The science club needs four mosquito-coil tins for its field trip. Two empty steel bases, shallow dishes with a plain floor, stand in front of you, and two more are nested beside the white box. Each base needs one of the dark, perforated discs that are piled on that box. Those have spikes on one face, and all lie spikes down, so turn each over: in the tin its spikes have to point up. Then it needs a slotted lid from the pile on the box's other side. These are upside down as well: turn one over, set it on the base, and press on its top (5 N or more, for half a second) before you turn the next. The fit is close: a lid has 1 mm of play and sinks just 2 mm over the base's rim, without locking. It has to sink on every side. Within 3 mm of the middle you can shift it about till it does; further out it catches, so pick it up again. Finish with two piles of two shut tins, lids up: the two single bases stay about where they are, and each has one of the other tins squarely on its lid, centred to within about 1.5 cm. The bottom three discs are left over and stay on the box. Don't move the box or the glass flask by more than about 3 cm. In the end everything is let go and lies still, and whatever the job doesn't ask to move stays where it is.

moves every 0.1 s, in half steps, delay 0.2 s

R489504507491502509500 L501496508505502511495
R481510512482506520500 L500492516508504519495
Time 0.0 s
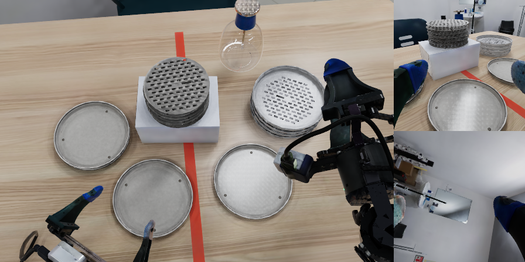C565 R545597315487502599463407497092e575583217 L475632283554486583584500445092e447594213

R460510522470508537493 L499484530515508536489
R447516529459512550493e466542543 L498478542521512548491
R439508532459512554492e451550553 L497472550525514553486
R438508534461512552495 L497472550525514555490
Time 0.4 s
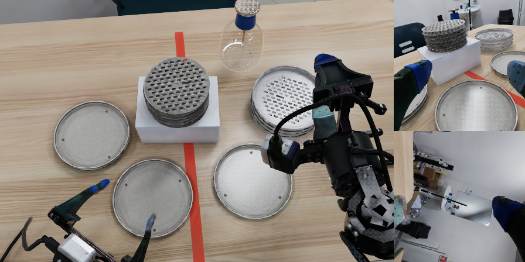C565 R541601319491519598480404517087e570588220 L477631286561490579579519442082e444593213

R438510534459512554492 L495470550525512553486
R438512534457512554494 L495470550525512553491
R444512537457514552493e428522577 L497472550525512555487
R442514535457514554495e462506585 L497470550525514553490
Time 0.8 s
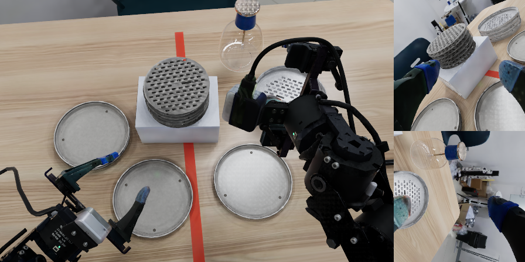C565 R529604325487545588518413547078e557597232 L478626295570503572559555441064e438591217

R444518535457512550493 L497470550525514553486
R439520532455510552494 L499470550525514553490
R441518532455512552492e449486569 L501470550525514553486
R443518533455512550495 L499470550525514553490
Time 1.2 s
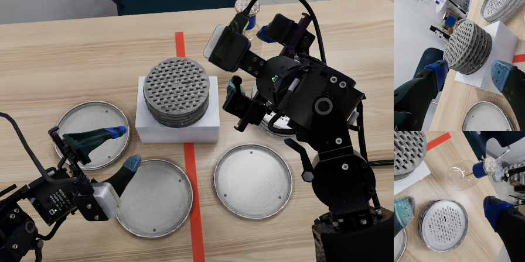C565 R518608332473564572552446567069e545599247 L478621304572519567527582449046e432589222

R441520532453512552493 L499468552525514553487
R439518532453512554495 L499466552525514553491
R451514523464508541495e501476548 L500470544520510542491
R464512515473506528500e519484536 L499476534517506530495
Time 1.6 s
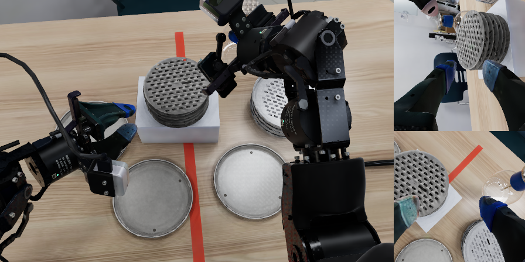C565 R507612339454571553570492571060e536595260 L479617313569535563488591461029e428586230

R485510507487502511500 L498486518509502515500
R492504499 L497494508
R494500497 L496498504
R496498498 L496500502
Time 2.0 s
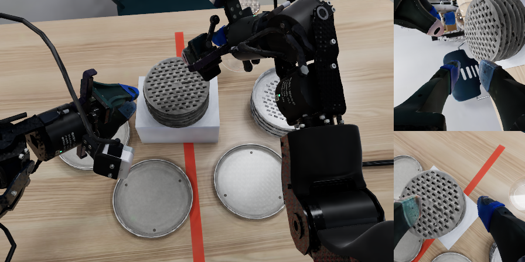C565 R502615342444570544572515567057e536592267 L480614318565541564471591471022e427585235

R496500498 L496502502
R496500498 L496502502
hold
hold
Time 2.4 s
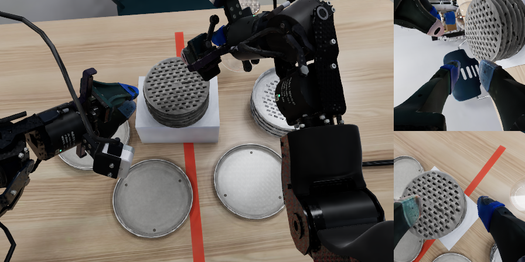C565 R501615342444570544572516568057e536592266 L479614318565541564471591471022e428586235

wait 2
R496514500 L500520504511500489500
R494528497 L501542506524500478500
R495538493 L504566500521500474500
R497540494e530504497 L511572495517502472500
R496538496e536502500 L514554501514500477500
R502540496 L517540508510500485500
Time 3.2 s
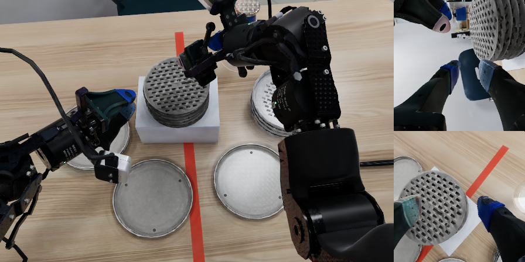C565 R499619342442569545572516568057e537592266 L478620320569520569483598488022e432589236

R497532492 L523512514507500489500
R497524492 L520506518
R491514487e522502498 L515498512
R486506483e524502496 L510498505
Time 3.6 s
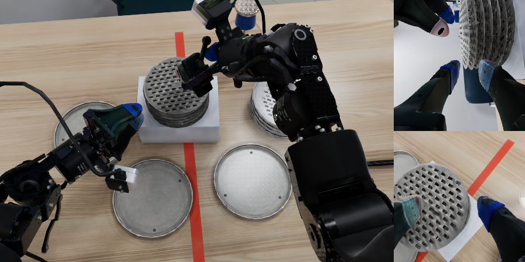C565 R499624341443569544571516568057e541593265 L479628320570511570491599493022e439594239

R486506481 L506500499
R483500484 L506500499
R485502485 L504500498
R485502487 L506500499
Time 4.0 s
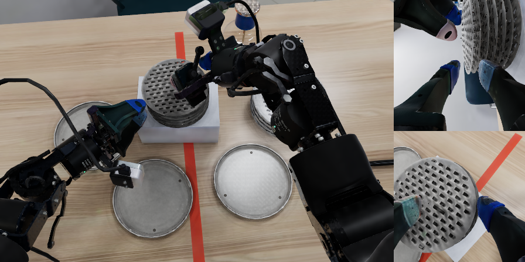C565 R496627338443570544572516568057e544593264 L481628322570510571493600493022e441594241

R500492502e517494510 L504500498500502500488e513506495
R513482513e524488518 L502500498500500500488e513508495
R524472520 L500498502500498498483
R526464525 L500502498500500500488
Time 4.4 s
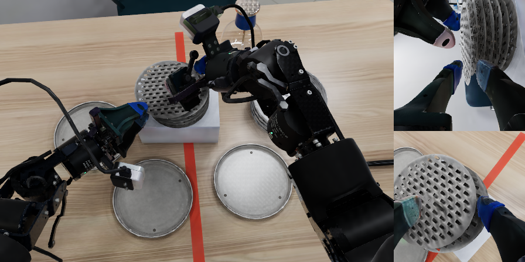C565 R495626337443570544572517567057e544594264 L482628322571510570492600494014e441594241

R527452529 L498500498
R529442533 L500496498
R524450526 L496488496
R518466518 L492478495
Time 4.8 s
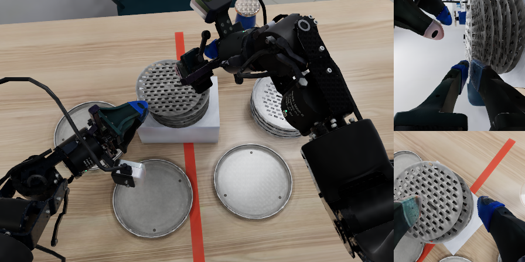C565 R499619341443571542572517568057e547591268 L482626322571508570493600495004e442595240

R511484509 L481472488
R506494505 L474470481
R504496502 L466472475
R504496502e512494505 L463470472
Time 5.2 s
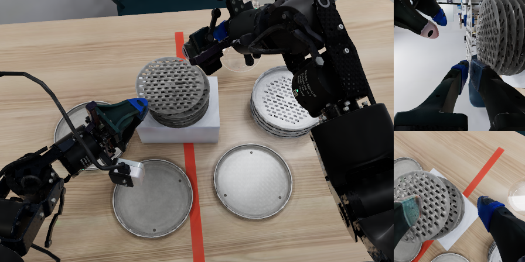C565 R502614344443570543572516568057e548589271 L482622321571508569494600495004e439594237

R504496504e512494505 L468478477
R504498504 L474486481
L485494488
L490498495
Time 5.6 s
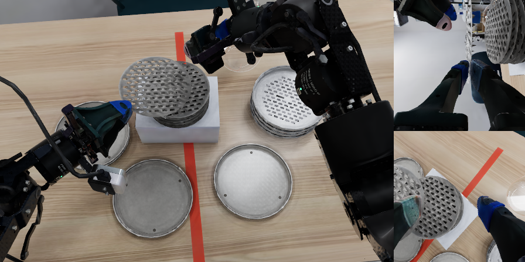C565 R502613344443570543572516568057e549588271 L477616317571508570494600495004e435591232

L494500499
L494498501
L494498501
L496500502
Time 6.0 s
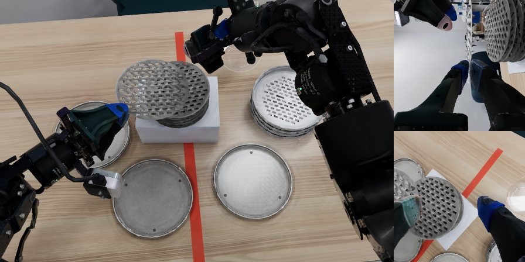C565 R502613344443570543572516568057e549588271 L476616315571509570493600494004e433590230

hold
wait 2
R512506499498506498500 L506496480489500491497
R526512499496512496500 L514490459478498482497
R549522495495522493493 L527484424461496466497
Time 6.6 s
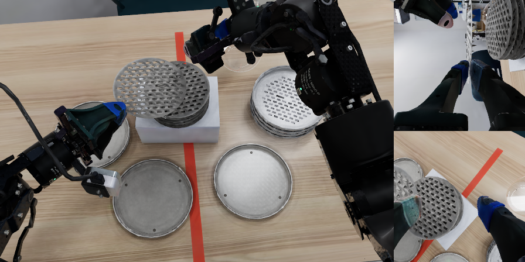C565 R503613344444570544572516567057e550589271 L475615315571509570494600493003e433590229

R567532492491532491493 L536484399446496455497
R573536491491534491493 L542490400441496450497
R571534491491532491500 L543494414437494450497
R571534491491534491494 L542496440436492452497
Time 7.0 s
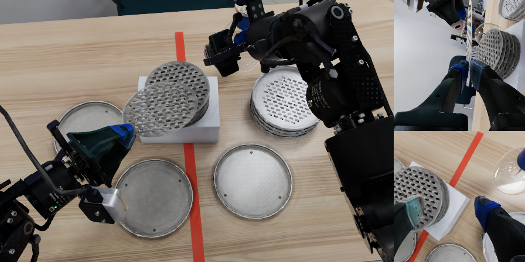C565 R513617343455574550584515553050e553590267 L481611302571511569520591465003e431587218

R573532491491534491495 L544496458436492452497
R571532489491534491493 L543496472439490450497
R573534491491534491495 L547494476439488450497
R571534491491532491494 L546498482439488450497
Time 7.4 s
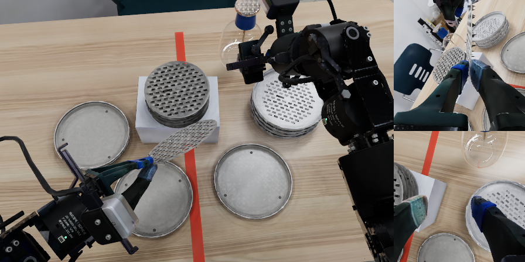C565 R527624342473580554595512530043e555592263 L488611291572519566549554431003e433584209

R573534489491534491500 L545500488439488448497
R573534489489534491494 L545506494439486448497
R573538489489534491495 L546506499441486446497
R573536491491534491493 L550510503441486446497
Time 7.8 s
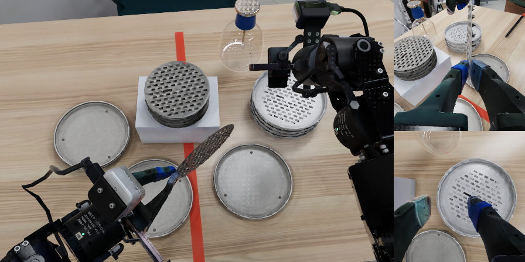C565 R541629340491584554600507506036e557593260 L496613288574523564566499424003e439587206

R574536487489534491495 L548516507441484446497
R557528490491528493500 L547518515441484446497e534524519
R543520494494520495500e492502503 L547524517441484448497e534524523
R520508498498510498500 L545538516440484454497
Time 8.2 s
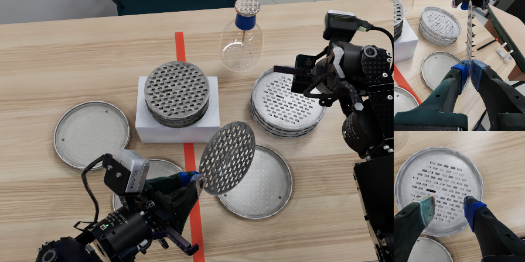C565 R555636338508587548598501482028e558593259 L505617288576523561562444445003e448591206

R502504498 L544552518438482458497
R496502500 L542574518433480465497
L542588520430478471497
L536570520446484479497
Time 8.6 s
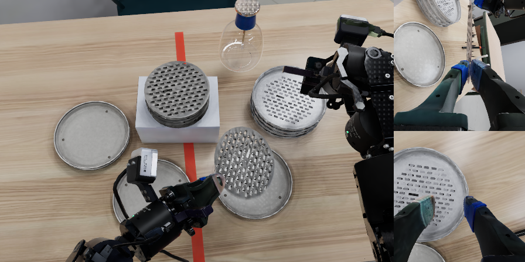C565 R560637338513588546597498476028e557593260 L512628290575529560544411488003e456595210

L528546519463488484497e527514537
L512518517485492490497e510508523
L507502509
L508494503
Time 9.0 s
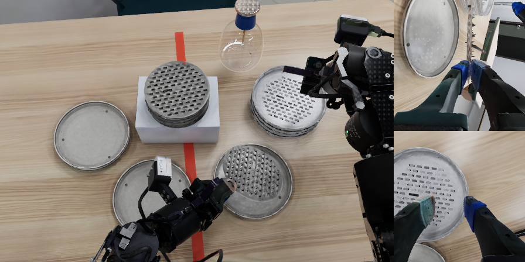C565 R560637338513588546597498475028e557593260 L517642292573540556532409525003e463598216

L508494503
L506496503
L506496503
L504496502
L504498502
hold
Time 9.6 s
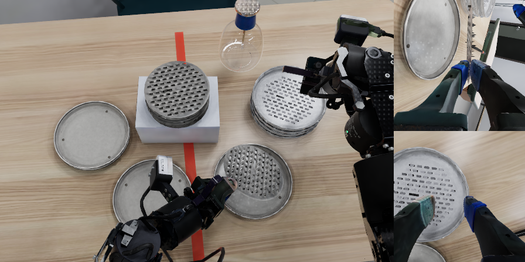C565 R560637338513588546597498475028e557593260 L517642293573540556531408525004e463599217

hold
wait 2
R506510497 L504518502493500507497
R513522495 L508536505486500517497
R523538490 L508532505491502511497
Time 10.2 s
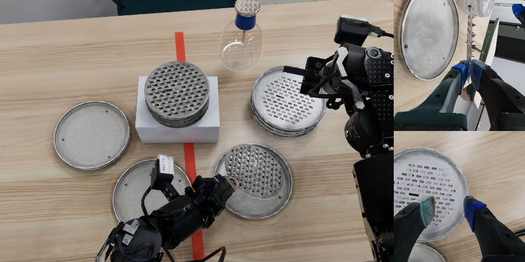C565 R560637338513588546597498475028e557593260 L518642293573540556531408525004e464599217

R532552483 L506518505
R524548484 L500510502500500502514
R515536489 L498504500500500502505
R504528496 L502506500497500506509
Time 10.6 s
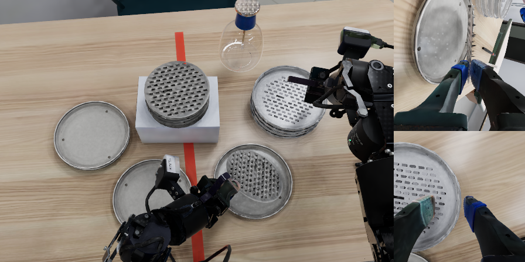C565 R564644337513587547597498475028e557594259 L519648293570548553537412530005e465600220

R500526496 L504512500493500511506
R498516498500498502485 L508510503491500511516e495502514
R498504500500498502485 L508506505491500511512e492504517
R500498502500500500479 L504508504493502513517
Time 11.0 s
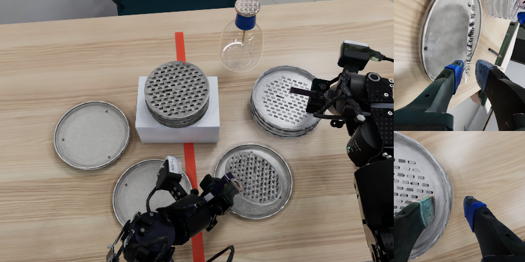C565 R566650335514588546597498475025e557594259 L519650293568553551541415534018e466600221

R500498502500500500485 L499510506493500513512
R500500500500500500494 L504510504493500513518
R500500500500500500494 L508508505491500513512
R502488500500500500494 L500486500495500508506
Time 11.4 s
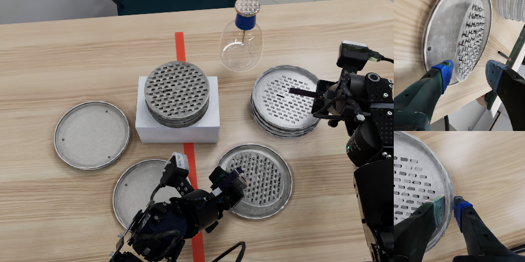C565 R565650336513588546597498476007e557594259 L520652294563562547548422540040e466600224

R500476500 L494464497e478500494
R502468500 L489452493507500495500e470496481
R504466500 L479456488509500493500
R493454487500492500494 L473454489514496483500
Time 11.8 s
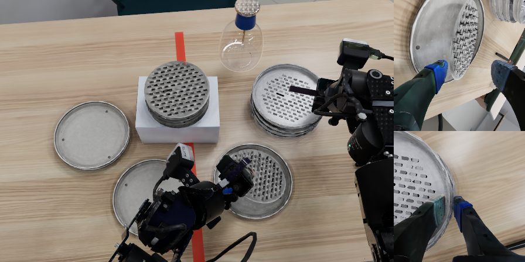C565 R565648335512588545597499476006e557594258 L521647295561564547550423540049e465600224

R482442476500486504494 L473450491521494474500
R464440458499472508494 L467452489521492474494
R451442443497462510494 L469452489521492472494
R446446432495460510494 L469450491523492470494e504484454
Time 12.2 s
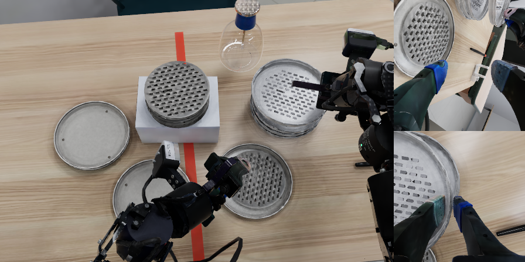C565 R562639332507589545599501483006e560594255 L518635295569546556536411529048e461599218

R446444434495458510494 L469452491523492472500e514486459
R459456450497468508494 L477466492514490477500
R471468465500478504494 L487476493510494483500
R488486483500490502494 L492490495505498492500
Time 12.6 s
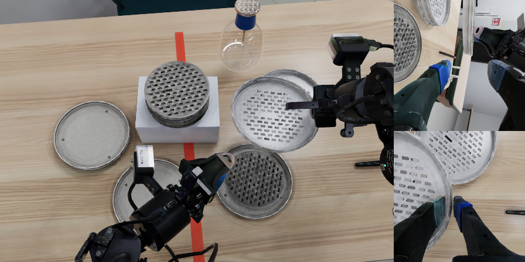C565 R551628319488591539599509511006e566594247 L513623294573519566515402512041e460596211

R496496496e518490498 L494504497
Re518490500 L496508496
L496506498e509498495
L496506498
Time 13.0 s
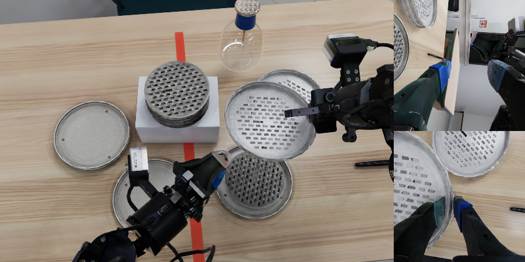C565 R548625316484591538598510518006e568593245 L513620294573512568508401508041e460596209

L496504498
L498504496
hold
hold
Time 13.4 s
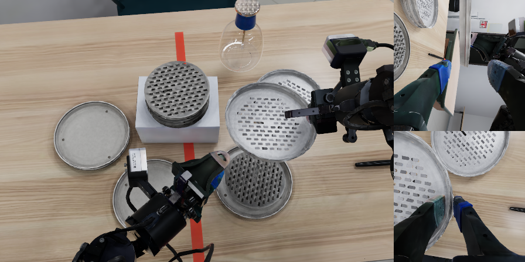C565 R548626316484591538598510518006e569592246 L512620294573512568508401509041e461596209

hold
hold
hold
L513502513
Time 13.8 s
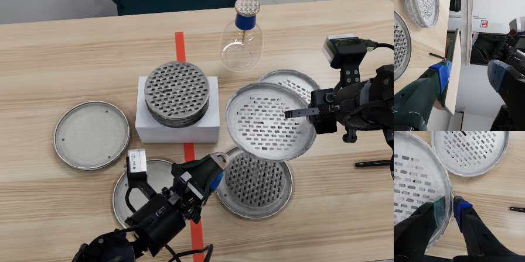C565 R548626316484591538598510518006e569592245 L512620294573513568509401509041e461596209

L523504528
L529500537500500496500
Re526484503 L529496537
Re532480505 L523498528
R506500499 L520498522
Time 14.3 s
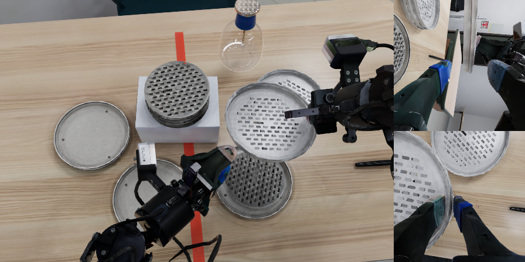C565 R548626316483591538598510518006e569592245 L515622298573513568508401510041e464597212

L513496513502500500479
L507496507502500500478
Re525480507 L504498504502500500469
Re527478507 L504496504500500500479
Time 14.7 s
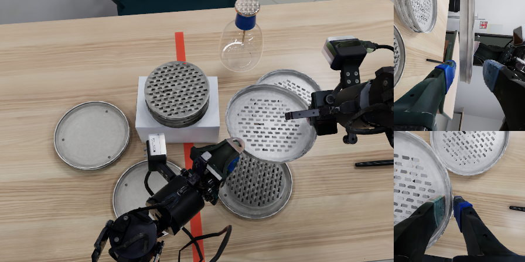C565 R548626316484591538598510518006e572590246 L518622301573512568507401510031e466598216

L504494502500500500486
L502496502502500500486
R498498500500500500514 L502496502502500498486
R498498500500500500506
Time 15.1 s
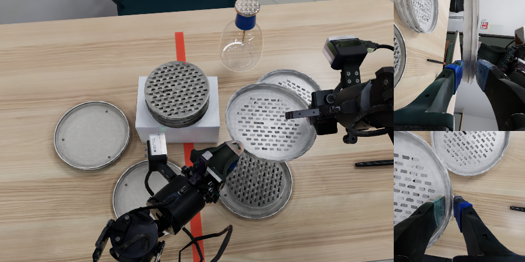C565 R548626316484591538598510518006e575588246 L518622301572513568508401510015e466598216

R500500500500500500515
R502500500500500500510e518484506
R504480502500500500506e523478512
R508462505
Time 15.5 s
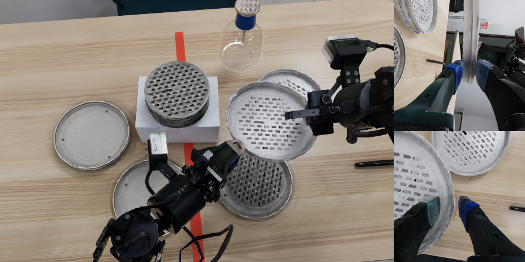C565 R548626316483591538598510518020e576587247 L519622301572512568508401510015e466599216

R513458507 L500504500511502511490
R523464506 L498510500522504520490
R545466516508494499500e538458498 L496520500539508536490
R558462526516486498500e545450490 L492530497551510549490
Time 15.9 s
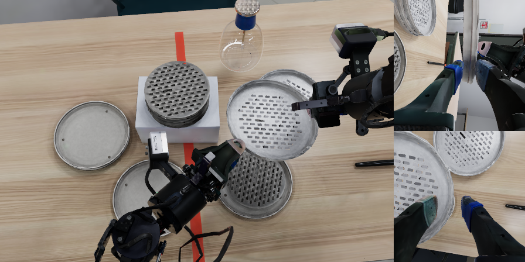C565 R550620316484591538598510518023e580583248 L519622302572511568512401503015e466599217

R573474535527478495510 L493526493553512555490
R573490537534470497510 L491520489551512557490e448500517
R560502526524478498508 L491508485553514557490e443496510
R545504516516488498500 L490506479552516561490
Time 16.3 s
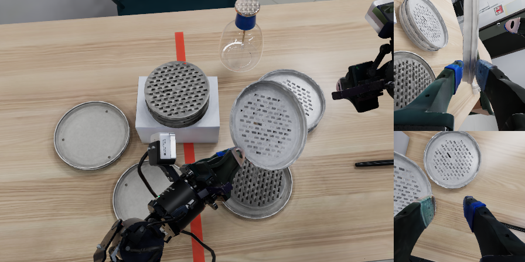C565 R560612323478584550594504535030e586576246 L518626301573511568543415468015e462599219

R521502510508494499500 L488500481552512559490
R510502501 L490500477552514559490
L490504477550514559490
L490504477551514557490
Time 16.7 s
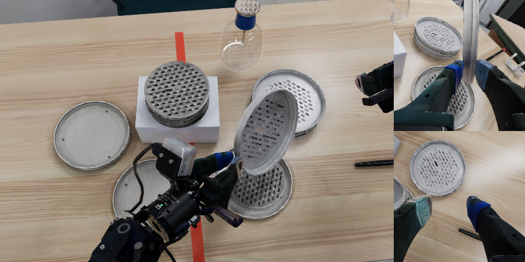C565 R567612326474578556590499544035e588574243 L517625299574516566564452440015e454598220

L492506479553514555490
L492508481555516554490
L492510483555518554490
L489508489555516554490
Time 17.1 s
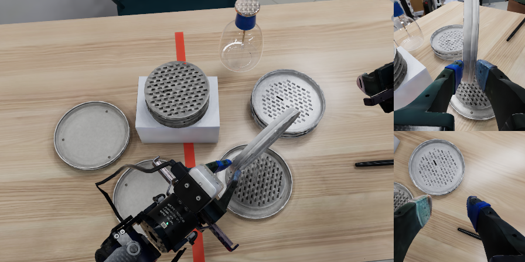C565 R568612326474579556590498544035e588574243 L516626294572521566564514425015e448596220

L489508493557516554490
L491510491557518554490
L491518491555518554490
L489526489555518554490
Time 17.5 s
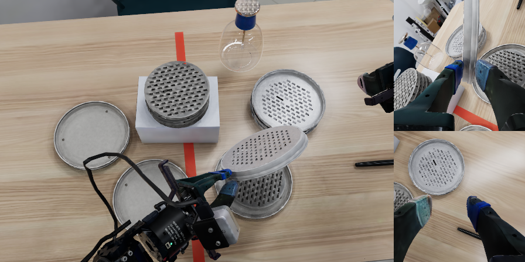C565 R568612326474579556590498544035e588574243 L516627291572522566540565435015e444595222

L489536487553518555490
L489544485553518557490
L491534489540514544490
L493524493527510531490
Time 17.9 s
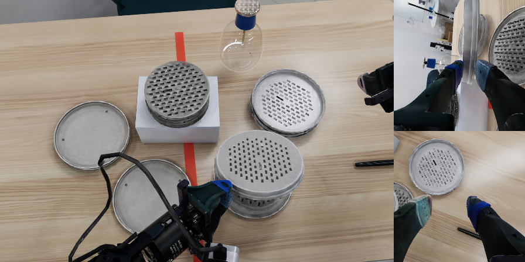C565 R568612326474579556590498544035e588574243 L515633288572525565500593464015e441595224

L494508499515504513490
L496502502506500503490
hold
hold
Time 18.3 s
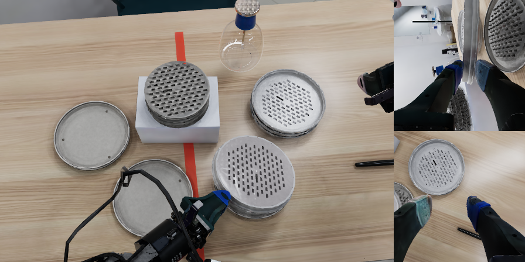C565 R568612326474579556590498544035e588574243 L514637286571528565481596480015e441595225

L498496502
L498496502
hold
hold
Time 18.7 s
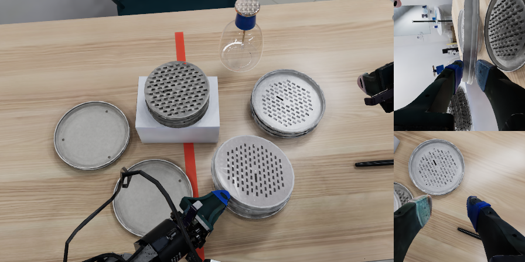C565 R568612326474579556590498544035e588574243 L514637287571527565481596481015e441595225

hold
hold
L504518502496500504490
L508534505491500509490
L511538507491500509490
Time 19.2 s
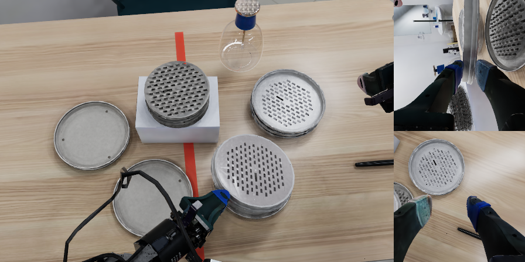C565 R568612326474579556590498544035e588574243 L514638287570527566480596481015e441595225

L515530508493500505490
L514524505e507506531
L510518503e501502532
L503508506502502500505
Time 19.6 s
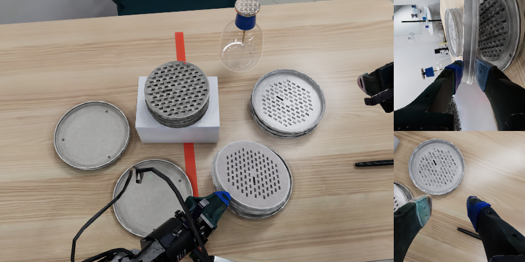C565 R568612326474579556590498544035e588574243 L515645288568535564475594476015e444596228

L499502508
L502500504500500500514
hold
L506500503496500504512
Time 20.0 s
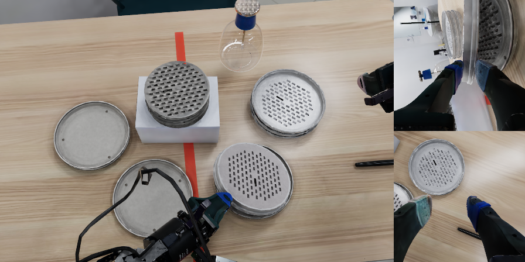C565 R568612326474579556590498544035e588574243 L516647288569535564474594476017e444596231

L506500503493500505500
L505494507495500506517
L503496508495500506515e494498516
L503498508493500505523e494498516
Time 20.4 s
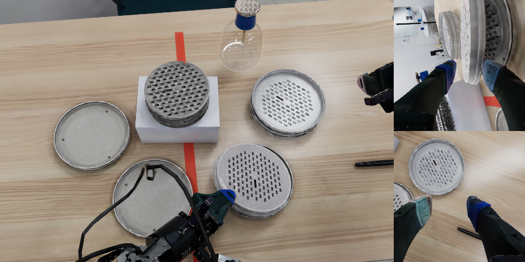C565 R568612326474579556590498544035e588574243 L516647288568538563472593474031e444596231

L503500508493500509517
L501500508495500510523
L503500506495500508516
L503504506493500509519
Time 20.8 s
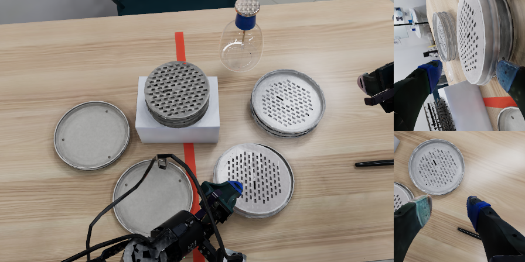C565 R568612326474579556590498544035e588574243 L518647289565545561467589469065e444596234

L507504507491500509512
L507504507493500505509
L505504507496500504500
L502508504495500506500
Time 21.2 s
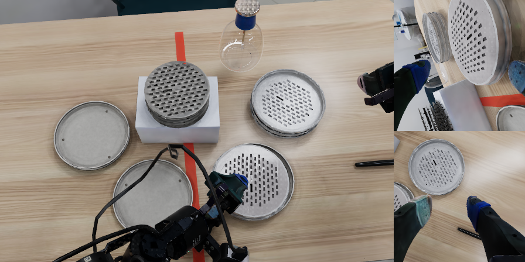C565 R568612326474579556590498544035e588574243 L518649290562553558461585464088e444597235

L502510502495500506500
L502506502
hold
hold
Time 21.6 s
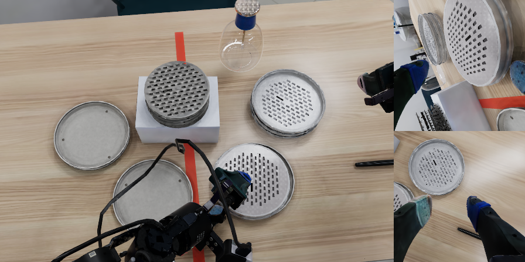C565 R568612326474579556590498544035e588574243 L519650291561556556459583462090e445597236

hold
hold
hold
L500502500
hold
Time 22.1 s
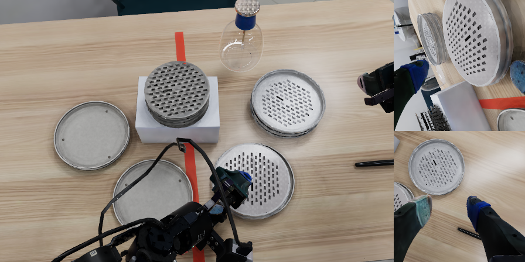C565 R568612326474579556590498544035e588574243 L519650291560556556458583462090e446597236

L500502500
L504502502
L504502502
L506500503
L506500503
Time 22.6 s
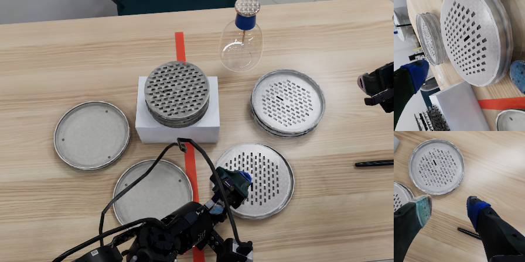C565 R568612326474579556590498544035e588574243 L519650291560557556458582462090e446597236

L506500503
L506502503
L508502503
L508502505
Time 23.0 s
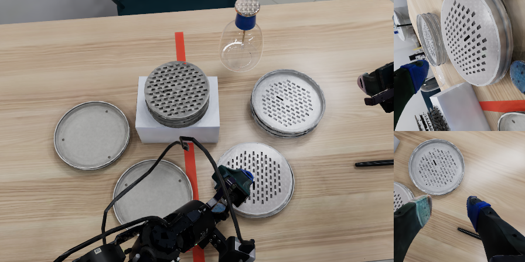C565 R568612326474579556590498544035e588574243 L520651292560557556458582462090e447597237

L508502505
L508502505
L498502496
L489504489
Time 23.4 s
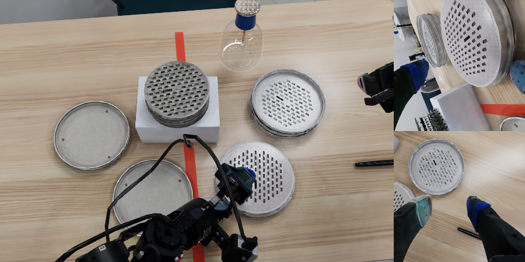C565 R568612326474579556590498544035e588574243 L521651293560556556458583462090e448598238

L486500483
L482494482
L487498485
L491504491
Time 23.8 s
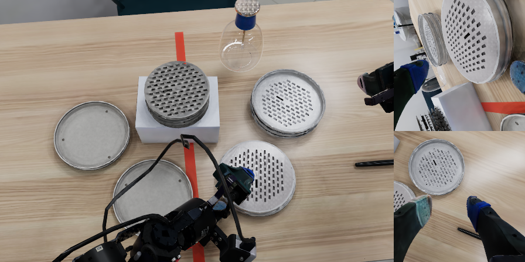C565 R568612326474579556590498544035e588574243 L520650292561556557459583463090e447597237

L495504493
L497504494
L497506494
L497506494
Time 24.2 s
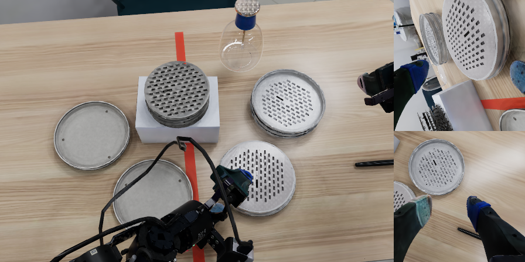C565 R568612326474579556590498544035e588574243 L519649292561556557459583463090e446597237

L496502496
hold
hold
hold
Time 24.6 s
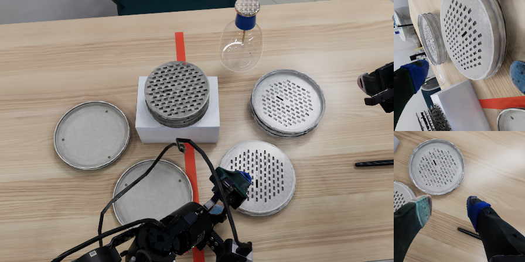C565 R568612326474579556590498544035e588574243 L519650291561556556459583462090e445597236

hold
L497498508500504500500
L492496517498510502500
L482494536497518506500
L474486556499524508500
L477488566501524508500
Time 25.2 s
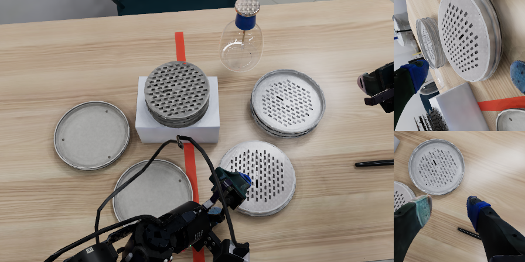C565 R568612326474579556590498544035e588574243 L519650291564558551456581462090e444596238

L485490571501524508500
L497494568501524508500
L510492567501524506500
L517490550502516502500
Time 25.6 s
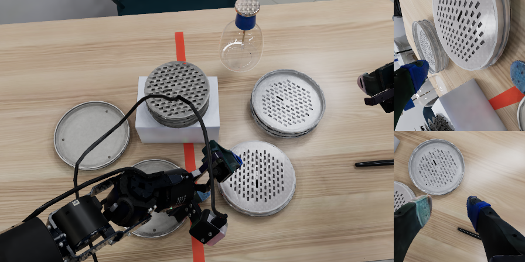C565 R568612326474579556590498544035e588574243 L515650300568564537445577468090e443593248

L519488536504510500500
L521490516502506500500
L518494506
L518494502
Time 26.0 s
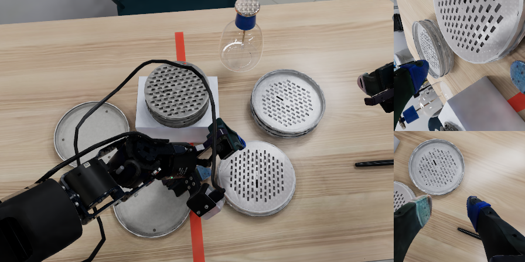C565 R568612326474579556590498544035e588574243 L517650307570565530440576474090e447591257

L516496500
L500496504
L481494508e493500493
L483494508e495502493
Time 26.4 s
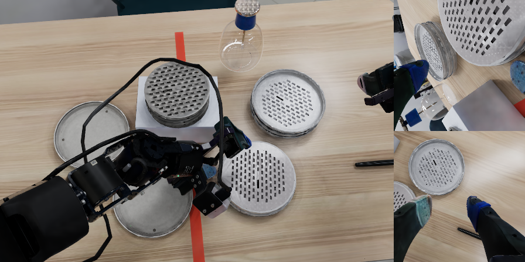C565 R568612326474579556590498544035e588574243 L519650307569566530440576474090e448591258

L489496509
hold
hold
hold
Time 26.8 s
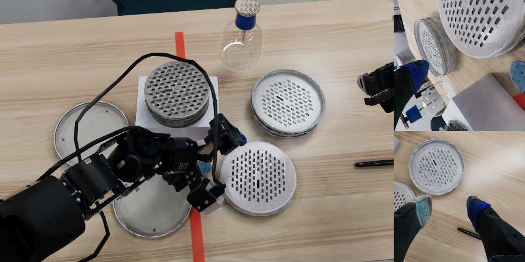C565 R568612326474579556590498544035e588574243 L516649308569566530439575475090e448591257

hold
L504486498497488506469
L507472493495476514469
L537484475497486506460
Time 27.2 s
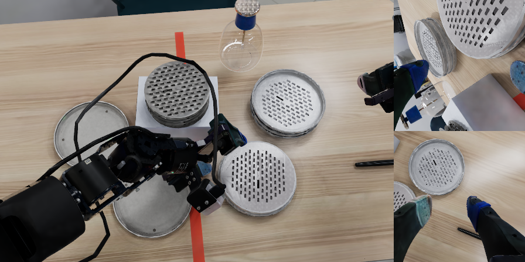C565 R568612326474579556590498544035e588574243 L516649308568567531439574473084e448592257

L560508464500498498467
L566528458498500498460
L571528457496502498472
L555528473498502498481
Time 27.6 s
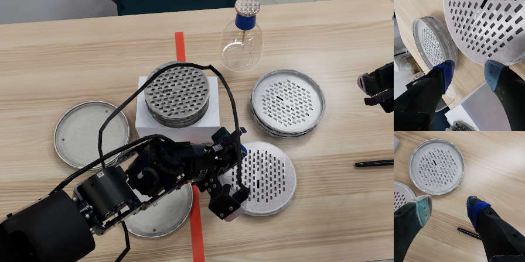C565 R568612326474579556590498544035e588574243 L522648305561570536438571467027e450594254

L539526490500502498494
L516524498
L504518496
L495516493
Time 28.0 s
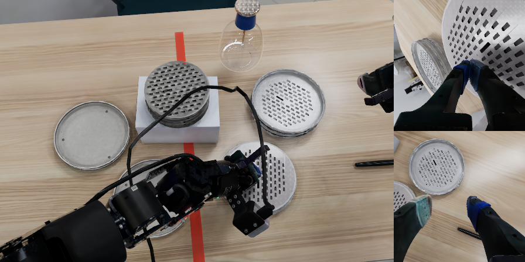C565 R568612326474579556590498544035e588574243 L530653301562570535439572467000e458596253

L487520489
L483526484
L480532482495500506500
L480532482493500507500
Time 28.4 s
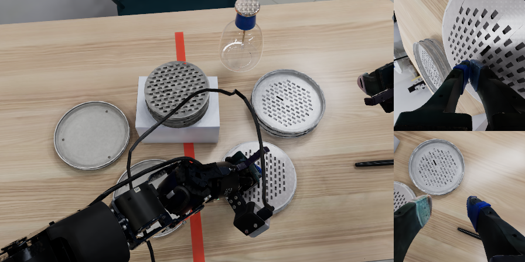C565 R568612326474579556590498544035e588574243 L531654302565567537441574469000e459596253

L480532482493500509500
L480532482493500509500
L480530482493500509500
L480530482493500511500
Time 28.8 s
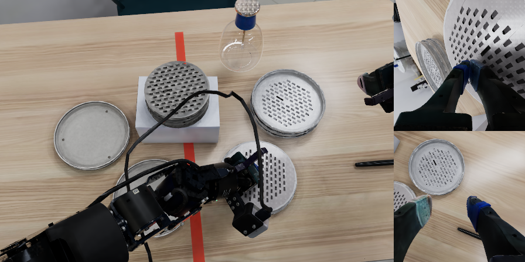C565 R568612326474579556590498544035e588574243 L531654302566565538443576469000e458596252

L480532482493500511500
L480530482493500511500
L480530482493500511500
L480530482493500511500
L480530482493500511500
L491514487493500511500
L501496492491500511500
L489474489488490501514
L477452486485480490507
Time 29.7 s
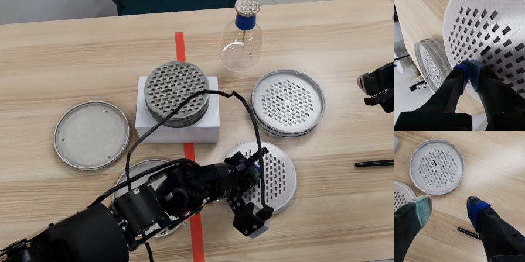C565 R568612326474579556590498544035e588574243 L531654301564567537441574468000e458597252

L462452482478462478505
L452460475471450471500
L447470465463446470509
L450472461463448470508
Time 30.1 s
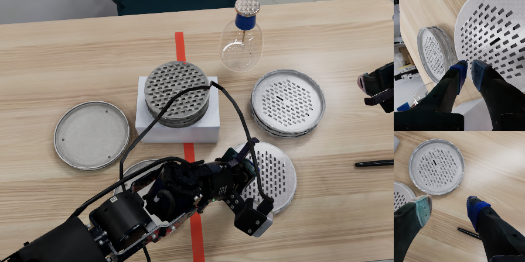C565 R568612326474579556590498544035e588574243 L528646300564567539451574453007e453597247

L449474467465448468509e475496423
L449478471463448468505e479490430
L442484480465448470505
L439486488465446470500
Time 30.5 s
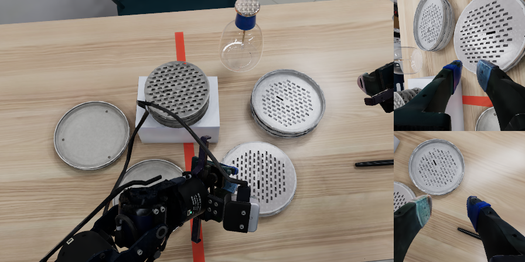C565 R568612326474579556590498544035e588574243 L518638295562563547492565424018e448598231

L434496494465446470500
L432500501465446468500
L429504507465446468500e499490468
L433502510467446469500e498492478
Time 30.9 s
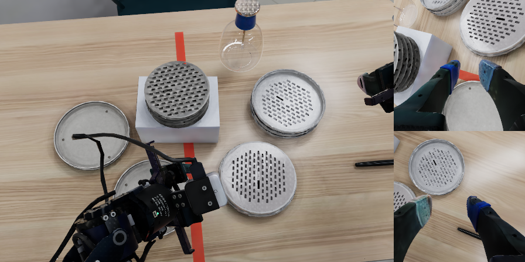C565 R568612326474579556590498544035e588574243 L503635294556562555540538416022e448596218

L424502513468448475500
L416504516468446477500
L408502519469442485500
L400500520471442493500
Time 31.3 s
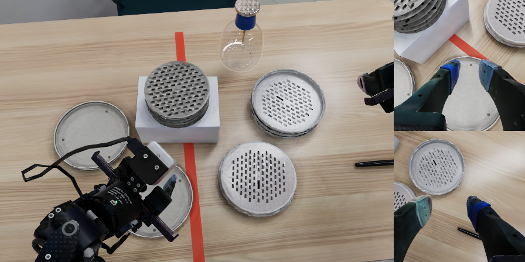C565 R568612326474579556590498544035e588574243 L487636296547565559574508433022e448595214

L395498528472442497500
L392500534474442501500
L400502555476442504500
L405510565474442503500
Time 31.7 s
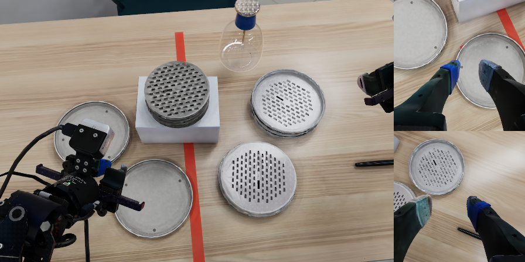C565 R568612326474579556590498544035e588574243 L465638299523578557595494470022e451596215

L415512584476442502500
L418514595478442504500
L442508583484456502500
L461500567490470501500
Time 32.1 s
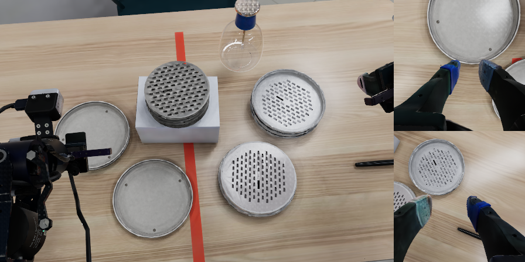C565 R568612326474579556590498544035e588574243 L445643309497590543599496514022e453599232

L484494539496486500500
L500492520
L505496509
L504498504
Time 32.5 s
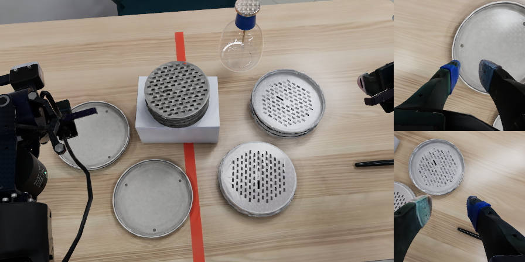C565 R568612326474579556590498544035e588574243 L437644318488593534595500532022e453597247

L504498502
L504498502
L504500502
hold
hold
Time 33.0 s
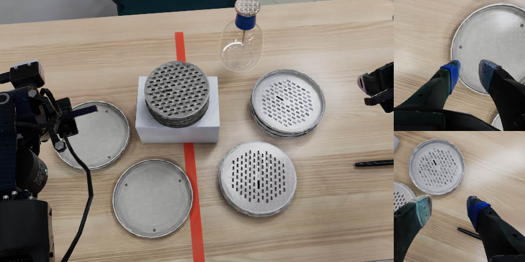C565 R568612326474579556590498544035e588574243 L438644319489593535595500532022e454597247

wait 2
L494510499
L488522497
L477542494
L469556491
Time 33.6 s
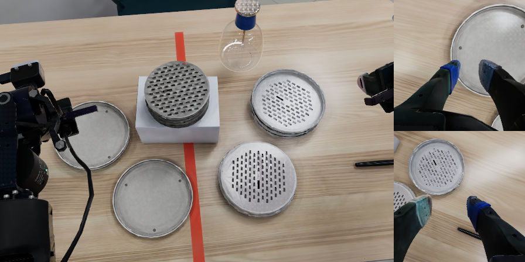C565 R568612326474579556590498544035e588574243 L437645319489593535595499533022e454597247

L471550487
L480534494
L490522501
L494518501
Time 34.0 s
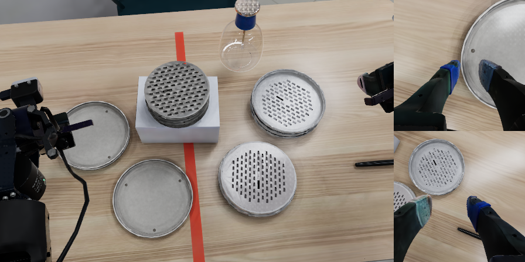C565 R568612326474579556590498544035e588574243 L433655317489593534594499533022e453597248

L496510500500500500489
L498504500500500500489
L500500502502500500482
L500498502502500500487
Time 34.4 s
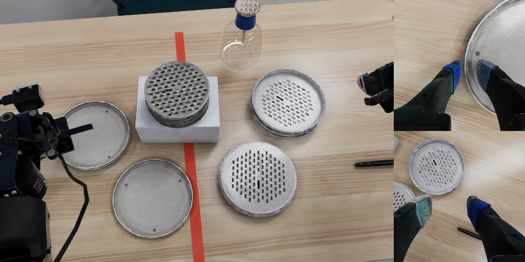C565 R568612326474579556590498544035e588574243 L432658317489593534594500533015e453597249

hold
hold
L498492500
L500482500
L500464500
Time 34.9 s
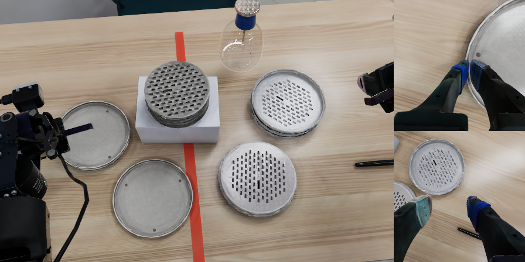C565 R568612326474579556590498544035e588574243 L432658318488593534594500533003e453597249

L496450498
L494466499
L494488499
L498502496
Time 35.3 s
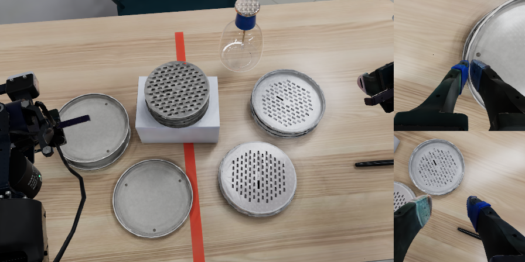C565 R568612326474579556590498544035e588574243 L433651318489593535595499532003e452597248

L498502496
L498502496
L498502496
hold
Le490498499
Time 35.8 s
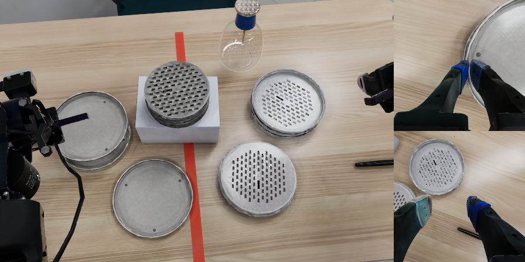C565 R568612326474579556590498544035e588574243 L432650318489593535595499533003e452597247

Le490498499
hold
hold
hold
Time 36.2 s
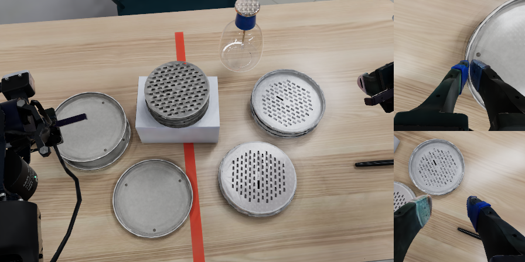C565 R568612326474579556590498544035e588574243 L432650318489593535594499534003e451597246

L504498480500510500497
L506494460500518500497
L510496421498530500497
L516496393496540500497
L536502397494538501497
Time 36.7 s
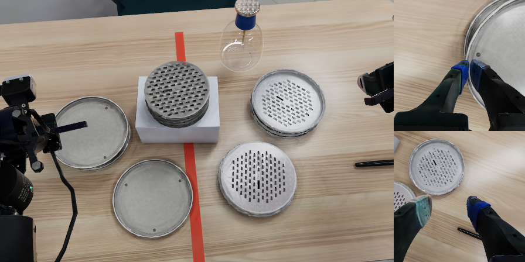C565 R568612326474579556590498544035e588574243 L434648314493592538597498523003e450597241

L559504413494534503497
L592504441496532500497
L611506459498530498497
L621506476498524498497
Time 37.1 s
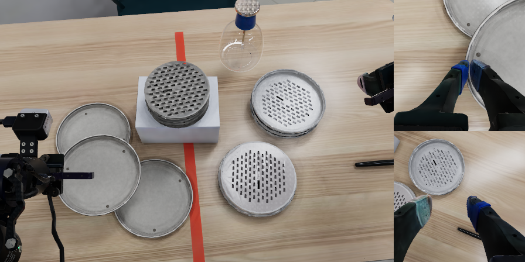C565 R568612326474579556590498544035e588574243 L443646298501593537600500498003e448597225

L622504486498522498497
L624500504500520496497
L621500516500518496497
L621496532501516494497
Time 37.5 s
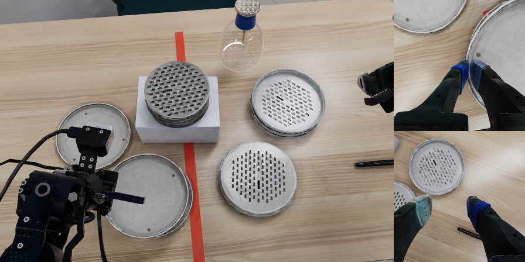C565 R568612326474579556590498544035e588574243 L465648293506593535598501480003e454598221

L620494544502512496497e536510566
L622492550502512496497e533506576
L618490550504516498497
L614490551504514498497
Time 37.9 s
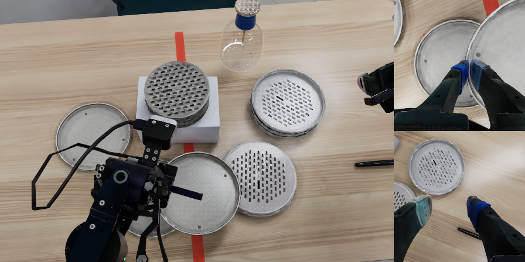C565 R568612326474579556590498544035e588574243 L488649297511594533596499471003e462600229

L618492548502514498497
L583506534504508498498e528486561
L546518525504506498498e506490543
L509524513
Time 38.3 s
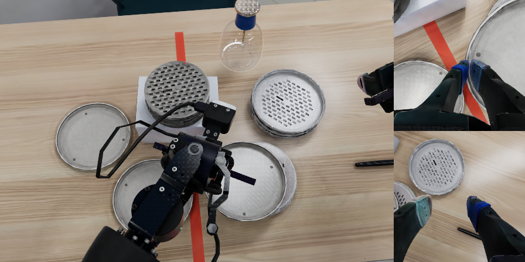C565 R568612326474579556590498544035e588574243 L506650304513594531593499464003e471600241

L497518508
L501506506502500498514
L502502504502500498509e480496520
L500502502500498500515e476496524
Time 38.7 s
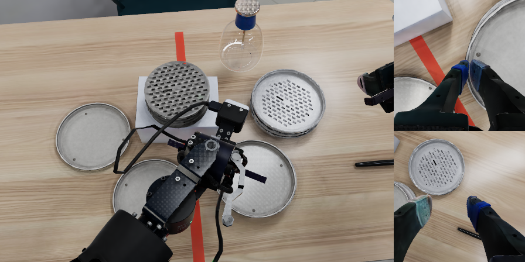C565 R568612326474579556590498544035e588574243 L512653307515593533592499461005e472599246

L491502507502502504509
L491478509502500504506
L496458504
L493422509512512503500e457492524
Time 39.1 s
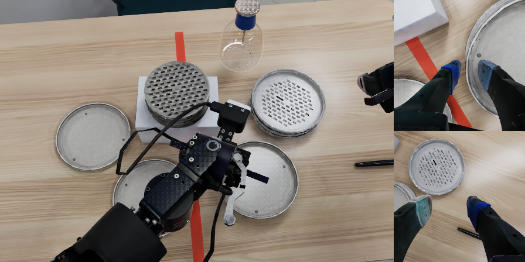C565 R568612326474579556590498544035e588574243 L512653306515593532592498461021e469598249

L483400512521524510500e438488534
R482502504500496502500 L468396517532538517500
R463504508500494504500 L460400518540546522500
R430508515501490506505 L452424513542548524500
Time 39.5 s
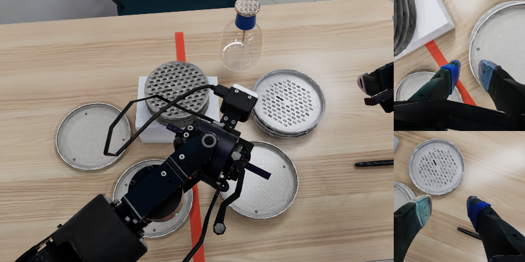C565 R567612327474579556590498544035e588574244 L511637307516591539587506451021e462597252

R410512519501486508505 L450444515540548524500
R398510520499484510506 L445474513538546526500
R399508522501486510500 L440492514540546526500
R399508522501486510505 L435506510538546526500
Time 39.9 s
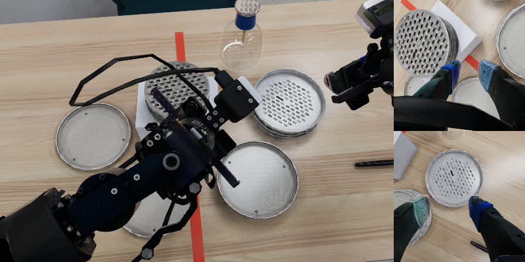C565 R554615329466578553586502551040e584579249 L504622311520579558563535431021e447593253

R402512521499484510500 L431510509536546526500
R401510523499484510505 L431510509535546528500
R401510523499486508500 L431510511535544528500
R400510520501484508505 L435510512535544528500
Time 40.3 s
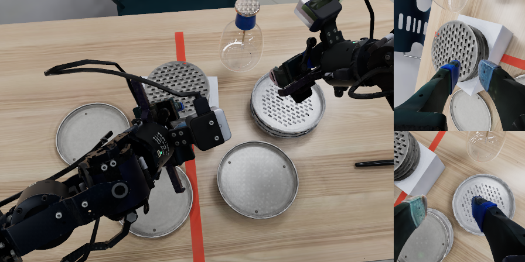C565 R533617334456575549580508559046e574585257 L495620314533562571529565430021e431585249

R400510520501484510500 L437512512535544528500
R402510521499486510505 L443508510535544528500e472470477
R401510523499484508500 L445506511538542526500e482480480
R422508516499488506500 L457506508528530517500
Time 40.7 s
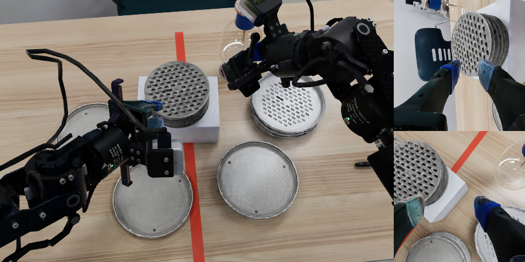C565 R514619338446572544573513567051e564587265 L487620316550548572493585448021e422576245

R446506513500492504500e456500520 L468514501515522513500
R475504506 L484506500507512507500
R490500503 L490502503
L496500502
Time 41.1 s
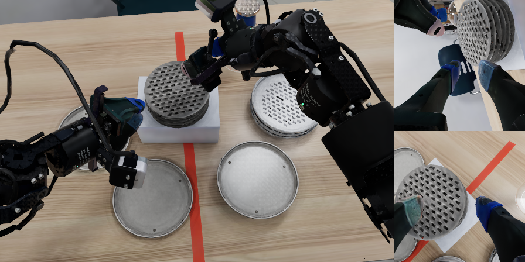C565 R500621341441570539567515573053e554587271 L481620317560542568473591468021e420574243

hold
hold
hold
hold
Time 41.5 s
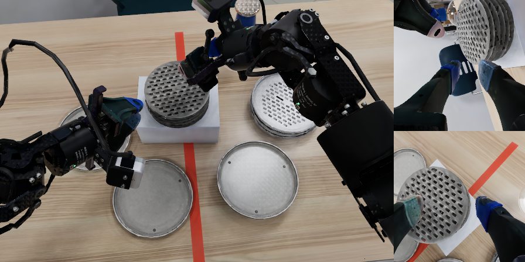C565 R499621341440570539567516573053e553587271 L480620317560542568472591469021e420574244

hold
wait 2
L502512502511500489500
L504526504524500478500
R498512498 L508548499522500478500
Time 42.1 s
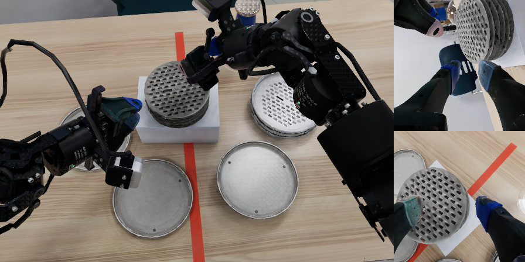C565 R499621341440570539567516573054e553587271 L479620318561538570474592472021e420574244

R498526498 L515554493520500478500
R497534494 L518544498516500481500e555560495
R497538490 L520536500509502487500e553552495
R495530489 L519518508505498490500
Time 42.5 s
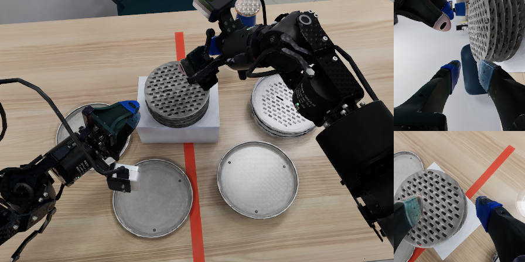C565 R499623342440569541567515573054e553588271 L479625319565515575488599490021e426582245

R495524489 L521516508
R488514483 L516506506
R482510476 L508502503
R480506474 L504502502
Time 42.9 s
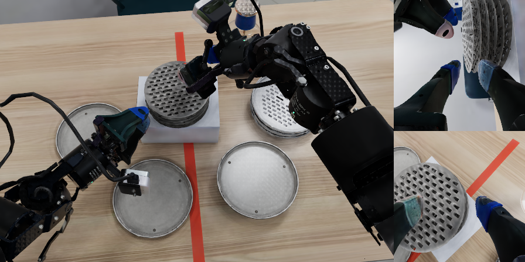C565 R499628341440569541567515573054e552588270 L482629320566510575492599493021e433588245

R478502476 Le513512487
R484504478 Le513514485
R486506483
R500496496 L505510492496502500489
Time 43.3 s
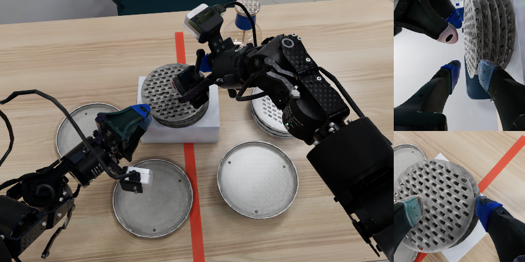C565 R496628338440569541567516572054e551590268 L482629321566509574492600495021e434589245

R509488507 L502504498498502500489
R516474518 L502500500500500500483
R524464526 L500498502500500500488e511510487
R529454529 L496496500e508510485
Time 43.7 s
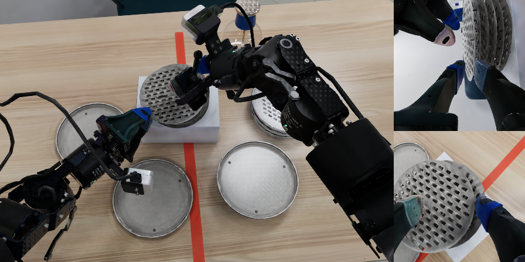C565 R495627337440570539566516573054e552590269 L483629321566509575493600494008e435590244

R530450527 L498492498
R522456524 L499486494
R516468518 L492476495
R507486507 L481470492
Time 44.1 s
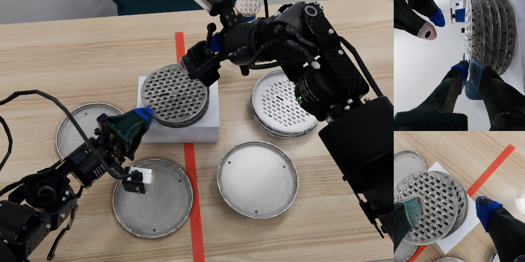C565 R500618343440570539567516573054e553587272 L484628320566509574494600493004e435591242

R506498503 L475468484
L468468475e474484459
L465468470e474482455
L470476473
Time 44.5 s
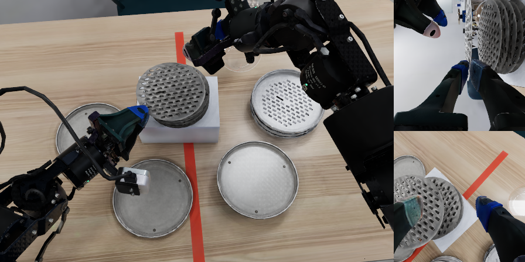C565 R501615344440569540567515573054e553585274 L482623318566509574494600493004e432589239

L478486478
L485492490
L490496499
L494498501
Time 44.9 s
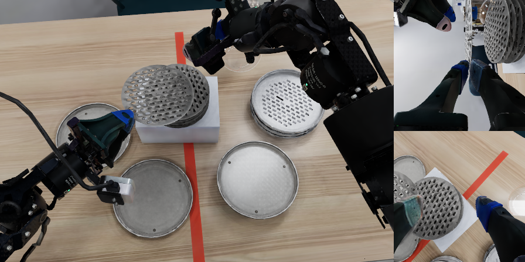C565 R501615344440569540566515573054e553585274 L478618314566509575494600493004e427585232

L496498502
L496498502
hold
hold
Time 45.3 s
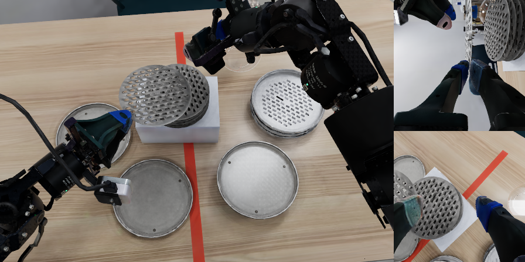C565 R501615344440570540567515573054e554585274 L477618314566509575494600493004e427585232

hold
hold
R512506497498508500500 L508492481487498491497
R526512497496514498500 L516484461476498482497
R551524495493524493500 L527476426455498465497
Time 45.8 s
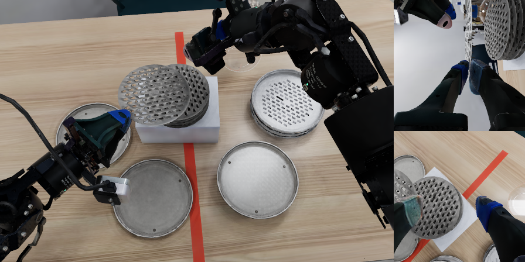C565 R502615344441570540567516572054e554585273 L477617313566510575494599491004e426584231

R563526494493532491500 L535472405436496456497
R571532493493536489493 L543476408428494453497
R569532491493536491493 L544486424428492455497
R569530493493536491492 L543492448430488455497
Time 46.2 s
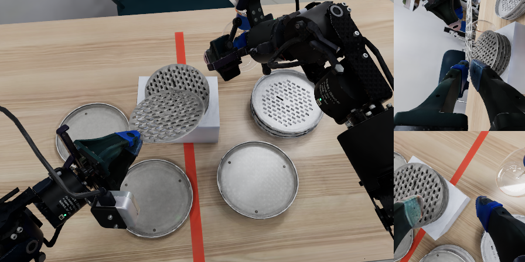C565 R513620343452575546580516557053e558588269 L483612300567519572521588458004e422578224

R569530493493536491495 L544496464430484455497
R569530493493536491493 L547496476430482453497
R569532491491536491495 L550494481432482451497
R571532491491536491494 L549496489434480451497e536542485
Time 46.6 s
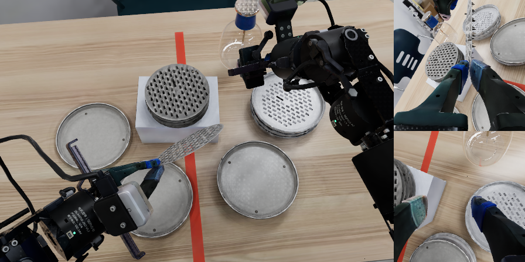C565 R527627341471580552593513533043e561590264 L491612290569533565549545425004e421576220

R569532493493536489495 L551500493434478451497e543548488
R571532493493536489493e493510485 L550506501435476449497
R571534491491536491495 L552508503435476447497
R567536489491538493494 L549514513435474449497
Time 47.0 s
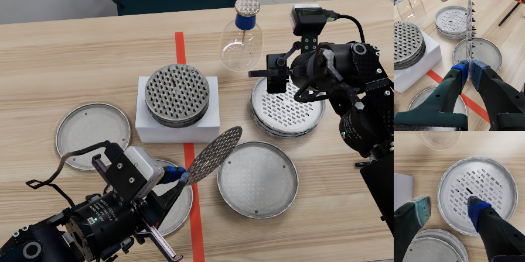C565 R542632340490584553599507508035e562591261 L500613287572540556565486426004e427582218

R567536489491536491500 L551512517437474450497
R551528493493528493500 L548522521436474452497
R537518496496520496500 L548532521434472451497
R514506501500510498500 L546556525432472455497
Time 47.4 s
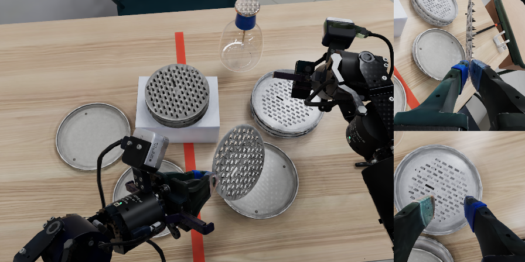C565 R556639337509588548598500482029e562592260 L509618288577540550562434458004e437591218

R504500502 L546574525432472457497
R498498504 L536564522447478469497
R496498504 L530544517462486476497e572518507
R498498504 L519516514481492486497e550510501
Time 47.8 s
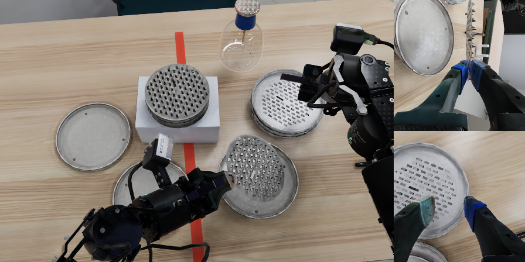C565 R560641336513588546597498476029e561592260 L517631291579541545542410508004e450597220

R498498504 L511500509495494493497
L508496501
L506500499
L506500499
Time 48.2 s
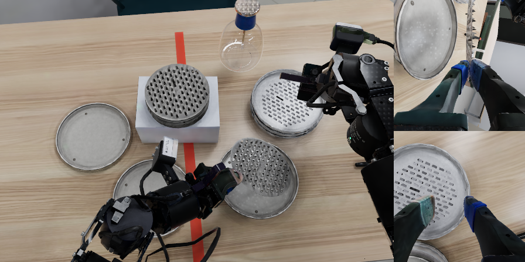C565 R559641337513588546597498476029e561592260 L519635293580540545535409520003e457599221

L504498498
hold
hold
R508510497 L506522499495502508497
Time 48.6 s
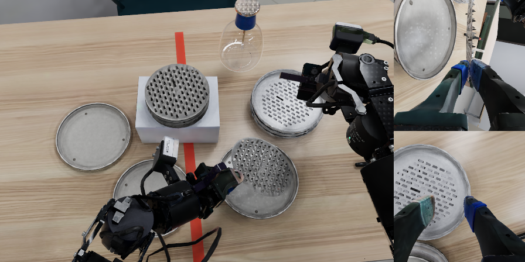C565 R559641337513588546597498476029e561592260 L519635293580540545535408520003e458599221

R517520496 L508544501490500515497
R527536493 L506540503493500511497
R535552487 L505520507
R525548488 L501508506502502500514
R513536489 L502500504500502500505e512502499
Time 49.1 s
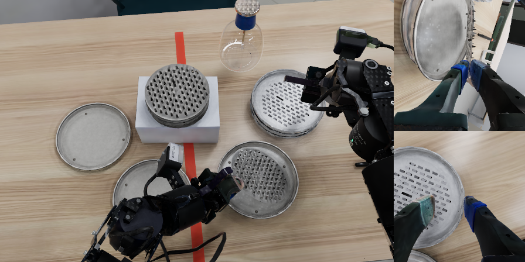C565 R563645338513587548597498476029e561592260 L520642292577548543540412526003e459600223

R503528494 L502502504497500506509e514502501
R498526498 L503506506495498510506
R498516500498500502484 L506508505495500514516
R498506500498500502484 L506506505495500514512
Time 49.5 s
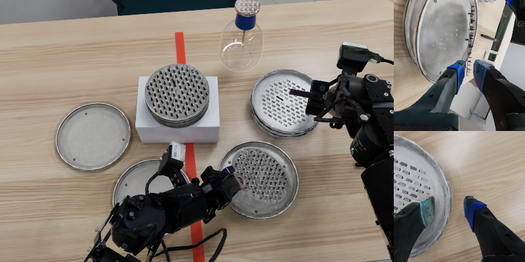C565 R566652336514587546597497475029e560592260 L520644293575551541543414527013e461600223

R498500500500498502479 L507502509495500512517
R496500500500498502486 L505504509495502512512
R498500498500500500494 L507504509497502514518
R500502498500500500494 L505504509495502514513
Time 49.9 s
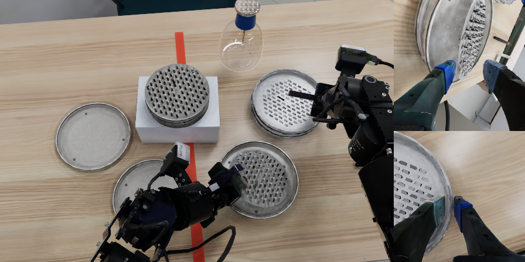C565 R566653336514588546597498475007e560592261 L520646292570560539550420532032e462600224

R500488500500500500494 L502482504497502506506e487500513
R500476500 L494462501e478498504
R500468500 L486456501508498497500
R504464502 L482458500509496493500
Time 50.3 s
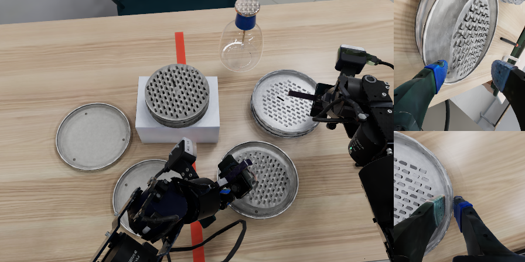C565 R565653336513588545597498475006e560592260 L521645293566566536556425535049e463600227

R491452487500490502494 L480462494512492485500
R478436474500482504494 L476462498516488477500
R462432456497472508494 L474466495517484473495
R445432442497462510494 L472468495519484472495
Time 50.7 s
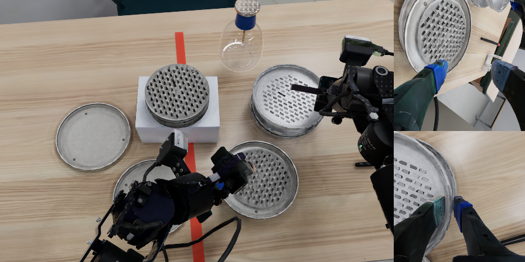C565 R564644334510589544598499479006e564592257 L520635294570556544548417529049e460600223

R442434436497458510494 L475466493519484472495
R442436434497458512494e528490463 L473468493519484472500e517486453
R457450452497468508494 L474466495519484472500e524486458
R471464465498478504494 L478466498517482470500
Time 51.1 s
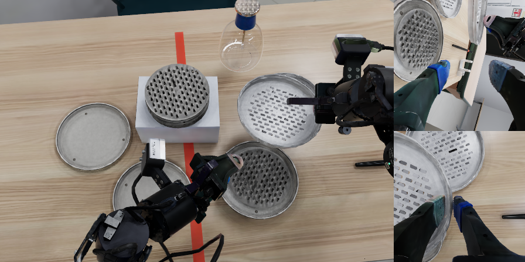C565 R553632322492591541600507505006e571590249 L515626294575531559526405518044e459597214

R486480483500490502494 L490484495508490481500
R496492496e512492497 L494504497498496496500
Re510492499 L496502500
hold
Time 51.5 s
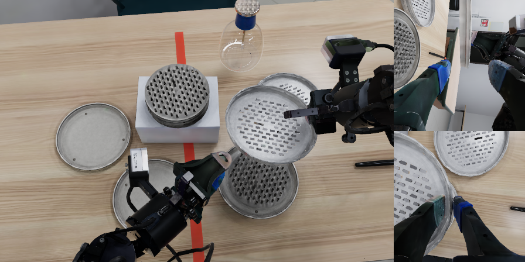C565 R548626316484591538598510517006e573589246 L513620294573513567509401509043e462596209

hold
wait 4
L513504511
L526506523
L533502527
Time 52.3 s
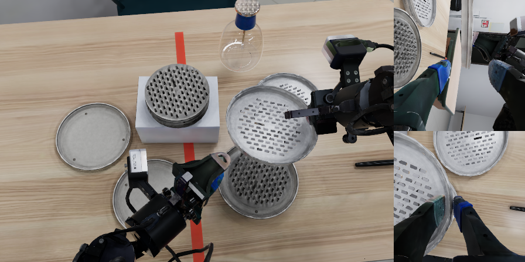C565 R548626316484591538598510518006e575588246 L512621294572513568509401510043e462596209

Re516486504 L533496527502500496500
Re520484504 L526496523
R504498500 L522498518
L515496512502502500477
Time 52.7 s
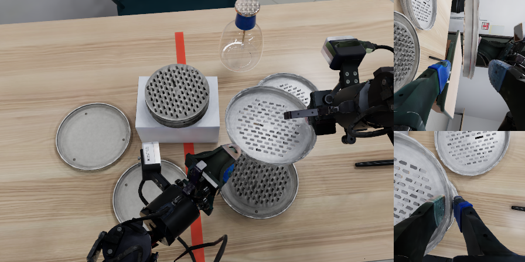C565 R548626316484591538598510517006e576587246 L517622298572514568508401511043e465597212

L510496505502502500477
L506496503502502500468
Re518484504 L506496503502502500478
Re516484504 L506498503500502500486
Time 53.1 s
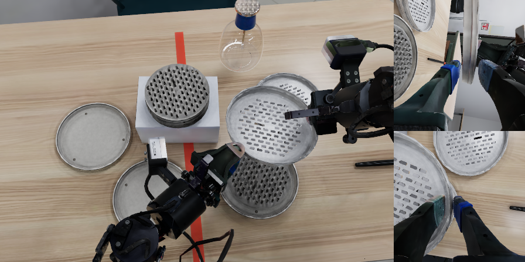C565 R548626316484591538598510518006e577587247 L518622300572513568508401511021e467598214

L506498501500502500486
R498500500500498500514 L504498500500502500486
R500500500500500500506
R500500500500500500515
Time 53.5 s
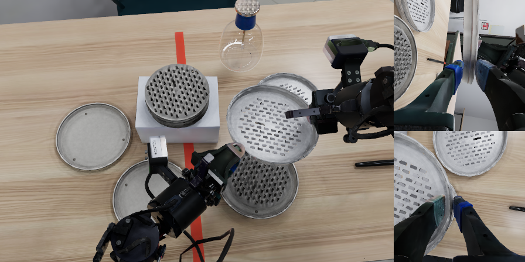C565 R548626316484591538598510517008e578585247 L519622300572514568508401511015e467598215

R500500500500500500510
R504480502500500500506
R504460504e521476516
R515458508e527468513 L500494496511504511490
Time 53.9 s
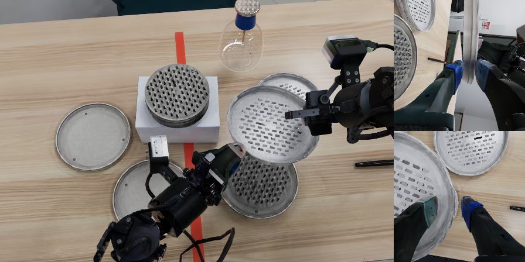C565 R548625316484591538598510518023e579584247 L519622300572514568509401511015e467598215

R525466508 L499488492522506522490
R545470514508494499500 L495476487538512540490
R562464524516486498500 L490474481547518555490e440496500
R575476533527478495510 L490476475550522559490e429494503
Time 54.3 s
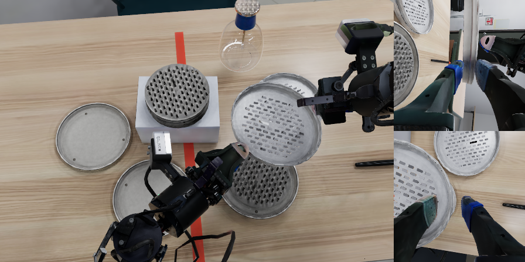C565 R551618317482591539597510520023e583579249 L519620300573515567520402499015e465598215

R573492539535470495510 L489486473552526561490
R560502528526478497508 L488490477552526559490
R547504517516488498500 L488494477552528559490
R525502508508494499500 L490496475553530557490
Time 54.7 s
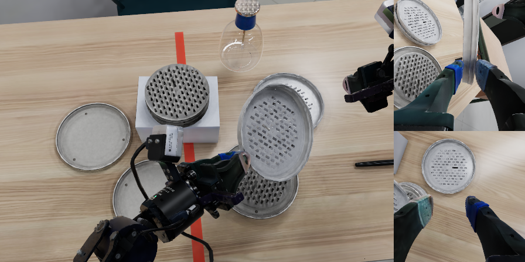C565 R563612325476581553592502540033e588574245 L518616295576523561554425461015e454597215

R514502501 L488496477553528557490
R504502498 L488498481553528555490
L489500485555530552490
L489504491557532550490
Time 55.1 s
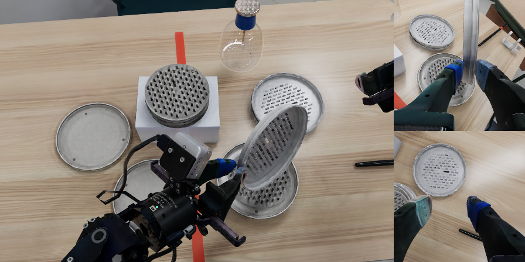C565 R567612327473578556590499544035e589573243 L517615290576533556565472429015e445595217

L489506491557532550490
L488506497560534546490
L490508499562536544490
L487514505562534544490
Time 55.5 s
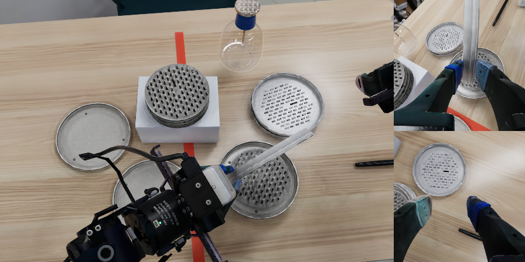C565 R567612326474578556590499544035e589573243 L516616288575538554551520416015e439593221

L488518503560534542490
L487524507565534538490
L485532507567532537490
L485548507567530533490
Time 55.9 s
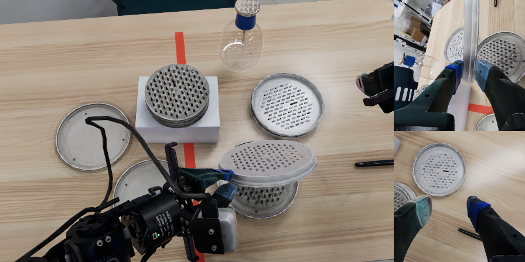C565 R567612326474578556590499544035e589573243 L515618287578537551512571431015e433590227

L489556505570532529490
L492552503552524523490
L496536504537516514490
L500512504520508504490
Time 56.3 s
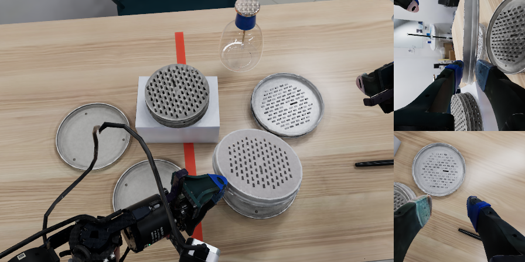C565 R567612326474578556590499544035e589573243 L513628288581530550482594472015e432589232

L502504500
hold
hold
hold
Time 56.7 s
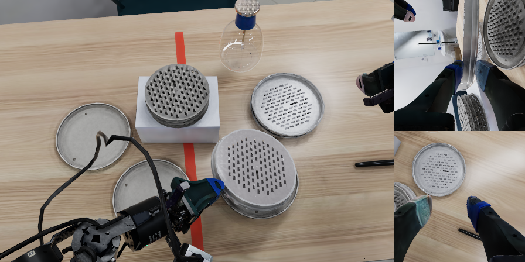C565 R567612326474578556590499544035e589573243 L512631288582528550476596485015e433590234

hold
L508514501498502504490
L514530501495502510490
L516536504495500510490
L516532504495500508490
L512526505
L506518505
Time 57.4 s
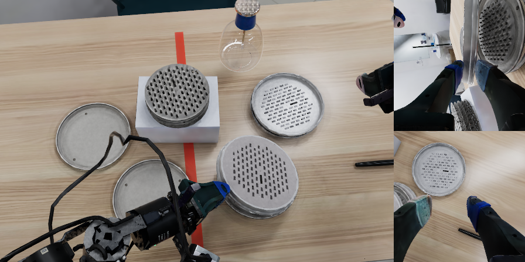C565 R567612326474578556590499544035e589573243 L515636288581534548471594483015e436592235

L502510502500498500505
L502504502
L500502500500500500514
hold
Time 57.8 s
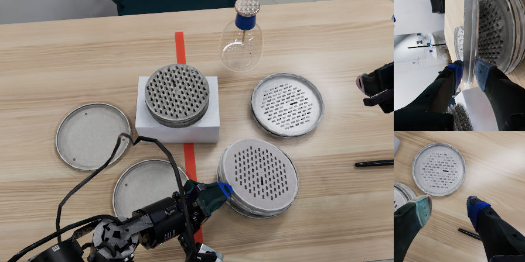C565 R567612326474578556590499544035e589573243 L516640289580536548470593481015e438593236

L500504502498500504512
L500504504497500506500
L501504506495500508517
L503502506495500508516
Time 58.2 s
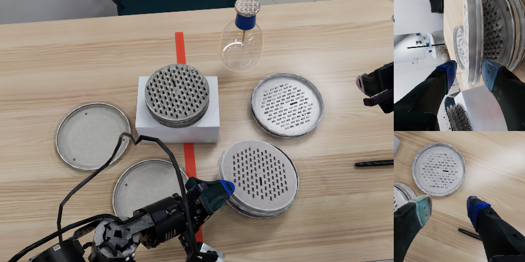C565 R567612326474578556590499544035e589573243 L516640289580537548469593481030e438593236

L505500507497500508523
L506500505495500508516
L508500505495500510523
L508500505495500510516
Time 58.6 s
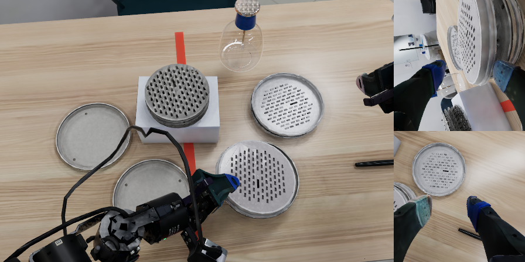C565 R567612326474578556590499544035e589573243 L516641290577543546463590478057e438593237

L508502505495500510519
L507504507495500510512
L506504505495500508509
L506506505495500506500
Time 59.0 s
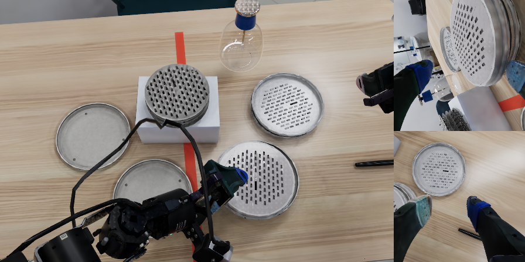C565 R567612326474578556590499544035e589573243 L518642291574551544456586474084e439594239

L504508502495500506500
L502510502497500506500
L500508500
L500504500
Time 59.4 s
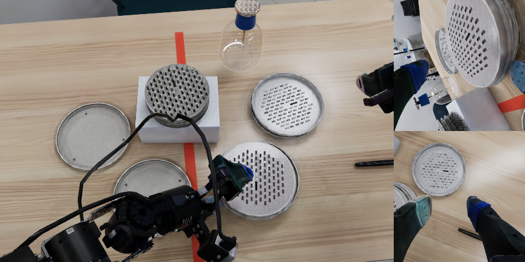C565 R567612326474578556590499544035e589573243 L519643291572555542452583472090e440594240

hold
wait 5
L500502502
L502502502
hold
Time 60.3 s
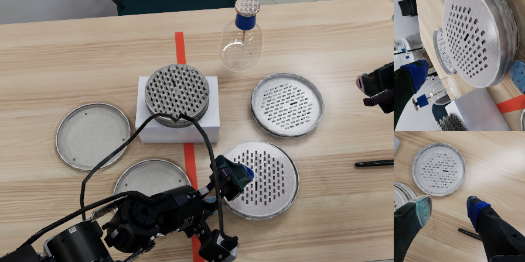C565 R567612326474578556590499544035e589573243 L519644291571556542451583472090e441594241

L504500502
L504502502
L506502503
L506502503
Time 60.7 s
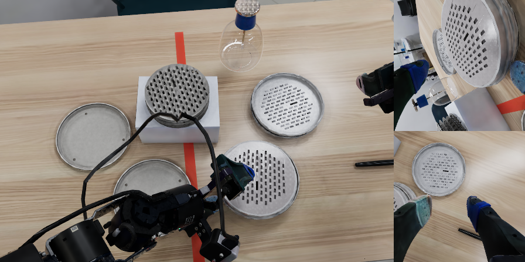C565 R567612326474578556590499544035e589573243 L519644292571557542451582471090e441594241

L506500503
L506500505
L506500505
L506502505
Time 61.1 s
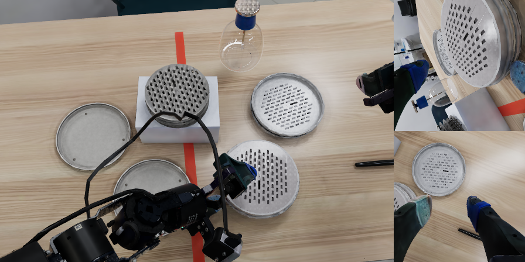C565 R567612326474578556590499544035e589573243 L520644292571557542451582471090e442595241

L506502503
L508500503
L498500498
L489502493
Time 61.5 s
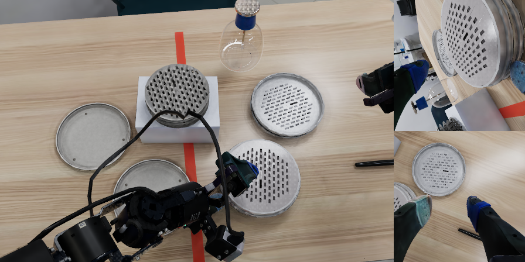C565 R567612326474578556590499544035e589573243 L521645293571557542451582471090e443595242

L481498490
L477494488
L485496488
L491502493
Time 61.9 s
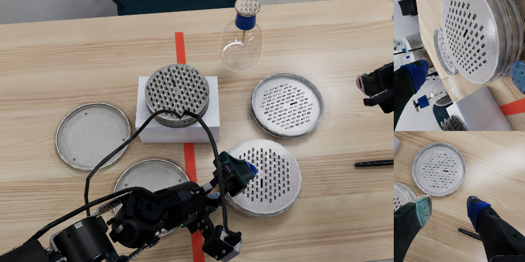C565 R567612326474578556590499544035e589573243 L520644293571556543451583472090e442595242

L494504495
L496504496
L496504498
L496504498
L498502498
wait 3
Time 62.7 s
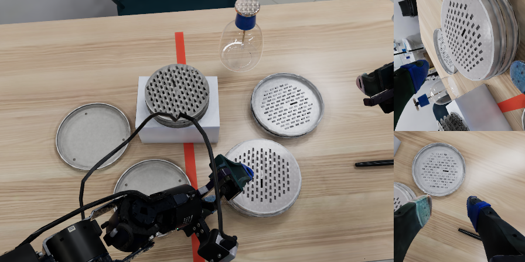C565 R567612326474578556590499544035e589573243 L519644292571556542451583472090e440594241

hold
L498490498495500508491
L498480498490500515491
L511468509490500517469
L522468524492500519473
L545480537499500506460
L564496542506500497468
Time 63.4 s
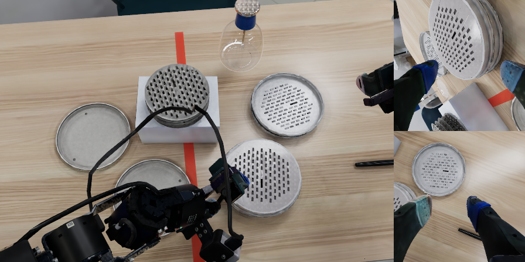C565 R567612326474578556590499544035e589573243 L517644289561570536440571464063e441594243

L559516538504500498462
L559516532502502498477
L546516527502502498486
L534514519
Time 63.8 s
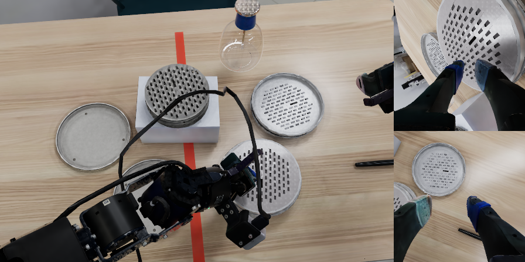C565 R567612326474578556590499544035e589573243 L526645296560571536439570463008e450596248

L515514508
L504512500
L494516495
L487520493
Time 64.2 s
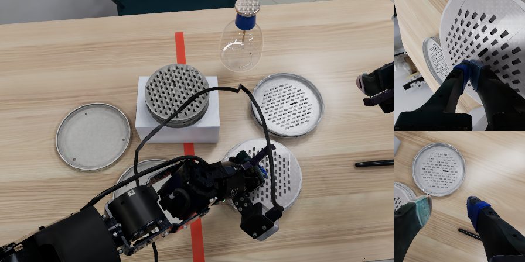C565 R567612326474578556590499544035e589573243 L531648299562569537441572464000e456596251

L483524490
L477532486
L477532488497500508500
L479530488495500510500
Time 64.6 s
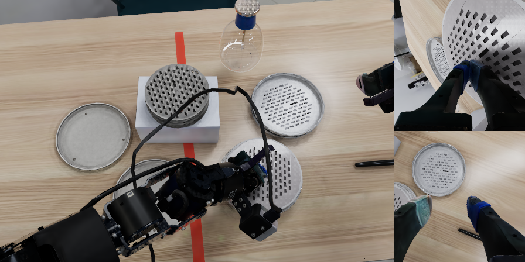C565 R567612326474578556590499544035e589573243 L532648299564566538443575466000e455596251

L479530486495500510500
L479530486495500512500
L479530486495500512500
L479530486493500511500
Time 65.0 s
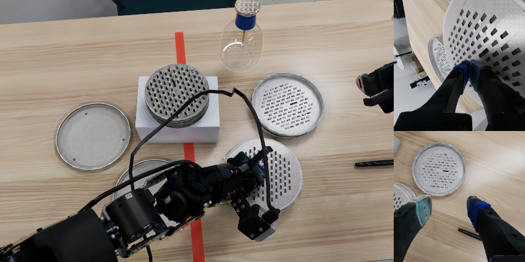C565 R567612326474578556590499544035e589573243 L532648299565565539444576467000e455596251

L479530486493500511500
L479530488495500512500
L479530486495500512500
L479530486493500511500
R482502504500498502500 L489514493493500511500
R465504509500494502500 L496500498495500512500
R430510513499488506505 L488480501497498508514
R408514519499486510505 L480460502500496502505
R395512522499484512506 L448452519507492493500
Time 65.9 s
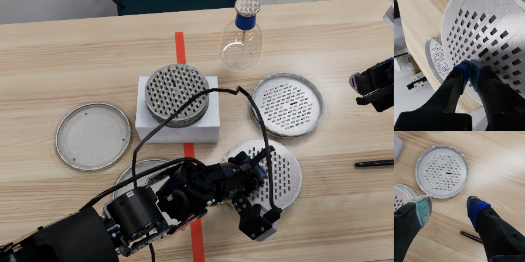C565 R565613327473578556589499545035e588574244 L531648299563568538441573466000e455596251

R397510522501486510500 L420456532511486487500
R401512523501486508505 L398468536511482491508
R400514520499484510500 L398470532511484491509
R399512522499484510505 L403466531511484489509
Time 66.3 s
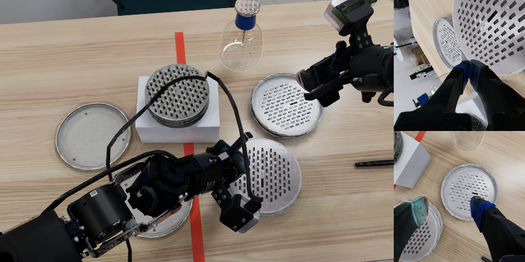C565 R543616332461576552583505555043e580582253 L521639303563564544447577465002e445594248

R399512522499484508500 L399468530509484489505
R400512520499484508505 L401468530511484489506
R400512520499486510500 L400468532511484491500
R400512520499486510505 L403466531509484491506
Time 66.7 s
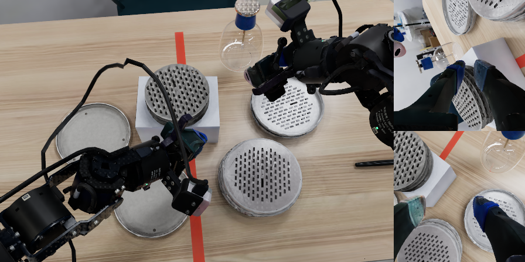C565 R524619336451574547577510564049e569586262 L503631309564553556459585466013e433589243

R400514520499484508500 L403464531511484489505
R422510516501488506500 L423474525509486493500e480482476
R445506511500492504500e456500520 L442488516504490496500e490490483
R475504506 L473494505
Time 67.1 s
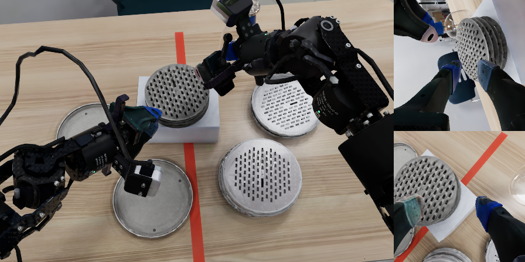C565 R504622340442570541569515571054e558588269 L485623315562543566470590469020e425583239

R488498503 L490500501
R498496504
hold
hold
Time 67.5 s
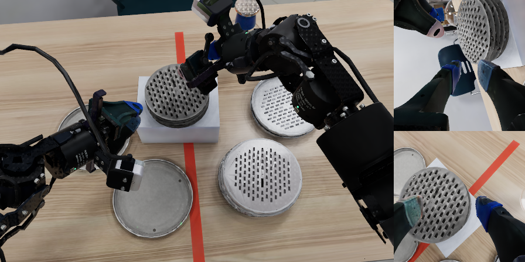C565 R499623341440570539567516573054e553588271 L480622316560542568472591469020e424582237

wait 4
L502512502511500489500
L504526504524500480500
R500514498 L506548501522500478500
R498528498 L512550499522500476500
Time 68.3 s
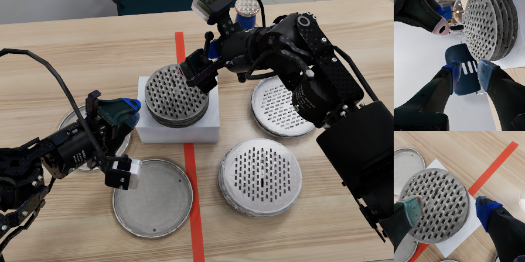C565 R499623341440570539567516573054e553588271 L479622318562532571478595477020e426583237

R496534496 L516540504516500481500
R495536489 L519532508507500489500
R495530487 L521514514505500492500
R493524487 L520504520
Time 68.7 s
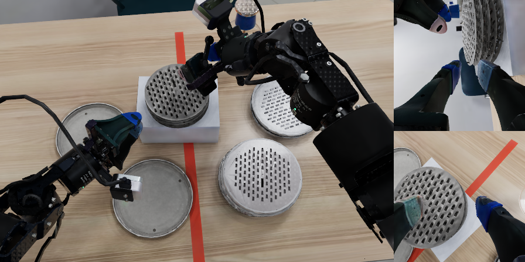C565 R499627342441569541567515572054e552588271 L479630318565513575491599491020e434590238

R487514485 L517498512
R482508478 L512496505e516510498
R480506476 L506498503e517510494
R478504476 L502500504
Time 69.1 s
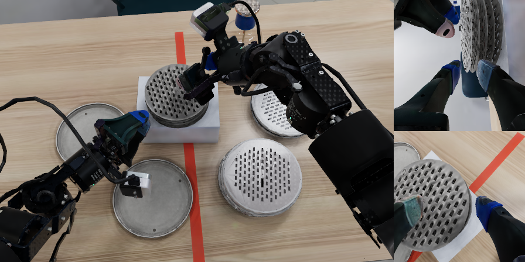C565 R498630340441570540568516572054e551589270 L482631320566510575493599492020e438593241

R484504478 L506508497
R486504481 L506504499
R496494496 L504500500500502500491
R506486505 L504500500500500500491
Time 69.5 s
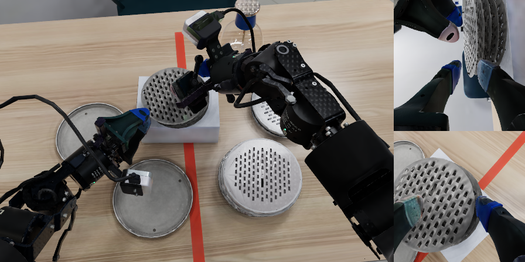C565 R496631337442570541568515571054e551590268 L482631320565509575493600493020e440594240

R513472515 L502500500502500500484
R520464522 L502498500502500500488
R527454529 L500494500e509506491
R529448529 L498492500e507506487
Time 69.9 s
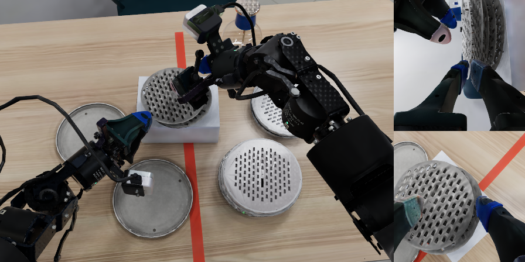C565 R496629337441571539567516573054e551590269 L482632320565510575493600493004e440594240

R522454526 L496482498
R514466519 L497478494
R507484507 L483472486
R504496502 L474472481
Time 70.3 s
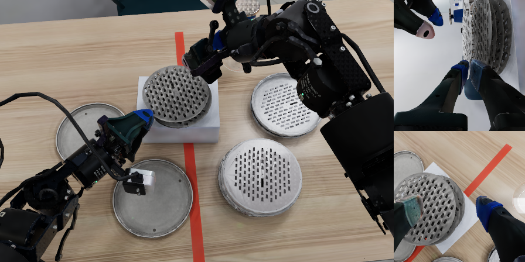C565 R501619343441570539567516572054e553586273 L484629320566509574494600493004e440594238

L467472473
L465472468
L468480473
L474488479
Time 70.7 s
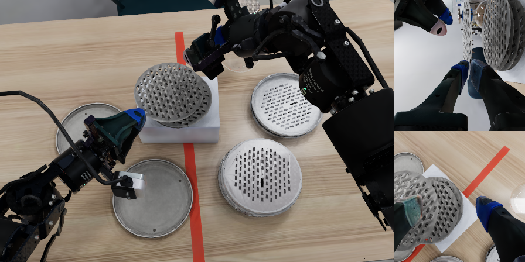C565 R501618344441570539567516572054e554585274 L480622316566509574494600494004e435592233

L485494490e498496484
L490498497e503502490
L496500500
hold
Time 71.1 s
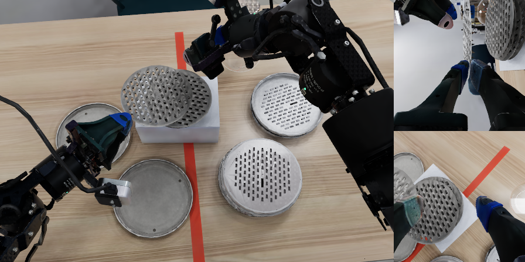C565 R501618344441570539567516572054e554585274 L476620313566510575493600493004e432589229

hold
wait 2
R514506497500506500500 L499492492487498491497
R528512497498514498500 L497484486476498482497
R551526495493526493500 L497466474461496470497
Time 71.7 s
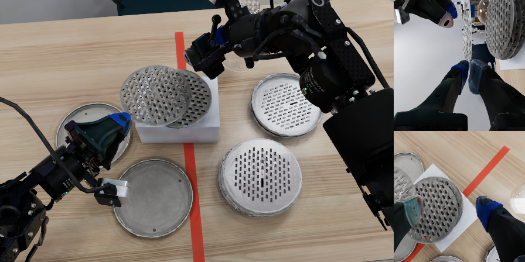C565 R502617344441570540567516572054e554586273 L476620313565510575495599491004e432589228

R563534492491532491500 L493460465444494460497
R573538491491536491492 L496462461440492456497
R571538489491536491492 L494474463440488458497
R571536491491536489492 L495486467440486458497
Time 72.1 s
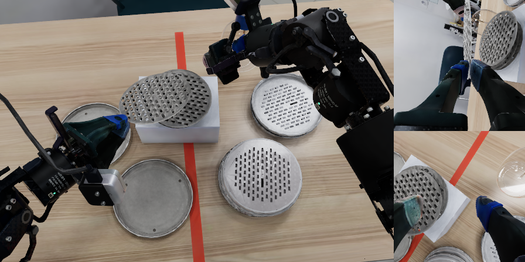C565 R512622343452574547580516557053e558588269 L476613309566518573520589459004e428585223

R571534491491536491495 L495494469440484458497
R571534491491536491494 L495498471440482458497
R573536489491536489500 L497500472440482458497
R571536489491536491494 L497504474440482458497
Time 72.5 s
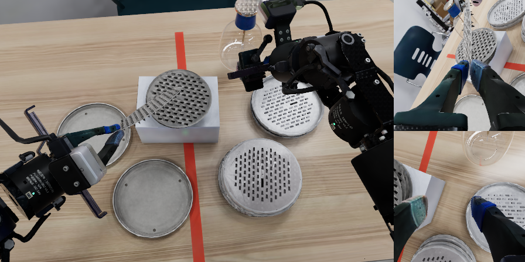C565 R527629342471580553593513533043e561590264 L475611303566529569550552431004e426581217

R571536489491536491495 L497506474440482456497
R573538491491536491493 L496510476442480454497
R573538489491536491495e491508491 L496514476442480454497e484478498
R576538487489538489494e489508493 L498520476442478454497e482478502
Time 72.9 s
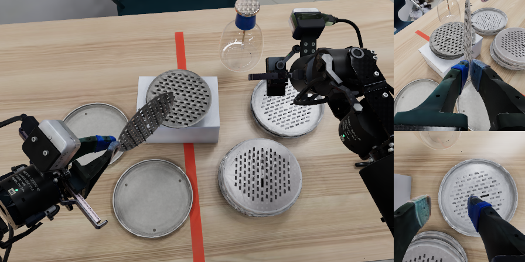C565 R540634340487583553599508511036e562591261 L474611299567536565568506427004e425579214

R568540487489538491495 L496526478442478456497
R549532489492528495495 L496532476442478454497
R537522494494520495500 L494532477444476452497
R518510498498510498500 L497548474442476454497
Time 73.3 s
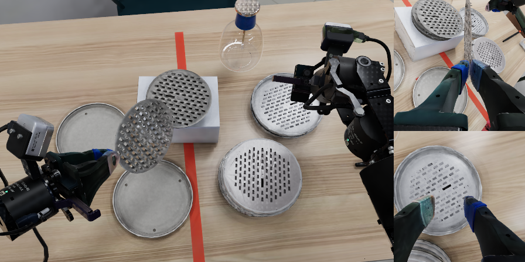C565 R555641338507587549599501484029e561592260 L474614295570537561571454447004e423576214

R504504500 L499562472440474456497
L499584468440474456497
R498504498 L502590476443462448497e661598478
R498502498 L508580479452468457497
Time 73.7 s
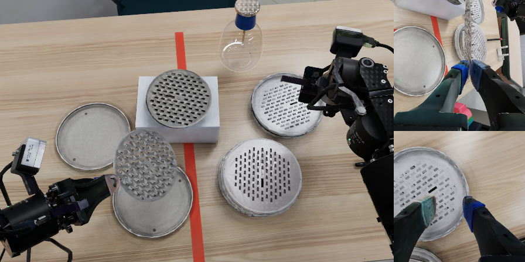C565 R560643337513588546597498476026e561592260 L472626288573542554555417490003e430582211

R498502498 L513550493471478469497
L503518506489490487497
L501504508498496496497
L501496506
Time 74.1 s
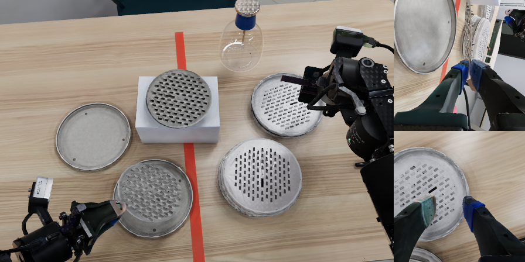C565 R560643337513588547597499476026e561592260 L473640283573541554533409524003e450593208

L500498504
L500498504
L500498504
hold
hold
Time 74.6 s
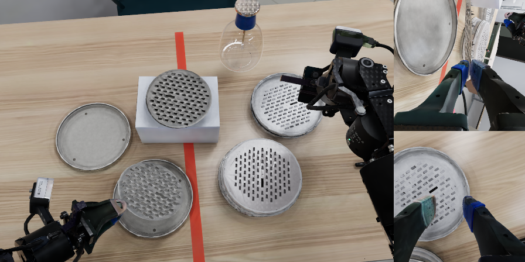C565 R560643337513588547597499476026e561592260 L473641283573540555531409526004e451594209

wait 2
R506512499 L501520506493500507497
R515522495 L503540510488500515497
R525538488 L505536511493500509497
R533550487 L508522505e532516519
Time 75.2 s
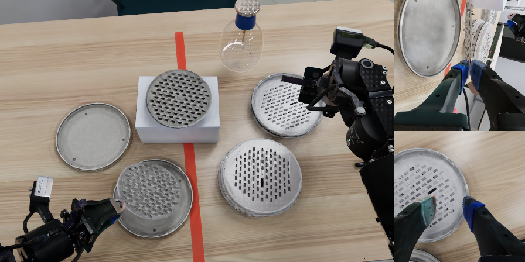C565 R561644337513587547597499476026e561592260 L472644284571545554535410528003e451594210

R525546488 L504512502498500500514e539514514
R513534493 L505502507500496498505
R500526500 L505504507498498504509
R498524502 L504510502491500509506
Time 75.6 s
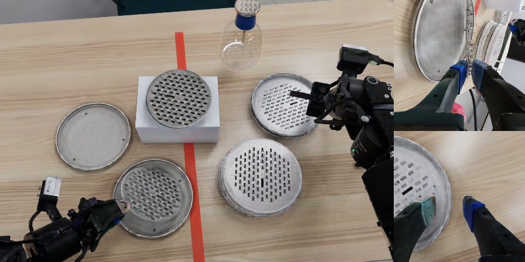C565 R566653335514588546597498475026e561592260 L473648285570548553537412530008e455596213

R500512502500500500487 L504510504491500513516
R500502502500500500487 L506510505491502513512e516504506
R498496504500498500480 L508512505491502511518e514504505
R498498504500498500486 L507510507493498509513
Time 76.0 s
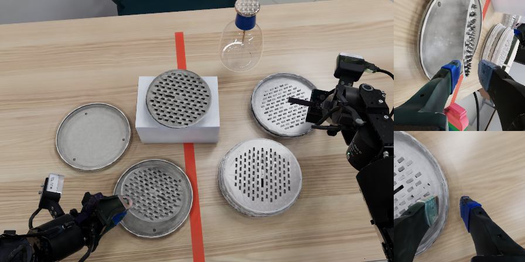C565 R566657335514588546597498475020e559592260 L473650285567554551542416535021e456597213

R500498504500500500494 L503510506493500513517
R500498502500500500494 L508510505491502513512
R498486502500500500494 L504492502495500508506
R498476502 L500474498
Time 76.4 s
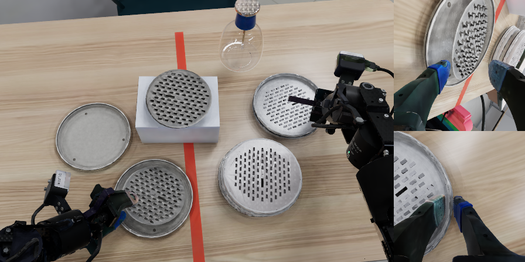C565 R567657335514588546597498475006e559592261 L473653285561565546550424541046e458597214

R502466502 L511454495505500494500e488490475
R506464501 L521444490507498489500e493486469
R491448485500490502494 L555442497516498481500
R477432472499480506494 L588442507521494472500
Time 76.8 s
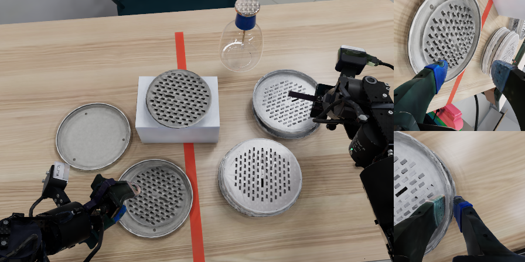C565 R566652335513588545597498475006e561592259 L475645287561563548549422539049e459597212

R462424456497470508494 L611440513523494466494
R449424445497464510494 L611438515526494464494
R444424440497460510494e530494457 L611436517526492464494e533492487
R444426438497460510494e529490467 L609436517526492464500e523494490
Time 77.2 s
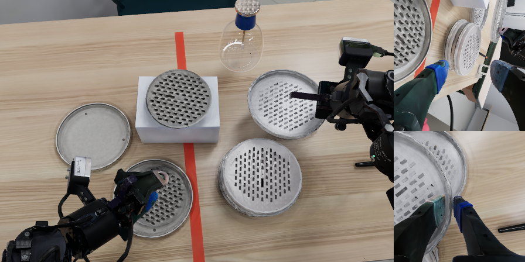C565 R559640328502590543600502491006e568591253 L491633290569542559533409526046e465596208

R458440454499470508494 L586452504519498474500
R473456467500478504494 L560470504510498481500
R487478485500490502494 L532486501505498490500e498500500
R496492496 L514498497e488502499
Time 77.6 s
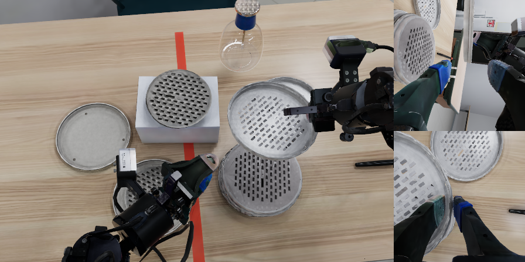C565 R549627317485591539598509515006e573589247 L509621294572516567512401510042e471595207

L503506494
L500504496
R504498500
R504498500
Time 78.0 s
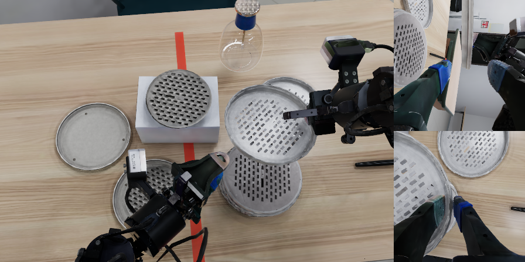C565 R548626316484591538598510518006e574589246 L512620294572513568509401509042e471595207

hold
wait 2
L515500512
L528500521498500498500
L532498525
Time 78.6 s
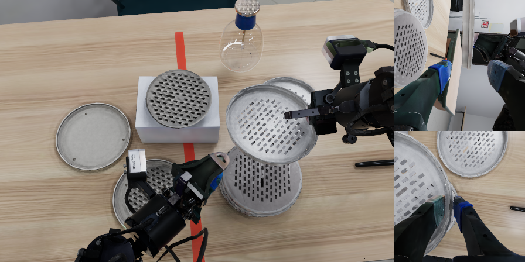C565 R548626316484591538598510518006e574589246 L512621294572513568509401509042e471595208

Re518486506 L528494527e485512527
Re522482506 L522498522e476512524
L517502514
R496498502 L507504511500500502478
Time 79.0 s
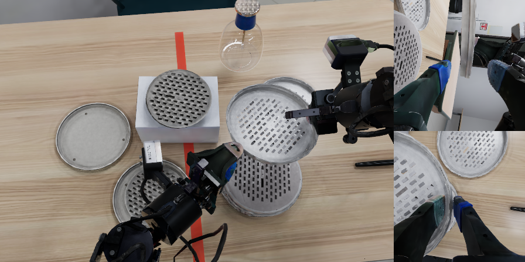C565 R548626316484591538598510518006e575588246 L518620298572513568507401511042e471596211

L503500506500500500478
L502498502500500500469e483504506
Re517484508 L502498502500500500479e481504506
Re518484506 L504498500502502500486
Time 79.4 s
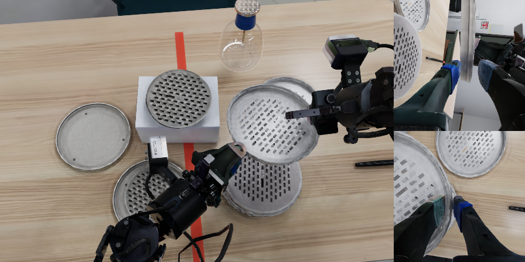C565 R548625316484591538598510518006e576587246 L519621299572513568508401511018e470597213

L504496502502502500486
R500502498498498500514 L502496500502500498486
R502500500498500500506
R500500500500500500515
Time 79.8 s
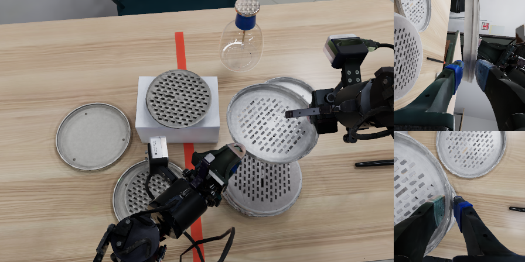C565 R548625316484591539598510517006e578585247 L519622300572514568508401511015e468598214

R504500500500500500510
R504482502500500500506
R506462505e521476516
R513456509e527468515 L492496497511502511490
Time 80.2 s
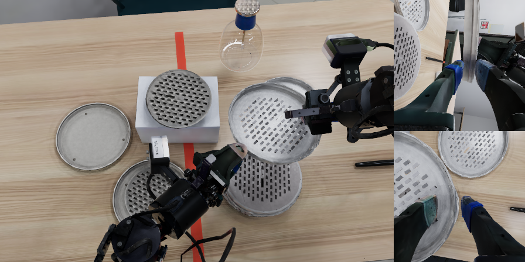C565 R548625316483591538598510518023e579584247 L519621299572513568508401510015e468598214

R525464508 L484490494522502520490e468498495
R545468514508494499500 L471482487539504536490e449494489
R560462526516486498500 L462480478551508549490
R573474535527478495510 L454484473555510556490
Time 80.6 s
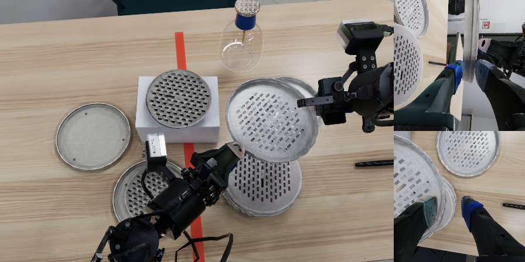C565 R551618317482591539597510520023e583579249 L517619299571512569518402498015e464597213

R575490539535472495510e529466471 L455492467550510559490
R560500528526478497508 L453498465548510561490
R547502517516486498500 L449500465548510561490
R523500508508492499500 L445506468546510563490
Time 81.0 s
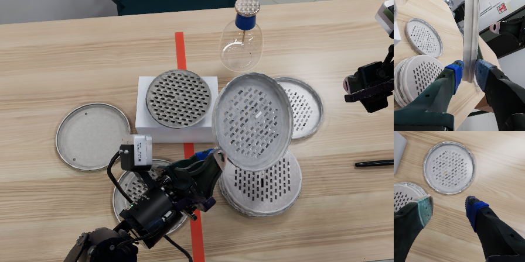C565 R563612325476581553592502539033e588574245 L509614296571512569552424460015e454595210

R512500503 L447506469546510563490
L447506469546512561490
L447508469546512561490
L444514474548510563490
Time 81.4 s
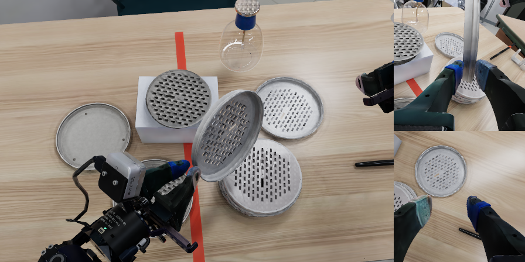C565 R567612326474579556590499544035e589572244 L500614290570518569571471436015e444589206

L448516475548512561490
L448520475548514559490
L446524477548514561490
L446526479548514561490
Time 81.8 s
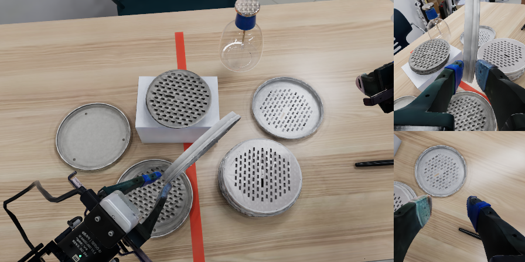C565 R567612326474579556590499544035e589572244 L490615286567521572566528430015e436583203

L448526479548514559490
L450540479546514561490
L452550477546516561490
L454568475544516563490
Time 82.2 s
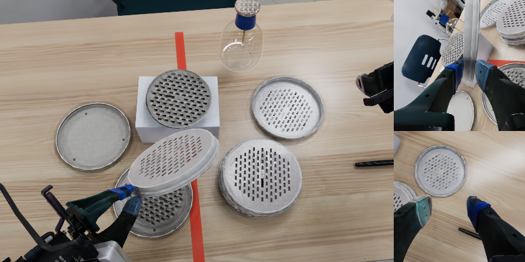C565 R567612326474579556590499544035e589572244 L481618283564521574543570443015e431578203

L454582475542516564490
L465568485532510547490
L479548492521506532490
L492520499513502515490e522518498
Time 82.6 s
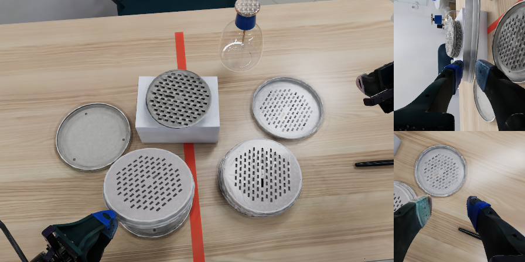C565 R567612326474579556590499544035e589572244 L471633277562527573493595471015e432579204

L498504502506500503490e517510496
L498496504
hold
L498496502
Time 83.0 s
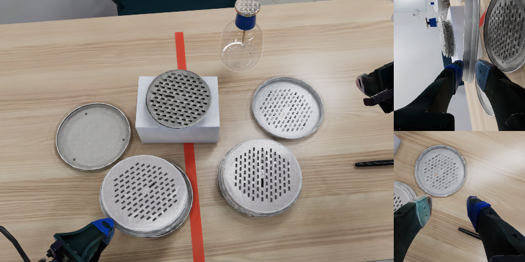C565 R567612326474579556590499544035e589572244 L470638276562528574483596478015e435582204

L498496502
hold
hold
hold
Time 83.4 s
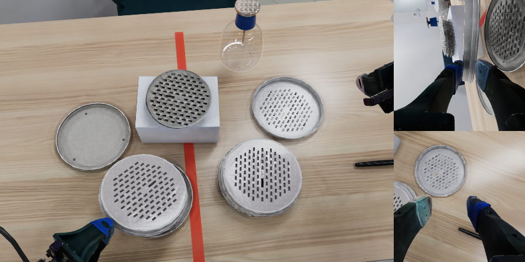C565 R567612326474579556590499544035e589572244 L469637276561527574483596479015e435582204

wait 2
L502518504496500504490
L505534507491500507490
L507536511489500509490
L509530511493500507490
L507522509
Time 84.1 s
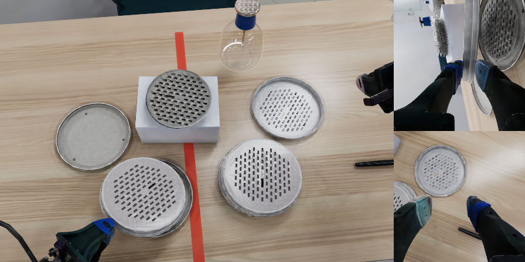C565 R567612326474579556590499544035e589572244 L469641277560532573480595475015e436584205

L505520507
L504512504500500500505
L504504504
L504502500500502500514
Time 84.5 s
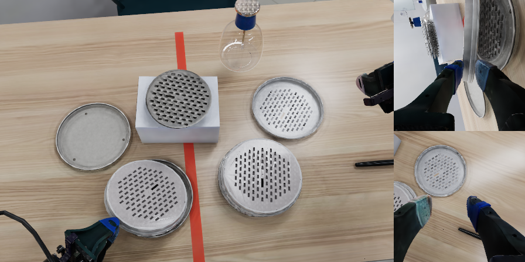C565 R567612326474579556590499544035e589572244 L470646278558535573478594472015e438586207

L504502500
L506502503496502502512
L508502505494502503500
L507500507493502505517
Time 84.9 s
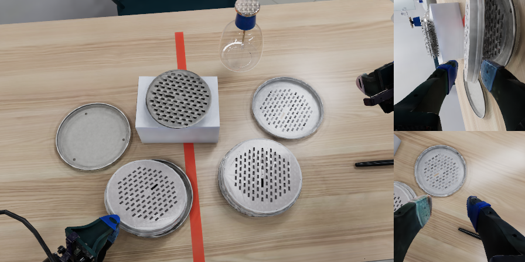C565 R567612326474579556590499544035e589572244 L470646278559535573478594473027e438586207

L505502507493500507515
L506502505493500507523
L506502505491502507517e479490508
L504504502491502507523e475488512
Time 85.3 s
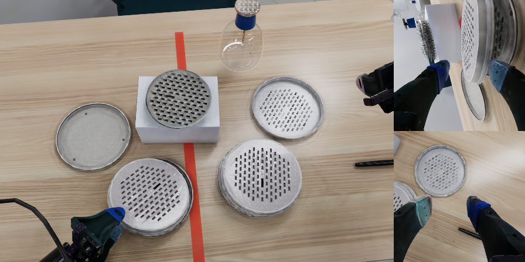C565 R567612326474579556590499544035e589572244 L471646280557540571475591468049e437586207

L504504502491504509516
L501504508491502511519
L503504508491502509512
L504506504493502507509
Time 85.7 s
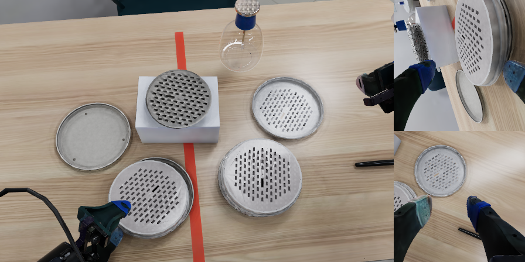C565 R567612326474579556590499544035e589572244 L472648280556547568471588462075e435585208

L502508504493500507500e482494516
L500510502493500507500e480494520
L500508502495504506500
L496506504
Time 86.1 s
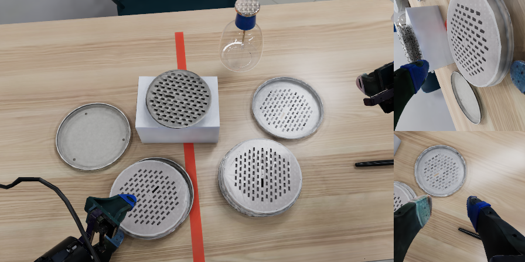C565 R567612326474579556590499544035e589572244 L473649281552555565466584457090e433585210

L496504502
L496502500
L498502498
hold
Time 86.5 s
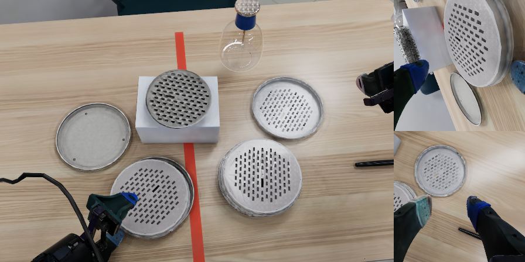C565 R567612326474579556590499544035e589572244 L473650282552556564465583456090e432585212

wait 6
L502500500
hold
L502500502
L502502502e489496511
L504500504e488496515
L502500504
L501498508
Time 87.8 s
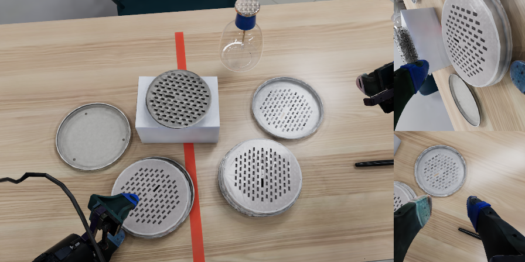C565 R567612326474579556590499544035e589572244 L474650282552557563465582455090e431584212

L503500506
L503500506
L503502506
L506502505
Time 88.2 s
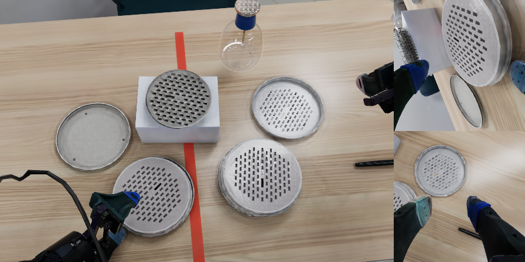C565 R567612326474579556590499544035e589572244 L474650283553557563464582456090e431584214

L508502505e493500513
L507502507e492500515
L503500506
L501500510
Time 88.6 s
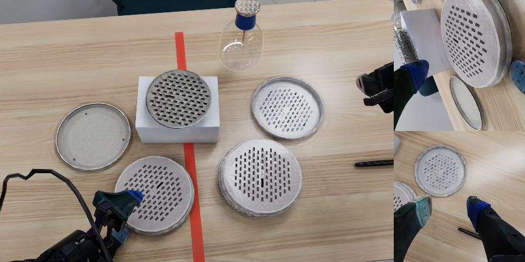C565 R567612326474579556590499544035e589572244 L476651283553557563465582456090e430585215

L498502500
L491502491
L487496485
L484492482
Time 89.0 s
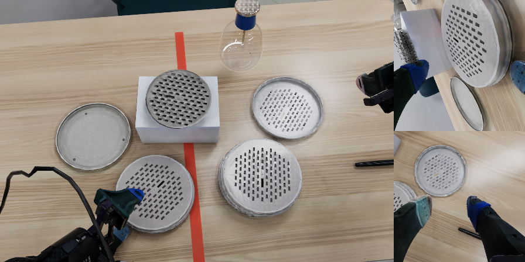C565 R567612326474579556590499544035e589572244 L475651284553557564464583456090e430585216

L489494487
L495498493
hold
hold
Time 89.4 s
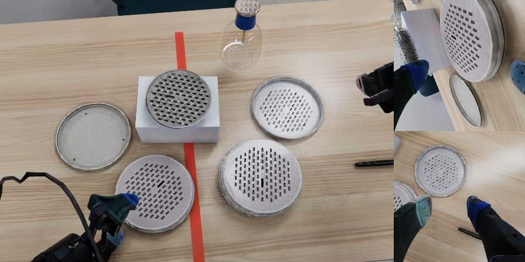C565 R567612326474579556590499544035e589572244 L474650282553557563464582456090e428583215

hold
hold
hold
hold
hold
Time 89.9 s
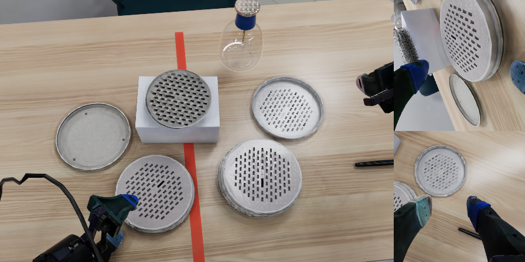C565 R567612326474579556590499544035e589572244 L473650281552557563464582456090e428583215

L498490502493500505491
L498480504487500513491
L503474514485500515469
L512476523483500514473
L526492539491502509460
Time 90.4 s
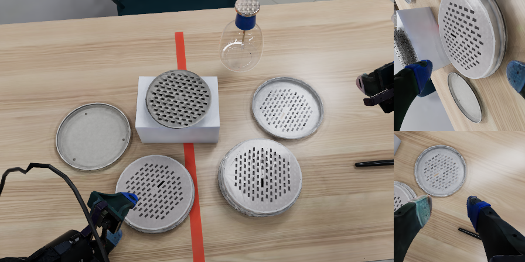C565 R567612326474579556590499544035e589572244 L473648281548564559460576450076e427582215

L539504558504502500468
L545520555502500498462
L545522551502500498477
L534520540502500498486
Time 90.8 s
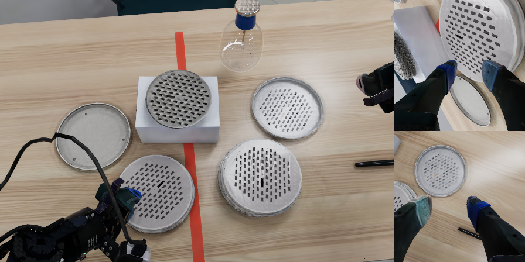C565 R567612326474579556590499544035e589572244 L477649288544571555455570445021e429585219

L526522527
L513520511e506508525
L506516501e496500518
L494514495
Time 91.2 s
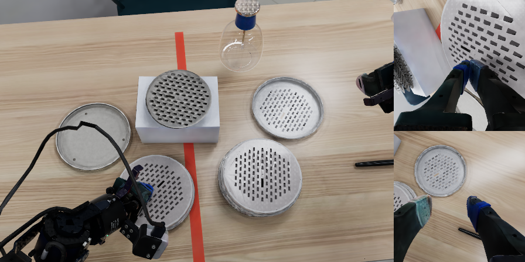C565 R567612326474579556590499544035e589572244 L481653294543571556455571445000e434590224

L485518490
L483526486
L482532482
L482530482493500505500
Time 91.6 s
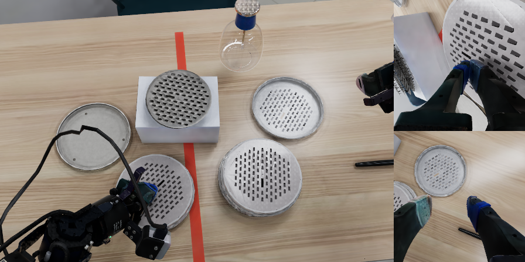C565 R567612326474579556590499544035e589572244 L483654294547567558458574448000e434591226

L482528482491500509500
L484528480489500509500
L484528480489500509500
L484528482489500509500
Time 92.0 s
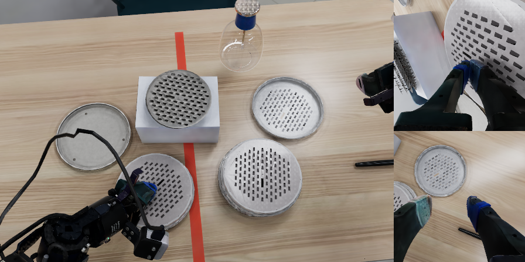C565 R567612326474579556590499544035e589572244 L483654295549564559459576450000e434591226

L484528482489500509500
L484528480489498509500
L484528480489498509500
L484528480489498509500
L482528480489498509500
L491510489489498509500
L498494500489498509500
L488478501490488501514
L477464506493476493506
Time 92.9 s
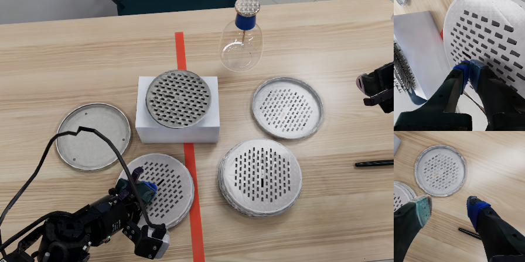C565 R567612326474579556590499544035e589572244 L483654295547567557458574448000e434590226

L466474515490458483500
L460492518484446476500
L458500520482438474505
L466498521483438472505
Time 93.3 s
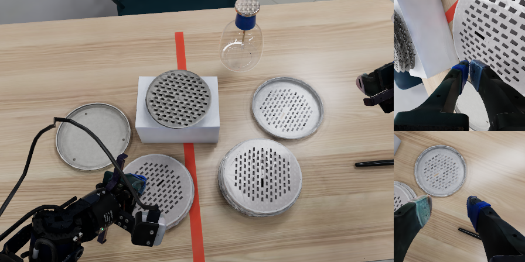C565 R567612326474579556590499544035e589572244 L477649297538569562476572435003e434590223

L468498521483440470506
L470496523485438470500
L468496523485438470500
L472496523485438468500
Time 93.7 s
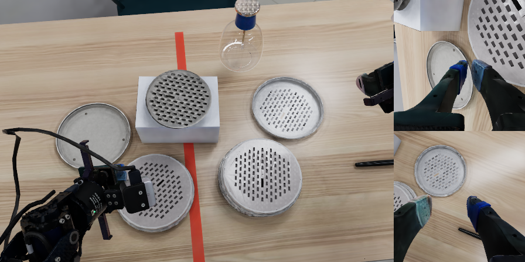C565 R567612326474579556590499544035e589572244 L467649303521571567521564426007e440593219

L469494527485438470500
L473492530485440470500
L472488535489438471507
L470488537489438471507
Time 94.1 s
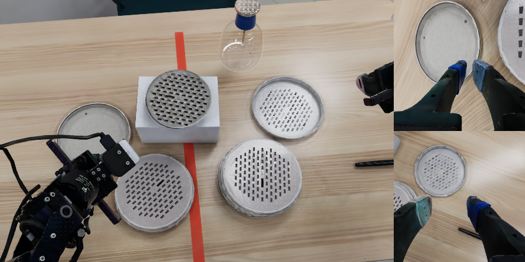C565 R567612326474579556590499544035e589572244 L458649306505577564563547439008e450597220

L472490537489438469506e531512553
L470488541491438469500e518506562
L468486541489442473500
L466484541489440473500
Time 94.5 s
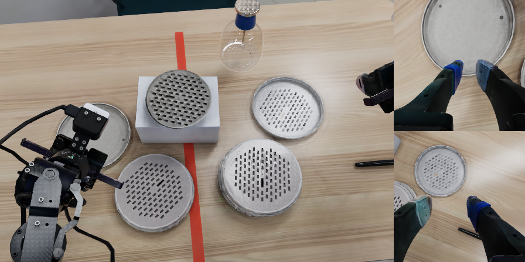C565 R567612326474579556590499544035e589572244 L450648310493584554592526471017e459600228

L472482543491438471505
L472484543491440471505e492486578
L480486540494456477500e478484562
L477484532495470487500
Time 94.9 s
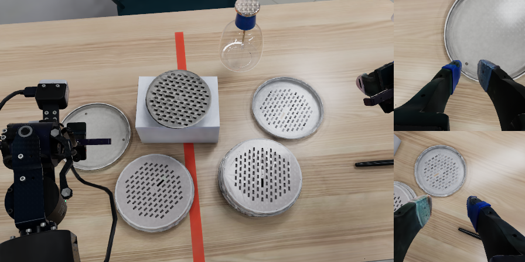C565 R567612326474579556590499544035e589572244 L442648314487590541599510509019e462600239

L486488519498486496500
L497492514
L501496506
L502498504
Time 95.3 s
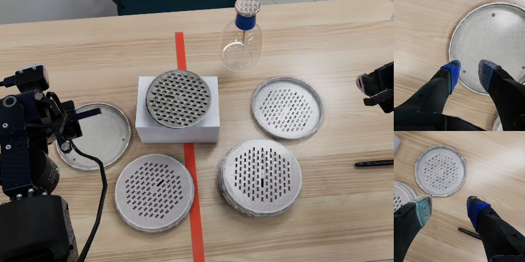C565 R567612326474579556590499544035e589572244 L438646319489593534594499533022e460598248

L501496506
L501496506
L502496504
hold
hold
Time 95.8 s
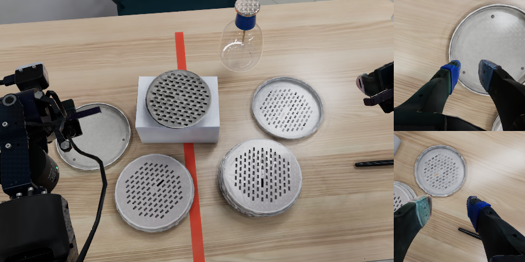C565 R567612326474579556590499544035e589572244 L438646319489593535594499533022e460598249

hold
L496510500
L490518499
L480532494
L471542491
L469544489e470496499
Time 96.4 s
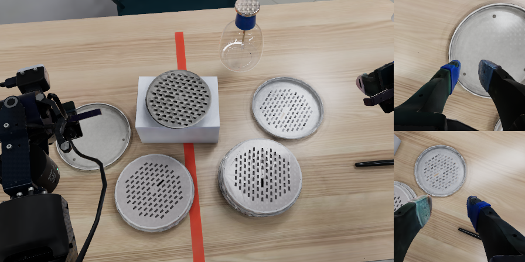C565 R567612326474579556590499544035e589572244 L438649319489593535595499532022e459598249

L473540491e472494501
L480526494
L490518497
L500514502
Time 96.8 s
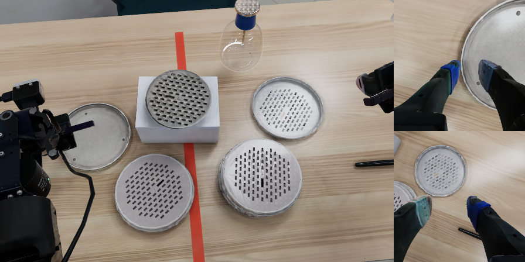C565 R567612326474579556590499544035e589572244 L433656318489593535594499533022e455597249

L500514502
L500508502500500500490
L500502502500500500490
L500500502500502500482
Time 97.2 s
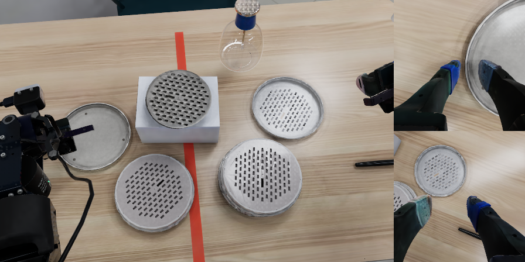C565 R567612326474579556590499544035e589572244 L432660317488593534594499534020e455597250

L500500502500502500487
hold
hold
L500492500
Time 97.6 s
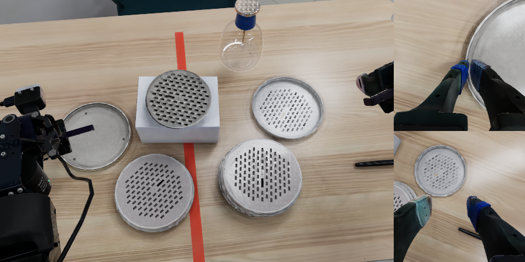C565 R567612326474579556590499544035e589572244 L432660318489593534594499533004e455597250

L500484500
L500464500e485502485
L498450498e484502482
L494466497
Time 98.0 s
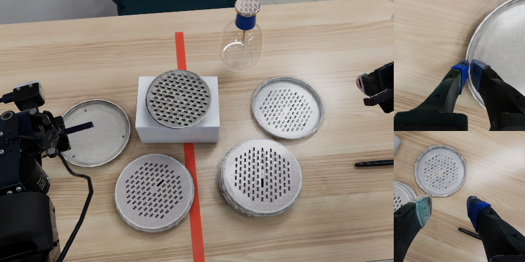C565 R567612326474579556590499544035e589572244 L433657318489593535594499533004e455597250

L494490495
L499502494
L501504494
hold
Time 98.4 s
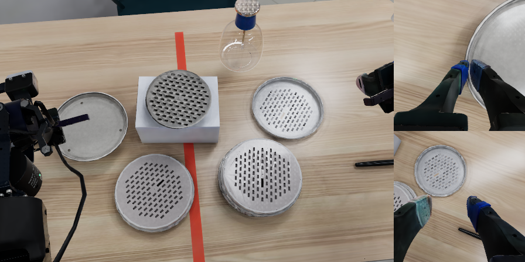C565 R567612326474579556590499544035e589572244 L432651319489593535595499532004e453597248

hold
L502498478
L504494458
L510492421498504500497
L511490393
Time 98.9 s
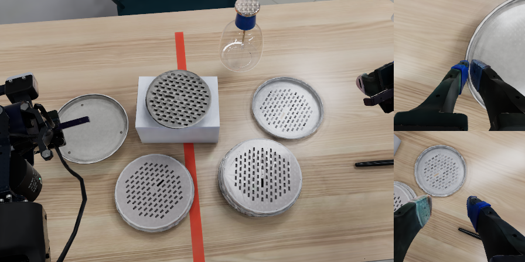C565 R567612326474579556590499544035e589572244 L433651317489593536595499532004e453598245

L527494390496504500497
L544500400496506500497
L573502427498506500497
L596506445496506498497
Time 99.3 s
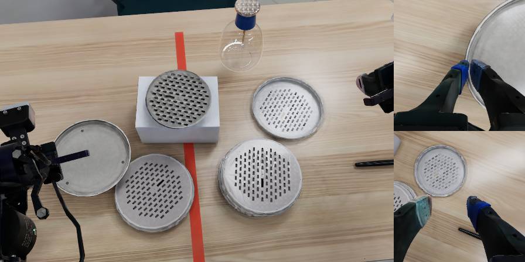C565 R567612326474579556590499544035e589572244 L437647300490593536596499529004e455599229

R488504503 L616508465496510496497e524494462
R474506503500500502500 L615506473498508496497e517494473
R447510507501496506500 L576520483500510498497
R429514509501494508500 L537534492
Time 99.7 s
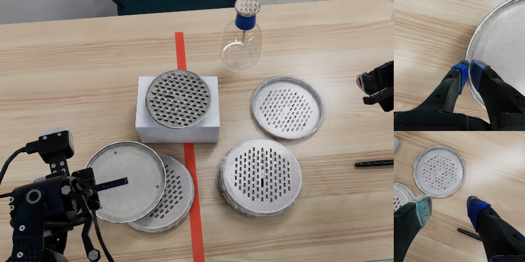C565 R567612327474579556590498544035e589572244 L452647291491593536596499527004e460599218

R421514510501494508506 L511534493
R423512511499494508506 L507524495e482500504
R422510513499492508506 L504512498498500500514e475500506
R422512513501494508500 L498504502500502502508
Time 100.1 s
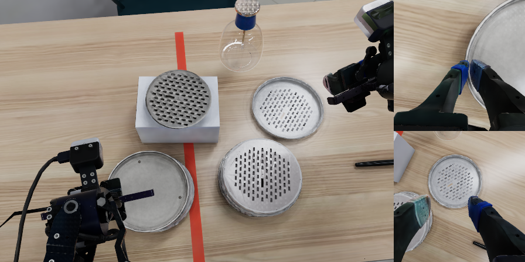C565 R554616329469577556589502546039e584578247 L462653289493593536597498524004e461598216

R423514511501494508500 L493500505502500502515
R423514511501494506500 L500502502500500500509
R424512513501494506505 L500482502500500502506
R424512513499494508505 L500462502e480498502
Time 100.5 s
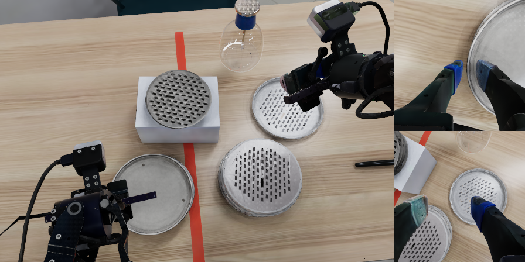C565 R539618331463575555586506550043e578584252 L462654288493593536597498523018e459598217

R424512513499494508505 L501444512510514505500e472494499
R424512513501494508500 L500438516515526512500
R425514511501496508500 L504456520520540520500
R425516511499496506500 L510476523526550525500
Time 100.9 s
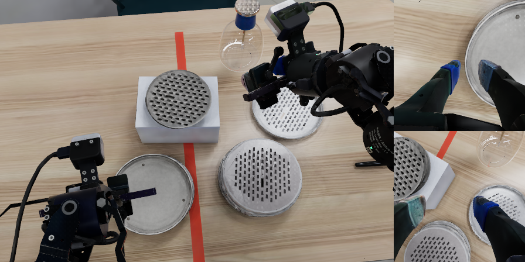C565 R524621334457573553584510553049e570588257 L463646290493592539598500519021e455598216

R425514511499494506506 L508488519526552527500
R425512511499494508506 L508488517526554527500
R443510508499496506500e455510512 L508488519526554527500
R459508506e463508506 L506488519525552529500
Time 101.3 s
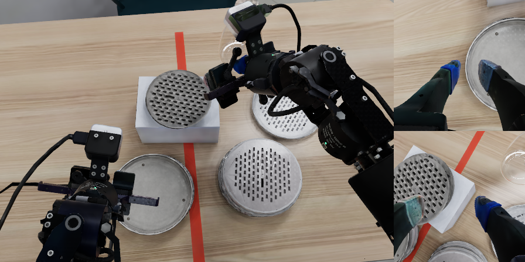C565 R509624336452571552581514556053e561591262 L465639296496581558598516486021e448595215

R480504504 L506490519525552529500
R492500501 L506488521528554527500
R498498502 L506488523528554527500
L503486526527552529500
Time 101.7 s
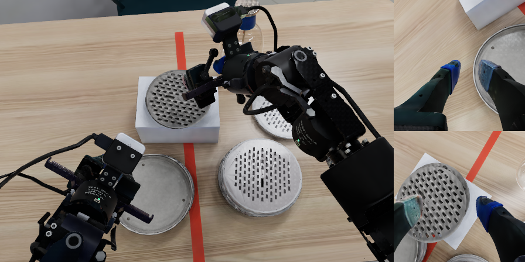C565 R502625337450570551580516557054e555592263 L468636301508568573582538456021e440591215

L505484527527552529500
L505484529529554529500
L503484528529554529500
L503484528527552529500
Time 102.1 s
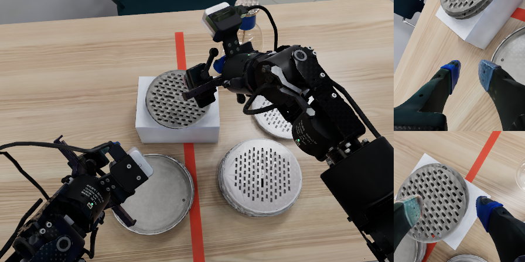C565 R502625337450570551580516557054e555592263 L472632305526555580552561441021e432587219

L505482531529552529500
L505482533530552527500
L503482532530552527500
L503480534532550527500
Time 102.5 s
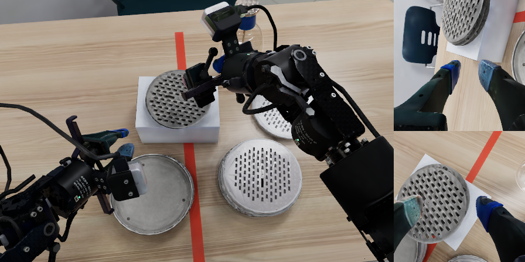C565 R502625337450570551580516557054e555592263 L475630309548545575515580442021e427584227

L504478537532550527500
L507478535532552527500
L505478533526540521500
L503482528519526514500
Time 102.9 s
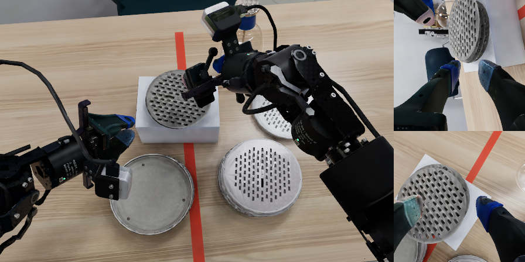C565 R502625337450570551580516557054e555592263 L477627313564542564484589457021e425583235

L507488515510514505500
L503496506
L504500502
hold
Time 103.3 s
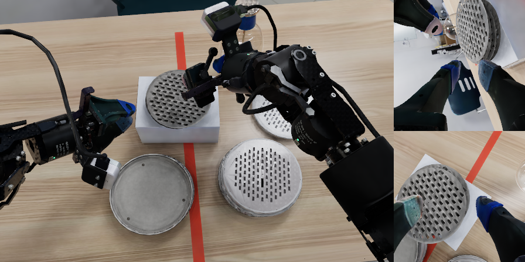C565 R502625337450570551580516557054e555592263 L477625317572542555467591474021e425581242

L504498500
L504500500
hold
hold
hold
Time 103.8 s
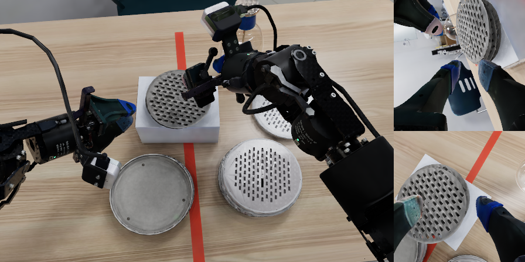C565 R502625337450570551580516557054e555592263 L477625317573542555467591475021e425582242

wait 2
L504514502509500489500
L506528505518500480500
R498514498 L508544501516498475500
R496526498 L512546499515498473500
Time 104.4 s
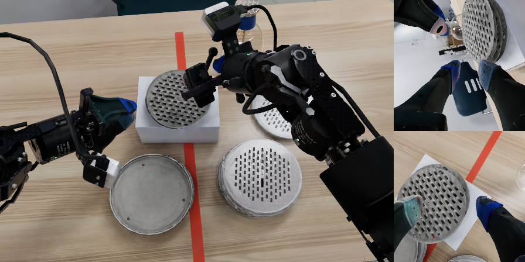C565 R502625337450570551580516557054e555592263 L478624318575536556470593480021e426582243

R497534494 L514536503508498481500
R495536489 L517524510503498488500
R495530489 L516504518505498492500
R493522491 L514502519
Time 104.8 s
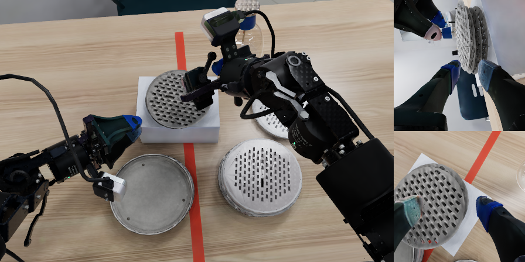C565 R502629338450569552581515557054e554592263 L479634317579518558484598490021e436590246

R485512487 L509498513
R480508482 L503498506
R476506480 Le511508493
R478502482 Le511508493
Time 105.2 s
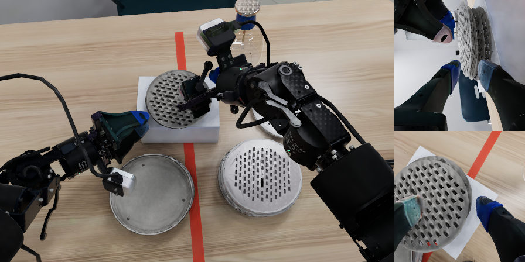C565 R500633336451570552581515557054e553593262 L482634319580516559487599492021e440591249

R481500484 L498498504
R485502487 L501508494
R498494496 L498504498498498500489
R514486505 L498502500500498500489
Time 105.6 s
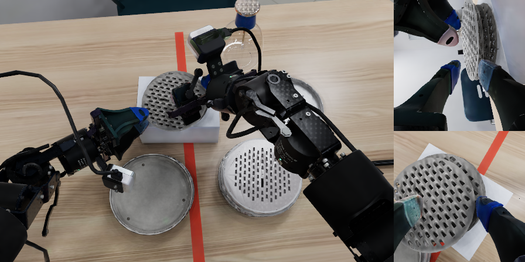C565 R497633334451570552581516557054e552594261 L482633320579514559487599494021e441592249

R525472516 L498500500500500500483
R530462523 L500498502500500500488
R532450525 L500494502
R532446523 L500492502
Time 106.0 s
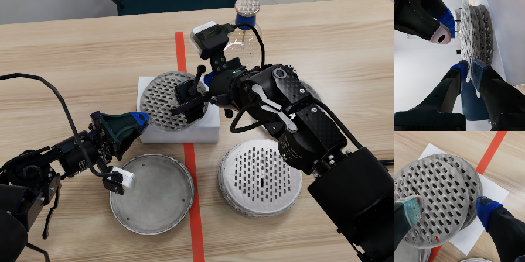C565 R499630334451571550581516557055e553593262 L482634320579515559487599492005e441592249

R526454521 L496482498e496504480
R519464516 L488476497e491502473
R509484507 L481470490
R506492503 L476474482
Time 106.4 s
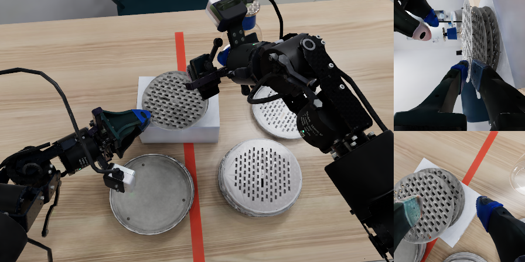C565 R504621339451570551581516557055e556591265 L482631320579515559487599492004e440592247

L466472477
L460470476
L464476478
L472484483
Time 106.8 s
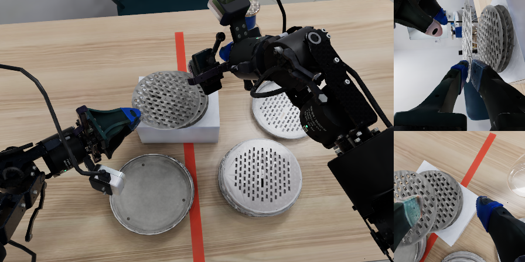C565 R505620339450570551581516557055e556591265 L479625317580514558488599493004e435591241

L485492490
L492498495
hold
hold
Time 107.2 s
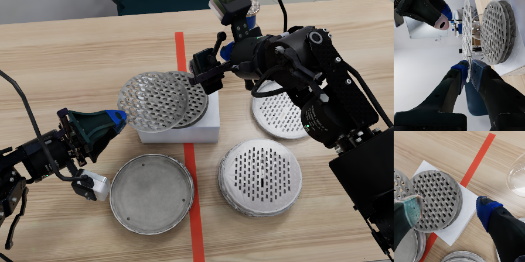C565 R505619339450570551581516557055e556591265 L475622314579515559487599492004e432589237

hold
hold
hold
hold
hold
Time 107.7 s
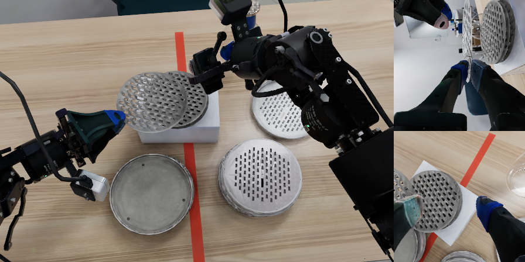C565 R505619339450570551581516557055e557591265 L474622314579515559487599492004e431588237

R512508499498504500500 L501490492487496493496
R524514500496510498500 L500480484475494484496
R548526499495520493496 L499462468456490474496
R562532498493526493500 L498454456439486466496
R571538497491530491493 L499458452437484462496
R568536499491530491495 L497474453435482464496
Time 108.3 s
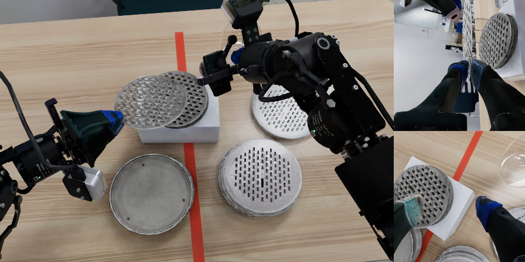C565 R512623339457573553586516548053e558591263 L474616311578518560504594466004e428586232

R567536496491528491493 L498488462433478465496
R569538497491530491495 L499496468433478465496
R571538497491530491494 L499502468433478465496
R571538497489530491500 L499502470435476466496
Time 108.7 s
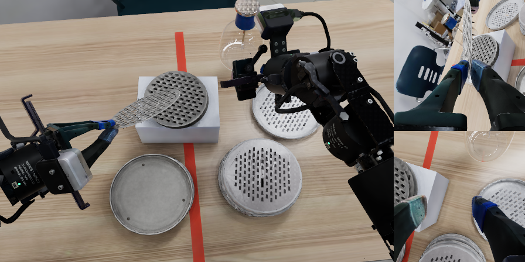C565 R525629338472578556595513529044e561592260 L474610304575526561535563430004e424580222

R573538497489530491494 L499504474437474462496
R571538497491530491495 L501508474438474460496e483472490
R571540495491530491493 L500512476438474460496e478468498
R571538497489530491495 L499518472438478460496
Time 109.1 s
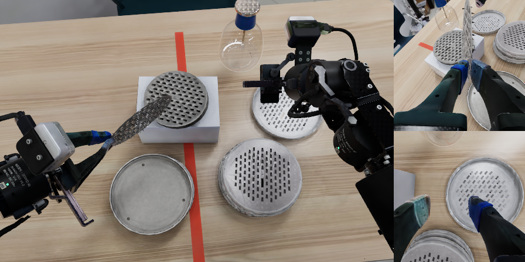C565 R539636338489583555599509507037e562592258 L473610300572534561560513421004e423578217

R573538497489530491494e487504505 L498520476440474458496
R570536499491530491495e485502507 L498524478440470456497
R546528499492522495500 L500524478442470454497
R532520497494516495500 L500528476442470454497
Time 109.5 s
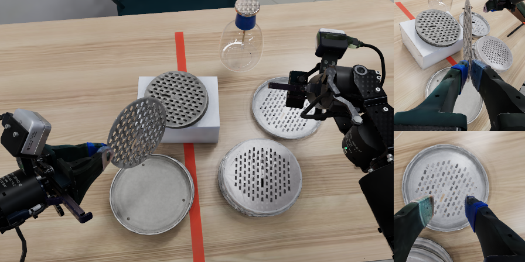C565 R555644337506587549599502485030e561592258 L472613296572537559570460441004e421574216

R516508502498508498500 L501540474440470454497
R502504502 L501552472440470454497
L501566474442462452497
R498500504 L503576474439452444497
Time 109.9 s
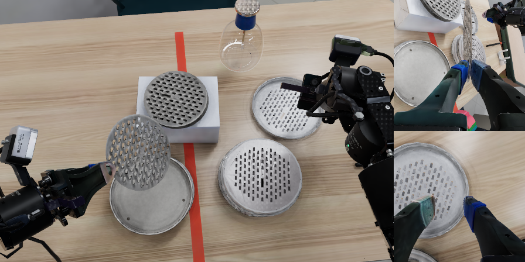C565 R561647336513588545597498476028e561592259 L472619291572540557559422479004e425576213

R496500502 L509572473447460451497
R496500502 L514550483463470462497
L510522497486486481497e546518506
L504504504499496494497e523510506
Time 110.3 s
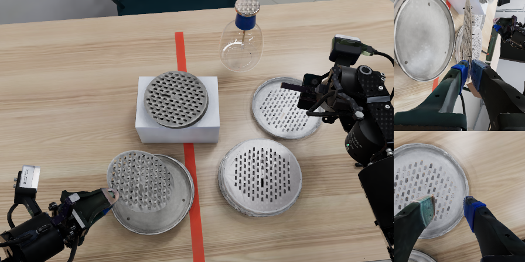C565 R561647336513588545597499476028e560592259 L472633285569542559535409523004e449591205

L503498506
L504498504
L504498502
hold
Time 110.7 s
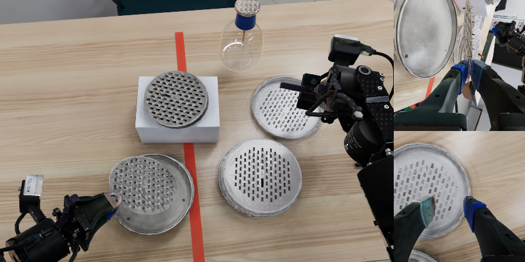C565 R560647336512588546597499476028e560592259 L472635284569540560529409528004e454593206

hold
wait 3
R508510499 L506522503493500505497
R516520498 L510544505487500513497
R529538493 L510540505489498509497
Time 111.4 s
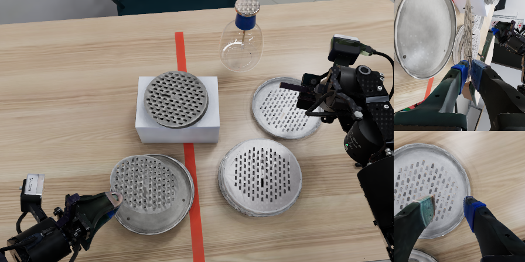C565 R561647336512588546597499476028e560592260 L472635285569541560530409528004e454593206

R535548491 L508526503e533514515
R527544489 L504514500500500500514e533512513
R513532493 L502502504
R500526498 L502506502496498504509
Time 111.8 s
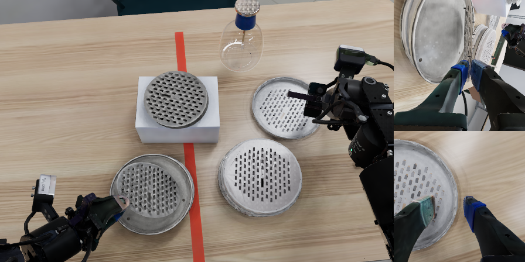C565 R566654336513588546597498476028e560592260 L474642285567548557536412532005e457595208

R498526498 L502512502489500509500
R500518496498502500485 L504510502489500511511
R500506498500500500485 L506508505491500511511
R500500502500500500479 L506510503491500511517
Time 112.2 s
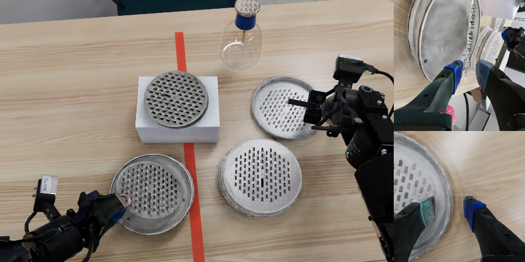C565 R567659335513588546597498476025e559592262 L473644285564553555539415537019e459595209

R502500498500500500486 L506510503491500511512
R500500498500500500494 L506510503491500511517
R500502498500500500494 L506510503489500511512
R502490496498500500494 L502486498493500505506
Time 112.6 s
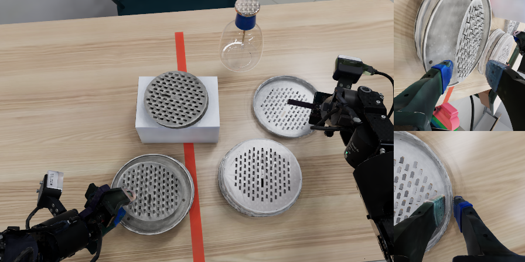C565 R567660335513588546597498475006e558592262 L474646285559562551546422543040e459596210

R502476498 L496460496
R502466502 L509454495507500495500e486488479
R504462504 L521460494507500491500e494488477
R498436500502496500494 L549466497512500485500
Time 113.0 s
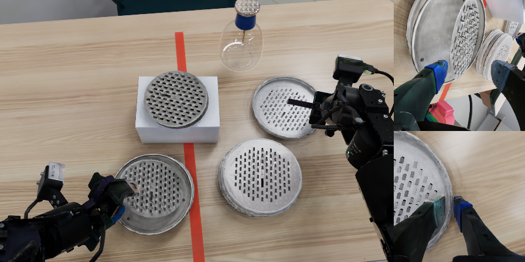C565 R566657334513589544597498476006e560592261 L474641287557564551547423543049e460596209

R495412493502494500494 L570466505518500478500
R490390495504490502494 L586468508519500474496
R485384492504486504494 L583468512519498474500
R476398482502482504494e528490483 L583464512519498472495e519496492
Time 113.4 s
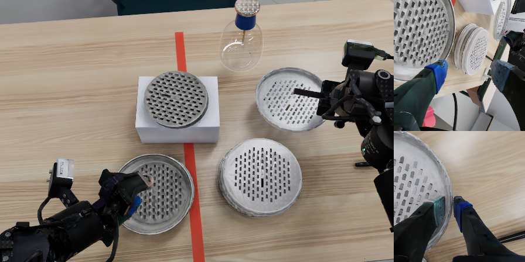C565 R566647333512589543597498478006e564592257 L482634288563554557540416535049e462594206

R465418466499476506494e524492480 L583466510519496472500e511496495
R441456442497464510494 L584472508518500476500
R431482427497458510494 L582472508516500475500
R440500432493462509494 L564476508512498479500
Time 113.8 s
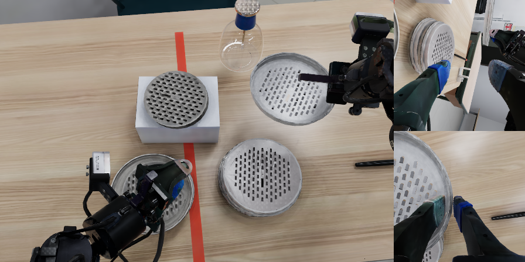C565 R559627327500590543600503493006e570589253 L500625292570529566522404518043e467594206

R460498454495470508494 L547482509510498483500e491506509
R486494483500486504494e521486492 L524492504505500492500e479506506
R496496496e516488500 L509502495
L498504498
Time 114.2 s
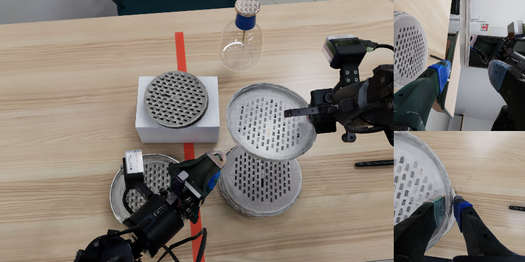C565 R548626316484591538598510517006e573589247 L512620294572513569508401510043e471595207

L500504498
L500504498
L500504498
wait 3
L513502511
L526502523498500500500
L532498527
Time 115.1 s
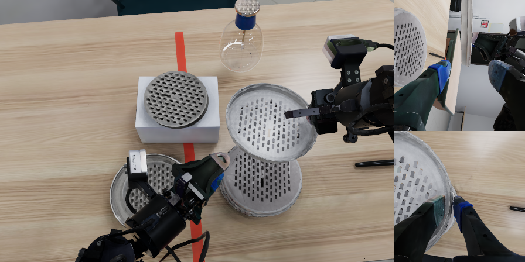C565 R548626316484591538598510518006e575588246 L512621294572513568509401510043e469595208

Re516488504 L530494527500498498500e491512527
Re518484504 L524496522e484512525
L521500514
L509502509500502500477
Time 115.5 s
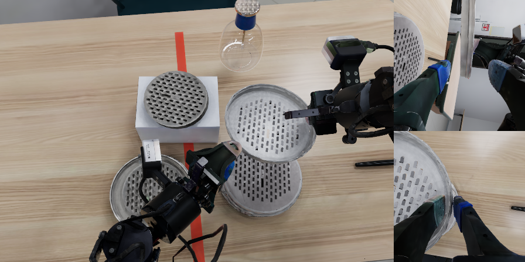C565 R548626316484591537598510518006e576587247 L517621299571514569509401511043e470597212

L506500503500502498477
L504498500500500498468
Re516486504 L504498500500500498478e485502505
Re514486503 L504496500502502500486e485502505
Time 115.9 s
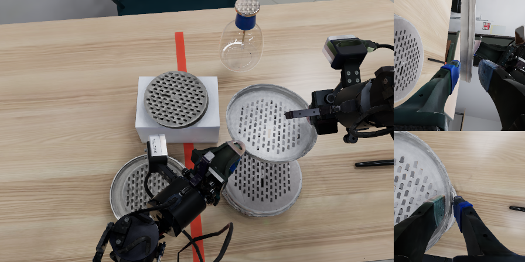C565 R548626316484591538598510518006e577586247 L518622300572515568509401512018e469598214

L504496498502502500486
R498500498500500500514 L504496498502502498486
R500500498500500500506 L502496498
R500500500500500500515
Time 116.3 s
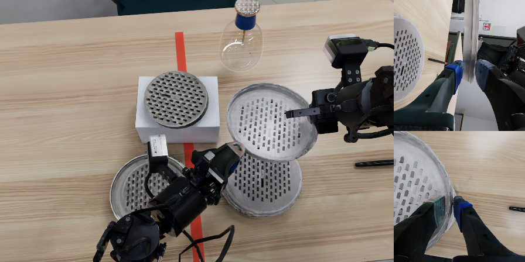C565 R549626316484591538598510518008e579585247 L519622300572515568509401512015e468598214

R500500500500500500510
R504482500500500500506
R508462505e521474514
R515456510e527468515 L492500497509500513490
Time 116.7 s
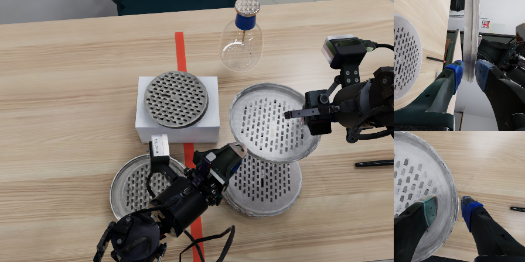C565 R548625316483591538598510518023e579584248 L519621300573514567509401511015e467598214

R527464509 L485500492518504524490
R545468514508492497500 L473498483534508540490e449496491
R562462526516486498500 L462502476545512555490e433490487
R571474535526478497510 L457504468548518563490
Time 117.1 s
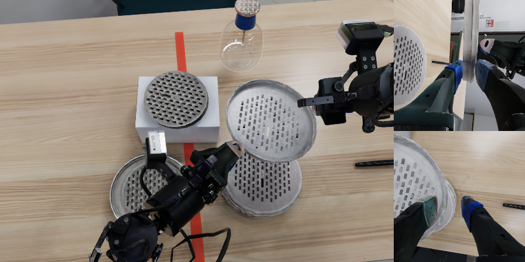C565 R551618317482591539597510520023e584579249 L517620300572515568520402500015e464598214

R575490539535472493510 L453504467546518563490
R560500526527478495508 L451502467544520563490
R545502516516486498500 L451502465542520562490
R523500508508492499500 L449502467542522562490
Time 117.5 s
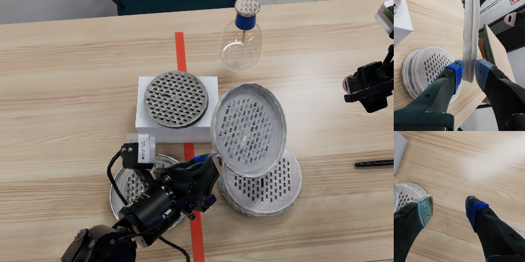C565 R562612324476582552593503538032e588574245 L510620296571521567553421469015e454596212

R514502503 L449502467542522562490
R504500500 L445504470544522563490
L445506470544522563490
L444510472546522561490
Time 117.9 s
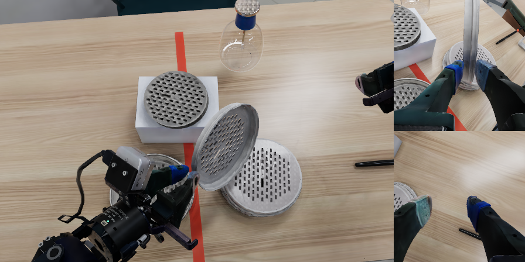C565 R567613326473579556590499544035e589572243 L499619290569532565572471437015e441589209

L446508475547524559490
L446512477547526559490
L446512481549528557490
L446516481549528557490
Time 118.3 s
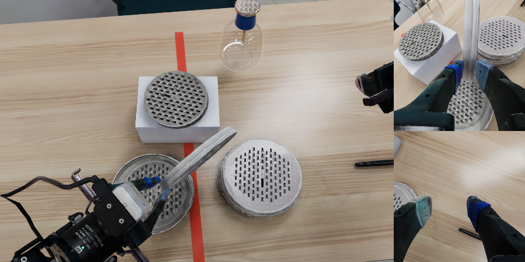C565 R567613326473579556590499544035e589572243 L490620286565537566565519426015e432582207

L444518480547528557490
L448522479549526553490
L450530479553526553490
L454542475553524549490
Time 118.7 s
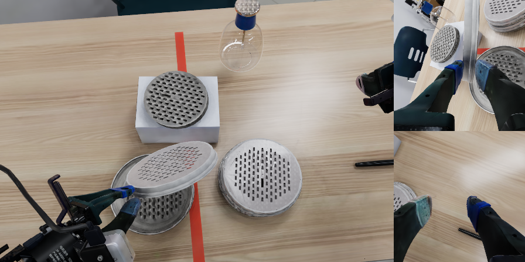C565 R567612326474579556590499544035e589572243 L479621283563537569528572436015e424574208

L456546476556522546490
L468540479543516534490
L479528488530510521490
L490510499517504510490
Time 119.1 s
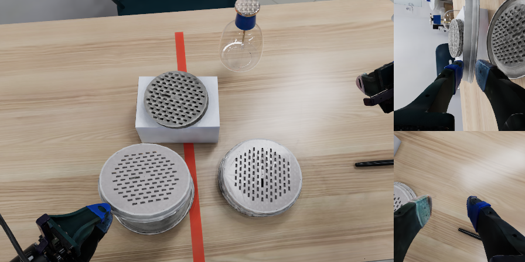C565 R567612326474579556590499544035e589572243 L470629278563530572490595469015e424573208

L498504502e515512491
Le513508491
L500496504
L502500498
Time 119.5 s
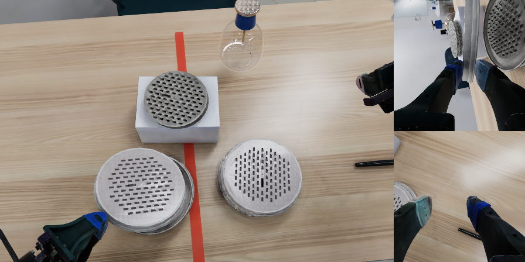C565 R567612326474579556590499544035e589572243 L468631277564528572482596479015e427576207

hold
hold
hold
hold
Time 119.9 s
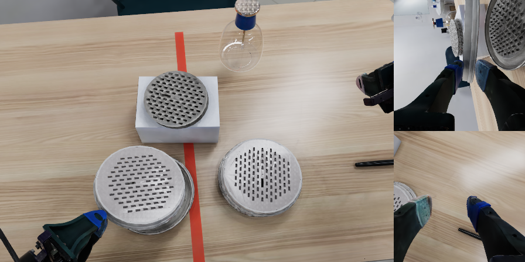C565 R567612326474579556590499544035e589572243 L468631278563527573482596479015e427576207

hold
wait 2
L504516502496500504490
L508532503491500507490
L508538505489500507490
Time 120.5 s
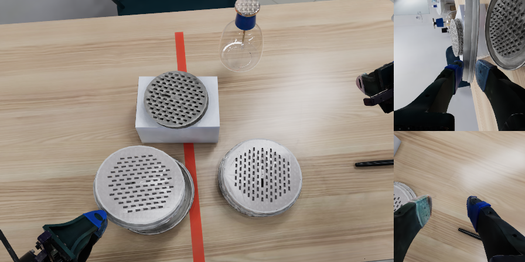C565 R567612326474579556590499544035e589572243 L469631277563528572482596479015e428577206

L509532509493500505490
L507524511
L505518509e520520502
L501510506500498500505e516514498
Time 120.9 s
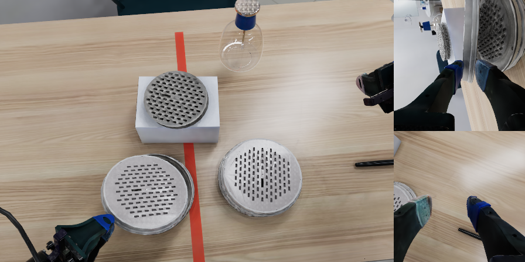C565 R567612326474579556590499544035e589572243 L470638277562535570477594474015e430579207

L499504506
L500502504500500500514
L500504502
L499502506496500504512
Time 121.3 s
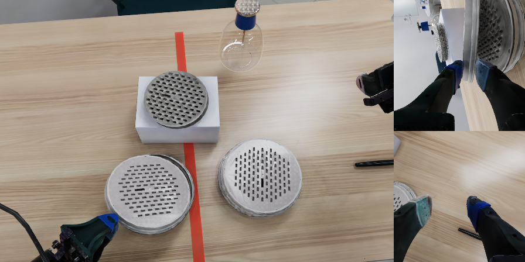C565 R567612326474579556590499544035e589572243 L471640278562535570478594474017e432582207

L503502510493500505505
L505498513495500508517
L501500510493500507515
L503500510493500507523
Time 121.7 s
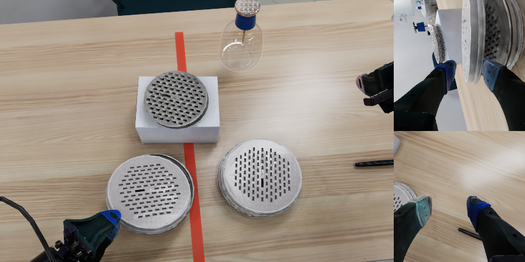C565 R567612326474579556590499544035e589572243 L471641279561538569476592470035e432582207

L501502510493500507516
L503500508493502507523
L501502508493502509516
L503504508493502509519
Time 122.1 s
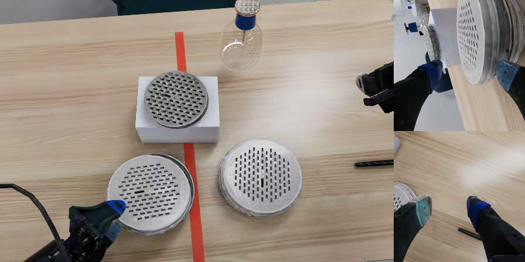C565 R567612326474579556590499544035e589572243 L472641280559545567472589465064e431581208

L503506508491500509512
L503506506493500509510e484496517
L504506504495502508505e484494519
L500510502495504506500
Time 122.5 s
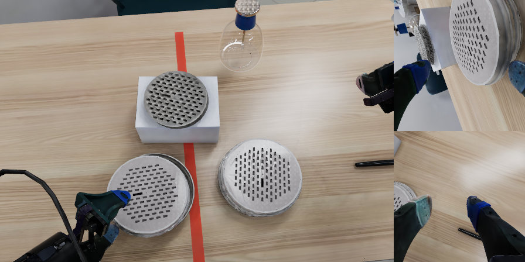C565 R567612326474579556590499544035e589572243 L473642282555552565466585460088e431581209

L498510504495502506500
L498508502
hold
hold
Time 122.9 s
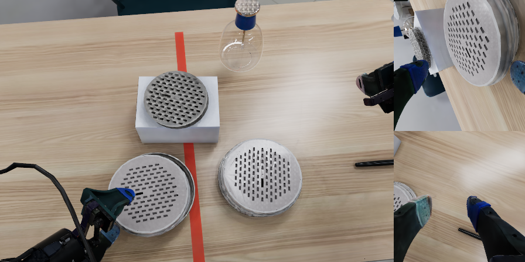C565 R567612326474579556590499544035e589572243 L473644282555556562463583458090e429581211

hold
L500502500
hold
L500502502
hold
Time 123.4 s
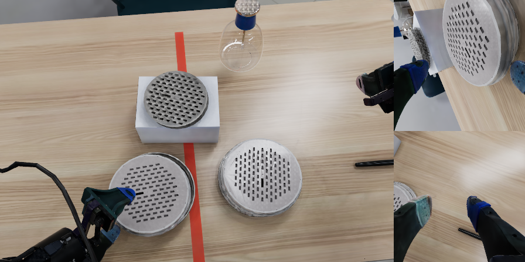C565 R567612326474579556590499544035e589572243 L473644282554556562463583457090e429581211

L502500502
Le491496509
L504500502e491496511
L504500504
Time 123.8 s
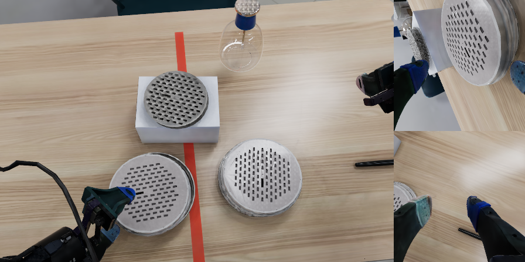C565 R567612326474579556590499544035e589572243 L473644282554557562463582457091e429581211

L503498506
L505500507
L508500505
L508500505
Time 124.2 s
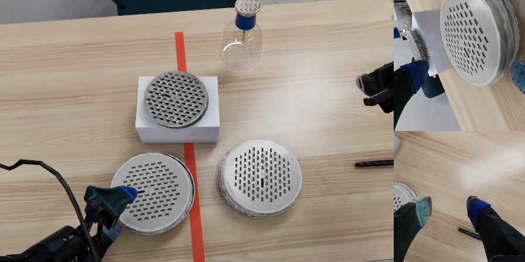C565 R567612326474579556590499544035e589572243 L474644283554557562462582457091e428581213

L508500505
L507500507e495502512
L507502507e495502514
L505502507
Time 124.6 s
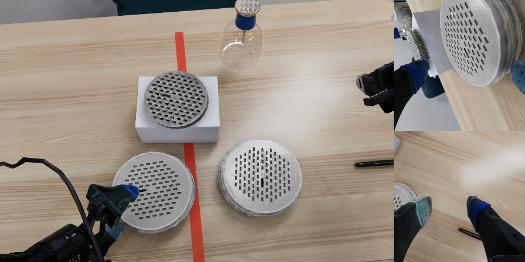C565 R567612326474579556590499544035e589572243 L474644283554557562462582457091e428582213

L496500502
L491500493
L485498485
L484494482
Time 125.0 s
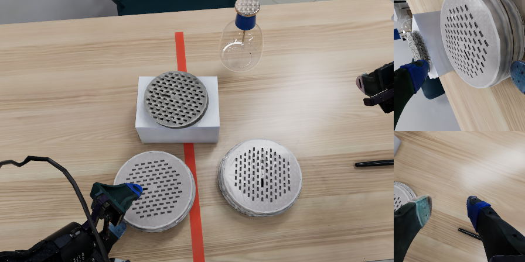C565 R567612326474579556590499544035e589572243 L475645284554557562462582458091e427582215

L489496487
L496496496
hold
hold
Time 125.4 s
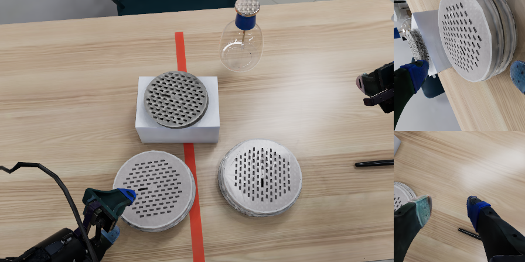C565 R567612326474579556590499544035e589572243 L473644282554557561462582457091e426580214

hold
hold
hold
hold
L487494515500508500500
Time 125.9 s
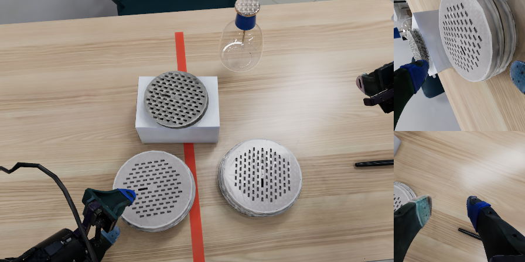C565 R567612326474579556590499544035e589572243 L473644282554557561462582457091e426579214

L475488530498518502500
L467488549499520508500
L468488557501520508500
L482492559499520506500
L488498559499520506500
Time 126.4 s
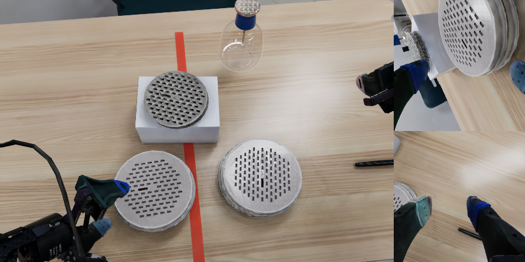C565 R567612326474579556590499544035e589572243 L470643286561560553456580460091e424579219

L501496546502514504500
L509496531502506502500
L517498512
L518502504
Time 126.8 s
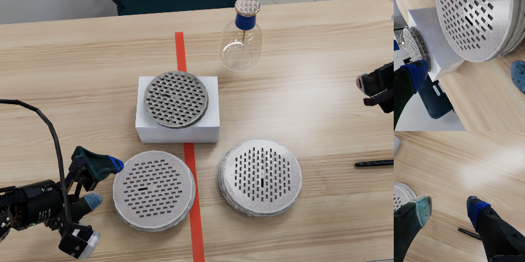C565 R567612326474579556590499544035e589572243 L467643294563563546449578463091e424581226

L518502502
L518500504
L500498502
L480496498
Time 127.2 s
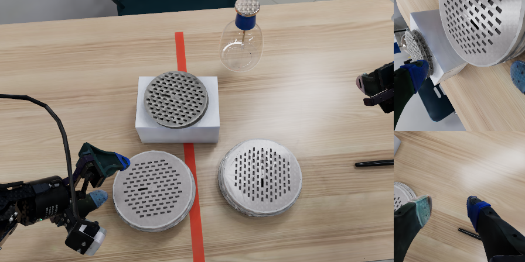C565 R567612326474579556590499544035e589572243 L469643295564563545449578464091e424582227

L482498498
L488502501
hold
hold
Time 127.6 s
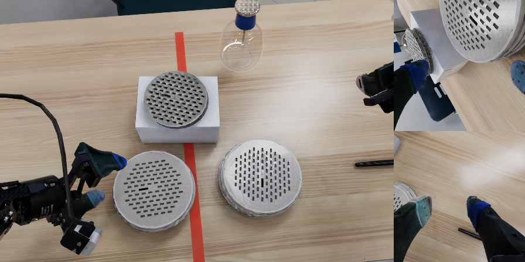C565 R567612326474579556590499544035e589572243 L468642295564563545449578464091e424582228

hold
L506488499493488509468
L510476497486476519468
L543484490493488509460
L564510484498500502467
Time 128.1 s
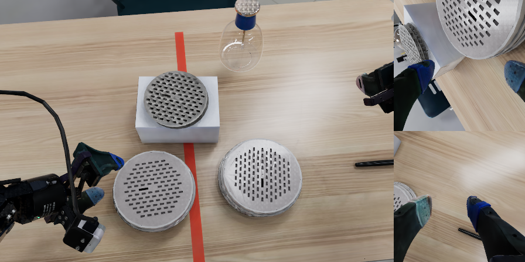C565 R567612326474579556590499544035e589572243 L467641296557568546447573457069e424582227

L570528483498500500460
L576526485498502496472
L555528495498502496481
L536530505500500498494
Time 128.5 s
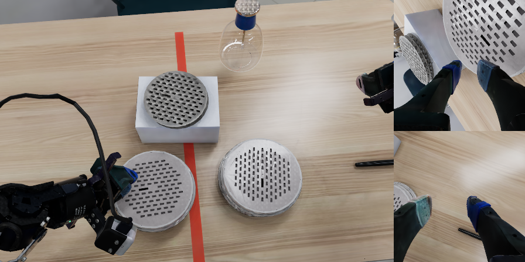C565 R567612326474579556590499544035e589572243 L477643294553570548446571455012e426584226

L511524507e504506518
L506514501e494496518
L492514495
L483518492
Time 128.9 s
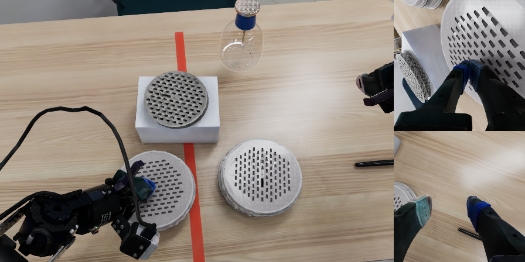C565 R567612326474579556590499544035e589572243 L484648293554569547448572454000e430588227

L479526486
L475532484495500506500
L477530486493500507500
L479528484491498509500
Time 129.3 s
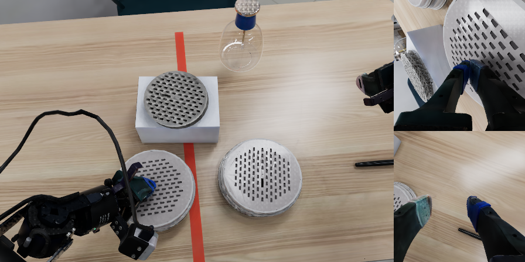C565 R567612326474579556590499544035e589572243 L484648294557566549450576458000e429587228

L479528484491498511500
L479528484491498511500
L479528484491498511500
L479528484491498511500
L479528484491496511500
L479528484491496511500
L479528484491498511500
L479528484491498511500
L489512491491498511500
L498494500491498511500
L477472494492488503514
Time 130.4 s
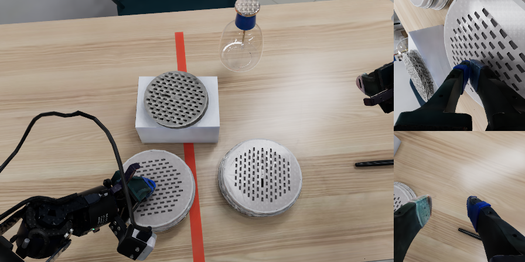C565 R567612326474579556590499544035e589572243 L484648294558565549450576458000e429587228

L457450490496478496508
L422450480493460489518
L401458468488448483513
L389466463486444481523
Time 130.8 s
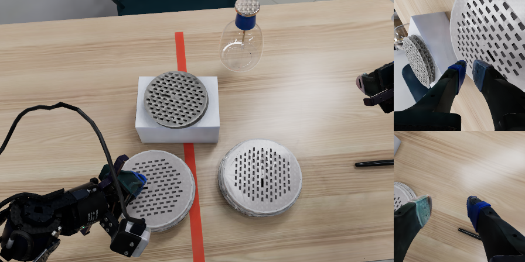C565 R567612326474579556590499544035e589572243 L480642294553568552453574451009e426584226

L391468459484444480517
L392470457484444482524
L396468456484444482516
L422482458483458486515
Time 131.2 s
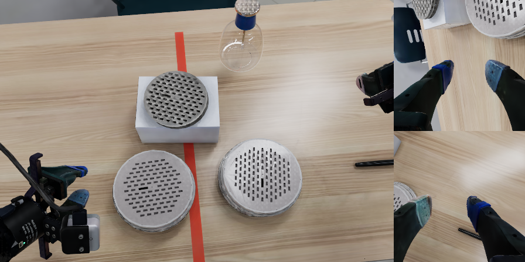C565 R567612326474579556590499544035e589572243 L456631291537562569496575434040e419569214

L448494461485472490508e484438502
L477504472488486495500e491464505
L496510480492500499500
L503506490
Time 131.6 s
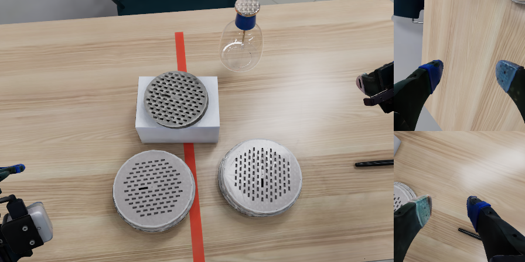C565 R567612326474579556590499544035e589572243 L440625287522563574523571433059e415555212

L502504496
hold
hold
hold
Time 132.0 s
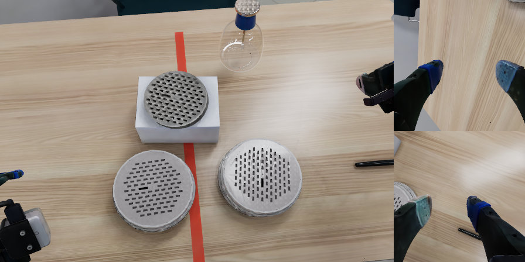C565 R567612326474579556590499544035e589572243 L440626285523565573523569432059e415554212

hold
hold
hold
hold
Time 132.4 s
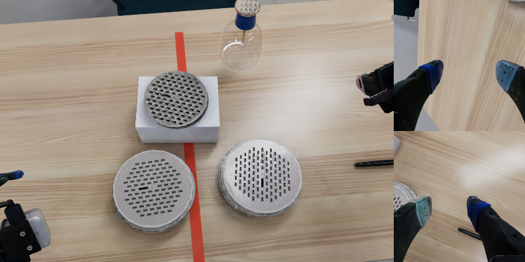C565 R567612326474579556590499544035e589572243 L440626285523565573523569431059e415554212

hold
hold
hold
hold
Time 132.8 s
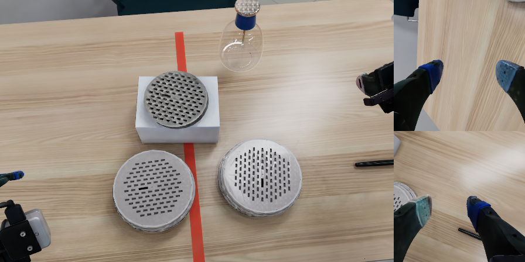C565 R567612326474579556590499544035e589572243 L441626285523565573523569431059e415554212

hold
hold
hold
hold
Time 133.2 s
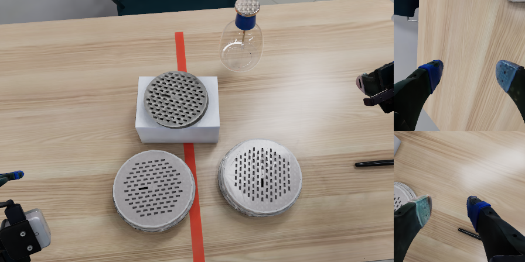C565 R567612326474579556590499544035e589572243 L440626285523565573523569431059e415554212

done
